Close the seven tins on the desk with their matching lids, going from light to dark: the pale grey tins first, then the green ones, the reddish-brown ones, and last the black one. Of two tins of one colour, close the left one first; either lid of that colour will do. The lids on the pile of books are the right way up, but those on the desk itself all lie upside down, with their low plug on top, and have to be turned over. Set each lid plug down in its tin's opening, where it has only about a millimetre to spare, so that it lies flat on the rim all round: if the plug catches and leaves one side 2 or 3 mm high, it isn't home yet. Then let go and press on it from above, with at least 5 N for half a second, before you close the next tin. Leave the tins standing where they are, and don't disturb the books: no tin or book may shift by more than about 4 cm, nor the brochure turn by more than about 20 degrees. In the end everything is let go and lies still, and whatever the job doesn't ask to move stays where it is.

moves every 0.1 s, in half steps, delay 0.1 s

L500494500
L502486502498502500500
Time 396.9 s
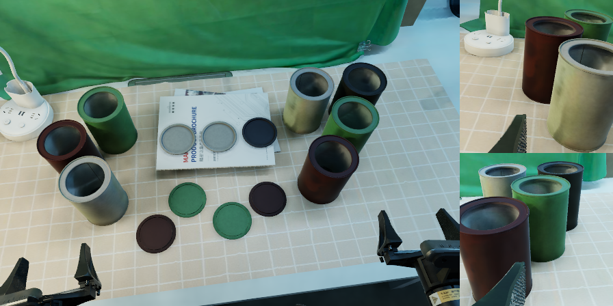C560 R583650302496521598600501504100 L428651284482521596597491521100

L507462513490506499500
L511438523482510498500
L520422549472516499500
L526418570466520498500
L533430595460522499500
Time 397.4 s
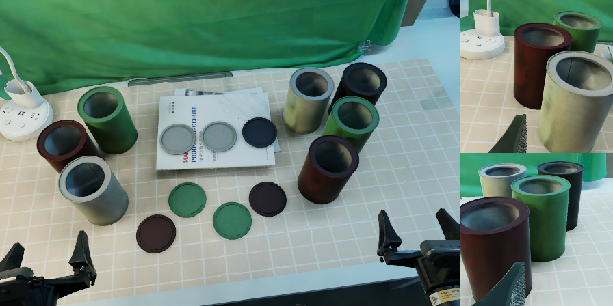C560 R583650302496521598600501504100 L430641288487531594598492516100

L537444611460524501500
L544470626459524503500
L547486632459524505500
L559510636461524503500
L562528636461524505500
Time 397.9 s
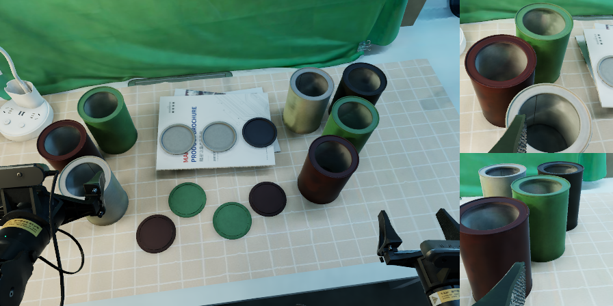C560 R583650302496521598600501504100 L438631313501556583600495502100

L571550631463522506500
L576564626465522506500
L581582616467520506500
L582592608469520508500
L583608596469520508500
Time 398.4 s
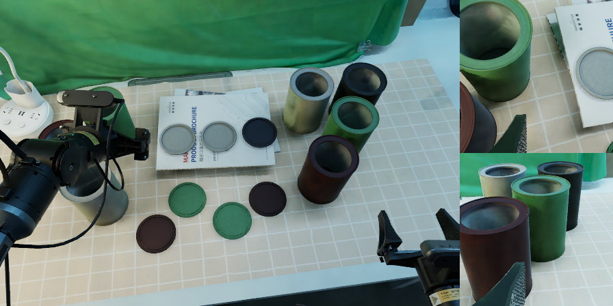C560 R583650302496521598600501504100 L452644340510576565599497488100

L582618586471520509500
L571612565475516507500
L563602548479514508500
L541570527487510507500
L526544515492508503500
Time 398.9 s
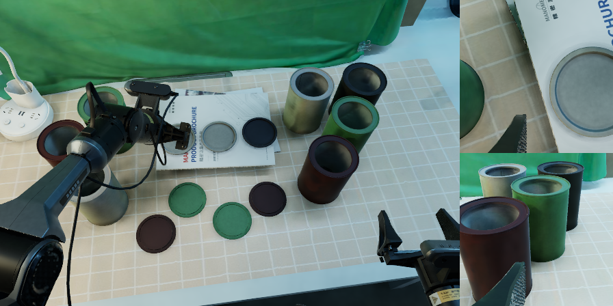C560 R583650302496521598600501504100 L467667355512587548597498478100

L513518508496504502500
L507506505
L506502503
L506502501
L506504501
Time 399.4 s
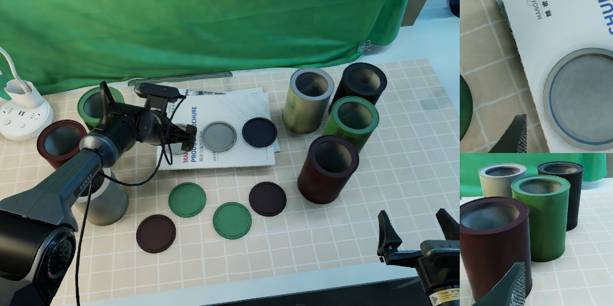C560 R583650302496521598600501504100 L468670356512588546597499476100

L506504501
L506504501
L504502500
hold
hold
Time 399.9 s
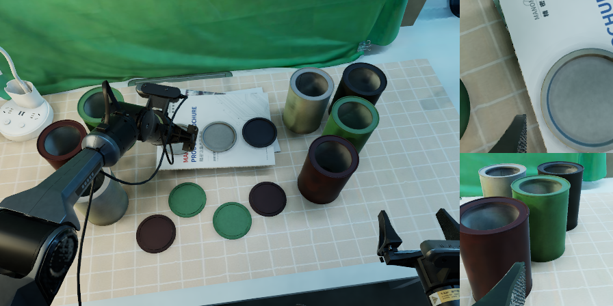C560 R583650302496521598600501504100 L469670356512588545597499475100

hold
L503506506
L507510513
R500494500 L510522521
R498486502 L511532527
R489458511492494499500 L509538523
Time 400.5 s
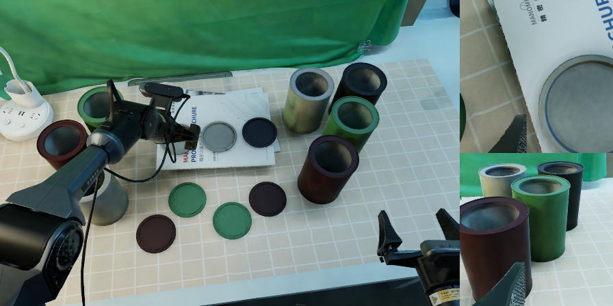C560 R583650302496521598600501504100 L470673358512589545597499475100

R480434520484490498500 L506538519
R463412542476482495500 L504530515
R449406560470478495500 L503522510506500499500
R434416581467476492500 L501520506
R425428594465476492500 L500522500
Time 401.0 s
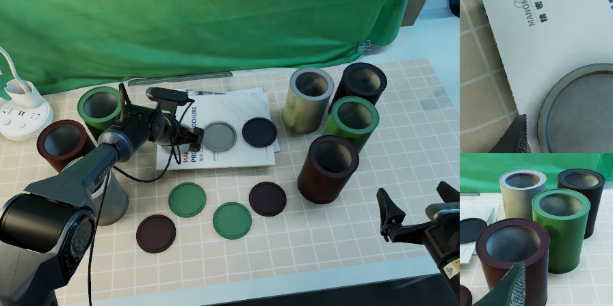C560 R577635310487534593599501513100 L471680361512589545597499475100

R413452603465476492500 L498526498
R407468608465476490500 L498526496
R395492608467476488500 L498520496502500500476
R387506607469476488500 L496518496500500500476
R381528601469476488500 L497516494498500502487
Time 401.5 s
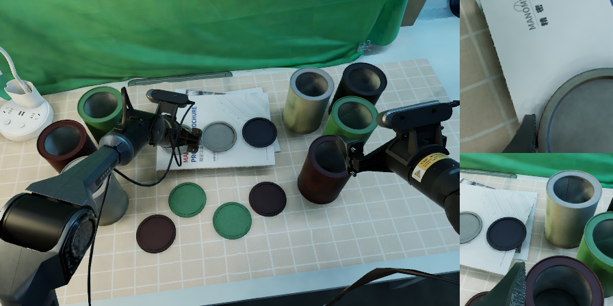C560 R558626332475557579595500530100 L471681362513587547597499474088

R378546596471476487500 L497516492496500502489
R373560584473476487500 L497508490496498502489
R372572578473476487500 L495502487496498500489
R374586564475478487500 L484468478
R375594556475478487500 L474436467496496502490
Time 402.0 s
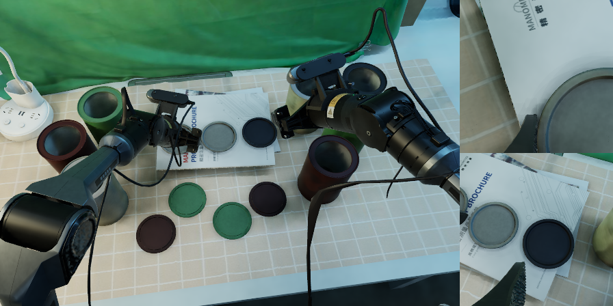C560 R532638351470574561589499546100 L471681361513587547597500474087

R376606542477478487500 L446396449498490502490
R379614532477478487500 L423372439500484500490
R391616517479480487500 L400374422500480500490
R404614511481482488500 L390384408498476500490
R431588502487486492500 L388406394498474500490
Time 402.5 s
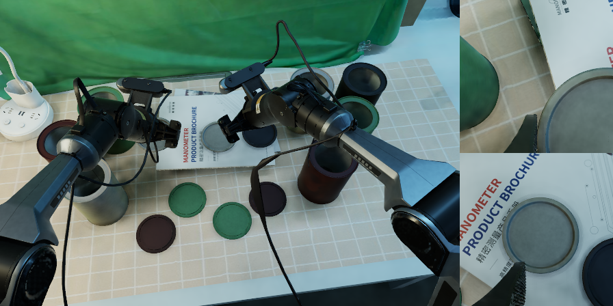C560 R508661360470585543581499558100 L460659351509588547598500480087

R454562499491490495500 L387420382498472500490
R476530499496494498500 L390444370498470498490
R488510501 L395462363498470498490
R496500500 L416500375498472498490
R496496502 L434528394498476498490
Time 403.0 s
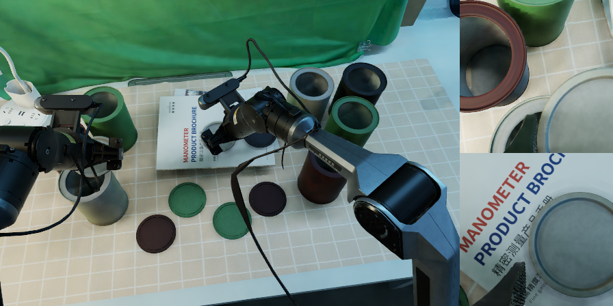C560 R500672359471588537578500562100 L438645326500588548600500499087

R496496502 L462540433498484498490
R498498502 L481534470502492498490
L493516493506496499490
L496504502506498499490
L496498502506496499490
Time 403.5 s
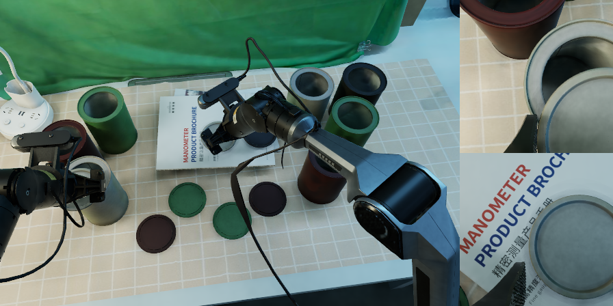C560 R500672359471588537578499563100 L432651315497589545600500507087

L496498502504496498490
L496498502504496498490
L496498502
L496498500
hold
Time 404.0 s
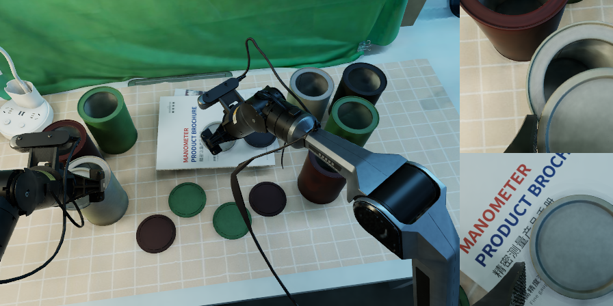C560 R500672359471588537578499563100 L431651315497589546600500507087

hold
hold
hold
R493504505 L501502512
R487510511 L501504524
R478522518 L499512542
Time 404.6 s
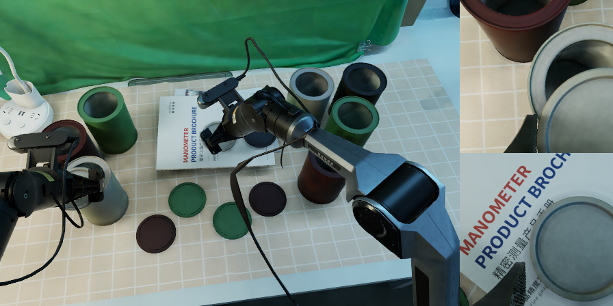C560 R499672360470588537578499563100 L431651315497588547600500508087

R473530521 L499516556502502500490
R480536518 L500520548
R487538511 L500520534
R493532505 L501516522
R495524505 L500514514
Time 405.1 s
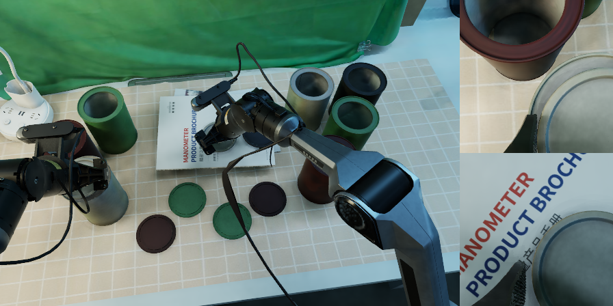C560 R496679363471589536577499563100 L431654322497588548600499508087

R496518504 L501512508
R498520502 L502510504
R500522500 L502510502
R500524498 L502510500
R500520498500502500476 L502508500496502502514
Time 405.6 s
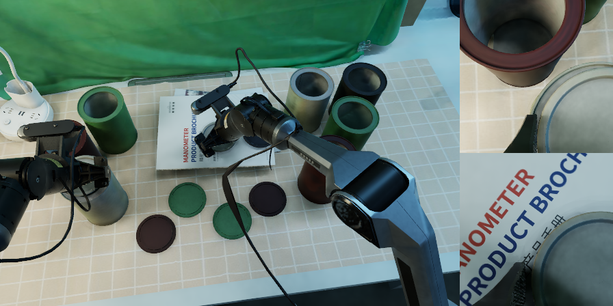C560 R495682364470588537577499563100 L431654324497587549600499509087

R502518496498502500476 L502506500496502502513
R503516494498502500488 L502490500496502502509
R503514494498502500490 L502474498
R505508495498502498490 L503468494
R505500495498502498490 L501468488
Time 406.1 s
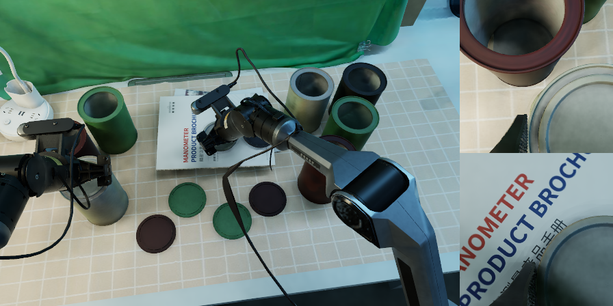C560 R495682364470587538577499563087 L431653324497588548600499508099

R512464497496504498490 L501476472500502502460
R520428498496506500490 L503482460500502502460
R551388510498512500490 L502490462500500502460
R578356521502518502490 L502500470496500502460
R616362538504526502490 L500500480496500502460
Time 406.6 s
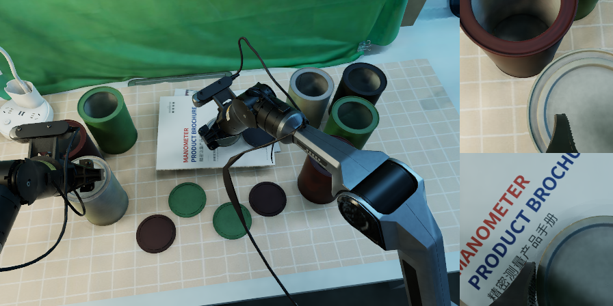C560 R499672363472589536579499562087 L431650320497587549600499508045

R642380543502530502490 L500500486498502502464
R660412545500534500490 L499498488498500500479
R668432542500536500490 L499498490
R669454538500538500490 L501498492
R669470532500538500490 L501498492
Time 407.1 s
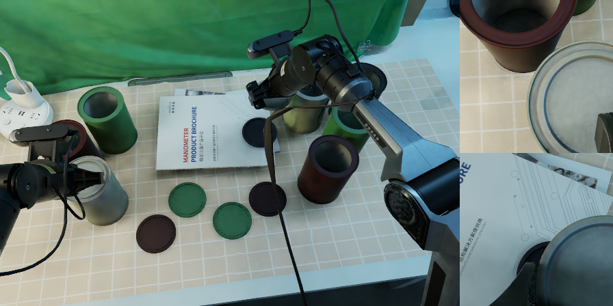C560 R528651373480588543590499543087 L431650319497588548600499508000

R641494521500532500490 L501498494
R611508513500524500490 L498500496
R564508507502514500490
R529502507504508502490
R509496505
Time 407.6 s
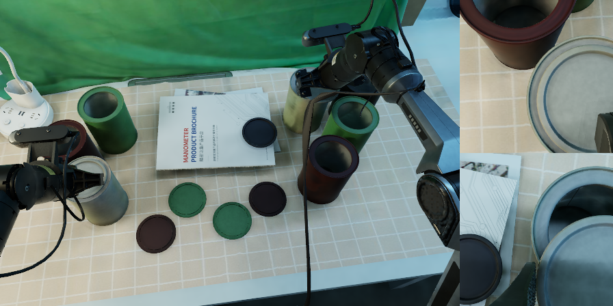C560 R551652376489589544596499526087 L431650318497588547600499508000

R505492505
R505490505
R506490503
R506490503
R505490505
R505492505
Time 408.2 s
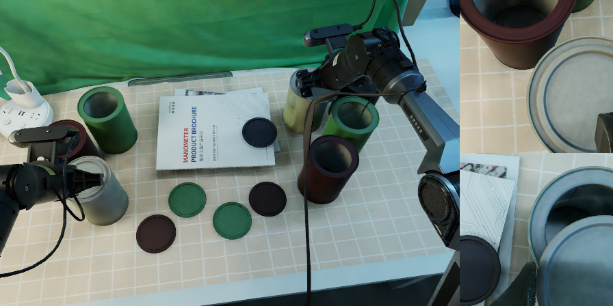C560 R552652377488589544597500526087 L431650318497588547600499508000

R504496502
hold
hold
hold
hold
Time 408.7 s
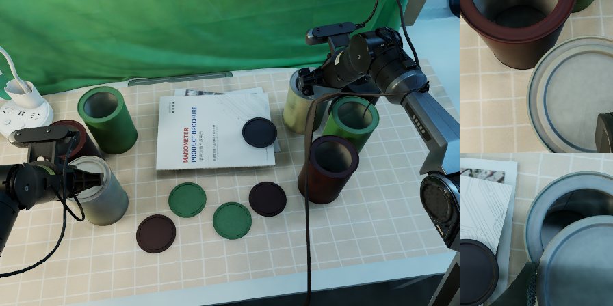C560 R552651377488588546597500525087 L431650318497588547600499508000

L494504497
L486508496
L483512494
L483512494
L490518501
L495524505
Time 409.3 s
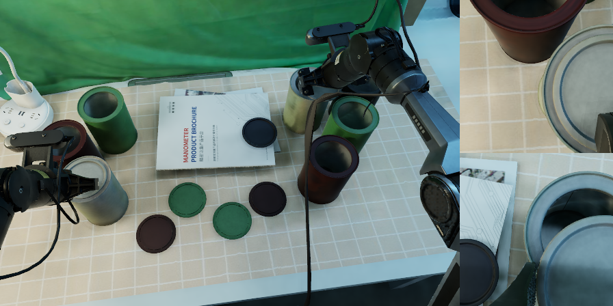C560 R552651377488588546597500525087 L428652316496589546600500508000

L500530502
L502536498
L507542491
L510550481
L514566467496500500500
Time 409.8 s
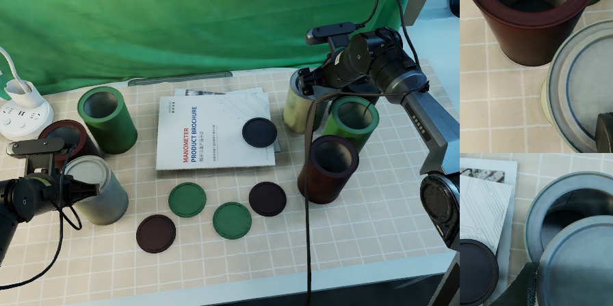C560 R552651377488588546597500525087 L428655316496586551600500508000

L517580456488500499500
L515576457484500496500
L513566457478502495500
L512568453474502495500
L508568447472500495500
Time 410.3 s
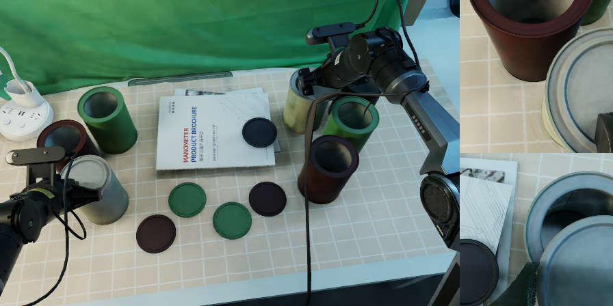C560 R552651377488588546597500525087 L428655317494580560600501508000

R497502512 L508568447472500495500
R491506523 L508568447470500495500
R485512539500498498490 L510568449470500495500
R483524544 L510568451468500494500
R486530533 L506550464468500494500
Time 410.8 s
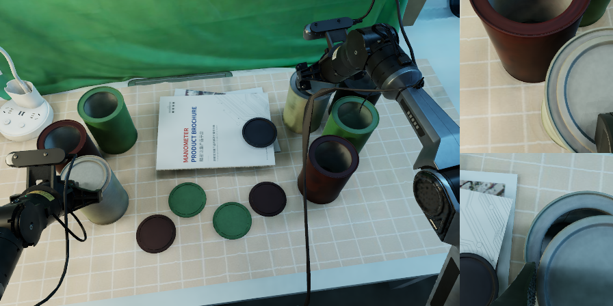C560 R551651382488587547597500525087 L428655316494579561600502508000

R490532519 L503532478470500495500
R493526507 L501518490468500494500
R496520502 L498502504474500495500
R496512502 L498488504480500496500
R496508502 L498478502486498496500
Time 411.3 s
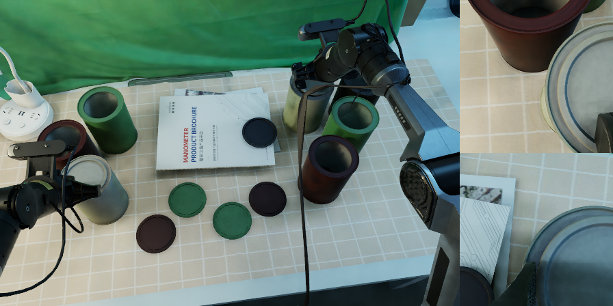C560 R550655385488588546597500525087 L428655316495586551600501507000

R496508502 L500466502493498495500
R496508502 L502458502
R496506502498498500514 L520464504496492481500
R496502500498498500514 L539470507496486467500
R496488500500498500509 L573472513490476444540
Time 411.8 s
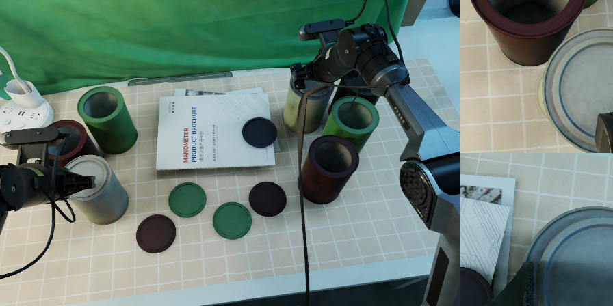C560 R550656385488588546597500525094 L429648316499588547600497508000

R498474498 L596476519487470426540
R501470492 L614474524482468413540
R502470486 L624470527479470409540
R507478473496500498460 L625460529477472407540
R511482461498500500460 L623452531475474406540
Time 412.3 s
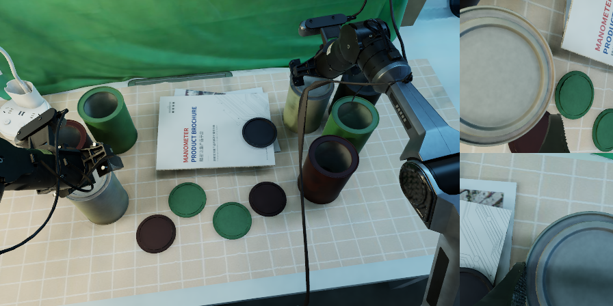C560 R550652385488588546597500525092 L449642320535584542582452529068

R510488465498500500460 L617442532473476406523
R507494475500500500460 L613434535473480406509
R503496488500500500460 L602436536474484410500
R501496494500500500464 L595442535476488417500
R500494498502500500480 L571466529481490437500
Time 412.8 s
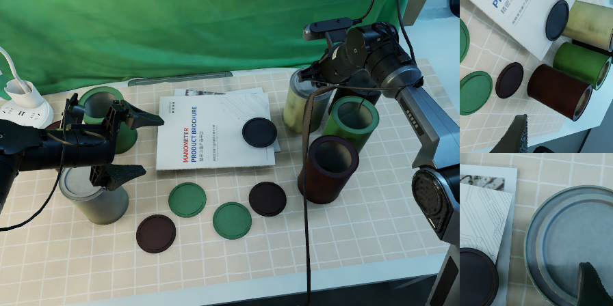C560 R552651380488588545597500525012 L470632327572557539534421551099

R500494498 L554490520485494456500
R500494498 L531504512489498475500
R498494498 L517510508493498487500
R500496498 L509508507
L505508505
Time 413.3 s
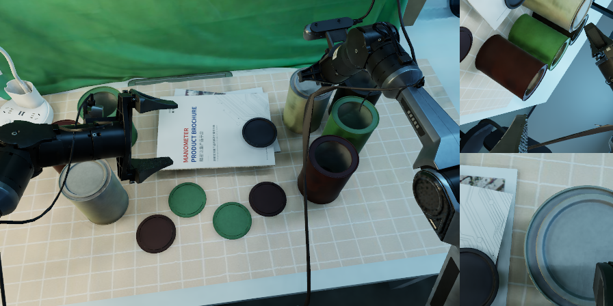C560 R552650380488588546597500525000 L478628329583541538513419557099

L505508505
L504508504
L504506504
L502504504
hold
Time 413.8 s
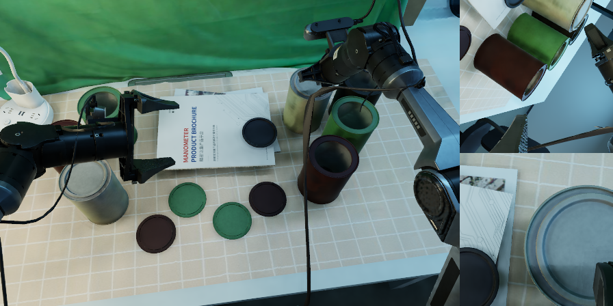C560 R552650380488588546597500525000 L478629330583540539512419558099

hold
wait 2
R510504519
R520506537
R531510548
R541518549
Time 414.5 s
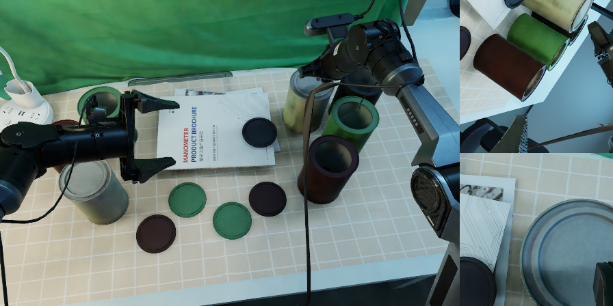C560 R552649383488587548597500525000 L478629330583540539512419558099

R530530532494498497500
R516536514494498497500
R504544498494498499500
R499546492
R492554481
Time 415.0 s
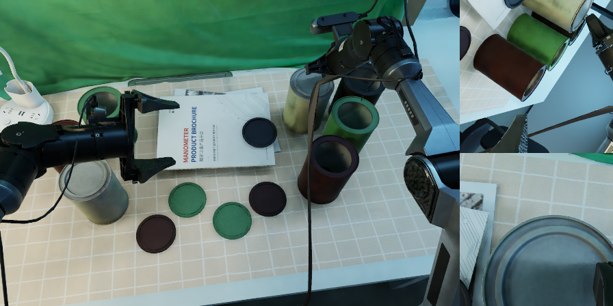C560 R557655388488588546597499525000 L478629330583540539512419558099

R487558470
R487574456494498499500
R486592444488498497500
R490586450484498496500
R491582457478498495500
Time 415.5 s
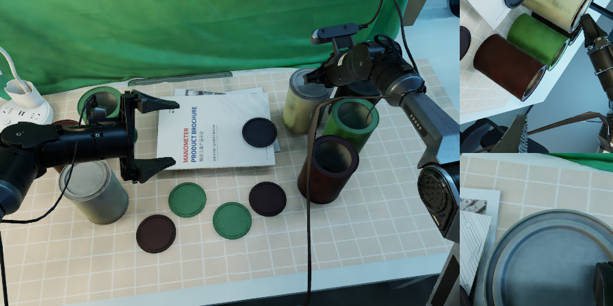C560 R555656386486582556597499525000 L478629330583540539512419558099

R504582462472498495500
R514582465471498493500
R512582465471498493500
R512582465471498493500
R508582465470498495500
R508582465471498493500
R510560481470498495500
R510540497470498495500
R511516507474498495500
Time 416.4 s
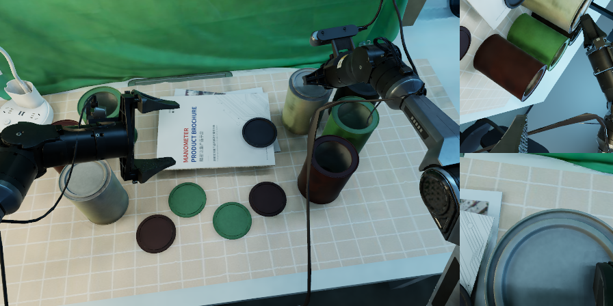C560 R555656386486582555597499526000 L478629330583540539512419558099

R512498516480500496500
R509484509486500496500
R506470501492502497500
R490460479
R478450465
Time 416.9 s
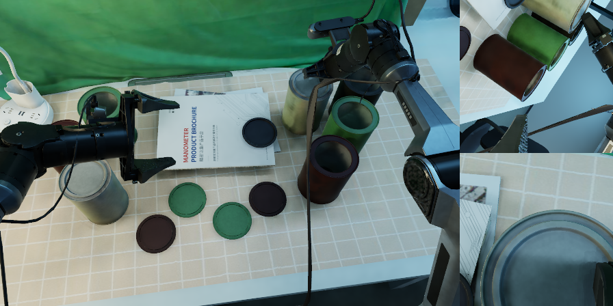C560 R556656387488589544596500526000 L478629330583540539512419558099

R472454462
R470462462508500501500
R484472478508500501500
R494474497510502501500
R499472510510502501500
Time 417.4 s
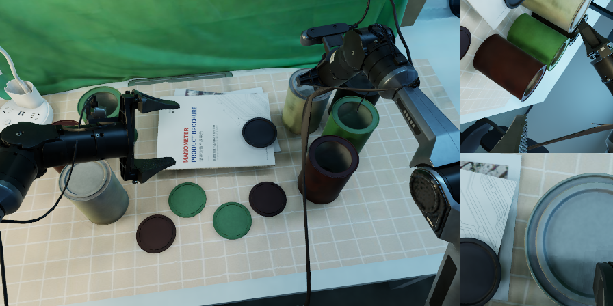C560 R551654378488590541596501527000 L478629330583540539512419558099

R503470512510502501500
R503470512510502501500
R503470512510502501500
R501472510510502501500
R501478508508500501500
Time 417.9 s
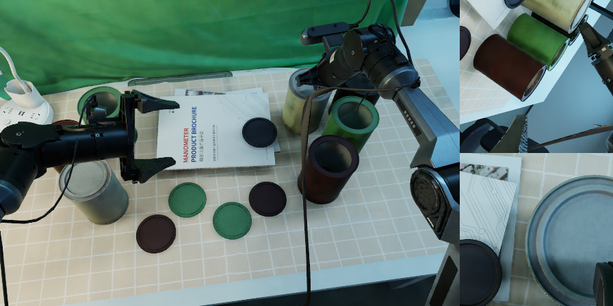C560 R551652379488590543596500526000 L478629330583540539512419558099

R499486506
R500496504
hold
hold
hold
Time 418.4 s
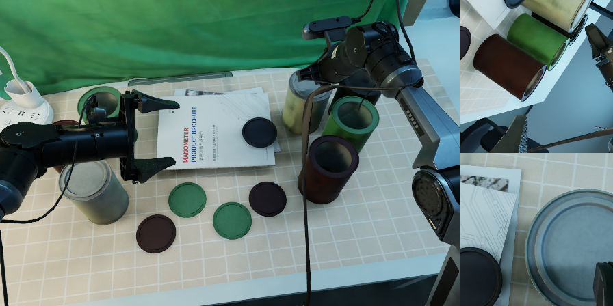C560 R551650380488588545597500526000 L478629330583540539512419558099

hold
R496498496500500500540
R493494493500498500540
R461496471498488498540
R431496450496476498540
R397510417494464497540
R377524395493454495539
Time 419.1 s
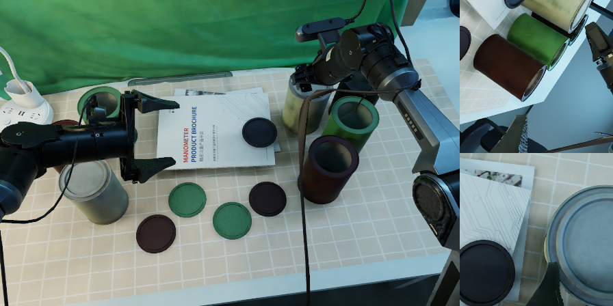C560 R545649376485588545595499532068 L478629330583540539512419558099

R375540379493450495523
R376548371492448497509
R389554364492450499500
R400556359494450499500
R414564355494452499500
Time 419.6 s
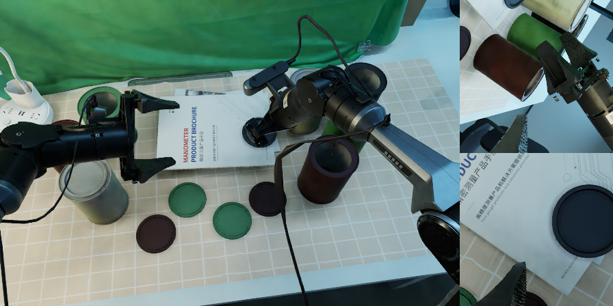C560 R521657351475591534578498563099 L478629330583540539512419558099

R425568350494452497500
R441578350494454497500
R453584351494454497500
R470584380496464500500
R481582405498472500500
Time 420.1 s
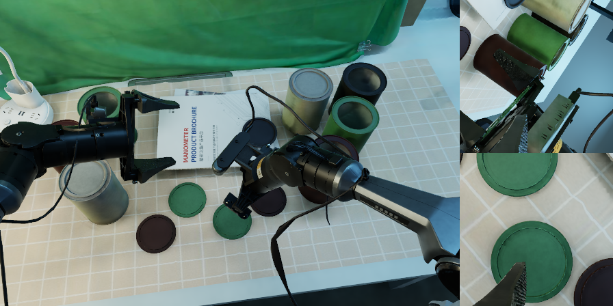C560 R508672321469593521553499585099 L478629330583540539512419558099

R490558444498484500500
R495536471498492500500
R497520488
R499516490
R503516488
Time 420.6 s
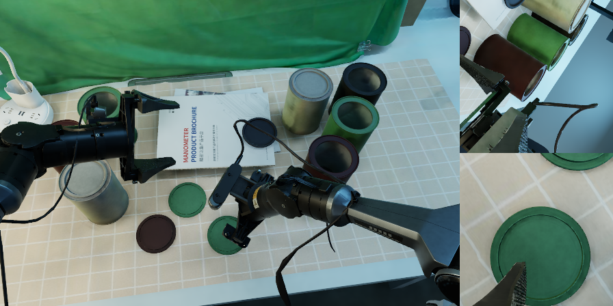C560 R506680313466592519544498590099 L478629330583540539512419558099

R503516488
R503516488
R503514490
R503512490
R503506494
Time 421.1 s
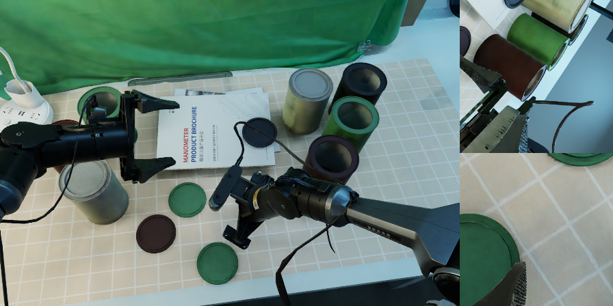C560 R507681312467593517544499590099 L478629330583540539512419558099

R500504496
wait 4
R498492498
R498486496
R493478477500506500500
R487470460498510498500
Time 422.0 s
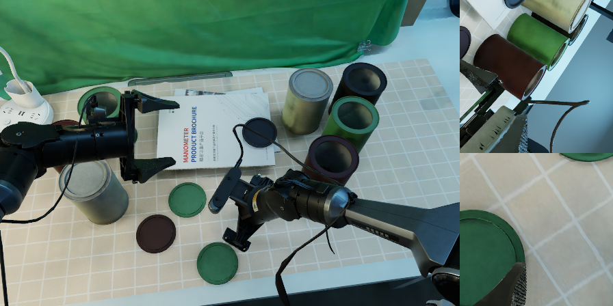C560 R506681310467593516544500590099 L478629330583540539512419558099

R479472437498516498500
R477480425498522496500
R475490421500524498500
R479500421502526498500
R486508434502522500500
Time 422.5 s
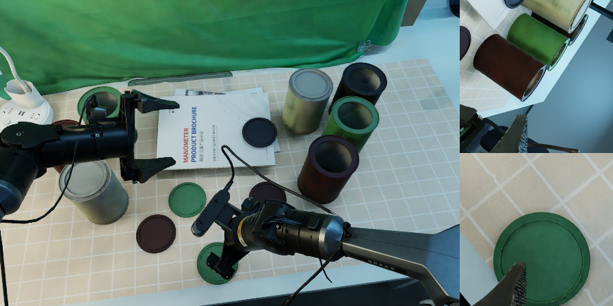C560 R500679296470593519554501584099 L478629330583540539512419558099

R488512446504518502500
R493512471504512502500
R495510489504508504500
R498506502
R500502504
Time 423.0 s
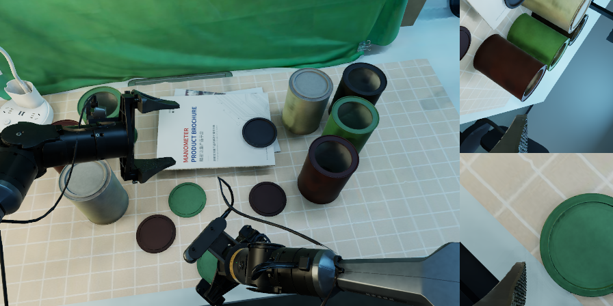C560 R498681286471593522562501579099 L478629330583540539512419558099

R499500506
R501500506
R501500506
R501498506
R500498504
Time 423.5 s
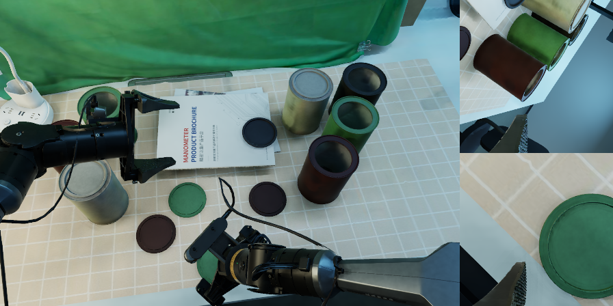C560 R498681287470593523562501578099 L478629330583540539512419558099

hold
hold
hold
hold
R495506505
R491510509
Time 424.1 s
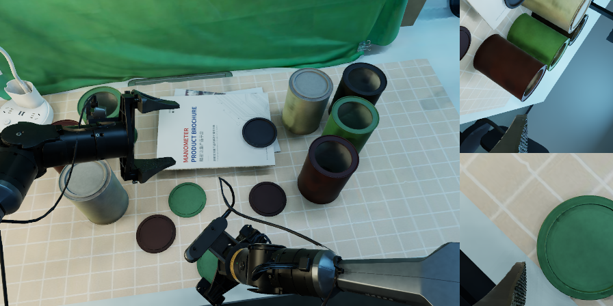C560 R498682287471593523562500578099 L478629330583540539512419558099

R482520514
R476526519
R480532520
R484534516
R489528511
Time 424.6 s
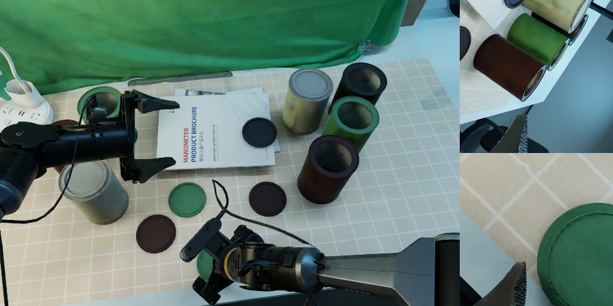C560 R496688289471593523562499579099 L478629330583540539512419558099

R493524507
R499520506
R504520502
R506520503
R504518500
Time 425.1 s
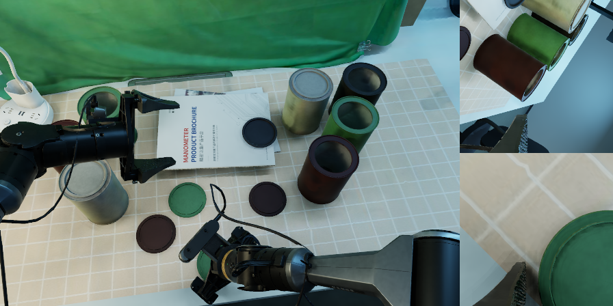C560 R495692289470592523561500579099 L478629330583540539512419558099

R506516501500500498461
R508514501498502498461
R510514499498502496474
R510512499498502496474
R510506499496502496474
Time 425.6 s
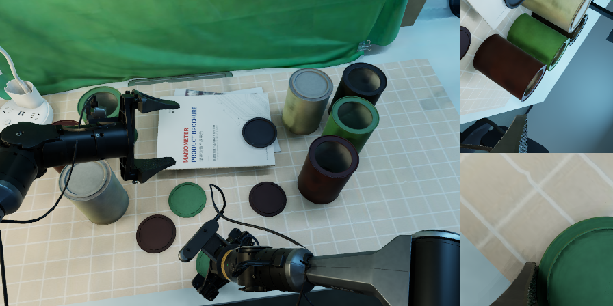C560 R494692290468592524561500579087 L478629330583540539512419558099

R510498499
R518474502490516497490
R524452505482530500490
R525436509465554504490
R519426510454568513490
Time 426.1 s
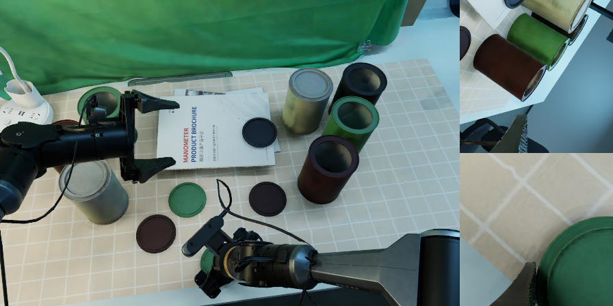C560 R497690290473594521569504572087 L478629330583540539512419558099

R511430507444578518490
R506436501439580521490
R496438500435580523490
R488436501433580524490
R477430505432580528490
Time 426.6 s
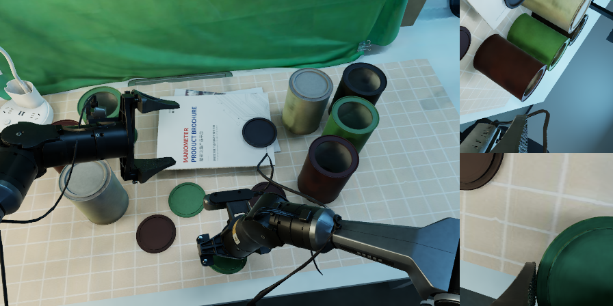C560 R499679292469595501593530519087 L478629330583540539512419558099

R471424509432580530490
R466414516430576534490
R463408524429574536490
R462398536429570540490
R461394542431568542490
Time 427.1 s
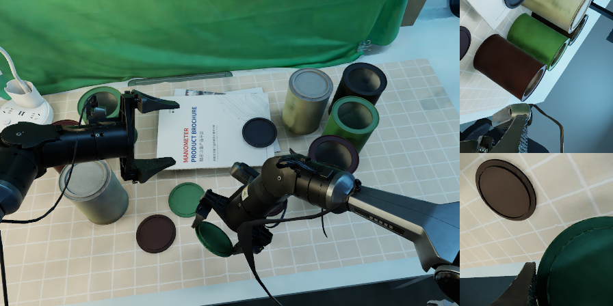C560 R494667297446583483577540451087 L478629330583540539512419558099

R463390554430566544490
R468388565430562546490
R477386578432558550490
R482382586433556553490
R491388592437550553490
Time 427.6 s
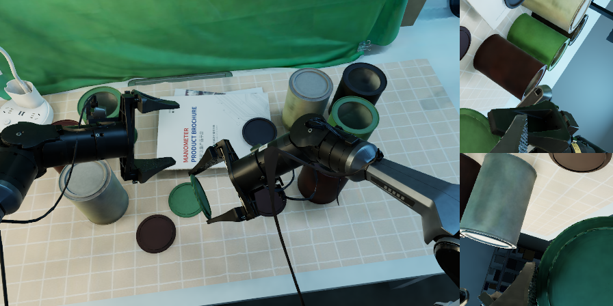C560 R488648310418555483533521408087 L478629330583540539512419558099

R497392592441546554490
R499418574457534543490
R497440556469524537490
R496460530483512524490
R496470514492504515490
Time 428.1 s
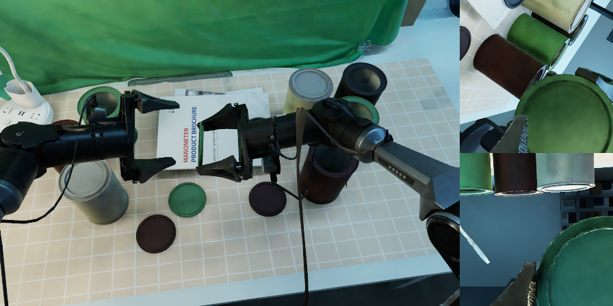C560 R488636327404528497502494400087 L478629330583540539512419558099

R498474502497500512490
R498474498499498510490
R498474498501498510490
R498474498501498508490
R498478500501498506490
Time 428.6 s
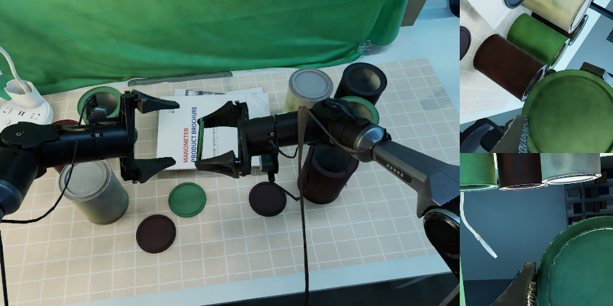C560 R487635328403525497501491400087 L478629330583540539512419558099

R498484500
R500490500
R500496500
hold
hold
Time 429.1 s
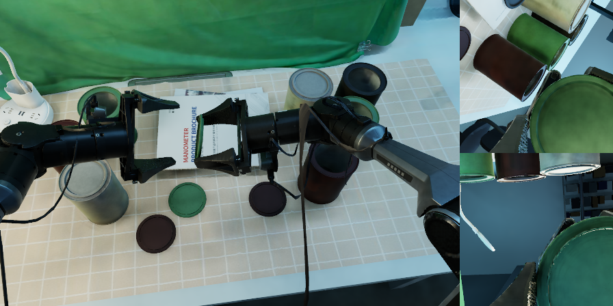C560 R487633328403523497501491400087 L478629330583540539512419558099

R500498500 L508502497
L515504496
L527510495
L537512494
L543510495
L545508497
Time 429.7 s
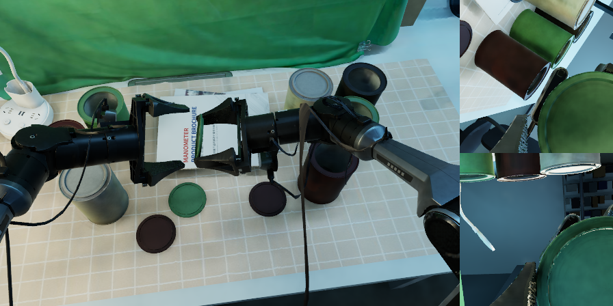C560 R487633328403523497501492400087 L483631329583541537513420559099

L536504500
L526502501
L514500502
L506502501
hold
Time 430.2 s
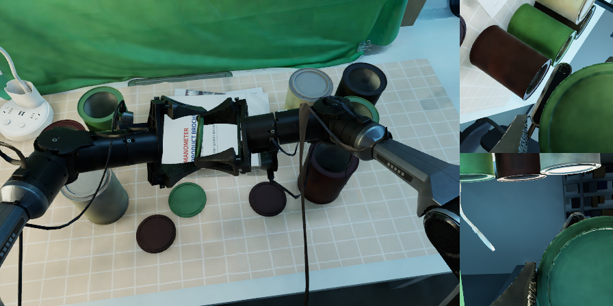C560 R487633328403523497501492400087 L490632329583540538513420558099

hold
L498502500500500500477
L498502500500500500477
L500502500500500500488
L498502498500500502489
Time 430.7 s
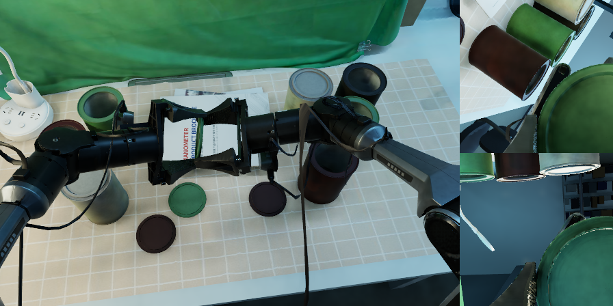C560 R487633328403523496502492400087 L490632329583540538512419558087

L498502500500500502489
L498502500500500500489
R502498500500502502514
R502500500500502502514 L496502500
R510500499500502500511 L488500499
R518506498 L482496500
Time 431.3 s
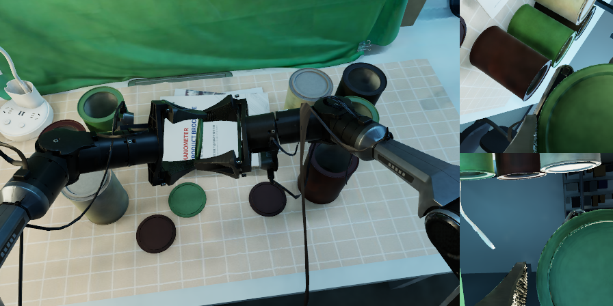C560 R487632328403522497501492400099 L490632329583540538512420558087

R540510501508500497500 L468488502503502508490
R556512501517498496500 L456480501506506515490
R574510505541494491500 L440492515514514536490
R582506508562492485500 L428504528522518553490
R585504510583488480500 L414528542526522570490
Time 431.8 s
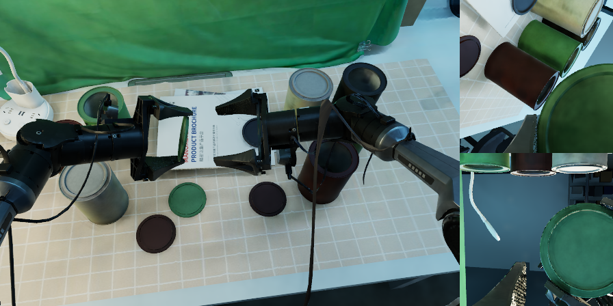C560 R498631330403523502500505400099 L481632331579549538524419554087

R585502512592486475500 L403546553525522577490
R581504510594484471500 L392552560527524582490
R579506509595484467500 L386550565526524584490
R564508506584484468500 L379542568524524585490
R552510504574484468500 L375534572524524585490
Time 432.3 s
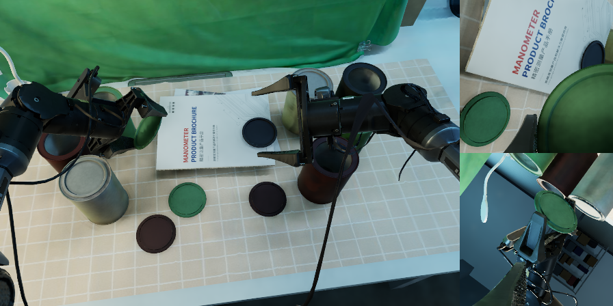C560 R515628334407534513512563423099 L462642342550578538571438533087

R530514502551488476500 L371524573522524585490
R514518502532494482500 L368518577522524585490
R504518502516498488500 L382510575521520575490
R502518502507500491500 L395504568518518567490
R500516500505500495500 L428500550515512544490
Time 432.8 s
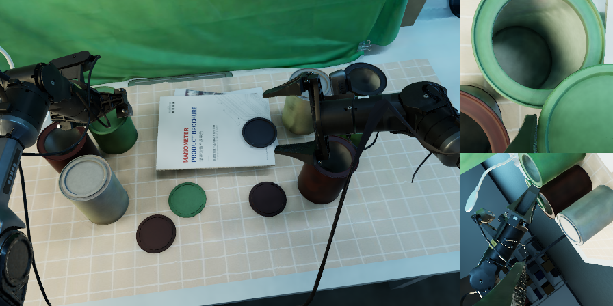C560 R520628335410540518524580445099 L438650355510590543598484511087

R500516500503500494500 L454498535511508527490
R500516500 L477492521509504513490
R500512500 L486486516507500507490
R500508500 L490484515507498505490
R500506500 L490482513508498503490
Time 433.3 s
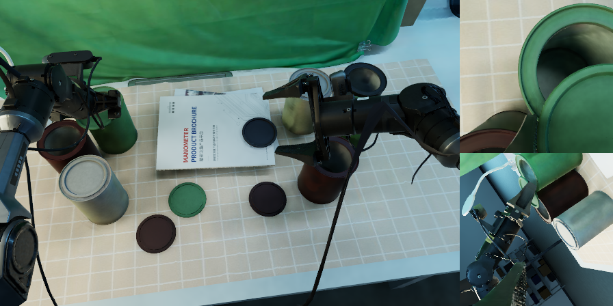C560 R520629335411541519526580446099 L432652359499590544600498505087

L492484513508498503490
L492484513508498501490
L495486511506498501490
L497490506
L498496504
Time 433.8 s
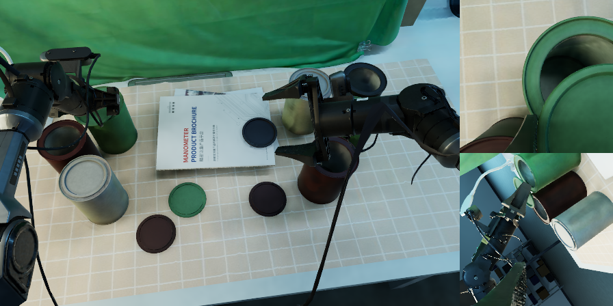C560 R520630335411542519526580446099 L431650360498588547600499505087

L498500500
hold
hold
L499504512
L497506526
L495516540
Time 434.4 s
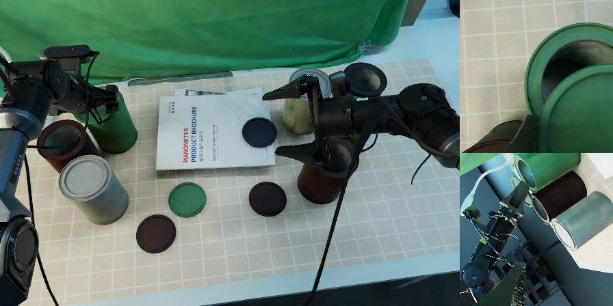C560 R520630335411542519526580446099 L431650362498588548600499506087

L495524546
L496530532
L498534516
L500528502
L502518500
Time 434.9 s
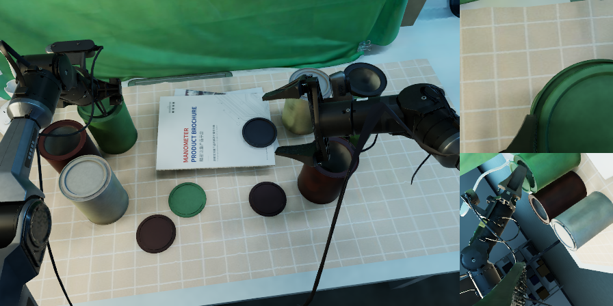C560 R520630335411542519526580446099 L430655370498588548600499506087

L502510498
L502510496
L503510494
L501510494
L503506494498502500514
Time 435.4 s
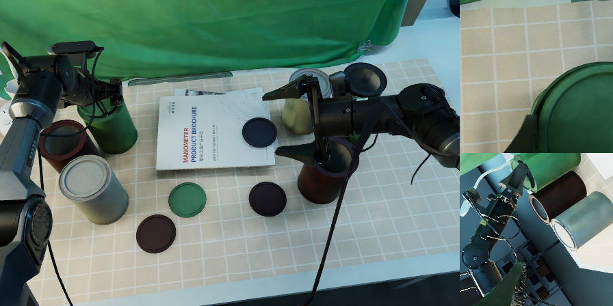C560 R520630335411542519526580446099 L430655370497587548600499507087

L503504494498502500513
L501490494498500500509
L501476494
L501468490
L502466484
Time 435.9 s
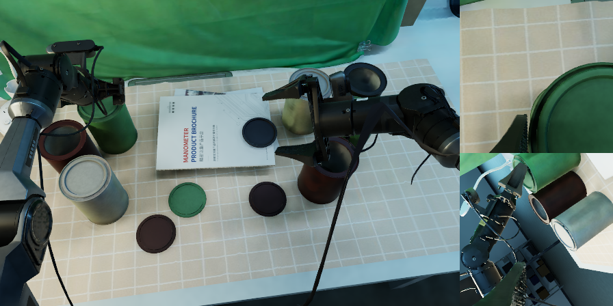C560 R520630335411542519526580446099 L430654370497587548600499507099

L504476470498502500460
L505480458498500500460
L504486462498500500460
L503492474500500500460
L502494486500500500460
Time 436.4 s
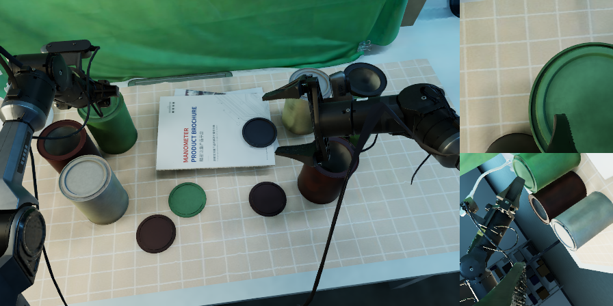C560 R520630335411542519526580446099 L430651365498588547600499507045

L501494490500500500463
L503494494500500500479
L503494494
L503494494
L501494494
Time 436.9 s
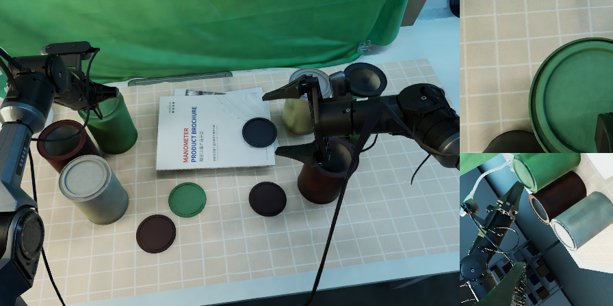C560 R520630335411542519526580446099 L430651365498588547600499507000

L501494494
L501498494
L500500496
hold
hold
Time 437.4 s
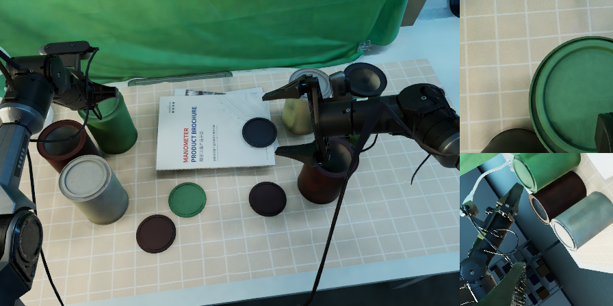C560 R520630335411542519526580446099 L430650364498588548600499507000

hold
L491502525
L480504552
L472510569
L468520569
L479532544
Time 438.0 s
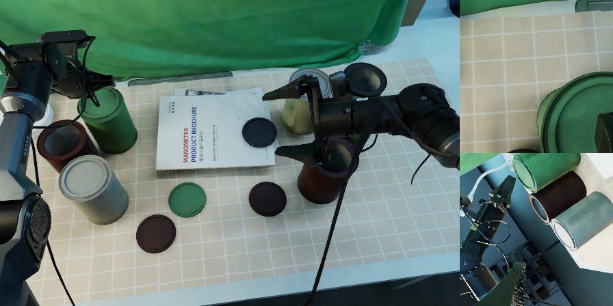C560 R520630335411542519526580446099 L426650372496587549600500508000

L493536521
L504540504
L508542499
L516552488
L521566474
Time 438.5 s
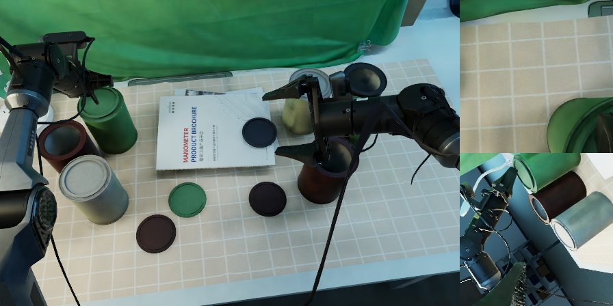C560 R520630335411542519526580446099 L424654375496587549600501508000

L523584458494504497500
L529602443488504497500
L526598449482504498500
L500500500500500500500
L500500500500500500500
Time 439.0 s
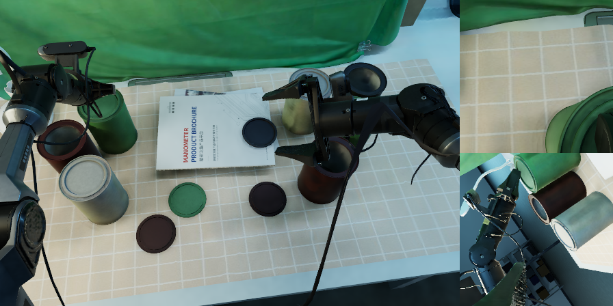C560 R520630335411542519526580446099 L425655373495581558600501508000

L500508498
L500512500
L502512500
L502520500
L500526498
L501536492
L503546488
L505562478
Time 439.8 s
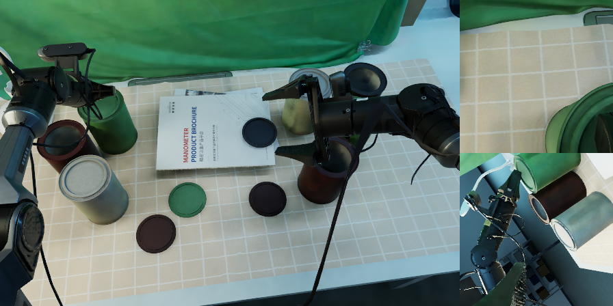C560 R520630335411542519526580446099 L425655373495581559600501508000

L504576468492500499500
L505590458488500499500
L506602452482500498500
L505598454478500497500
L505594456472500497500
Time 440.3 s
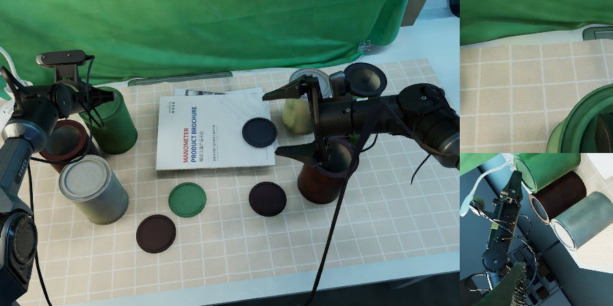C560 R520630335411542519526580446099 L425655372494573568600501508000

L505594456468500496500
L505594456468502496500
L507594457468502496500
L507594457468502498500
L507594457468500496500
L507594457468500496500
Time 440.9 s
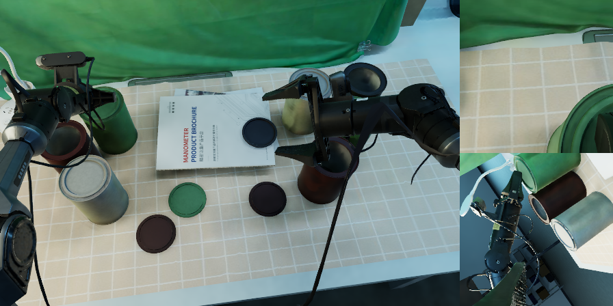C560 R520630335411542519526580446099 L425655372494572569600501508000

L505574470468500496500
L504554484468500496500
L503538492466500496500
L502520502472502497500
L502506498478502497500
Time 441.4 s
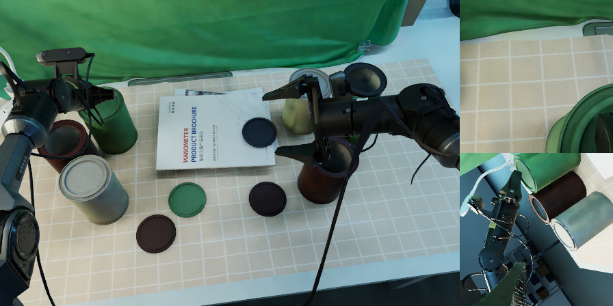C560 R520630335411542519526580446099 L425655373494577563600501508000

L505492495484502498500
L514484480482502498500
L522472468482502498500
L527480461482502496500
L531486457484504496500
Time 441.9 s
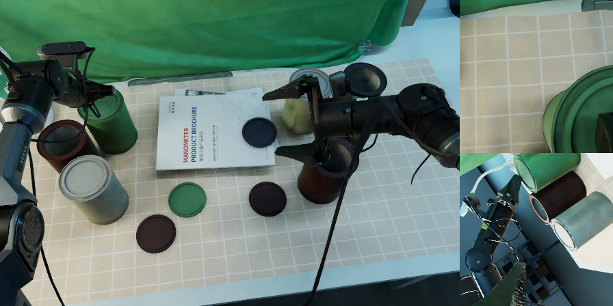C560 R520630335411542519526580446099 L426654369496586551600500508000

L524488469490504497500
L518492480494502499500
L513498489
L511500493
L508498497
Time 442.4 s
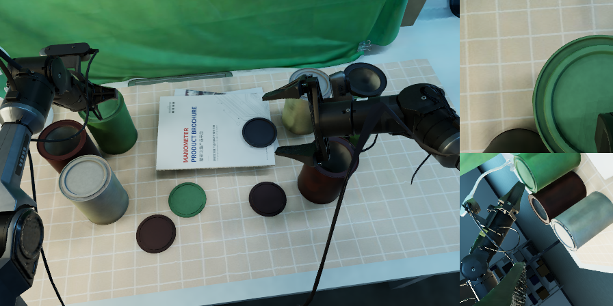C560 R520630335411542519526580446099 L429652364497589546600499507000

L506498497
L506498497
L506496497
L504498498
L502498498
hold
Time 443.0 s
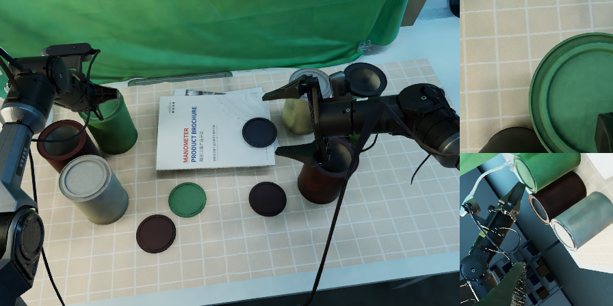C560 R520630335411542519526580446099 L430652364497589546600499507000

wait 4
L502488496500502500540
L503476494500502498540
L531464475500508500540
L557456462500514500540
L597478443498524500540
L623512428494530499540
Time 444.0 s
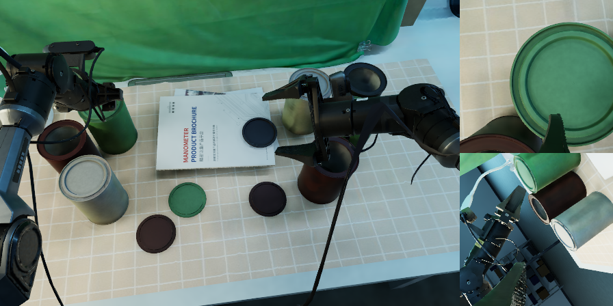C560 R520630335411542519526580446099 L436646359500589546600499502068

L633550417492534501523
L628566418494534501509
L615576417498534500500
L605582416498532500500
L591592414500530500500
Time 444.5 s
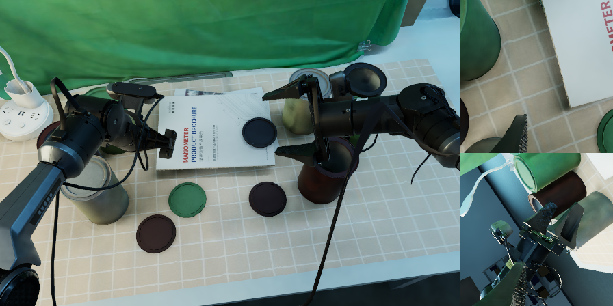C560 R520630335411542519526580446099 L462658339509593536597499477099

L583600413500530500500
L558596432502522500500
L542586451502516498500
L522556480504508496500
L512536497504504498500
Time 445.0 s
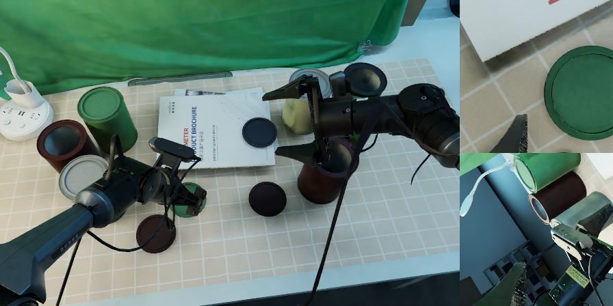C560 R520630335411542519526580446099 L475677322514594532592499460099

L507520507
L505514507
L504510504
L504510504
L504510504
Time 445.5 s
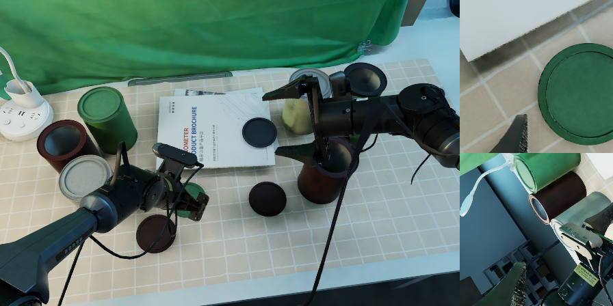C560 R520630335411542519526580446099 L476679321515593533591499459099

L504510504
L502508504
L502506502
hold
hold
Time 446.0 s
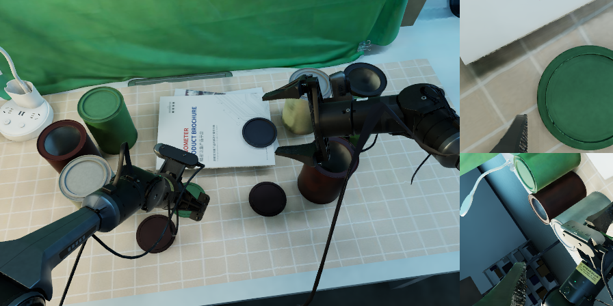C560 R520630335411542519526580446099 L476680322515593533591499459099

hold
hold
L501506506
L505510511
L510522517
L513528526502500498500
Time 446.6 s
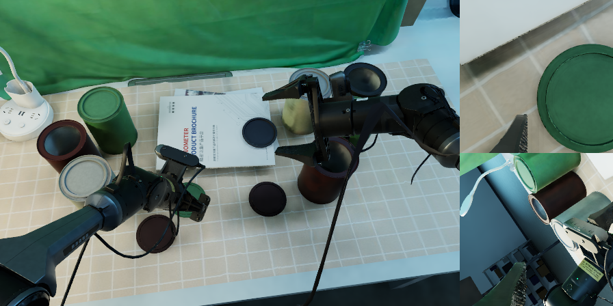C560 R520630335411542519526580446099 L476683322515594532591499459099

L513530526
L511530523504500496500
L508524517
L505520513
L501516506
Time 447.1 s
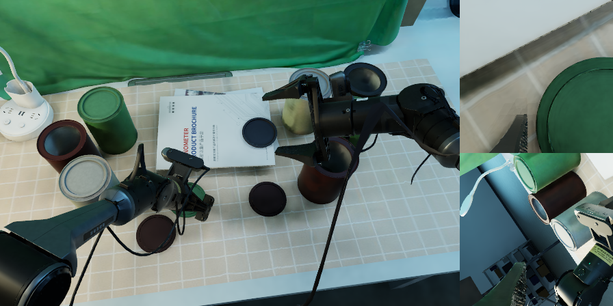C560 R520630335411542519526580446099 L478690325515593533591499459099

L500516502
L498516500
L496520498
L495518495498500502461
L493516493496500502461
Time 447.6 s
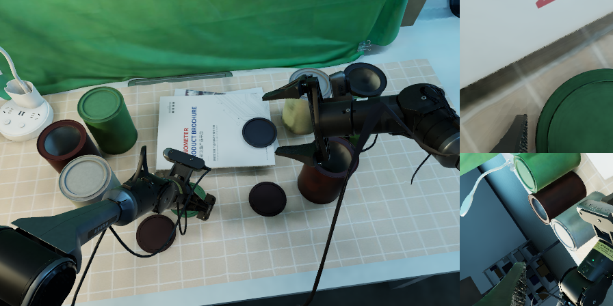C560 R520630335411542519526580446099 L479691327517592536591499459093

L493516489494500503473
L493514489494500503474
L493508489494498501474
L493500487494496501490
L494486481485478492490
L495470475476462483490
L504460470464440468490
L515450472457424457490
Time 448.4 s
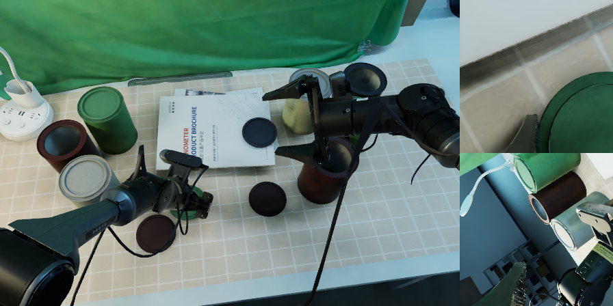C560 R520630335411542519526580446099 L479690324517594531595492470087

L531446479454416448490
L541442481452416444490
L550438484450418442490
L558432487448420442490
L563424493447424439490
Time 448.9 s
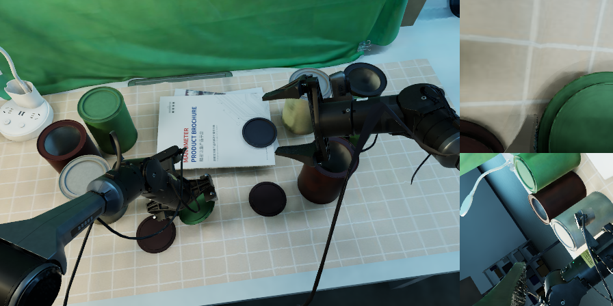C560 R520630335411542519526580446099 L485683319535592514587462532087

L567416498447428437490
L568406504445432433490
L569396510446434431490
L566384520444440429490
L563376526444444429490
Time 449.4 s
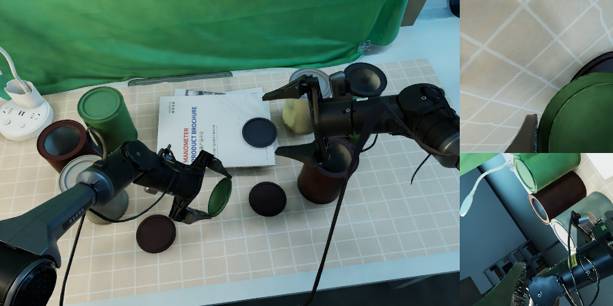C560 R520630335411542519526580446099 L498670319565576508539458582087

L557366533444448427490
L550362536444452425490
L539360541446458425490
L533360544448464425490
L526380539459474437490
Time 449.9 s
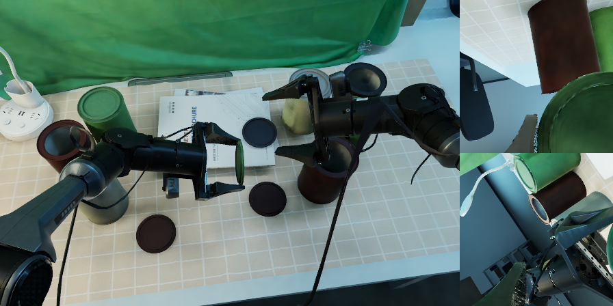C560 R520630335411542519526580446099 L508648326589543514490488599087

L518400532470482448490
L512430520484492466490
L507452511492498479490
L504466504499500488490
L502472502501502490490
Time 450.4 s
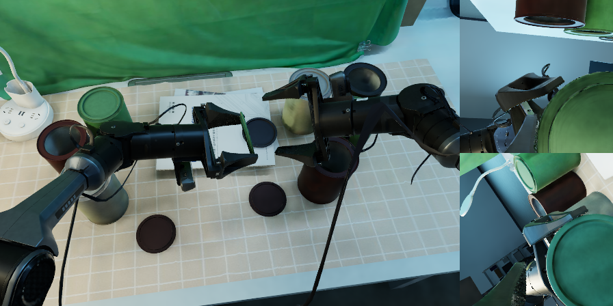C560 R520630335411542519526580446099 L511636331595525520477510597087

L500474500501502490490
L500474502503502490490
L500474500503502492490
L500478500503502494490
L500486500
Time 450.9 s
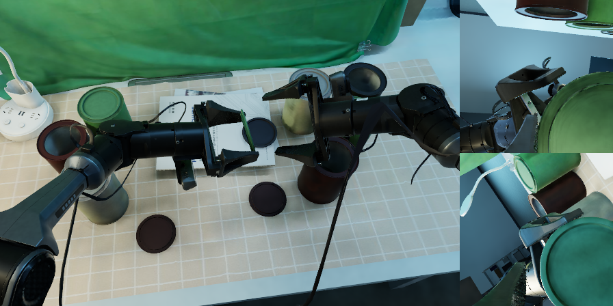C560 R520630335411542519526580446099 L512634332596522520478510597087

L500492500
L500496500
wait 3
R494500499 L500498500
R486502498
R474504497
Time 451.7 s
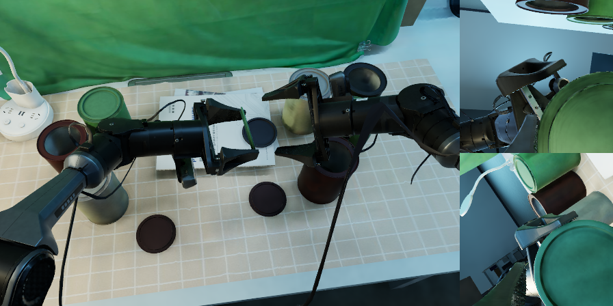C560 R519630335411542518527580446099 L512633332596521519478510597087

R466506498
R460508497
R458506497
R464504498
R472502499
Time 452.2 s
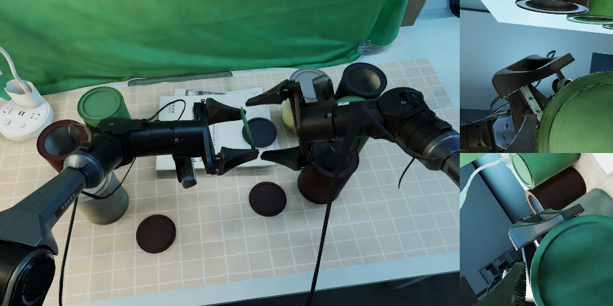C560 R512631333411543518528580447099 L512633332596521519478510597087

R486500502
R494500503
R498500504
hold
hold
hold
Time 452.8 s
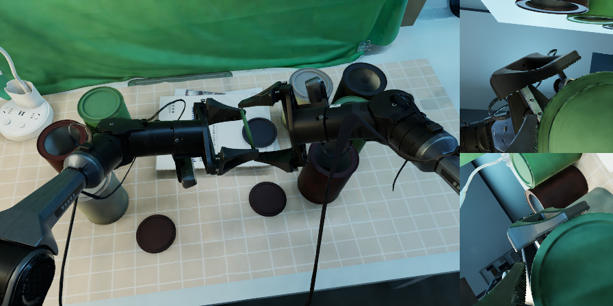C560 R510632333411543518528580447099 L512633332596521519478510597087

R498498502500500502477 L498500498
R498498502500500502477
R498498500500500502488
R500500500500500500490
R500500500500500500490
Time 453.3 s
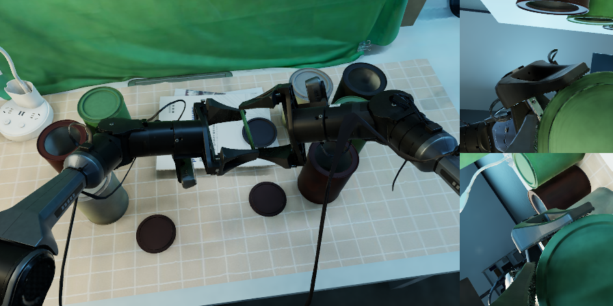C560 R510632333411542519527580446087 L512633332596521519478510597087

R500500500500500500490
L498498500500500500514
R502500500 L496498500500500500514
R510500501 L488502497500500500511
R518498502 L485506494
R538500504507496493490 L467514488507504507500
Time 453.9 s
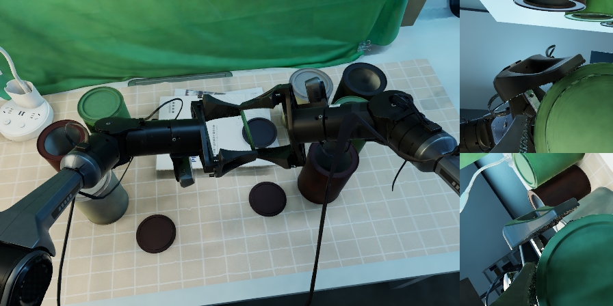C560 R510632333411542519526580446087 L510632332596520520477510597099

R556504507514492486490 L452518482514506514500
R573520509526484465490 L433528474534512532500
R585530512538478448490 L423534469551516548500
R601538518546474433490 L411542469563520562500
R610542525549474425490 L403546470568524570500
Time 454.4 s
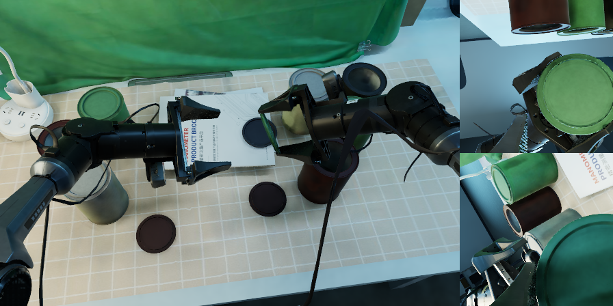C560 R522637336419556519544579458087 L498633329592532521482486597099

R623538533550474421490 L392548475568526576500
R630532540548474419490 L386550478565526578500
R638520546546476417490 L379546484561526580500
R641510551544478417490 L373544487559524581500
R642502557544480419490 L366536490554526585500
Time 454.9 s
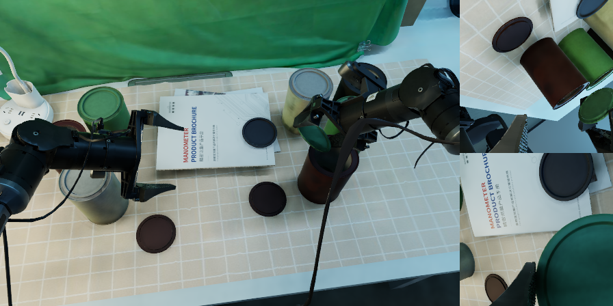C560 R545646342452584527585551491087 L476639323573563528518443580099

R644496561544480419490 L362530492552526587500
R624500557538482430490 L356522491548528590500
R603506552533484441490 L354516491544528592500
R566508534523490462490 L352508489537528593500
R538510521513494477490 L351502486533528593500
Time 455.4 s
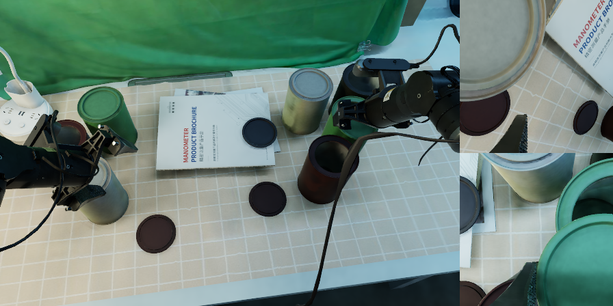C560 R568650352488590543599508510087 L449642319536583542566445552099

R523502513507498489490 L355498483527528594500
R515498510505498493490 L357494481521528593500
R513494508505500495490 L383502484515524580500
R513494508505500495490 L406512491510522566500
R511494507505500495490 L444516499507514541500
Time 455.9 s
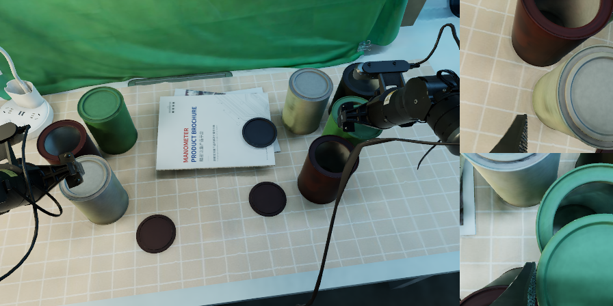C560 R571651353492589545599503512087 L423642313495585553594487531099

R511494507504500496490 L469514504505508523500
R509496505 L485506508505504513500
R508496503 L489502509503504508500
R504496502 L491500509503502506500
L493500509503502506500
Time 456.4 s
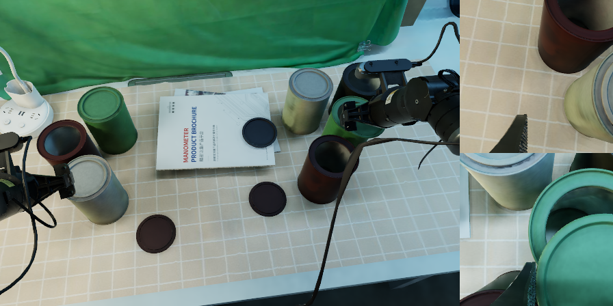C560 R572651354494589546599501512087 L418644312487583554596497527099

L493500509504502504500
L493500509504502504500
L495500507
L497502506
L498504504
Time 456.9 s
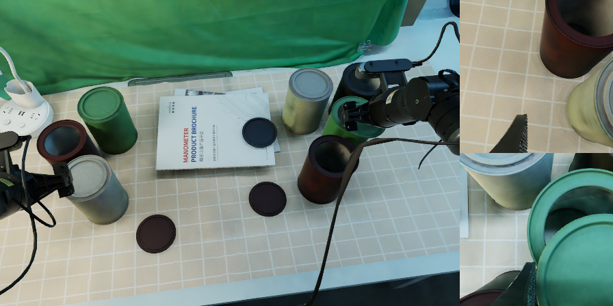C560 R572651354494589546599501512087 L417644313486582556596498526099

L500504502
L500504502
L500504500
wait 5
R499502512
R497506524
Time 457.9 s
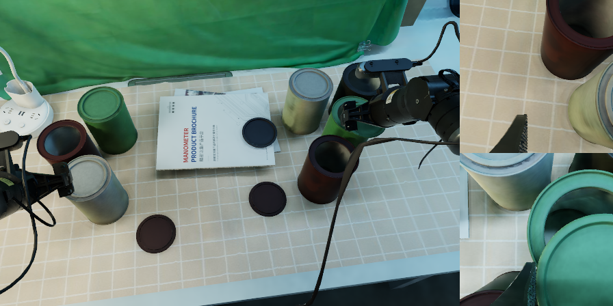C560 R572650354494588546599501512087 L417644314486582556597499526099

R493514539
R490526549
R491530539
R493532527
R494526513
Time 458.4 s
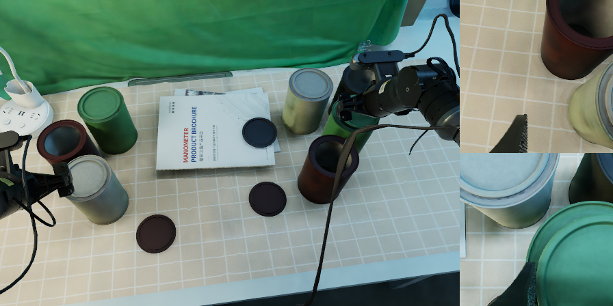C560 R571653362494588546599501512087 L417644314486582556597499526099

R495520507
R496514504
R496514500
R496514498
R496514498
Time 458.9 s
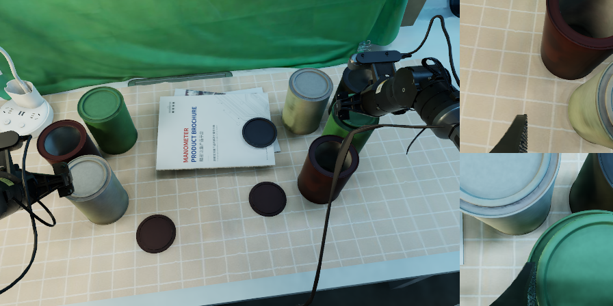C560 R571654363494588547599501512087 L417644314486582556597499526099

R496512496498500500514
R496510496498500500514
R496494496498500500509
R498478498
R499470494
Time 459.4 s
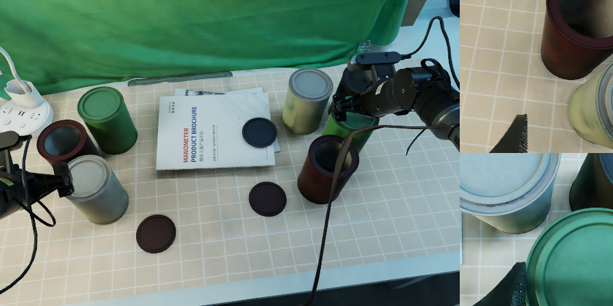C560 R571655363494588547599500512099 L417644314486582556597499526099

R499468488
R503476474498500498460
R506482462498500500460
R506490466498500500460
R503498472498500500460
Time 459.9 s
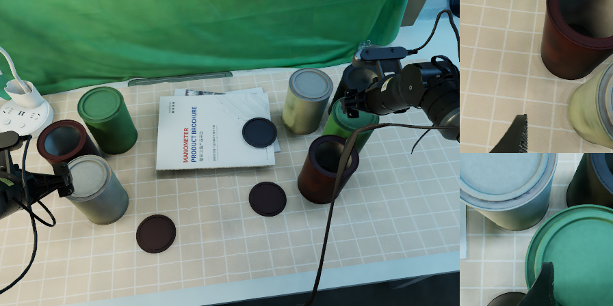C560 R572650360494588548599500513060 L417644314486582556597499526099

R502500482498500500460
R501500488498500500464
R499498492498500500480
R499496494
R499496494
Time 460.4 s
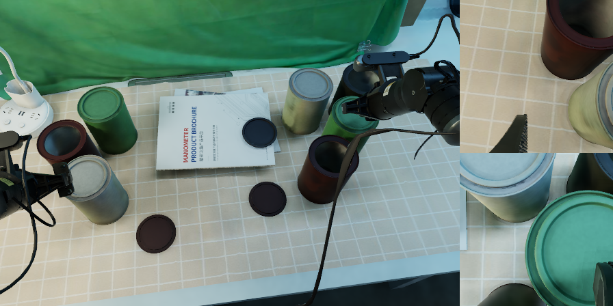C560 R572650358494588547599500513000 L417644314486582556597499526099

R499496494
R501496494
R500498496
hold
hold
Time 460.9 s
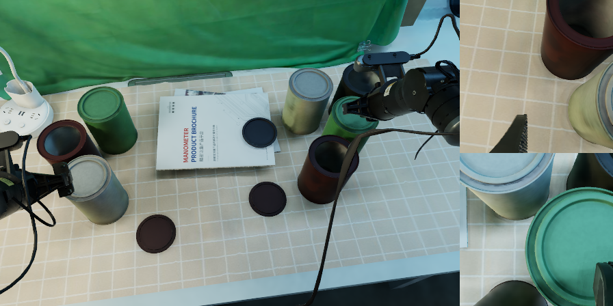C560 R572650358494588546599500513000 L417644314486582556597499526099

hold
R505502527
R508502553
R514510572
R519518577500500500500
R514528552
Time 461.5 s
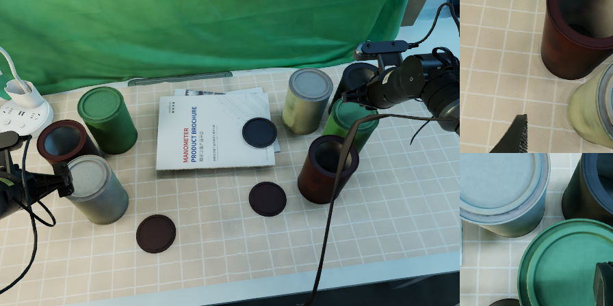C560 R573650366495588547599499513000 L417644314486582556597499526099

R507536527
R499540506
R496542498
R494552483
R491556473
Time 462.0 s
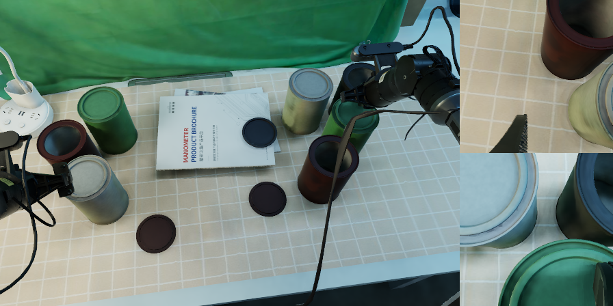C560 R575655369496588547599498513000 L417644314486582556597499526099

R491574457
R491590443490500503500
R492588445482500502500
R492584451476500501500
R499578460474502501500
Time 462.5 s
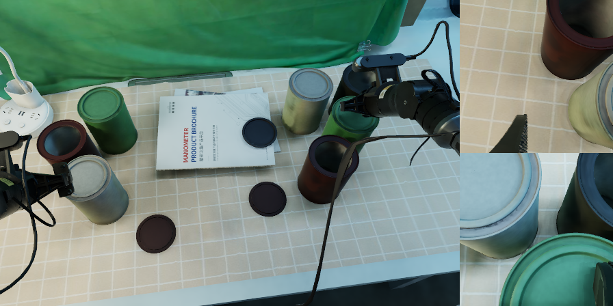C560 R574656368494581559599498513000 L417644314486582556597499526099

R502578462472502501500
R502576464472502501500
R502578462472502501500
R500578462472500501500
R500578462472500501500
R501558478472502501500
R501538494472502501500
R501518508472502501500
R502500520478500501500
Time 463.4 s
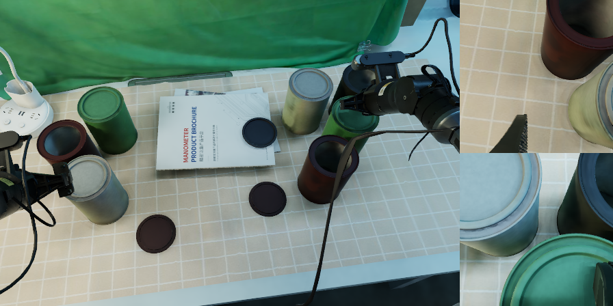C560 R574656368495584554599498513000 L417644314486582556597499526099

R501486510486500502500
R500472500492502503500
R494466467
R487466440
R484480432
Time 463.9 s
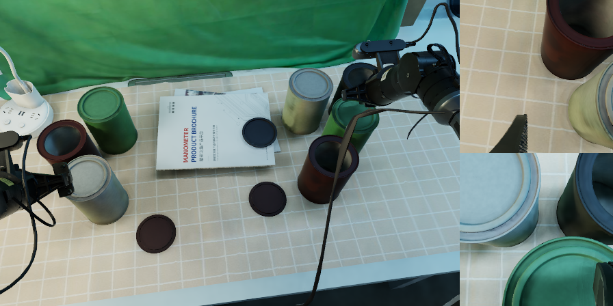C560 R574652367495588547599499513000 L417644314486582556597499526099

R483498436
R491508459
R496506483
hold
R498500504
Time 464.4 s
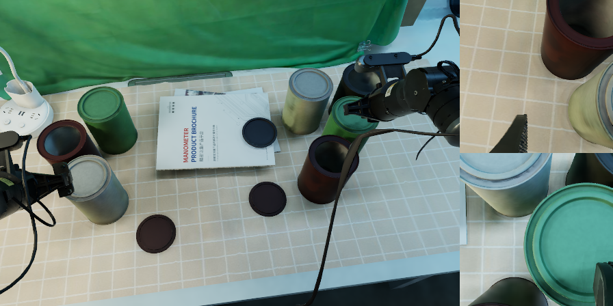C560 R572650357494589546599500512000 L417644314486582556597499526099

R498500504
R500500504
R500502504
hold
hold
hold
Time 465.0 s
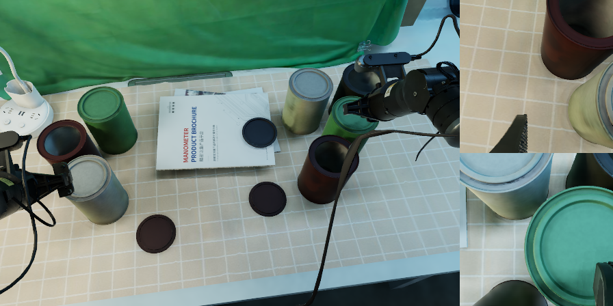C560 R572650357494588547599500512000 L417644314486582556597499526099

hold
R494496501500498500540
R488492503500496500540
R451490504498486500540
R419488505498478500540
R375500499494468499540
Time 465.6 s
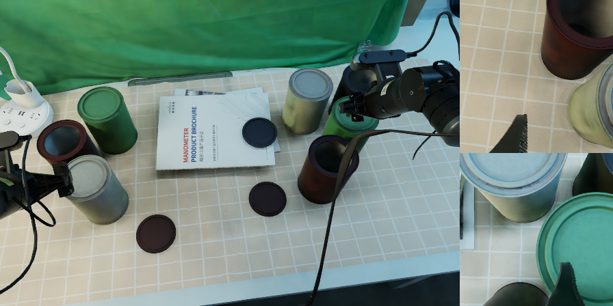C560 R568648358492588548599500516053 L417644314486582556597499526099

R348512492492460497539
R333522480492458497523
R332526470492456497508
R334530458492458497500
R337534449493458495500
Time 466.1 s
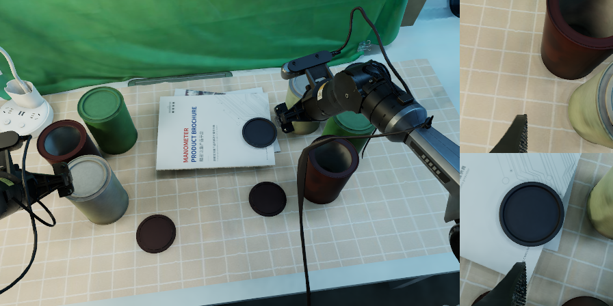C560 R535650355480589542590500544099 L417644314486582556597499526099

R340538437493458495500
R345540427493460495500
R353542418495460495500
R357544411495460495500
R365548401496462496500
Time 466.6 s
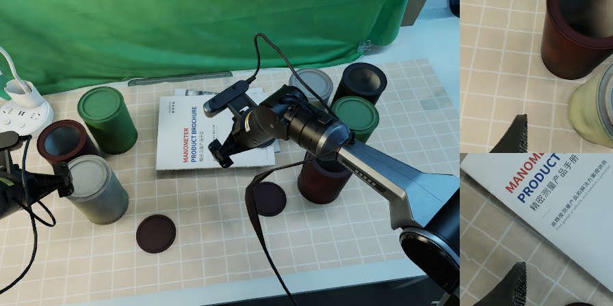C560 R502658341471590531573500569099 L417644314486582556597499526099

R367550396496462496500
R374554389498462496500
R381556385498462498500
R394564389498466498500
R408568392498470498500
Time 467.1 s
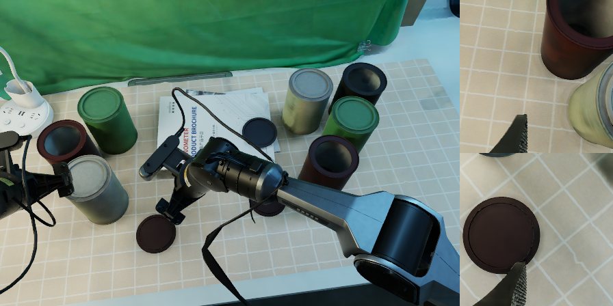C560 R476669317467592520551500586099 L417644314486582556597499526099

R435562422500478498500
R456554448500486500500
R476534479500494500500
R492520497
R500512502
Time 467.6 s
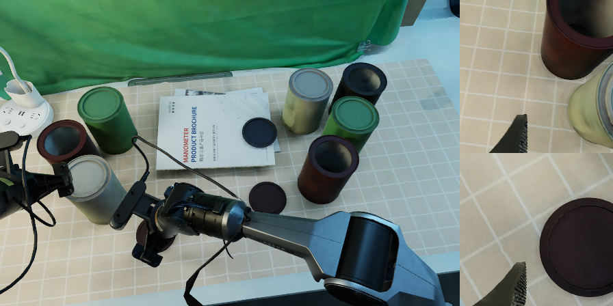C560 R464680303465592515539500592099 L417644314486582556597499526099

R500506502
R500506500
R500506502
R502506502
R500504502
R500502502
hold
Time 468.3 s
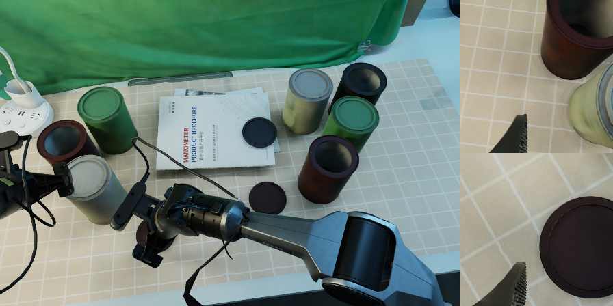C560 R464681303465593514539500592099 L417644314486582556597499526099

hold
hold
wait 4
R496506504 L502500500
R491512507 L502502500
R484524512
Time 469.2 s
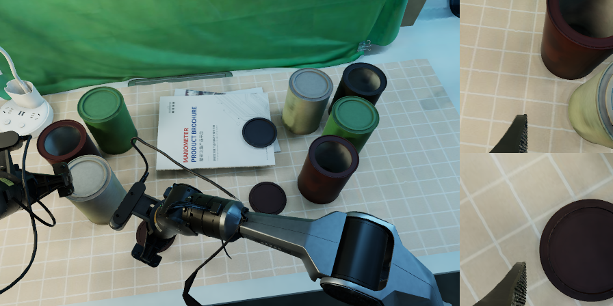C560 R464681304465593515539500592099 L417644314486582556597499526099

R480534516
R484540514
R489540509
R493534505
R496526504
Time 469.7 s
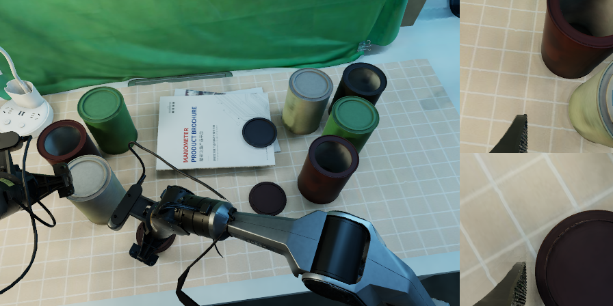C560 R461689305466593514539500592099 L417644313486582555597499526099

R498522502
R502524500
R504526500
R506526499
R506520499
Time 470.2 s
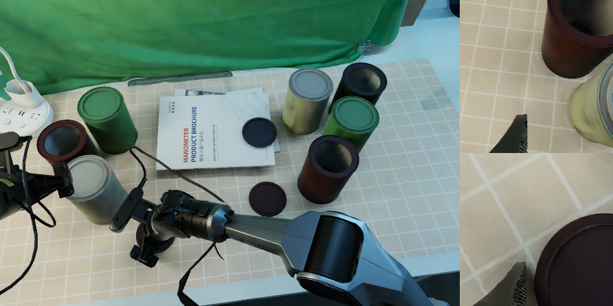C560 R460692306465593515539500592099 L417644313486582555597499526099

R508516499
R508516497500498498461
R510514497498498498461
R511514495498498496473
R510514497498498496474
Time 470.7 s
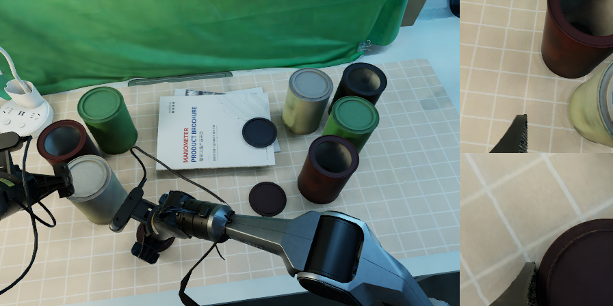C560 R460692306463592516539500592087 L417644313486582555597499526099

R510506497496502496474
R512498497496504498490
R526482501482520500490
R540466503470536500490
R552454506451560506490
R556444505438574511490
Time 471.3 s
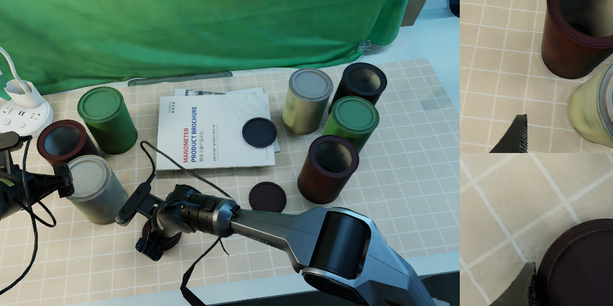C560 R464691307466593511548507587087 L417644314486582555597499526099

R550440500432582514490 L504496500500500498500
R545438497428584516490 L506492501500500496500
R539436495425584517490 L533492508497496475500
R533434494425584519490 L561494515495492457500
R527428495425582519490 L598496522490490434500
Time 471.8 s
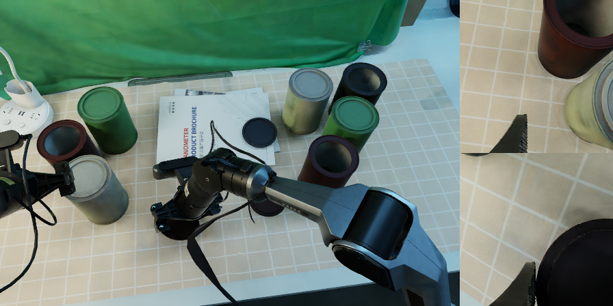C560 R475681308459591490584542535087 L419644314490583555596494527099

R522422499423582521490 L624500525485490420500
R518416502423578523490 L640494527482490411500
R515412506423576525490 L646486527481490407500
R513406514420574527490 L646470529481492407500
R512400520420572529490 L646460529479494405500
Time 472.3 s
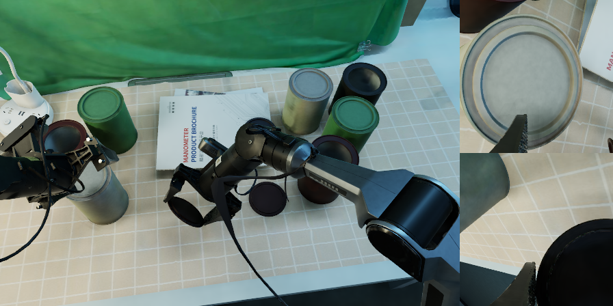C560 R480669311438575478576552461087 L443645320531583547577449538099

R513394526420570531490 L639444531479494407500
R514388532420568533490 L635434530477494407500
R517384540421564537490 L621428530478496413500
R521382547421562541490 L610426527480498417500
R523386547427556542490 L584438520487500438500
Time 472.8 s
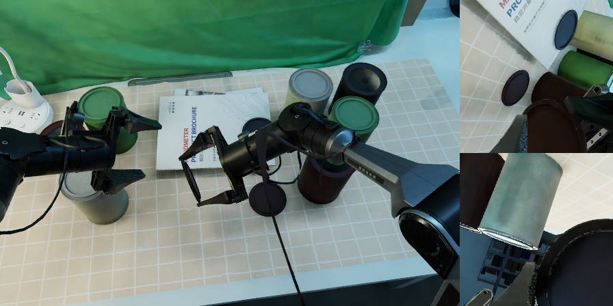C560 R484651319415549483534527410087 L468637327571557540532422554099

R525392547433550542490 L563448513491500455500
R516412536450534534490 L538462506497502475500
R507430525464524528490 L520472502500504486500
R499450508480510518490 L510478499503504492500
R498464498488504513490 L508480497503504494500
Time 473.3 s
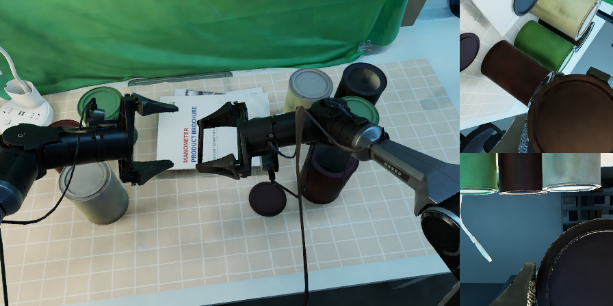C560 R487637328404527497502496400087 L477632330581543539513421560099

R498472496493500509490 L508482497503504494500
R499472494497500508490 L508482497503504494500
R499474494497500508490 L506484497503504494500
R499474494497498508490 L504488496
R499480494497498506490 L502494498
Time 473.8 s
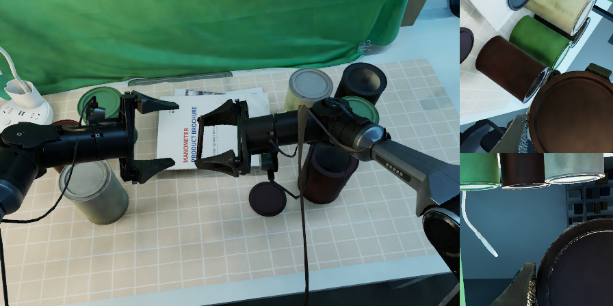C560 R487635329403525498500493400087 L478630330583541538512420559099

R498486496
R498490500
R498494500
R500496500
hold
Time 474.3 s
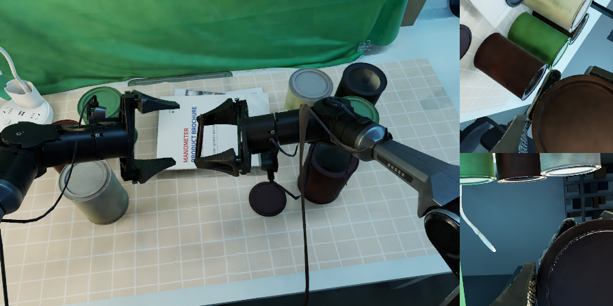C560 R487633328403523497501491400087 L479629330583540538512420558099

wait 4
R500500500 L506502499
L514504498
L529508495
L539512495
L545516497
L545516497
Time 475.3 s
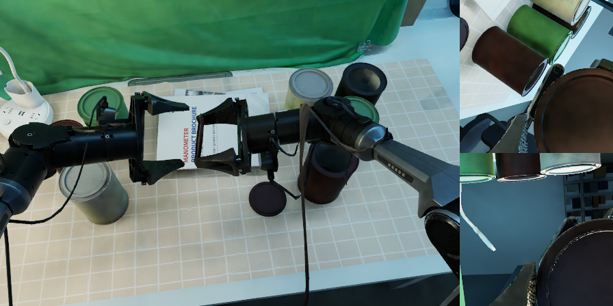C560 R487633328403523497501491400087 L483630329584540537513420558099

L536512498
L528512501
L514510502
L506510501
L500510500
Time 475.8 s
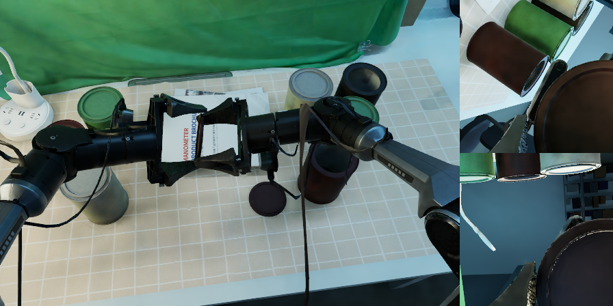C560 R487633328403523497501491400087 L490631329584539537512419557099

L500510500
L500510500
L500510500
L498508500
L500504500
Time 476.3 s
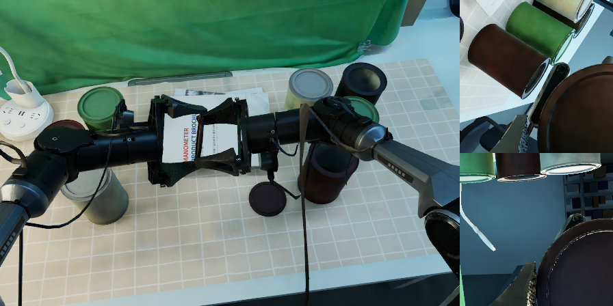C560 R487633328403523497501491400087 L490632329584540538512419558099

hold
hold
L500500498500500500477
L500500498500500500477
L500500498500500500487
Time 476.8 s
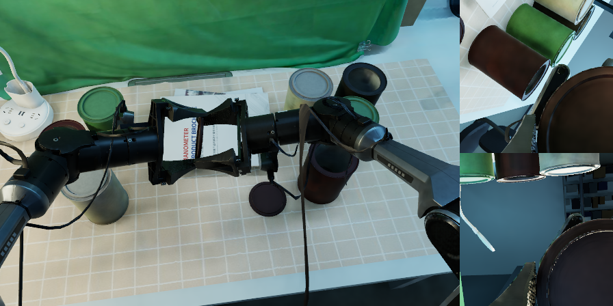C560 R487633328403523497501491400087 L490632329583540538512420558089

L500500498500500500489
L500500498500500500489
L500500498500500500489
R502498502500500502514 L498500498
R502498502500500502514 L496500498
R510500503500500502511 L488500499
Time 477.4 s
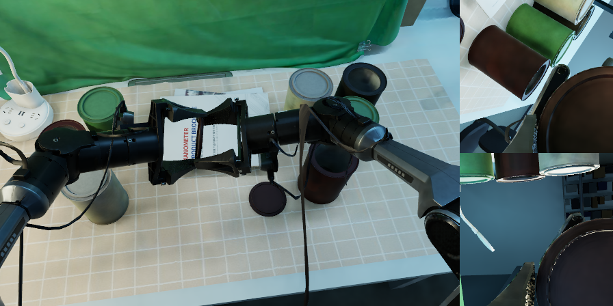C560 R487633328403523497501491400093 L490632329583540538512420558088

R516502500 L480494502
R535500496509498495500 L462496502505504509490
R549496492517496490500 L444498499510506517490
R570506488539490476500 L423512501518512538490
R584520486559486465500 L409522507525518557490
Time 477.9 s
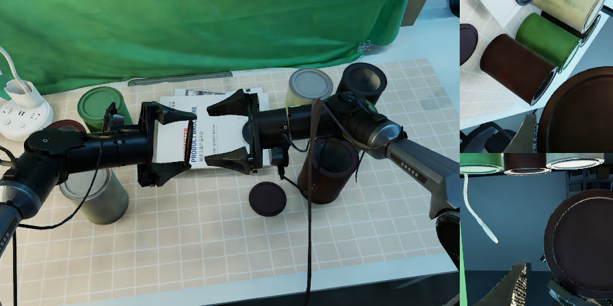C560 R493630329403524499501498400099 L484634329581545538516420558088

R598534487574482452500 L390532513530522574490
R606544490579480445500 L375538516529522582490
R613550497580478439500 L363538518526520584490
R618554506580478435500 L355536521522518585490
R623552513578476433500 L348526522520516585490
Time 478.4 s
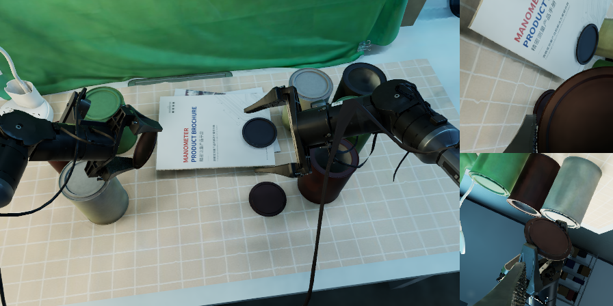C560 R514632328414551507520545413099 L461642331556573539561432540088

R629550517577476430500 L342518526518514587490
R635544520573474428500 L336512527514514586490
R639540520569472426500 L331506530514512586490
R643532521565470423500 L343508532511510578490
R645528519562470421500 L358512530510510572490
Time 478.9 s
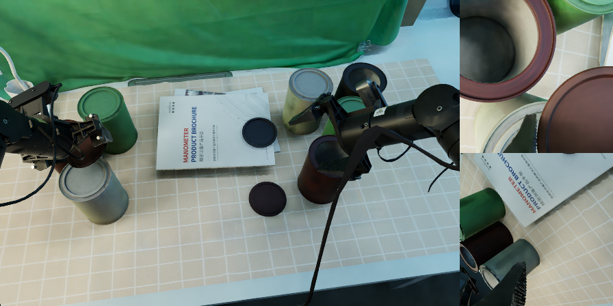C560 R540639330441576526559563450099 L431646334513590543593474526088

R647520517556468416500 L400516525508506549490
R649514516552468414500 L437520519506504531490
R647510513547468411500 L468518512502502514490
R644508511541468410500 L481510510501502508490
R620518510531470423500 L485504508
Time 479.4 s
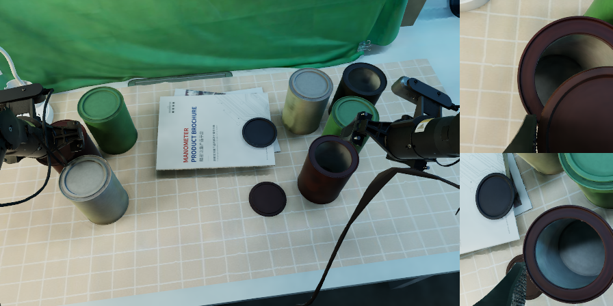C560 R568641332477585547593533485099 L417649337492589546598498522088

R596524507524474434500 L485502506
R560526507515482457500 L485502506
R533520508509490475500 L485502506
R515510510506494487500 L489500505
R509506509505496493500 L493498505
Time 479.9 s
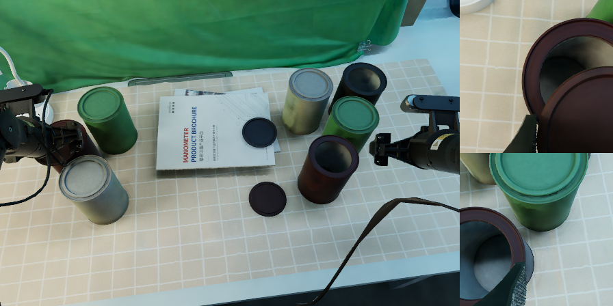C560 R582644332497583556600503500099 L416650337491588546598499521088

R507504507505496493500 L496498504
R507504507505496493500 L498498504
R505504507503498494500 L500496504
R505504507503498494500 L500496502
R505504505 L500496502
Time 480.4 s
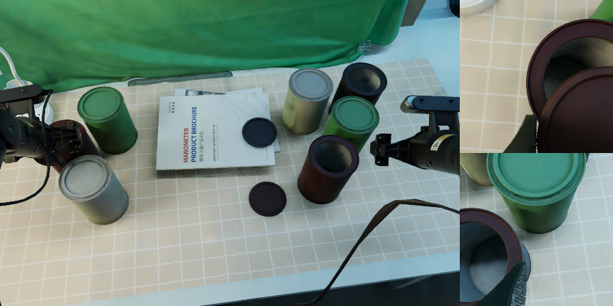C560 R583644333498582557600502501099 L416650337490588546598500521088

R502504504
hold
hold
hold
hold
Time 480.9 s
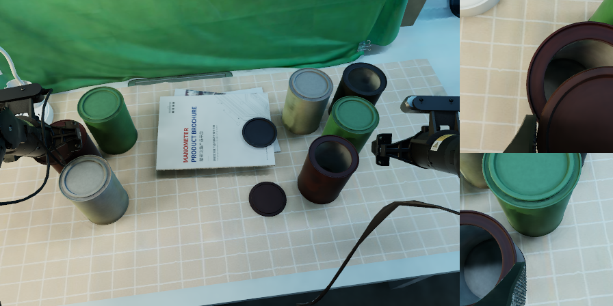C560 R584644333499582558600500501099 L416650338490588546598500521088

L499502512
L497506524
L493514539
L492522547
L496528538
L497528524
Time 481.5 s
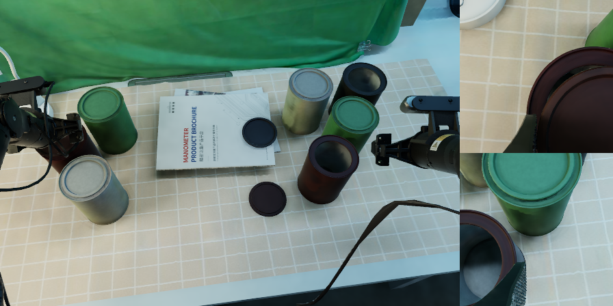C560 R584645333500582557600500501099 L414652344490588546598500521088

L501524512
L501518506
L502512500
L502510496
L503512494
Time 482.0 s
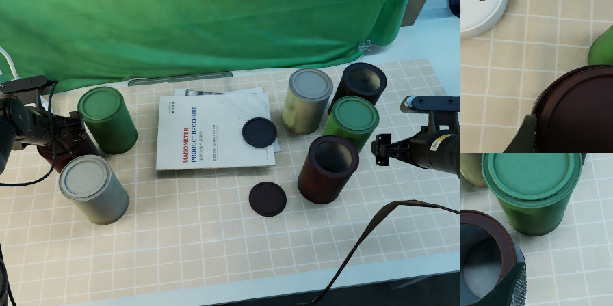C560 R584645333500582557600500501099 L413655347490588547598500521088

L503512494
L503510494498500498514
L503504494498500498513
L502488496498500498509
L502472496
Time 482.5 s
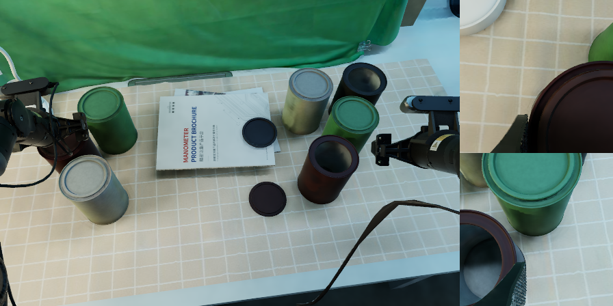C560 R584645333499582557600500501099 L414656347490588547598500521099

L503466492
L503464488
L505470472500500500460
L507474461502498500460
L506484462500498500460
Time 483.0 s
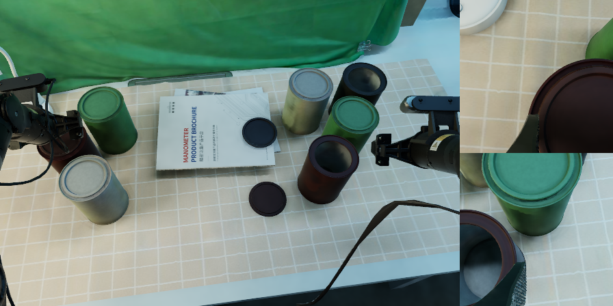C560 R584645333499582557600500501099 L414652345490588546598500521076

L505492472500500498460
L504494484500500498460
L501492490500500500463
L501490494502498500479
L500490496
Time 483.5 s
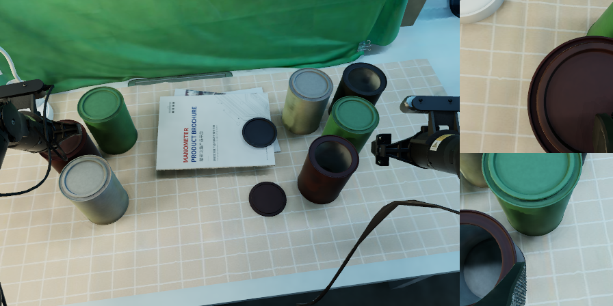C560 R584645333499582557600500501099 L415651341490588546598500521002

L502490496
L500490496
L500492496
L500496496
hold
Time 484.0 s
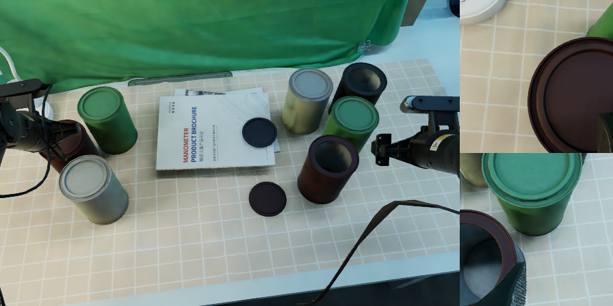C560 R584645333499582557600500501099 L415650341490588547598499522000

hold
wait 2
L485504522
L473506543
L461510560
L456516563
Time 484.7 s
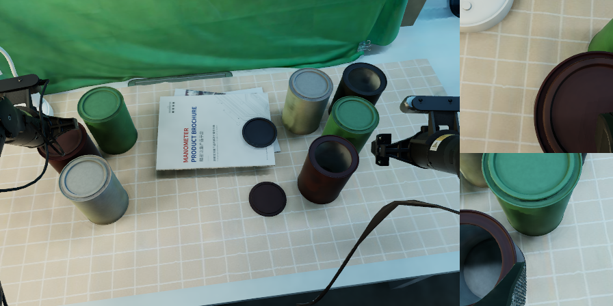C560 R584645333499582557600500501099 L412650344489587547597500523000

L473526543
L489532525
L501538506498504498500
L506540501
L514550487
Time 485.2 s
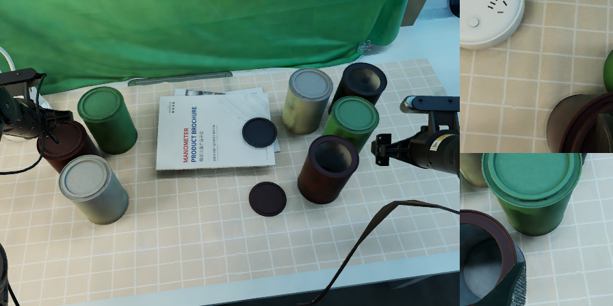C560 R584645333499582557600500501099 L408655350489588546597501522000

L521558476
L527576461495502495500
L532592447487502494500
L532588451481502494500
L529584455475502491500
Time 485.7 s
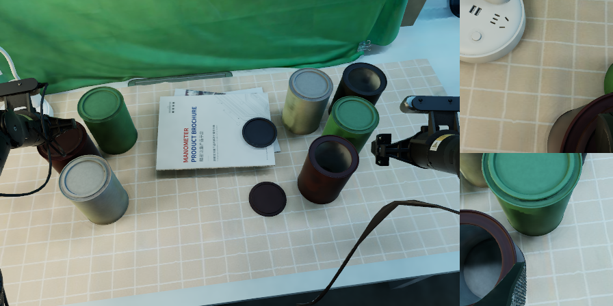C560 R584645333499582557600500501099 L408655350486580558597501523000

L521584458471502491500
L515584459469504490500
L515584459469504490500
L517584458469502490500
L517584460469502490500
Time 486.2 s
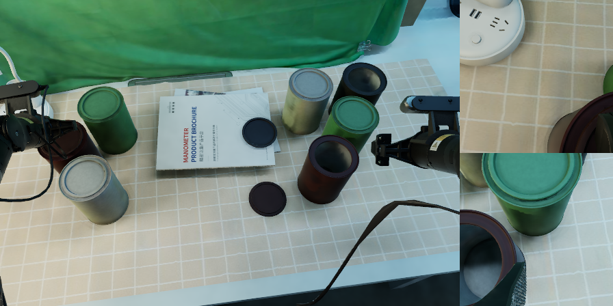C560 R584645333499582557600500501099 L408655350485579559597501523000

L517584460469502490500
L509564473469502490500
L503544488469502490500
L498528500469502490500
L495508511473502491500
L500494504481502494500
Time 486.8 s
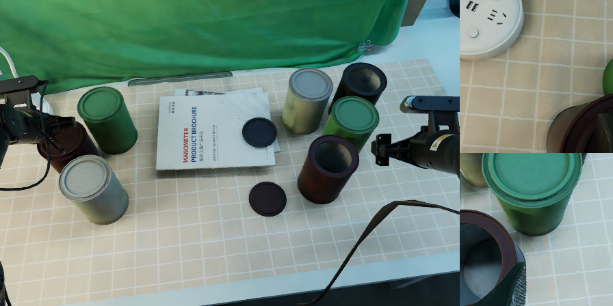C560 R584645333499582557600500501099 L408655350488584553598500522000

L504480496487502494500
L521472472494502497500
L536466452
L541478444
L541492446
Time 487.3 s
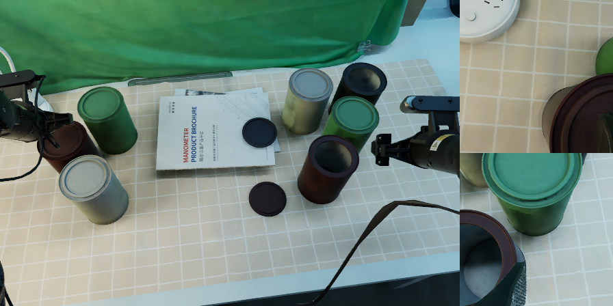C560 R584645333499582557600500501099 L410651346490588547598499522000

L526504467
L514504487
L506500501
L505498505
L505498505
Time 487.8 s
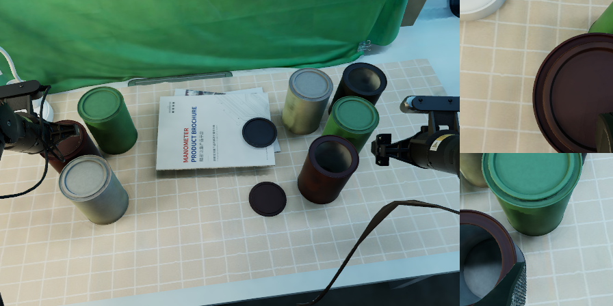C560 R584645333499582557600500501099 L414650340490588546598499522000

L504498504
L504498504
hold
hold
hold
hold
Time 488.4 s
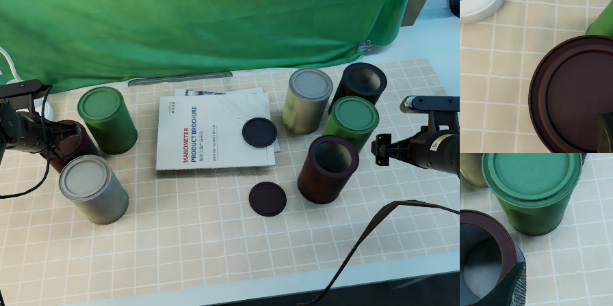C560 R584645333499582557600500501099 L415650340490588546598499521000

hold
L502494498500500500540
L504486496500500500540
L540478503498510500540
L572472508498518500540
L617486518498532498540
L644502525498538500540
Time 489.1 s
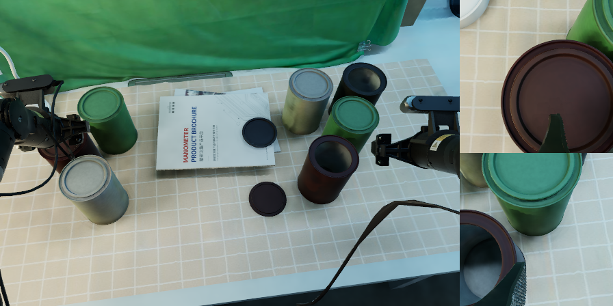C560 R584645333499582557600500501099 L423648342494588547599499515068

L662522523498542500523
L667538520496544500509
L666550511498544500500
L666552506498542500500
L666556493500542500500
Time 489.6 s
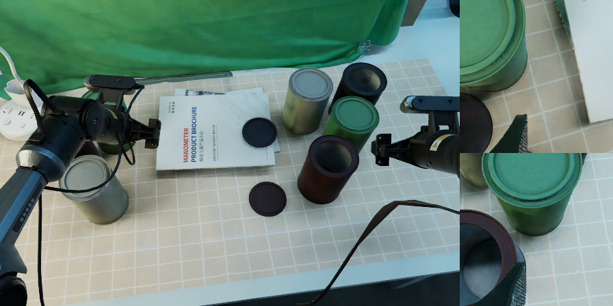C560 R584645333499582557600500501099 L457652345509588547599499483099

L663562481498542502500
L661566469498540502500
L658570456498540502500
L654572444498540502500
L649574435498540502500
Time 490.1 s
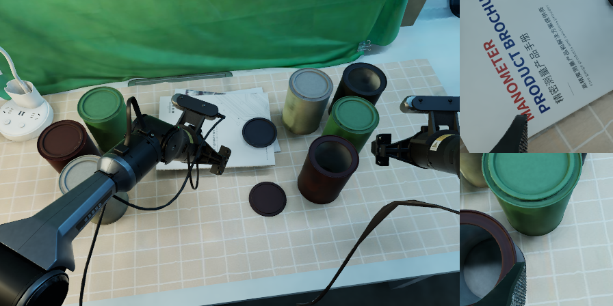C560 R584645333499582557600500501099 L491663339523588542589499454099

L637574428498538502500
L628574422500536500500
L594566435500526500500
L568558450498520502500
L536540472498510502500
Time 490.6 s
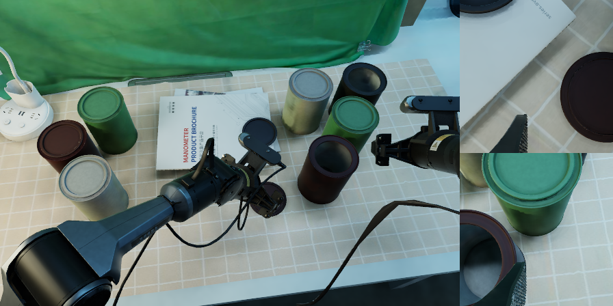C560 R584645333499582557600500501099 L518676325533588535574499433099

L514528487
L502518496
L498514498
L498514498
L498514498
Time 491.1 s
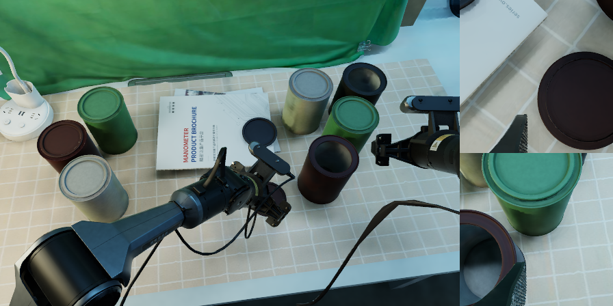C560 R584645333499582557600500501099 L521678322534587534572499431099

L498514498
L498512498
L498508498
L498504498
hold
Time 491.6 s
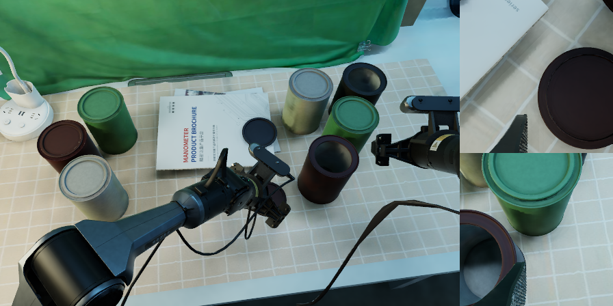C560 R584645333499582557600500501099 L521680322533588534572499431099

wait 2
L507506505
R500500498 L513512512
L522522521
L531526528
L527528525
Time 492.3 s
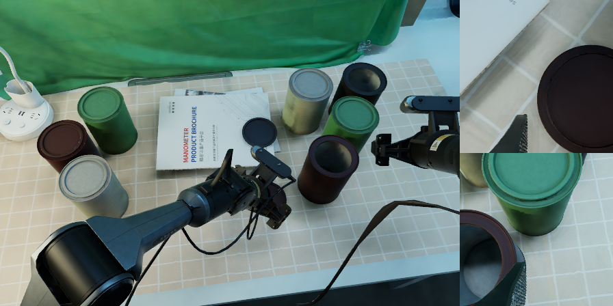C560 R584645333499582557600500501099 L522684323532589532572499431099

L520530520
L513524514
L511518511
L507514509
L503514506
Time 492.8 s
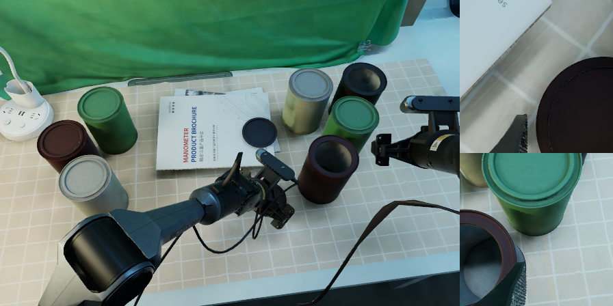C560 R584645333499582557600500501099 L525691325533589533572499431099

L500514504
L496522500
R496496500500500502500 L494520497
R492490501500500504500 L493520495
R464488502493504523500 L491518493496500504461
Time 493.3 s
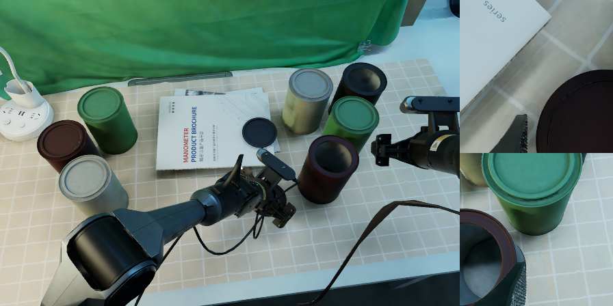C560 R584645333499582557600500501099 L526691327535587535572499430099

R435484504487508541500 L491518493496500504461
R397488506479510562500 L491518493495500505473
R371494505473512575500 L491516493495498505473
R357490503468512583500 L489508495494498503473
R350482505464512584500 L489500495494496503490
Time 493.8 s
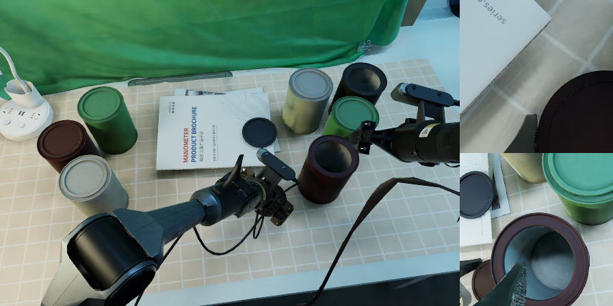C560 R568643333475584548595532494099 L526691327535587536572499430087

R350470505462512584500 L476482495482480496490
R351460503460512584500 L466464496471462489490
R355450503458510584500 L455450493456438479490
R361442504456508581500 L450438494447422470490
R376442506459508574500 L460430495444416461490
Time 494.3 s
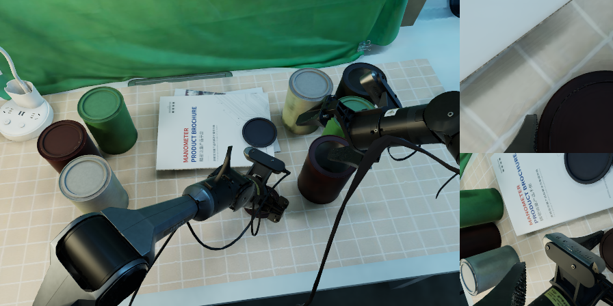C560 R538637334434569532562573471099 L521689325532591527584486448087

R391444505464506564500 L468424494443414457490
R421460503475504545500 L479420493443416455490
R445472502483502528500 L485418492441418453490
R472484501492500515500 L491414491439422451490
R486490502497500508500 L495408493440424449490
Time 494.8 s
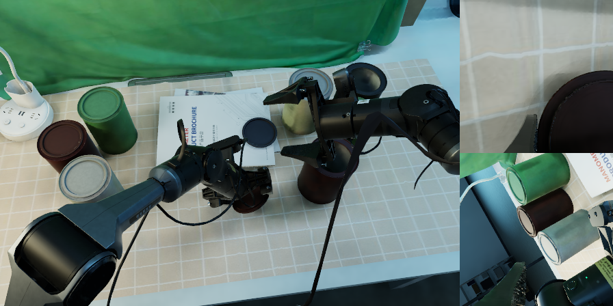C560 R521630334416549524534582454099 L514680323544589512588455516087

R492492503 L500400496438426446490
R494494503 L504394500438428444490
R493494505 L505386505436434442490
R495494505 L505378509437436440490
R496496504 L502370514439440436490
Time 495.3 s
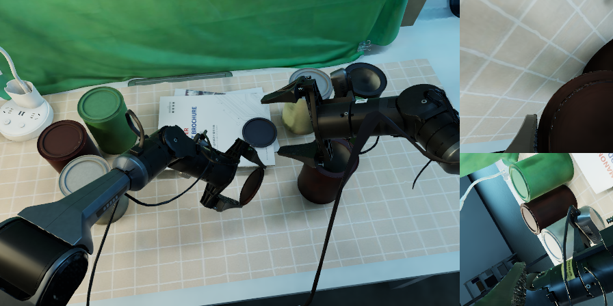C560 R520630334415548524533582453099 L513665323568573504545453576087

R498496502 L500364520439444434490
L495358526442448431490
L491356529442452429490
L487370529451460434490
L487384529461468441490
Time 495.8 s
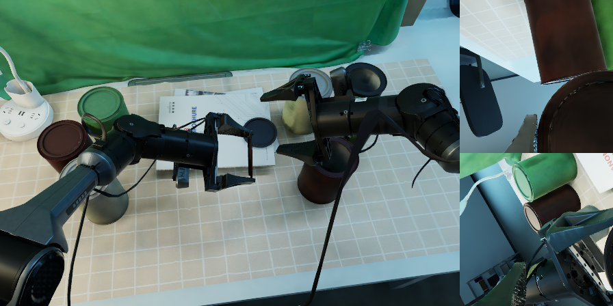C560 R520629335415547524532582453099 L512645328590542511494486599087

L492416519477480459490
L499442512489490473490
L502458502498496484490
L500464498503500488490
L498468496503500492490
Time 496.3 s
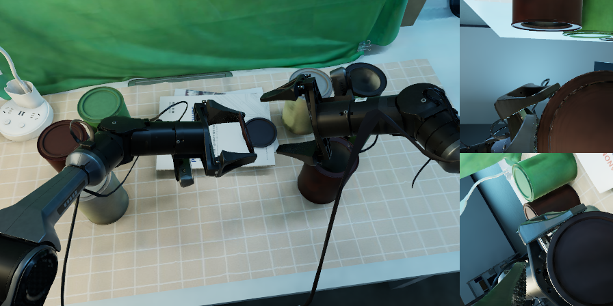C560 R520629335415547524532582453099 L511636332595526519479505598087

L498468496505502493490
L498470498505502493490
L500468498505502493490
L500472498505502495490
L500476500506500497490
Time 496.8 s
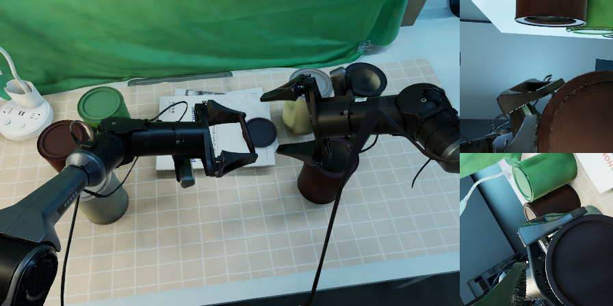C560 R520629335415547524532582453099 L512635332595524518480506598087

L500480500
L500486502
L500494502
hold
hold
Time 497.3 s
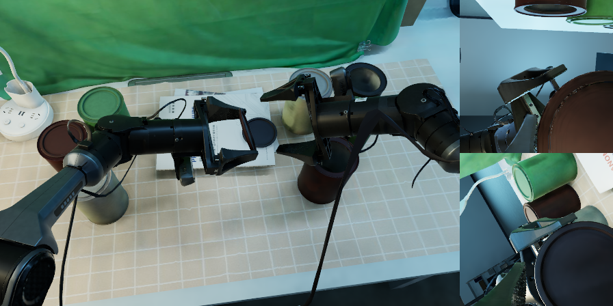C560 R520629335415547524532582453099 L512633332596523518480504598087

hold
R492502499
R486504498
R474508499
R466510500
R462512502
R460514501
R468512502
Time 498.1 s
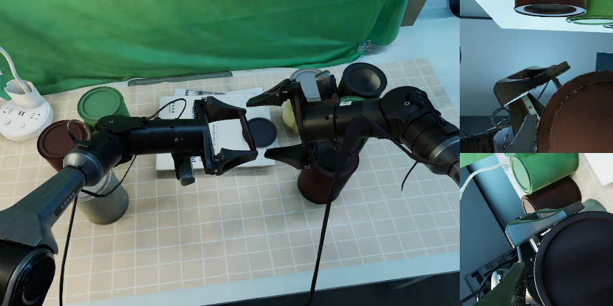C560 R513630333414547521533582454099 L512633332596523518480504598087

R476512501496506502500
R490508503496506502500
R498508504496504500500
R502508504
R502508504
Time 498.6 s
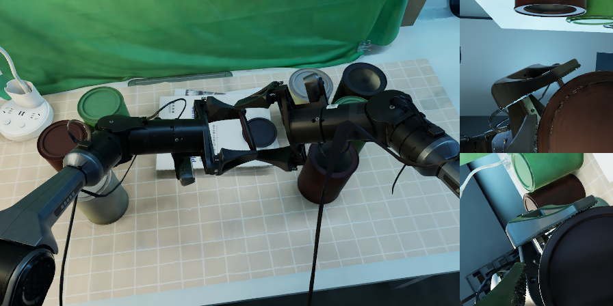C560 R509631333414546522533583454099 L512633332596523518480504598087

R502506504
R502504504
R502504504
R502504502
R502504502
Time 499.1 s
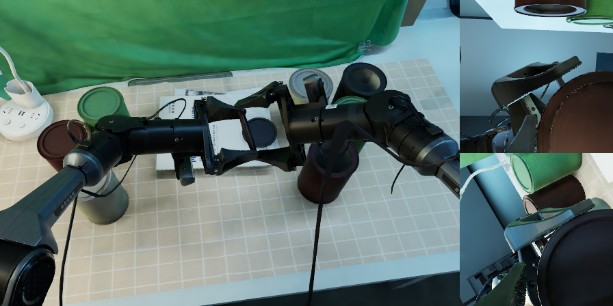C560 R509631333414546522532582453099 L512633332596523518480504598087

hold
R502502500500500500477
R502502498500502500477
R502502498500502500488
R502500500500502500490
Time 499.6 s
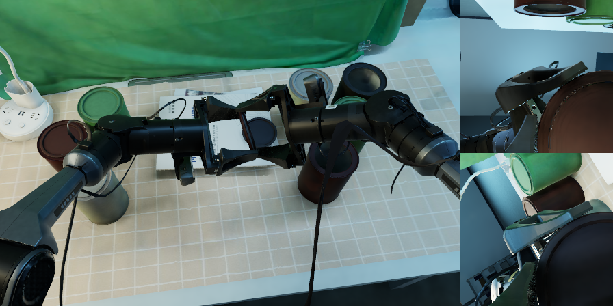C560 R509632333414547522532582453088 L512633332596523518480504598087

R502502500500500500490
R500500498500500500490
R502500498 L498500500498500500514
L496500500498500500513
R510498499 L488504499500500500511
R516492500 L482506496
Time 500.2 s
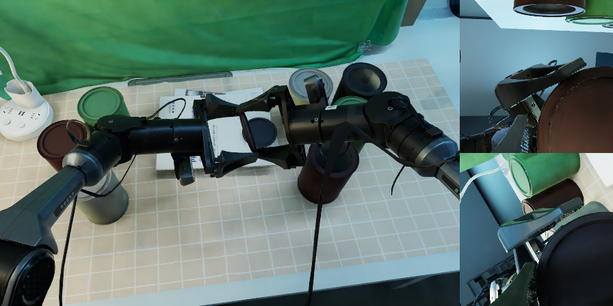C560 R509632333415547523532582452088 L511632332596522519480504598098

R532482500507498495490 L463512488507502507500
R547474495509494489490 L446520478513504514500
R564492483522486468490 L423528469530506532500
R575510477530478451490 L406538461545506550500
R586534474540472434490 L392544457557508565500
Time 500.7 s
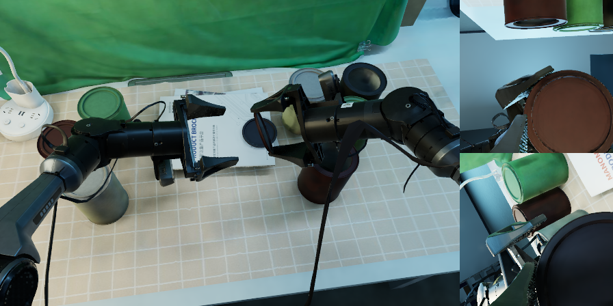C560 R518632333419554524542581458088 L501633330593529523479490597099

R593548477545468427490 L382548458562508572500
R601552482548466421490 L376552461561510578500
R607554484546464421490 L371552463561510582500
R608548491546460419490 L369548462556512585500
R607542497546458419490 L368544462554512587500
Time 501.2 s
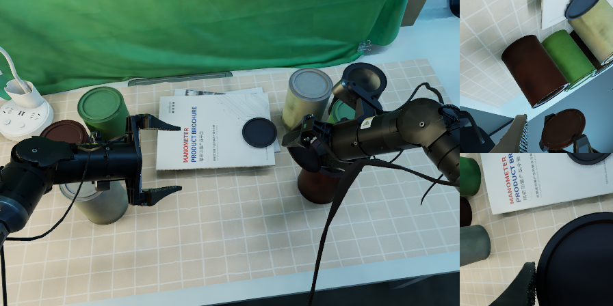C560 R538643328449581529583555493088 L477639322573557537502444583099

R600532504543456423490 L366538462550514588500
R594526509541456426490 L364534462546516592500
R569518510533464443490 L362528460541518595500
R547514512525472459490 L362522458539518597500
R525504511515484478490 L362516454533518599500
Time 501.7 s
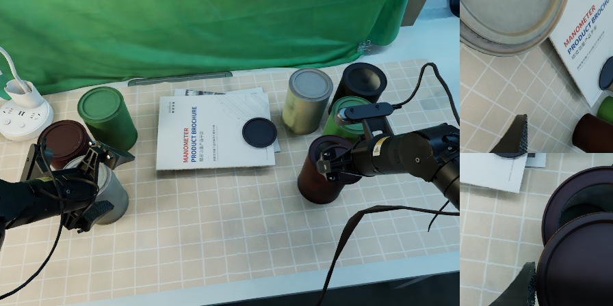C560 R556651327481589541596508528088 L450644313537575555548434558099

R511498509509492489490 L367508452528518600500
R503492506506496497490 L371502449522518601500
R501492506 L377496447518518601500
R501492506 L395496453514516590500
R501492506 L412496459509514580500
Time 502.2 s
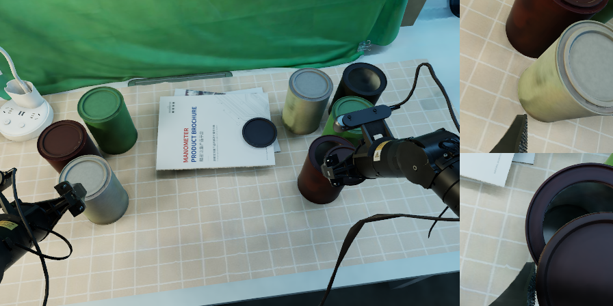C560 R558652328484589543595501533088 L426643302494573568587471539099

R500492504 L443502475504508555500
R500494504 L463506486502506534500
R500496502 L480506496500502518500
R500496502 L490504499499502510500
R500496502 L492502501
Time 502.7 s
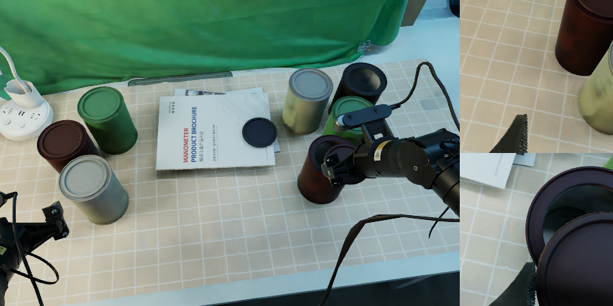C560 R558651328484589544594501533088 L417643297477567570594497533099

L494502501
L496502502
L496504502
L496502502
L498502502
hold
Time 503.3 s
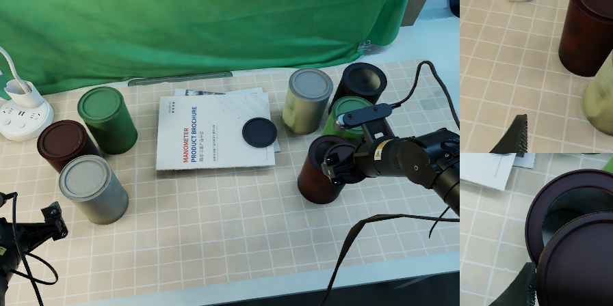C560 R558651328484588544594500533088 L416643297476567570594499533099

hold
hold
R497504512
R491506523
R485516539
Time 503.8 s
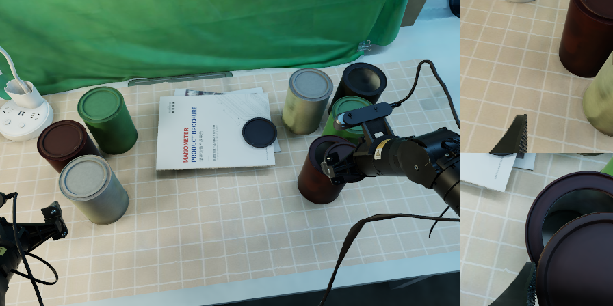C560 R558650329484588545594500533088 L416643297476567571594499533099

R480526548
R483530538
R487530525
R493526511
R497522506
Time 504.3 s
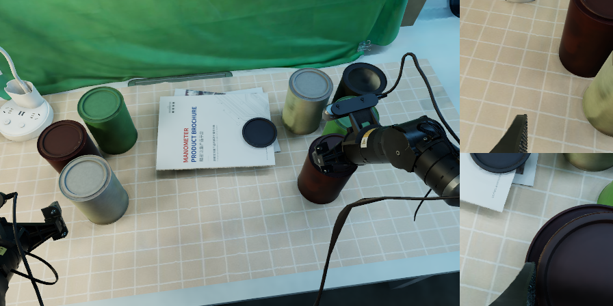C560 R555654336484588545594500534088 L416643297476567571594499533099

R500520500
R500520496
R500518496
R500516496
R500512496496500500514
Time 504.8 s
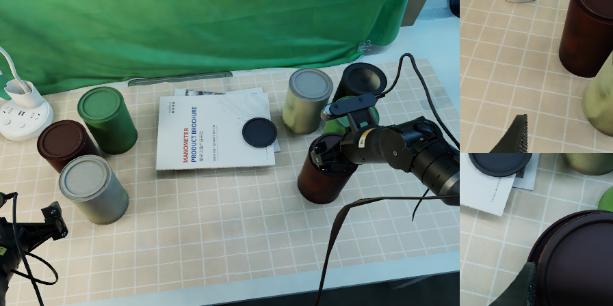C560 R555655337484587546594500534088 L416643297476567571594499533099

R500510496496502500513
R500496496496500500509
R500482496
R503476492
R504474486
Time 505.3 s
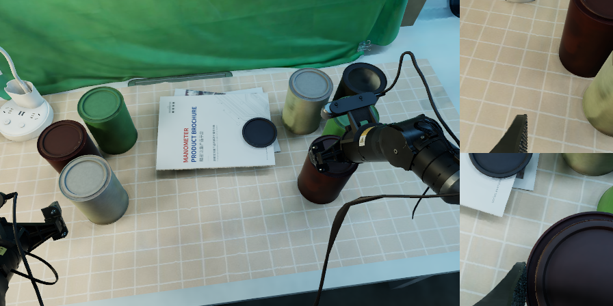C560 R555653337484588545594500534099 L416643297476567571594499533099

R507482473496500500460
R512490463498500500460
R512496467498502500460
R509504473496502500460
R506506483494500499460
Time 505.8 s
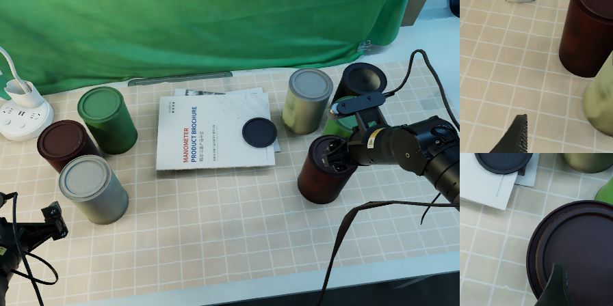C560 R556649334484587546594500534045 L416643297476567571594499533099

R506508487494500499464
R503506488496500500480
R501506490
R501506490
R501506490
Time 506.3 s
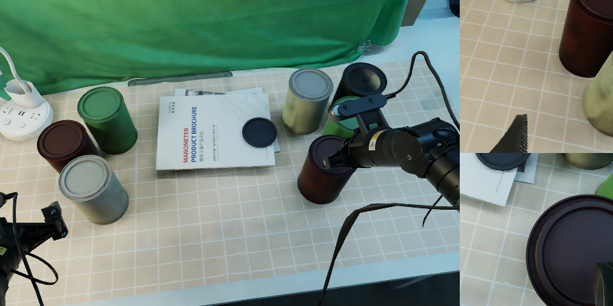C560 R557650333484587546594500534000 L416643297476567571594499533099

R501504492
R501504494
R500502496
hold
hold
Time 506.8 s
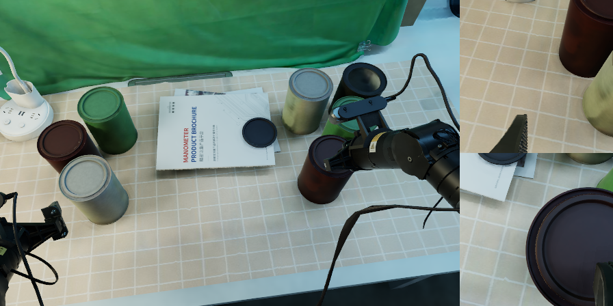C560 R557650332484588545594500534000 L416643297476567571594499533099

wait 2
R499502526
R498504552
R501508575
R502512585
R503518563
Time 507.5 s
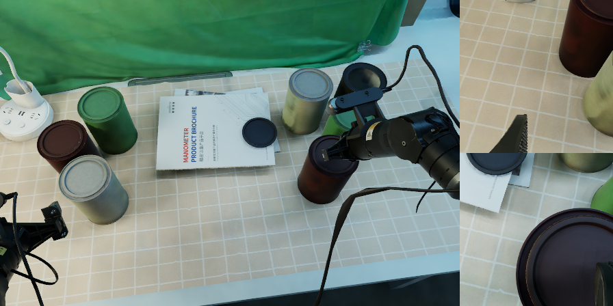C560 R557652338484589543594500534000 L416643297476567571594499533099

R499524540
R498528516
R500534502
R502542484
R504552470
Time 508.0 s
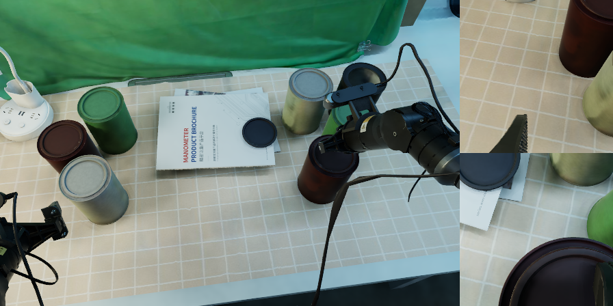C560 R557655343484588546594500534000 L416643297476567571594499533099

R505566454
R509580443488500497500
R509578445483500494500
R508574451477500493500
R509574455473500493500
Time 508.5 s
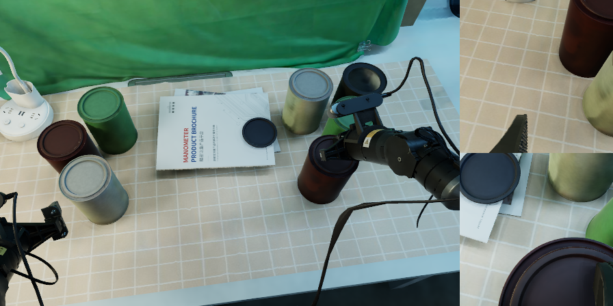C560 R557656343481580556594499533000 L416643297476567571594499533099

R513568461473500491500
R513568461473500491500
R513568461473500491500
R513568459473500491500
R511568459473500491500
R509550477473500491500
R505532493473500491500
R504518504473500491500
R500502516477500493500
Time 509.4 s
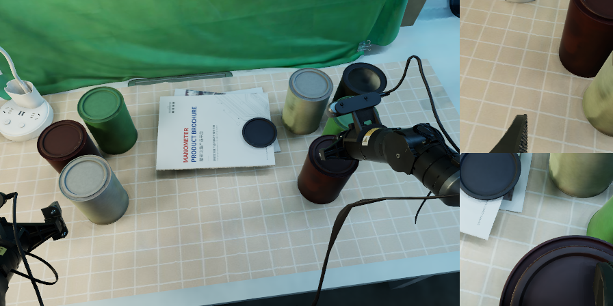C560 R557656343482583553594499533000 L416643297476567571594499533099

R501488508483500494500
R502474500490500497500
R502466470
R503462444
R502474436
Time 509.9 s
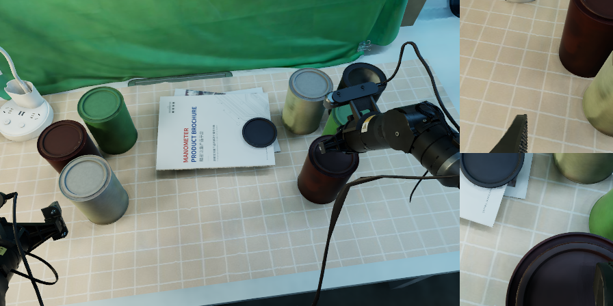C560 R557653341483588544594501534000 L416643297476567571594499533099

R503492438
R504504462
R504504484
hold
hold
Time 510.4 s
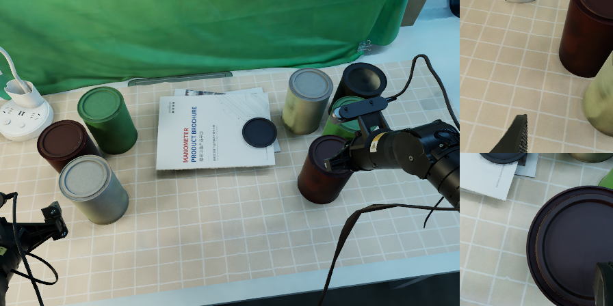C560 R557650331483588544594501534000 L416643297476567571594499533099

hold
R500492504500500496540
R497486506500500498540
R474480531504496500540
R449476558508492501540
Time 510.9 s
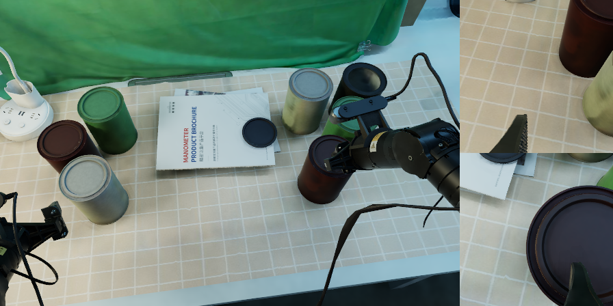C560 R557649332484588544594500534038 L416643297476567571594499533099

R415496589510486503540
R393516606512484503539
R380548609513482506523
R377568604513482506508
R395584584511486505500
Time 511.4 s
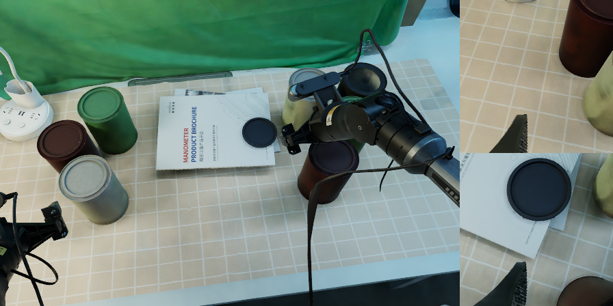C560 R538653349478586546590500544099 L416643297476567571594499533099

R411590568511488505500
R444570544509494505500
R468548529508498503500
R486520518506500503500
R495510511
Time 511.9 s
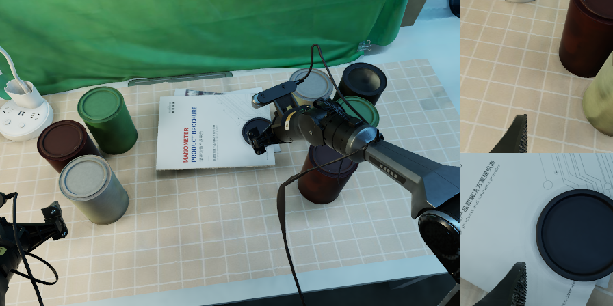C560 R525669358474584548587500549099 L416643297476567571594499533099

R495504507
R497504506
R497504506
R497504506
R498504504
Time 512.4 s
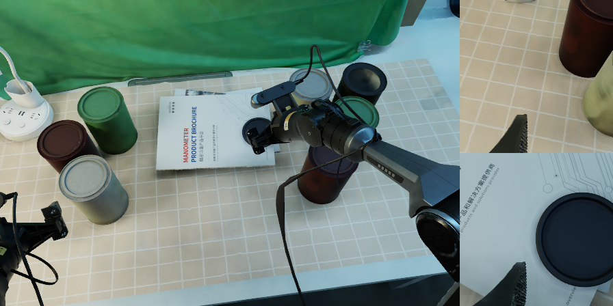C560 R525669359473583549587500549099 L416643297476567571594499533099

R498502504
hold
hold
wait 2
R495504511
R487510521
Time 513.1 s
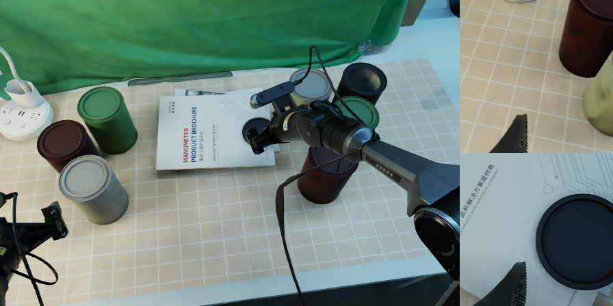C560 R524670359473583549587499549099 L416643297476567571594499533099

R480522536
R475528545
R480534536
R487536525
R494532513
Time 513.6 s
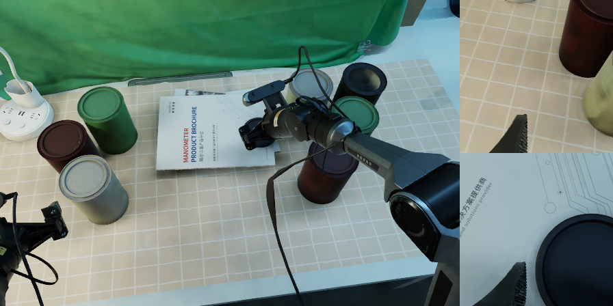C560 R521677365473584548587500549099 L416643297476567571594499533099

R497524510
R498518504
R500518500
R502522496
R505524495
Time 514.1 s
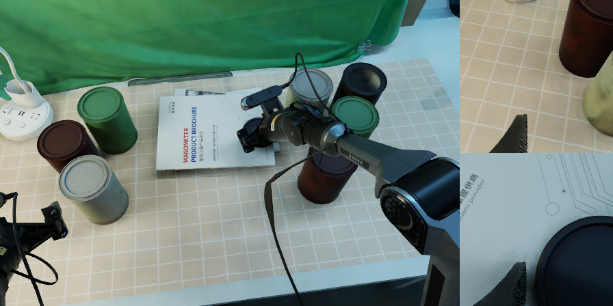C560 R520682367473583549587500549099 L416643297476567571594499533099

R502514496500500500477
R502512496498498500477
R505512495496498498488
R505510495496500498490
R507502491496500498490
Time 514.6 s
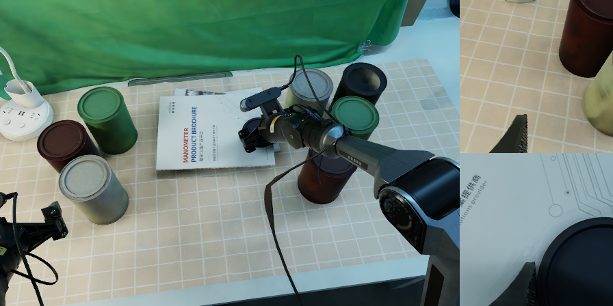C560 R519682367472582550587499550088 L416643297476567571594499533099

R507496489496500500490
R517464476
R526430465
R542386455496504500490
R556358450498506500490
R575350448498512500490
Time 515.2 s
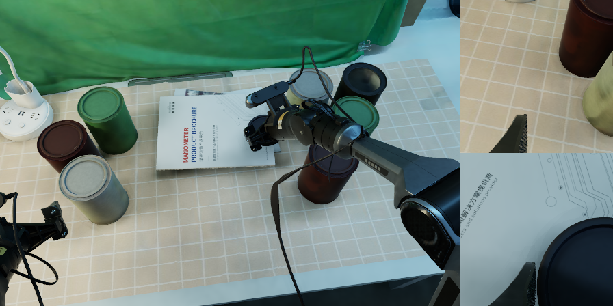C560 R523670362472582550587499550088 L416643297476567571594499533099

R586350450496514500490
R601358462496520500490
R610360475496522500490
R623370496498530500490
R631380513498534500490
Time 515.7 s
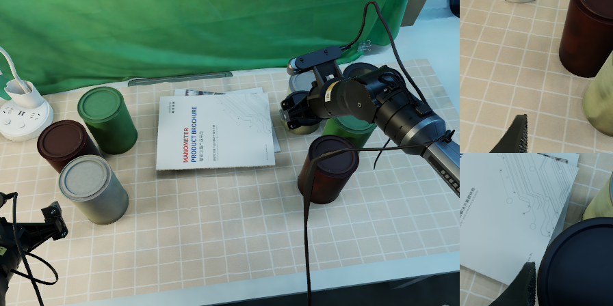C560 R541640356479582553592499539088 L416643297476567571594499533099

R640414539496538502490
R648444560496540502490
R640504579496536502490
R627552587496532502490
R594596577496524502490
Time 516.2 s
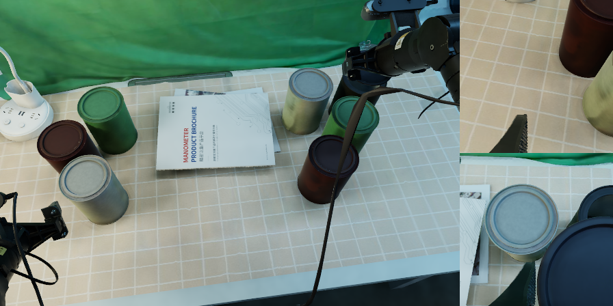C560 R571627368494582557599499512088 L416643297476567571594499533099

R568616570500516502490
R537604547502508502490
R521588527
R509548513
R503520506
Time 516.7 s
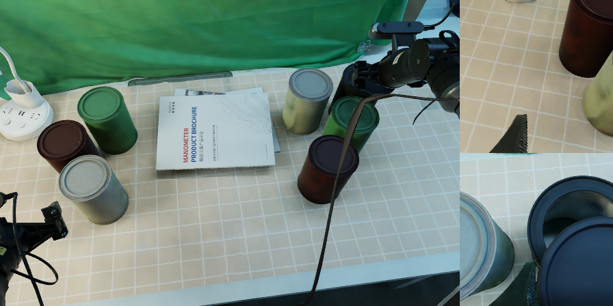C560 R582649378500583555600498503088 L416643297476567571594499533099

R502502504
hold
hold
hold
R500502514
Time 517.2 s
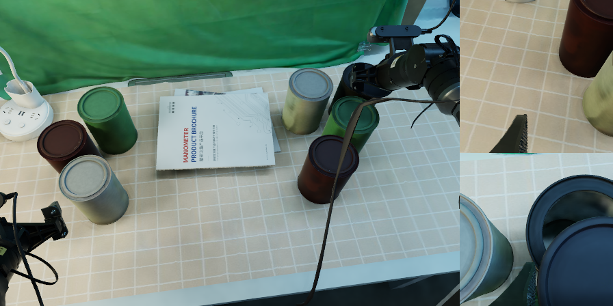C560 R582650379500583556600499503088 L416643297476567571594499533099

R499504528
R497510546
R495516556
R495522544
R495526526
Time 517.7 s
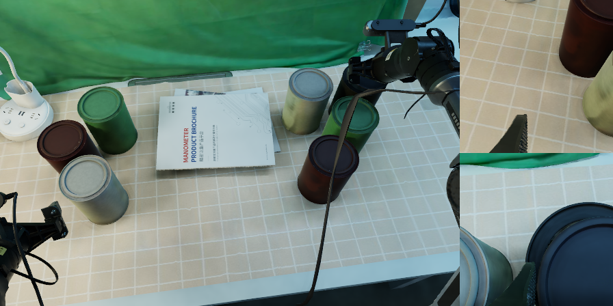C560 R582653387499582557600499503088 L416643297476567571594499533099

R495520509
R496512504
R496502504
R496498502
R496498500
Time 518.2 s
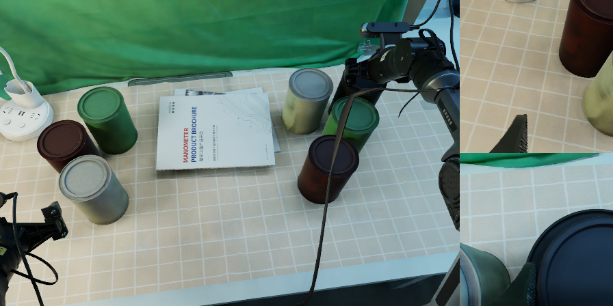C560 R582656389499583556600499503088 L416643297476567571594499533099

R496500500
R496498500500500502514
R496494500500500502513
R496482498500500502509
R496470498
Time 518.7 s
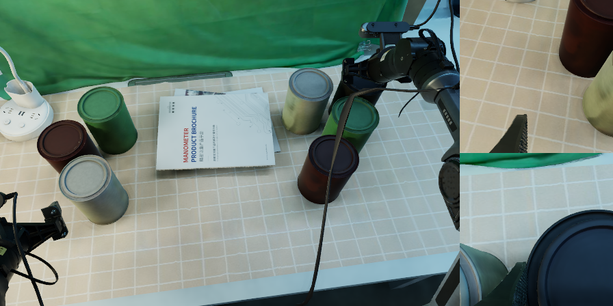C560 R581656389499583556600499503099 L416643297476567571594499533099

R497464492
R499462488
R502472470498500500460
R503478456500502500460
R505486458500502500460
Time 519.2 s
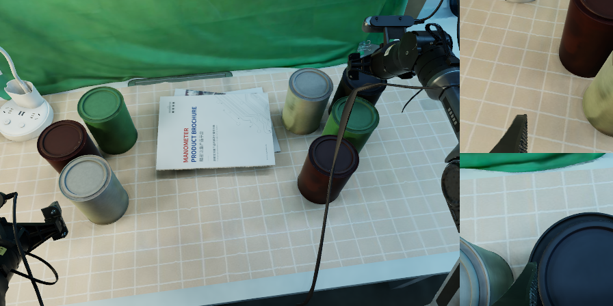C560 R581652387499583556600500503076 L416643297476567571594499533099

R505492472500502500460
R503492488502500500460
R503492494502500500464
R502492496502500500480
R504490498
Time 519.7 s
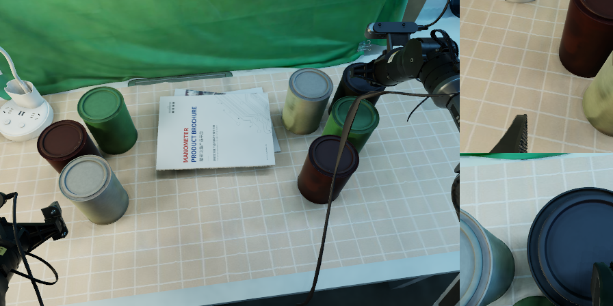C560 R581651383499583556600500503002 L416643297476567571594499533099

R504490498
R504490498
R502492498
R502496498
hold
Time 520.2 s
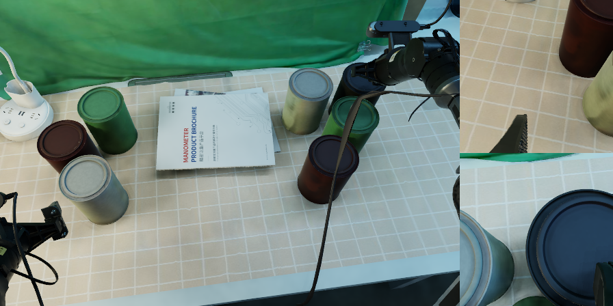C560 R582650382499583556600500503000 L416643297476567571594499533099

hold
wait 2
R512502522
R525504543
R538510557
R542520555
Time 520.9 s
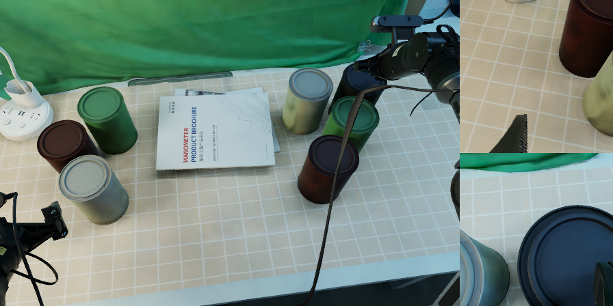C560 R584649387499581558600500502000 L416643297476567571594499533099

R528530536
R512536516
R498542500
R493544495
R487554486
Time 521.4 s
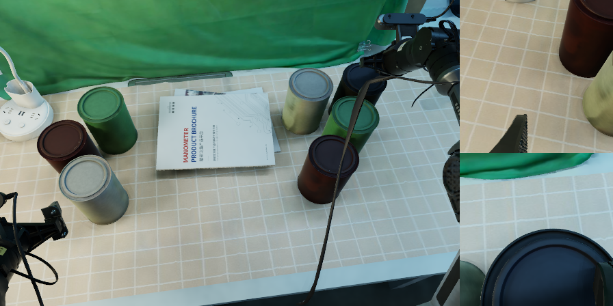C560 R589654392499582557600500502000 L416643297476567571594499533099

R479556477
R476570463
R472586450490498501500
R475584455484498500500
R478582461478498501500
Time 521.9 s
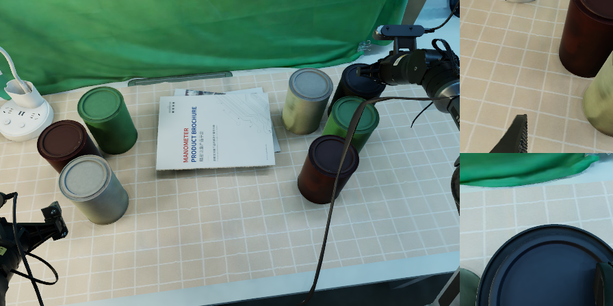C560 R588656391500575566600499502000 L416643297476567571594499533099

R490580467474500501500
R500580468472500501500
R500580468472500501500
R498580468472498501500
R494580469472498501500
R494580469472498501500
R498560482472498501500
R502540496472498501500
R505516509476500501500
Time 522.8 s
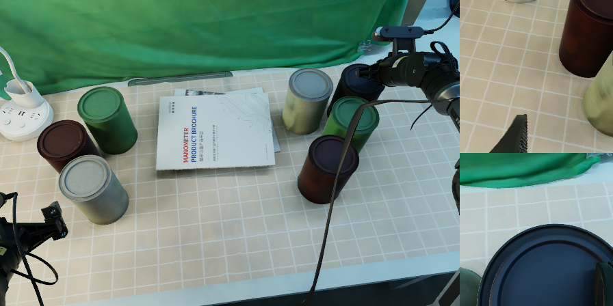C560 R588656391499576565600499502000 L416643297476567571594499533099

R508498515480500502500
R505484507486500500500
R500470498492500501500
R485462474
R471452456
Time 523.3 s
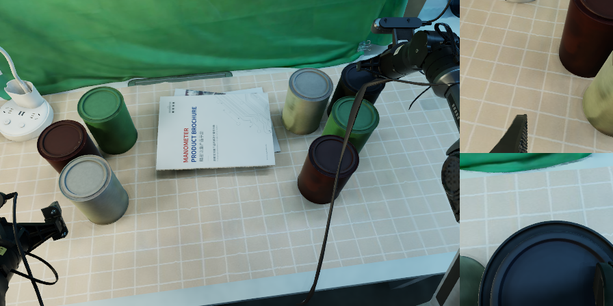C560 R588656391498584555600500503000 L416643297476567571594499533099

R463456453
R463464457506502499500
R477472477508502497500
R490474497510502497500
R497470508512500497500
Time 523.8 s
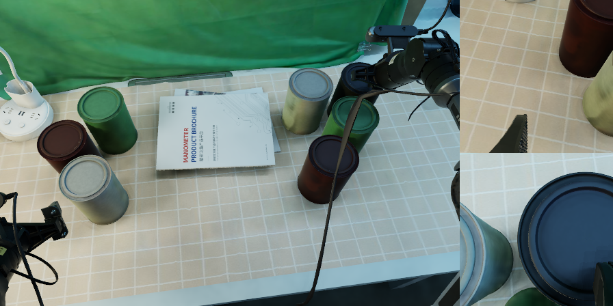C560 R582654381498586552600501503000 L416643297476567571594499533099

R501470510512500499500
R499470510510500499500
R501470512510500499500
R501474510508500499500
R499478508508500499500
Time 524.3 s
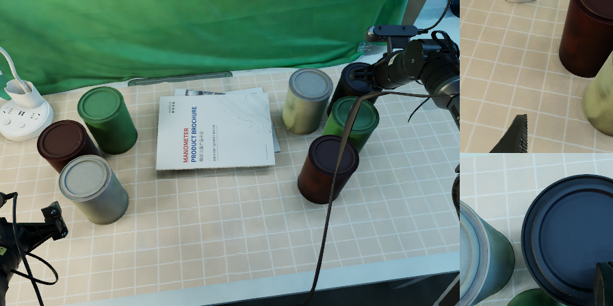C560 R582652381498584554600500503000 L416643297476567571594499533099

R499486506
R500494504
hold
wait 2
R500494498500500500540
R501488494500500500540
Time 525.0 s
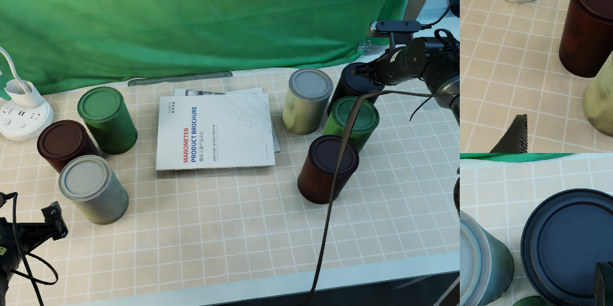C560 R582650382499583556600500502006 L416643297476567571594499533099

R506464468502502500540
R511442443504502500540
R516432401506504501540
R523434372506506499539
R526452350508506499523
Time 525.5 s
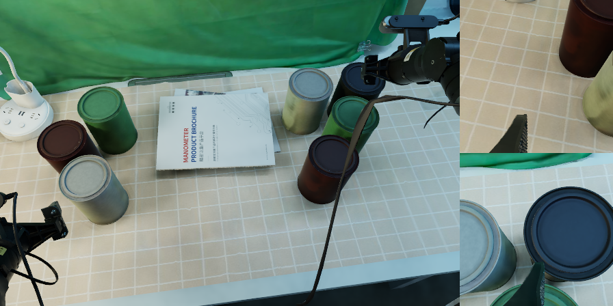C560 R583639373499579561600500502084 L416643297476567571594499533099

R526466344510506499508
R525490342512508499500
R520508343514508500500
R516534349514506500500
R515552357514506500500
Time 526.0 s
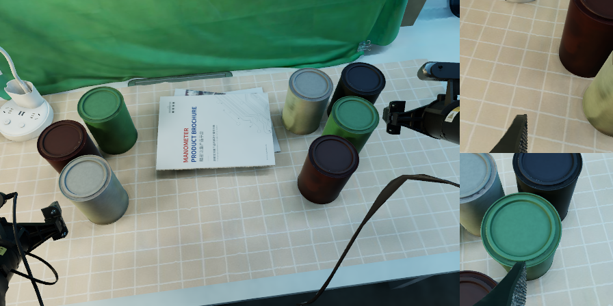C560 R587632340502573569600500497099 L416643297476567571594499533099

R512562383512506499500
R507566406510504501500
R503552444506502501500
R501536472
R499520490
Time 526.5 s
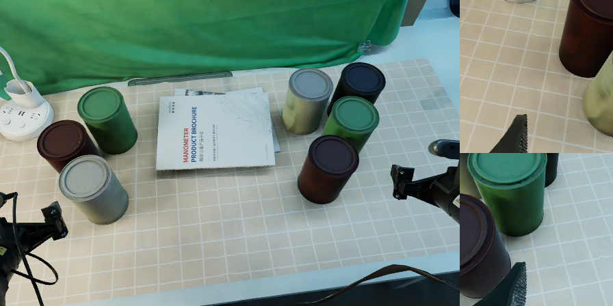C560 R589642318505567574600499494099 L416643297476567571594499533099

R498512496
R498510498
R498510498
R498510498
R498510498
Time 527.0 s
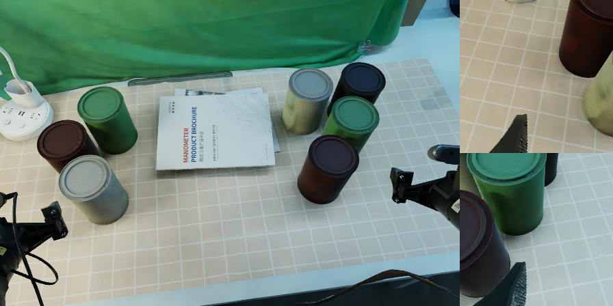C560 R589643318505566575600499494099 L416643297476567571594499533099

R498508498
R500504500
hold
hold
hold
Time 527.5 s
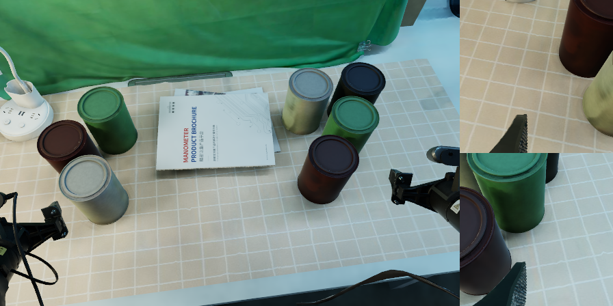C560 R589644318505567574600500494099 L416643297476567571594499533099

hold
hold
hold
hold
hold
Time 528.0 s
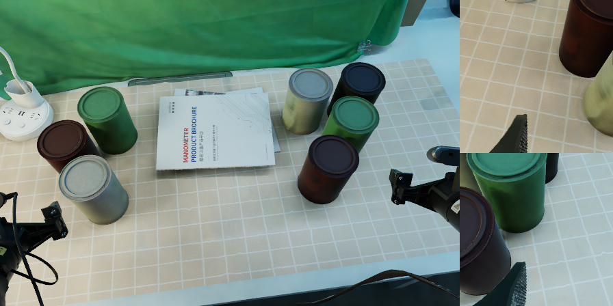C560 R589644318505567574600500494099 L416643297476567571594499533099

hold
hold
hold
hold
hold
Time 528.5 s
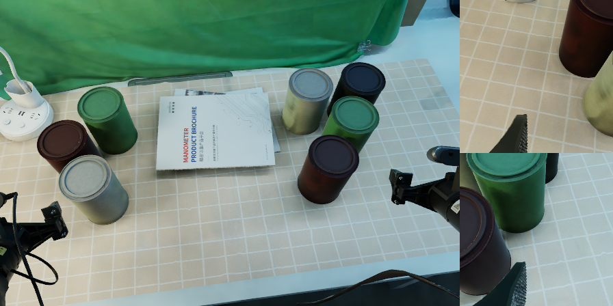C560 R589644318505567574600500494099 L416643297476567571594499533099

hold
hold
hold
hold
hold
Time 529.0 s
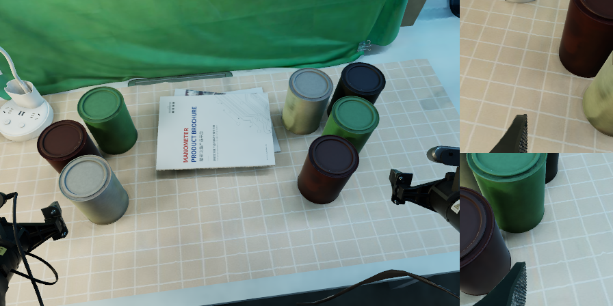C560 R589644318505567574600500494099 L416643297476567571594499533099

done
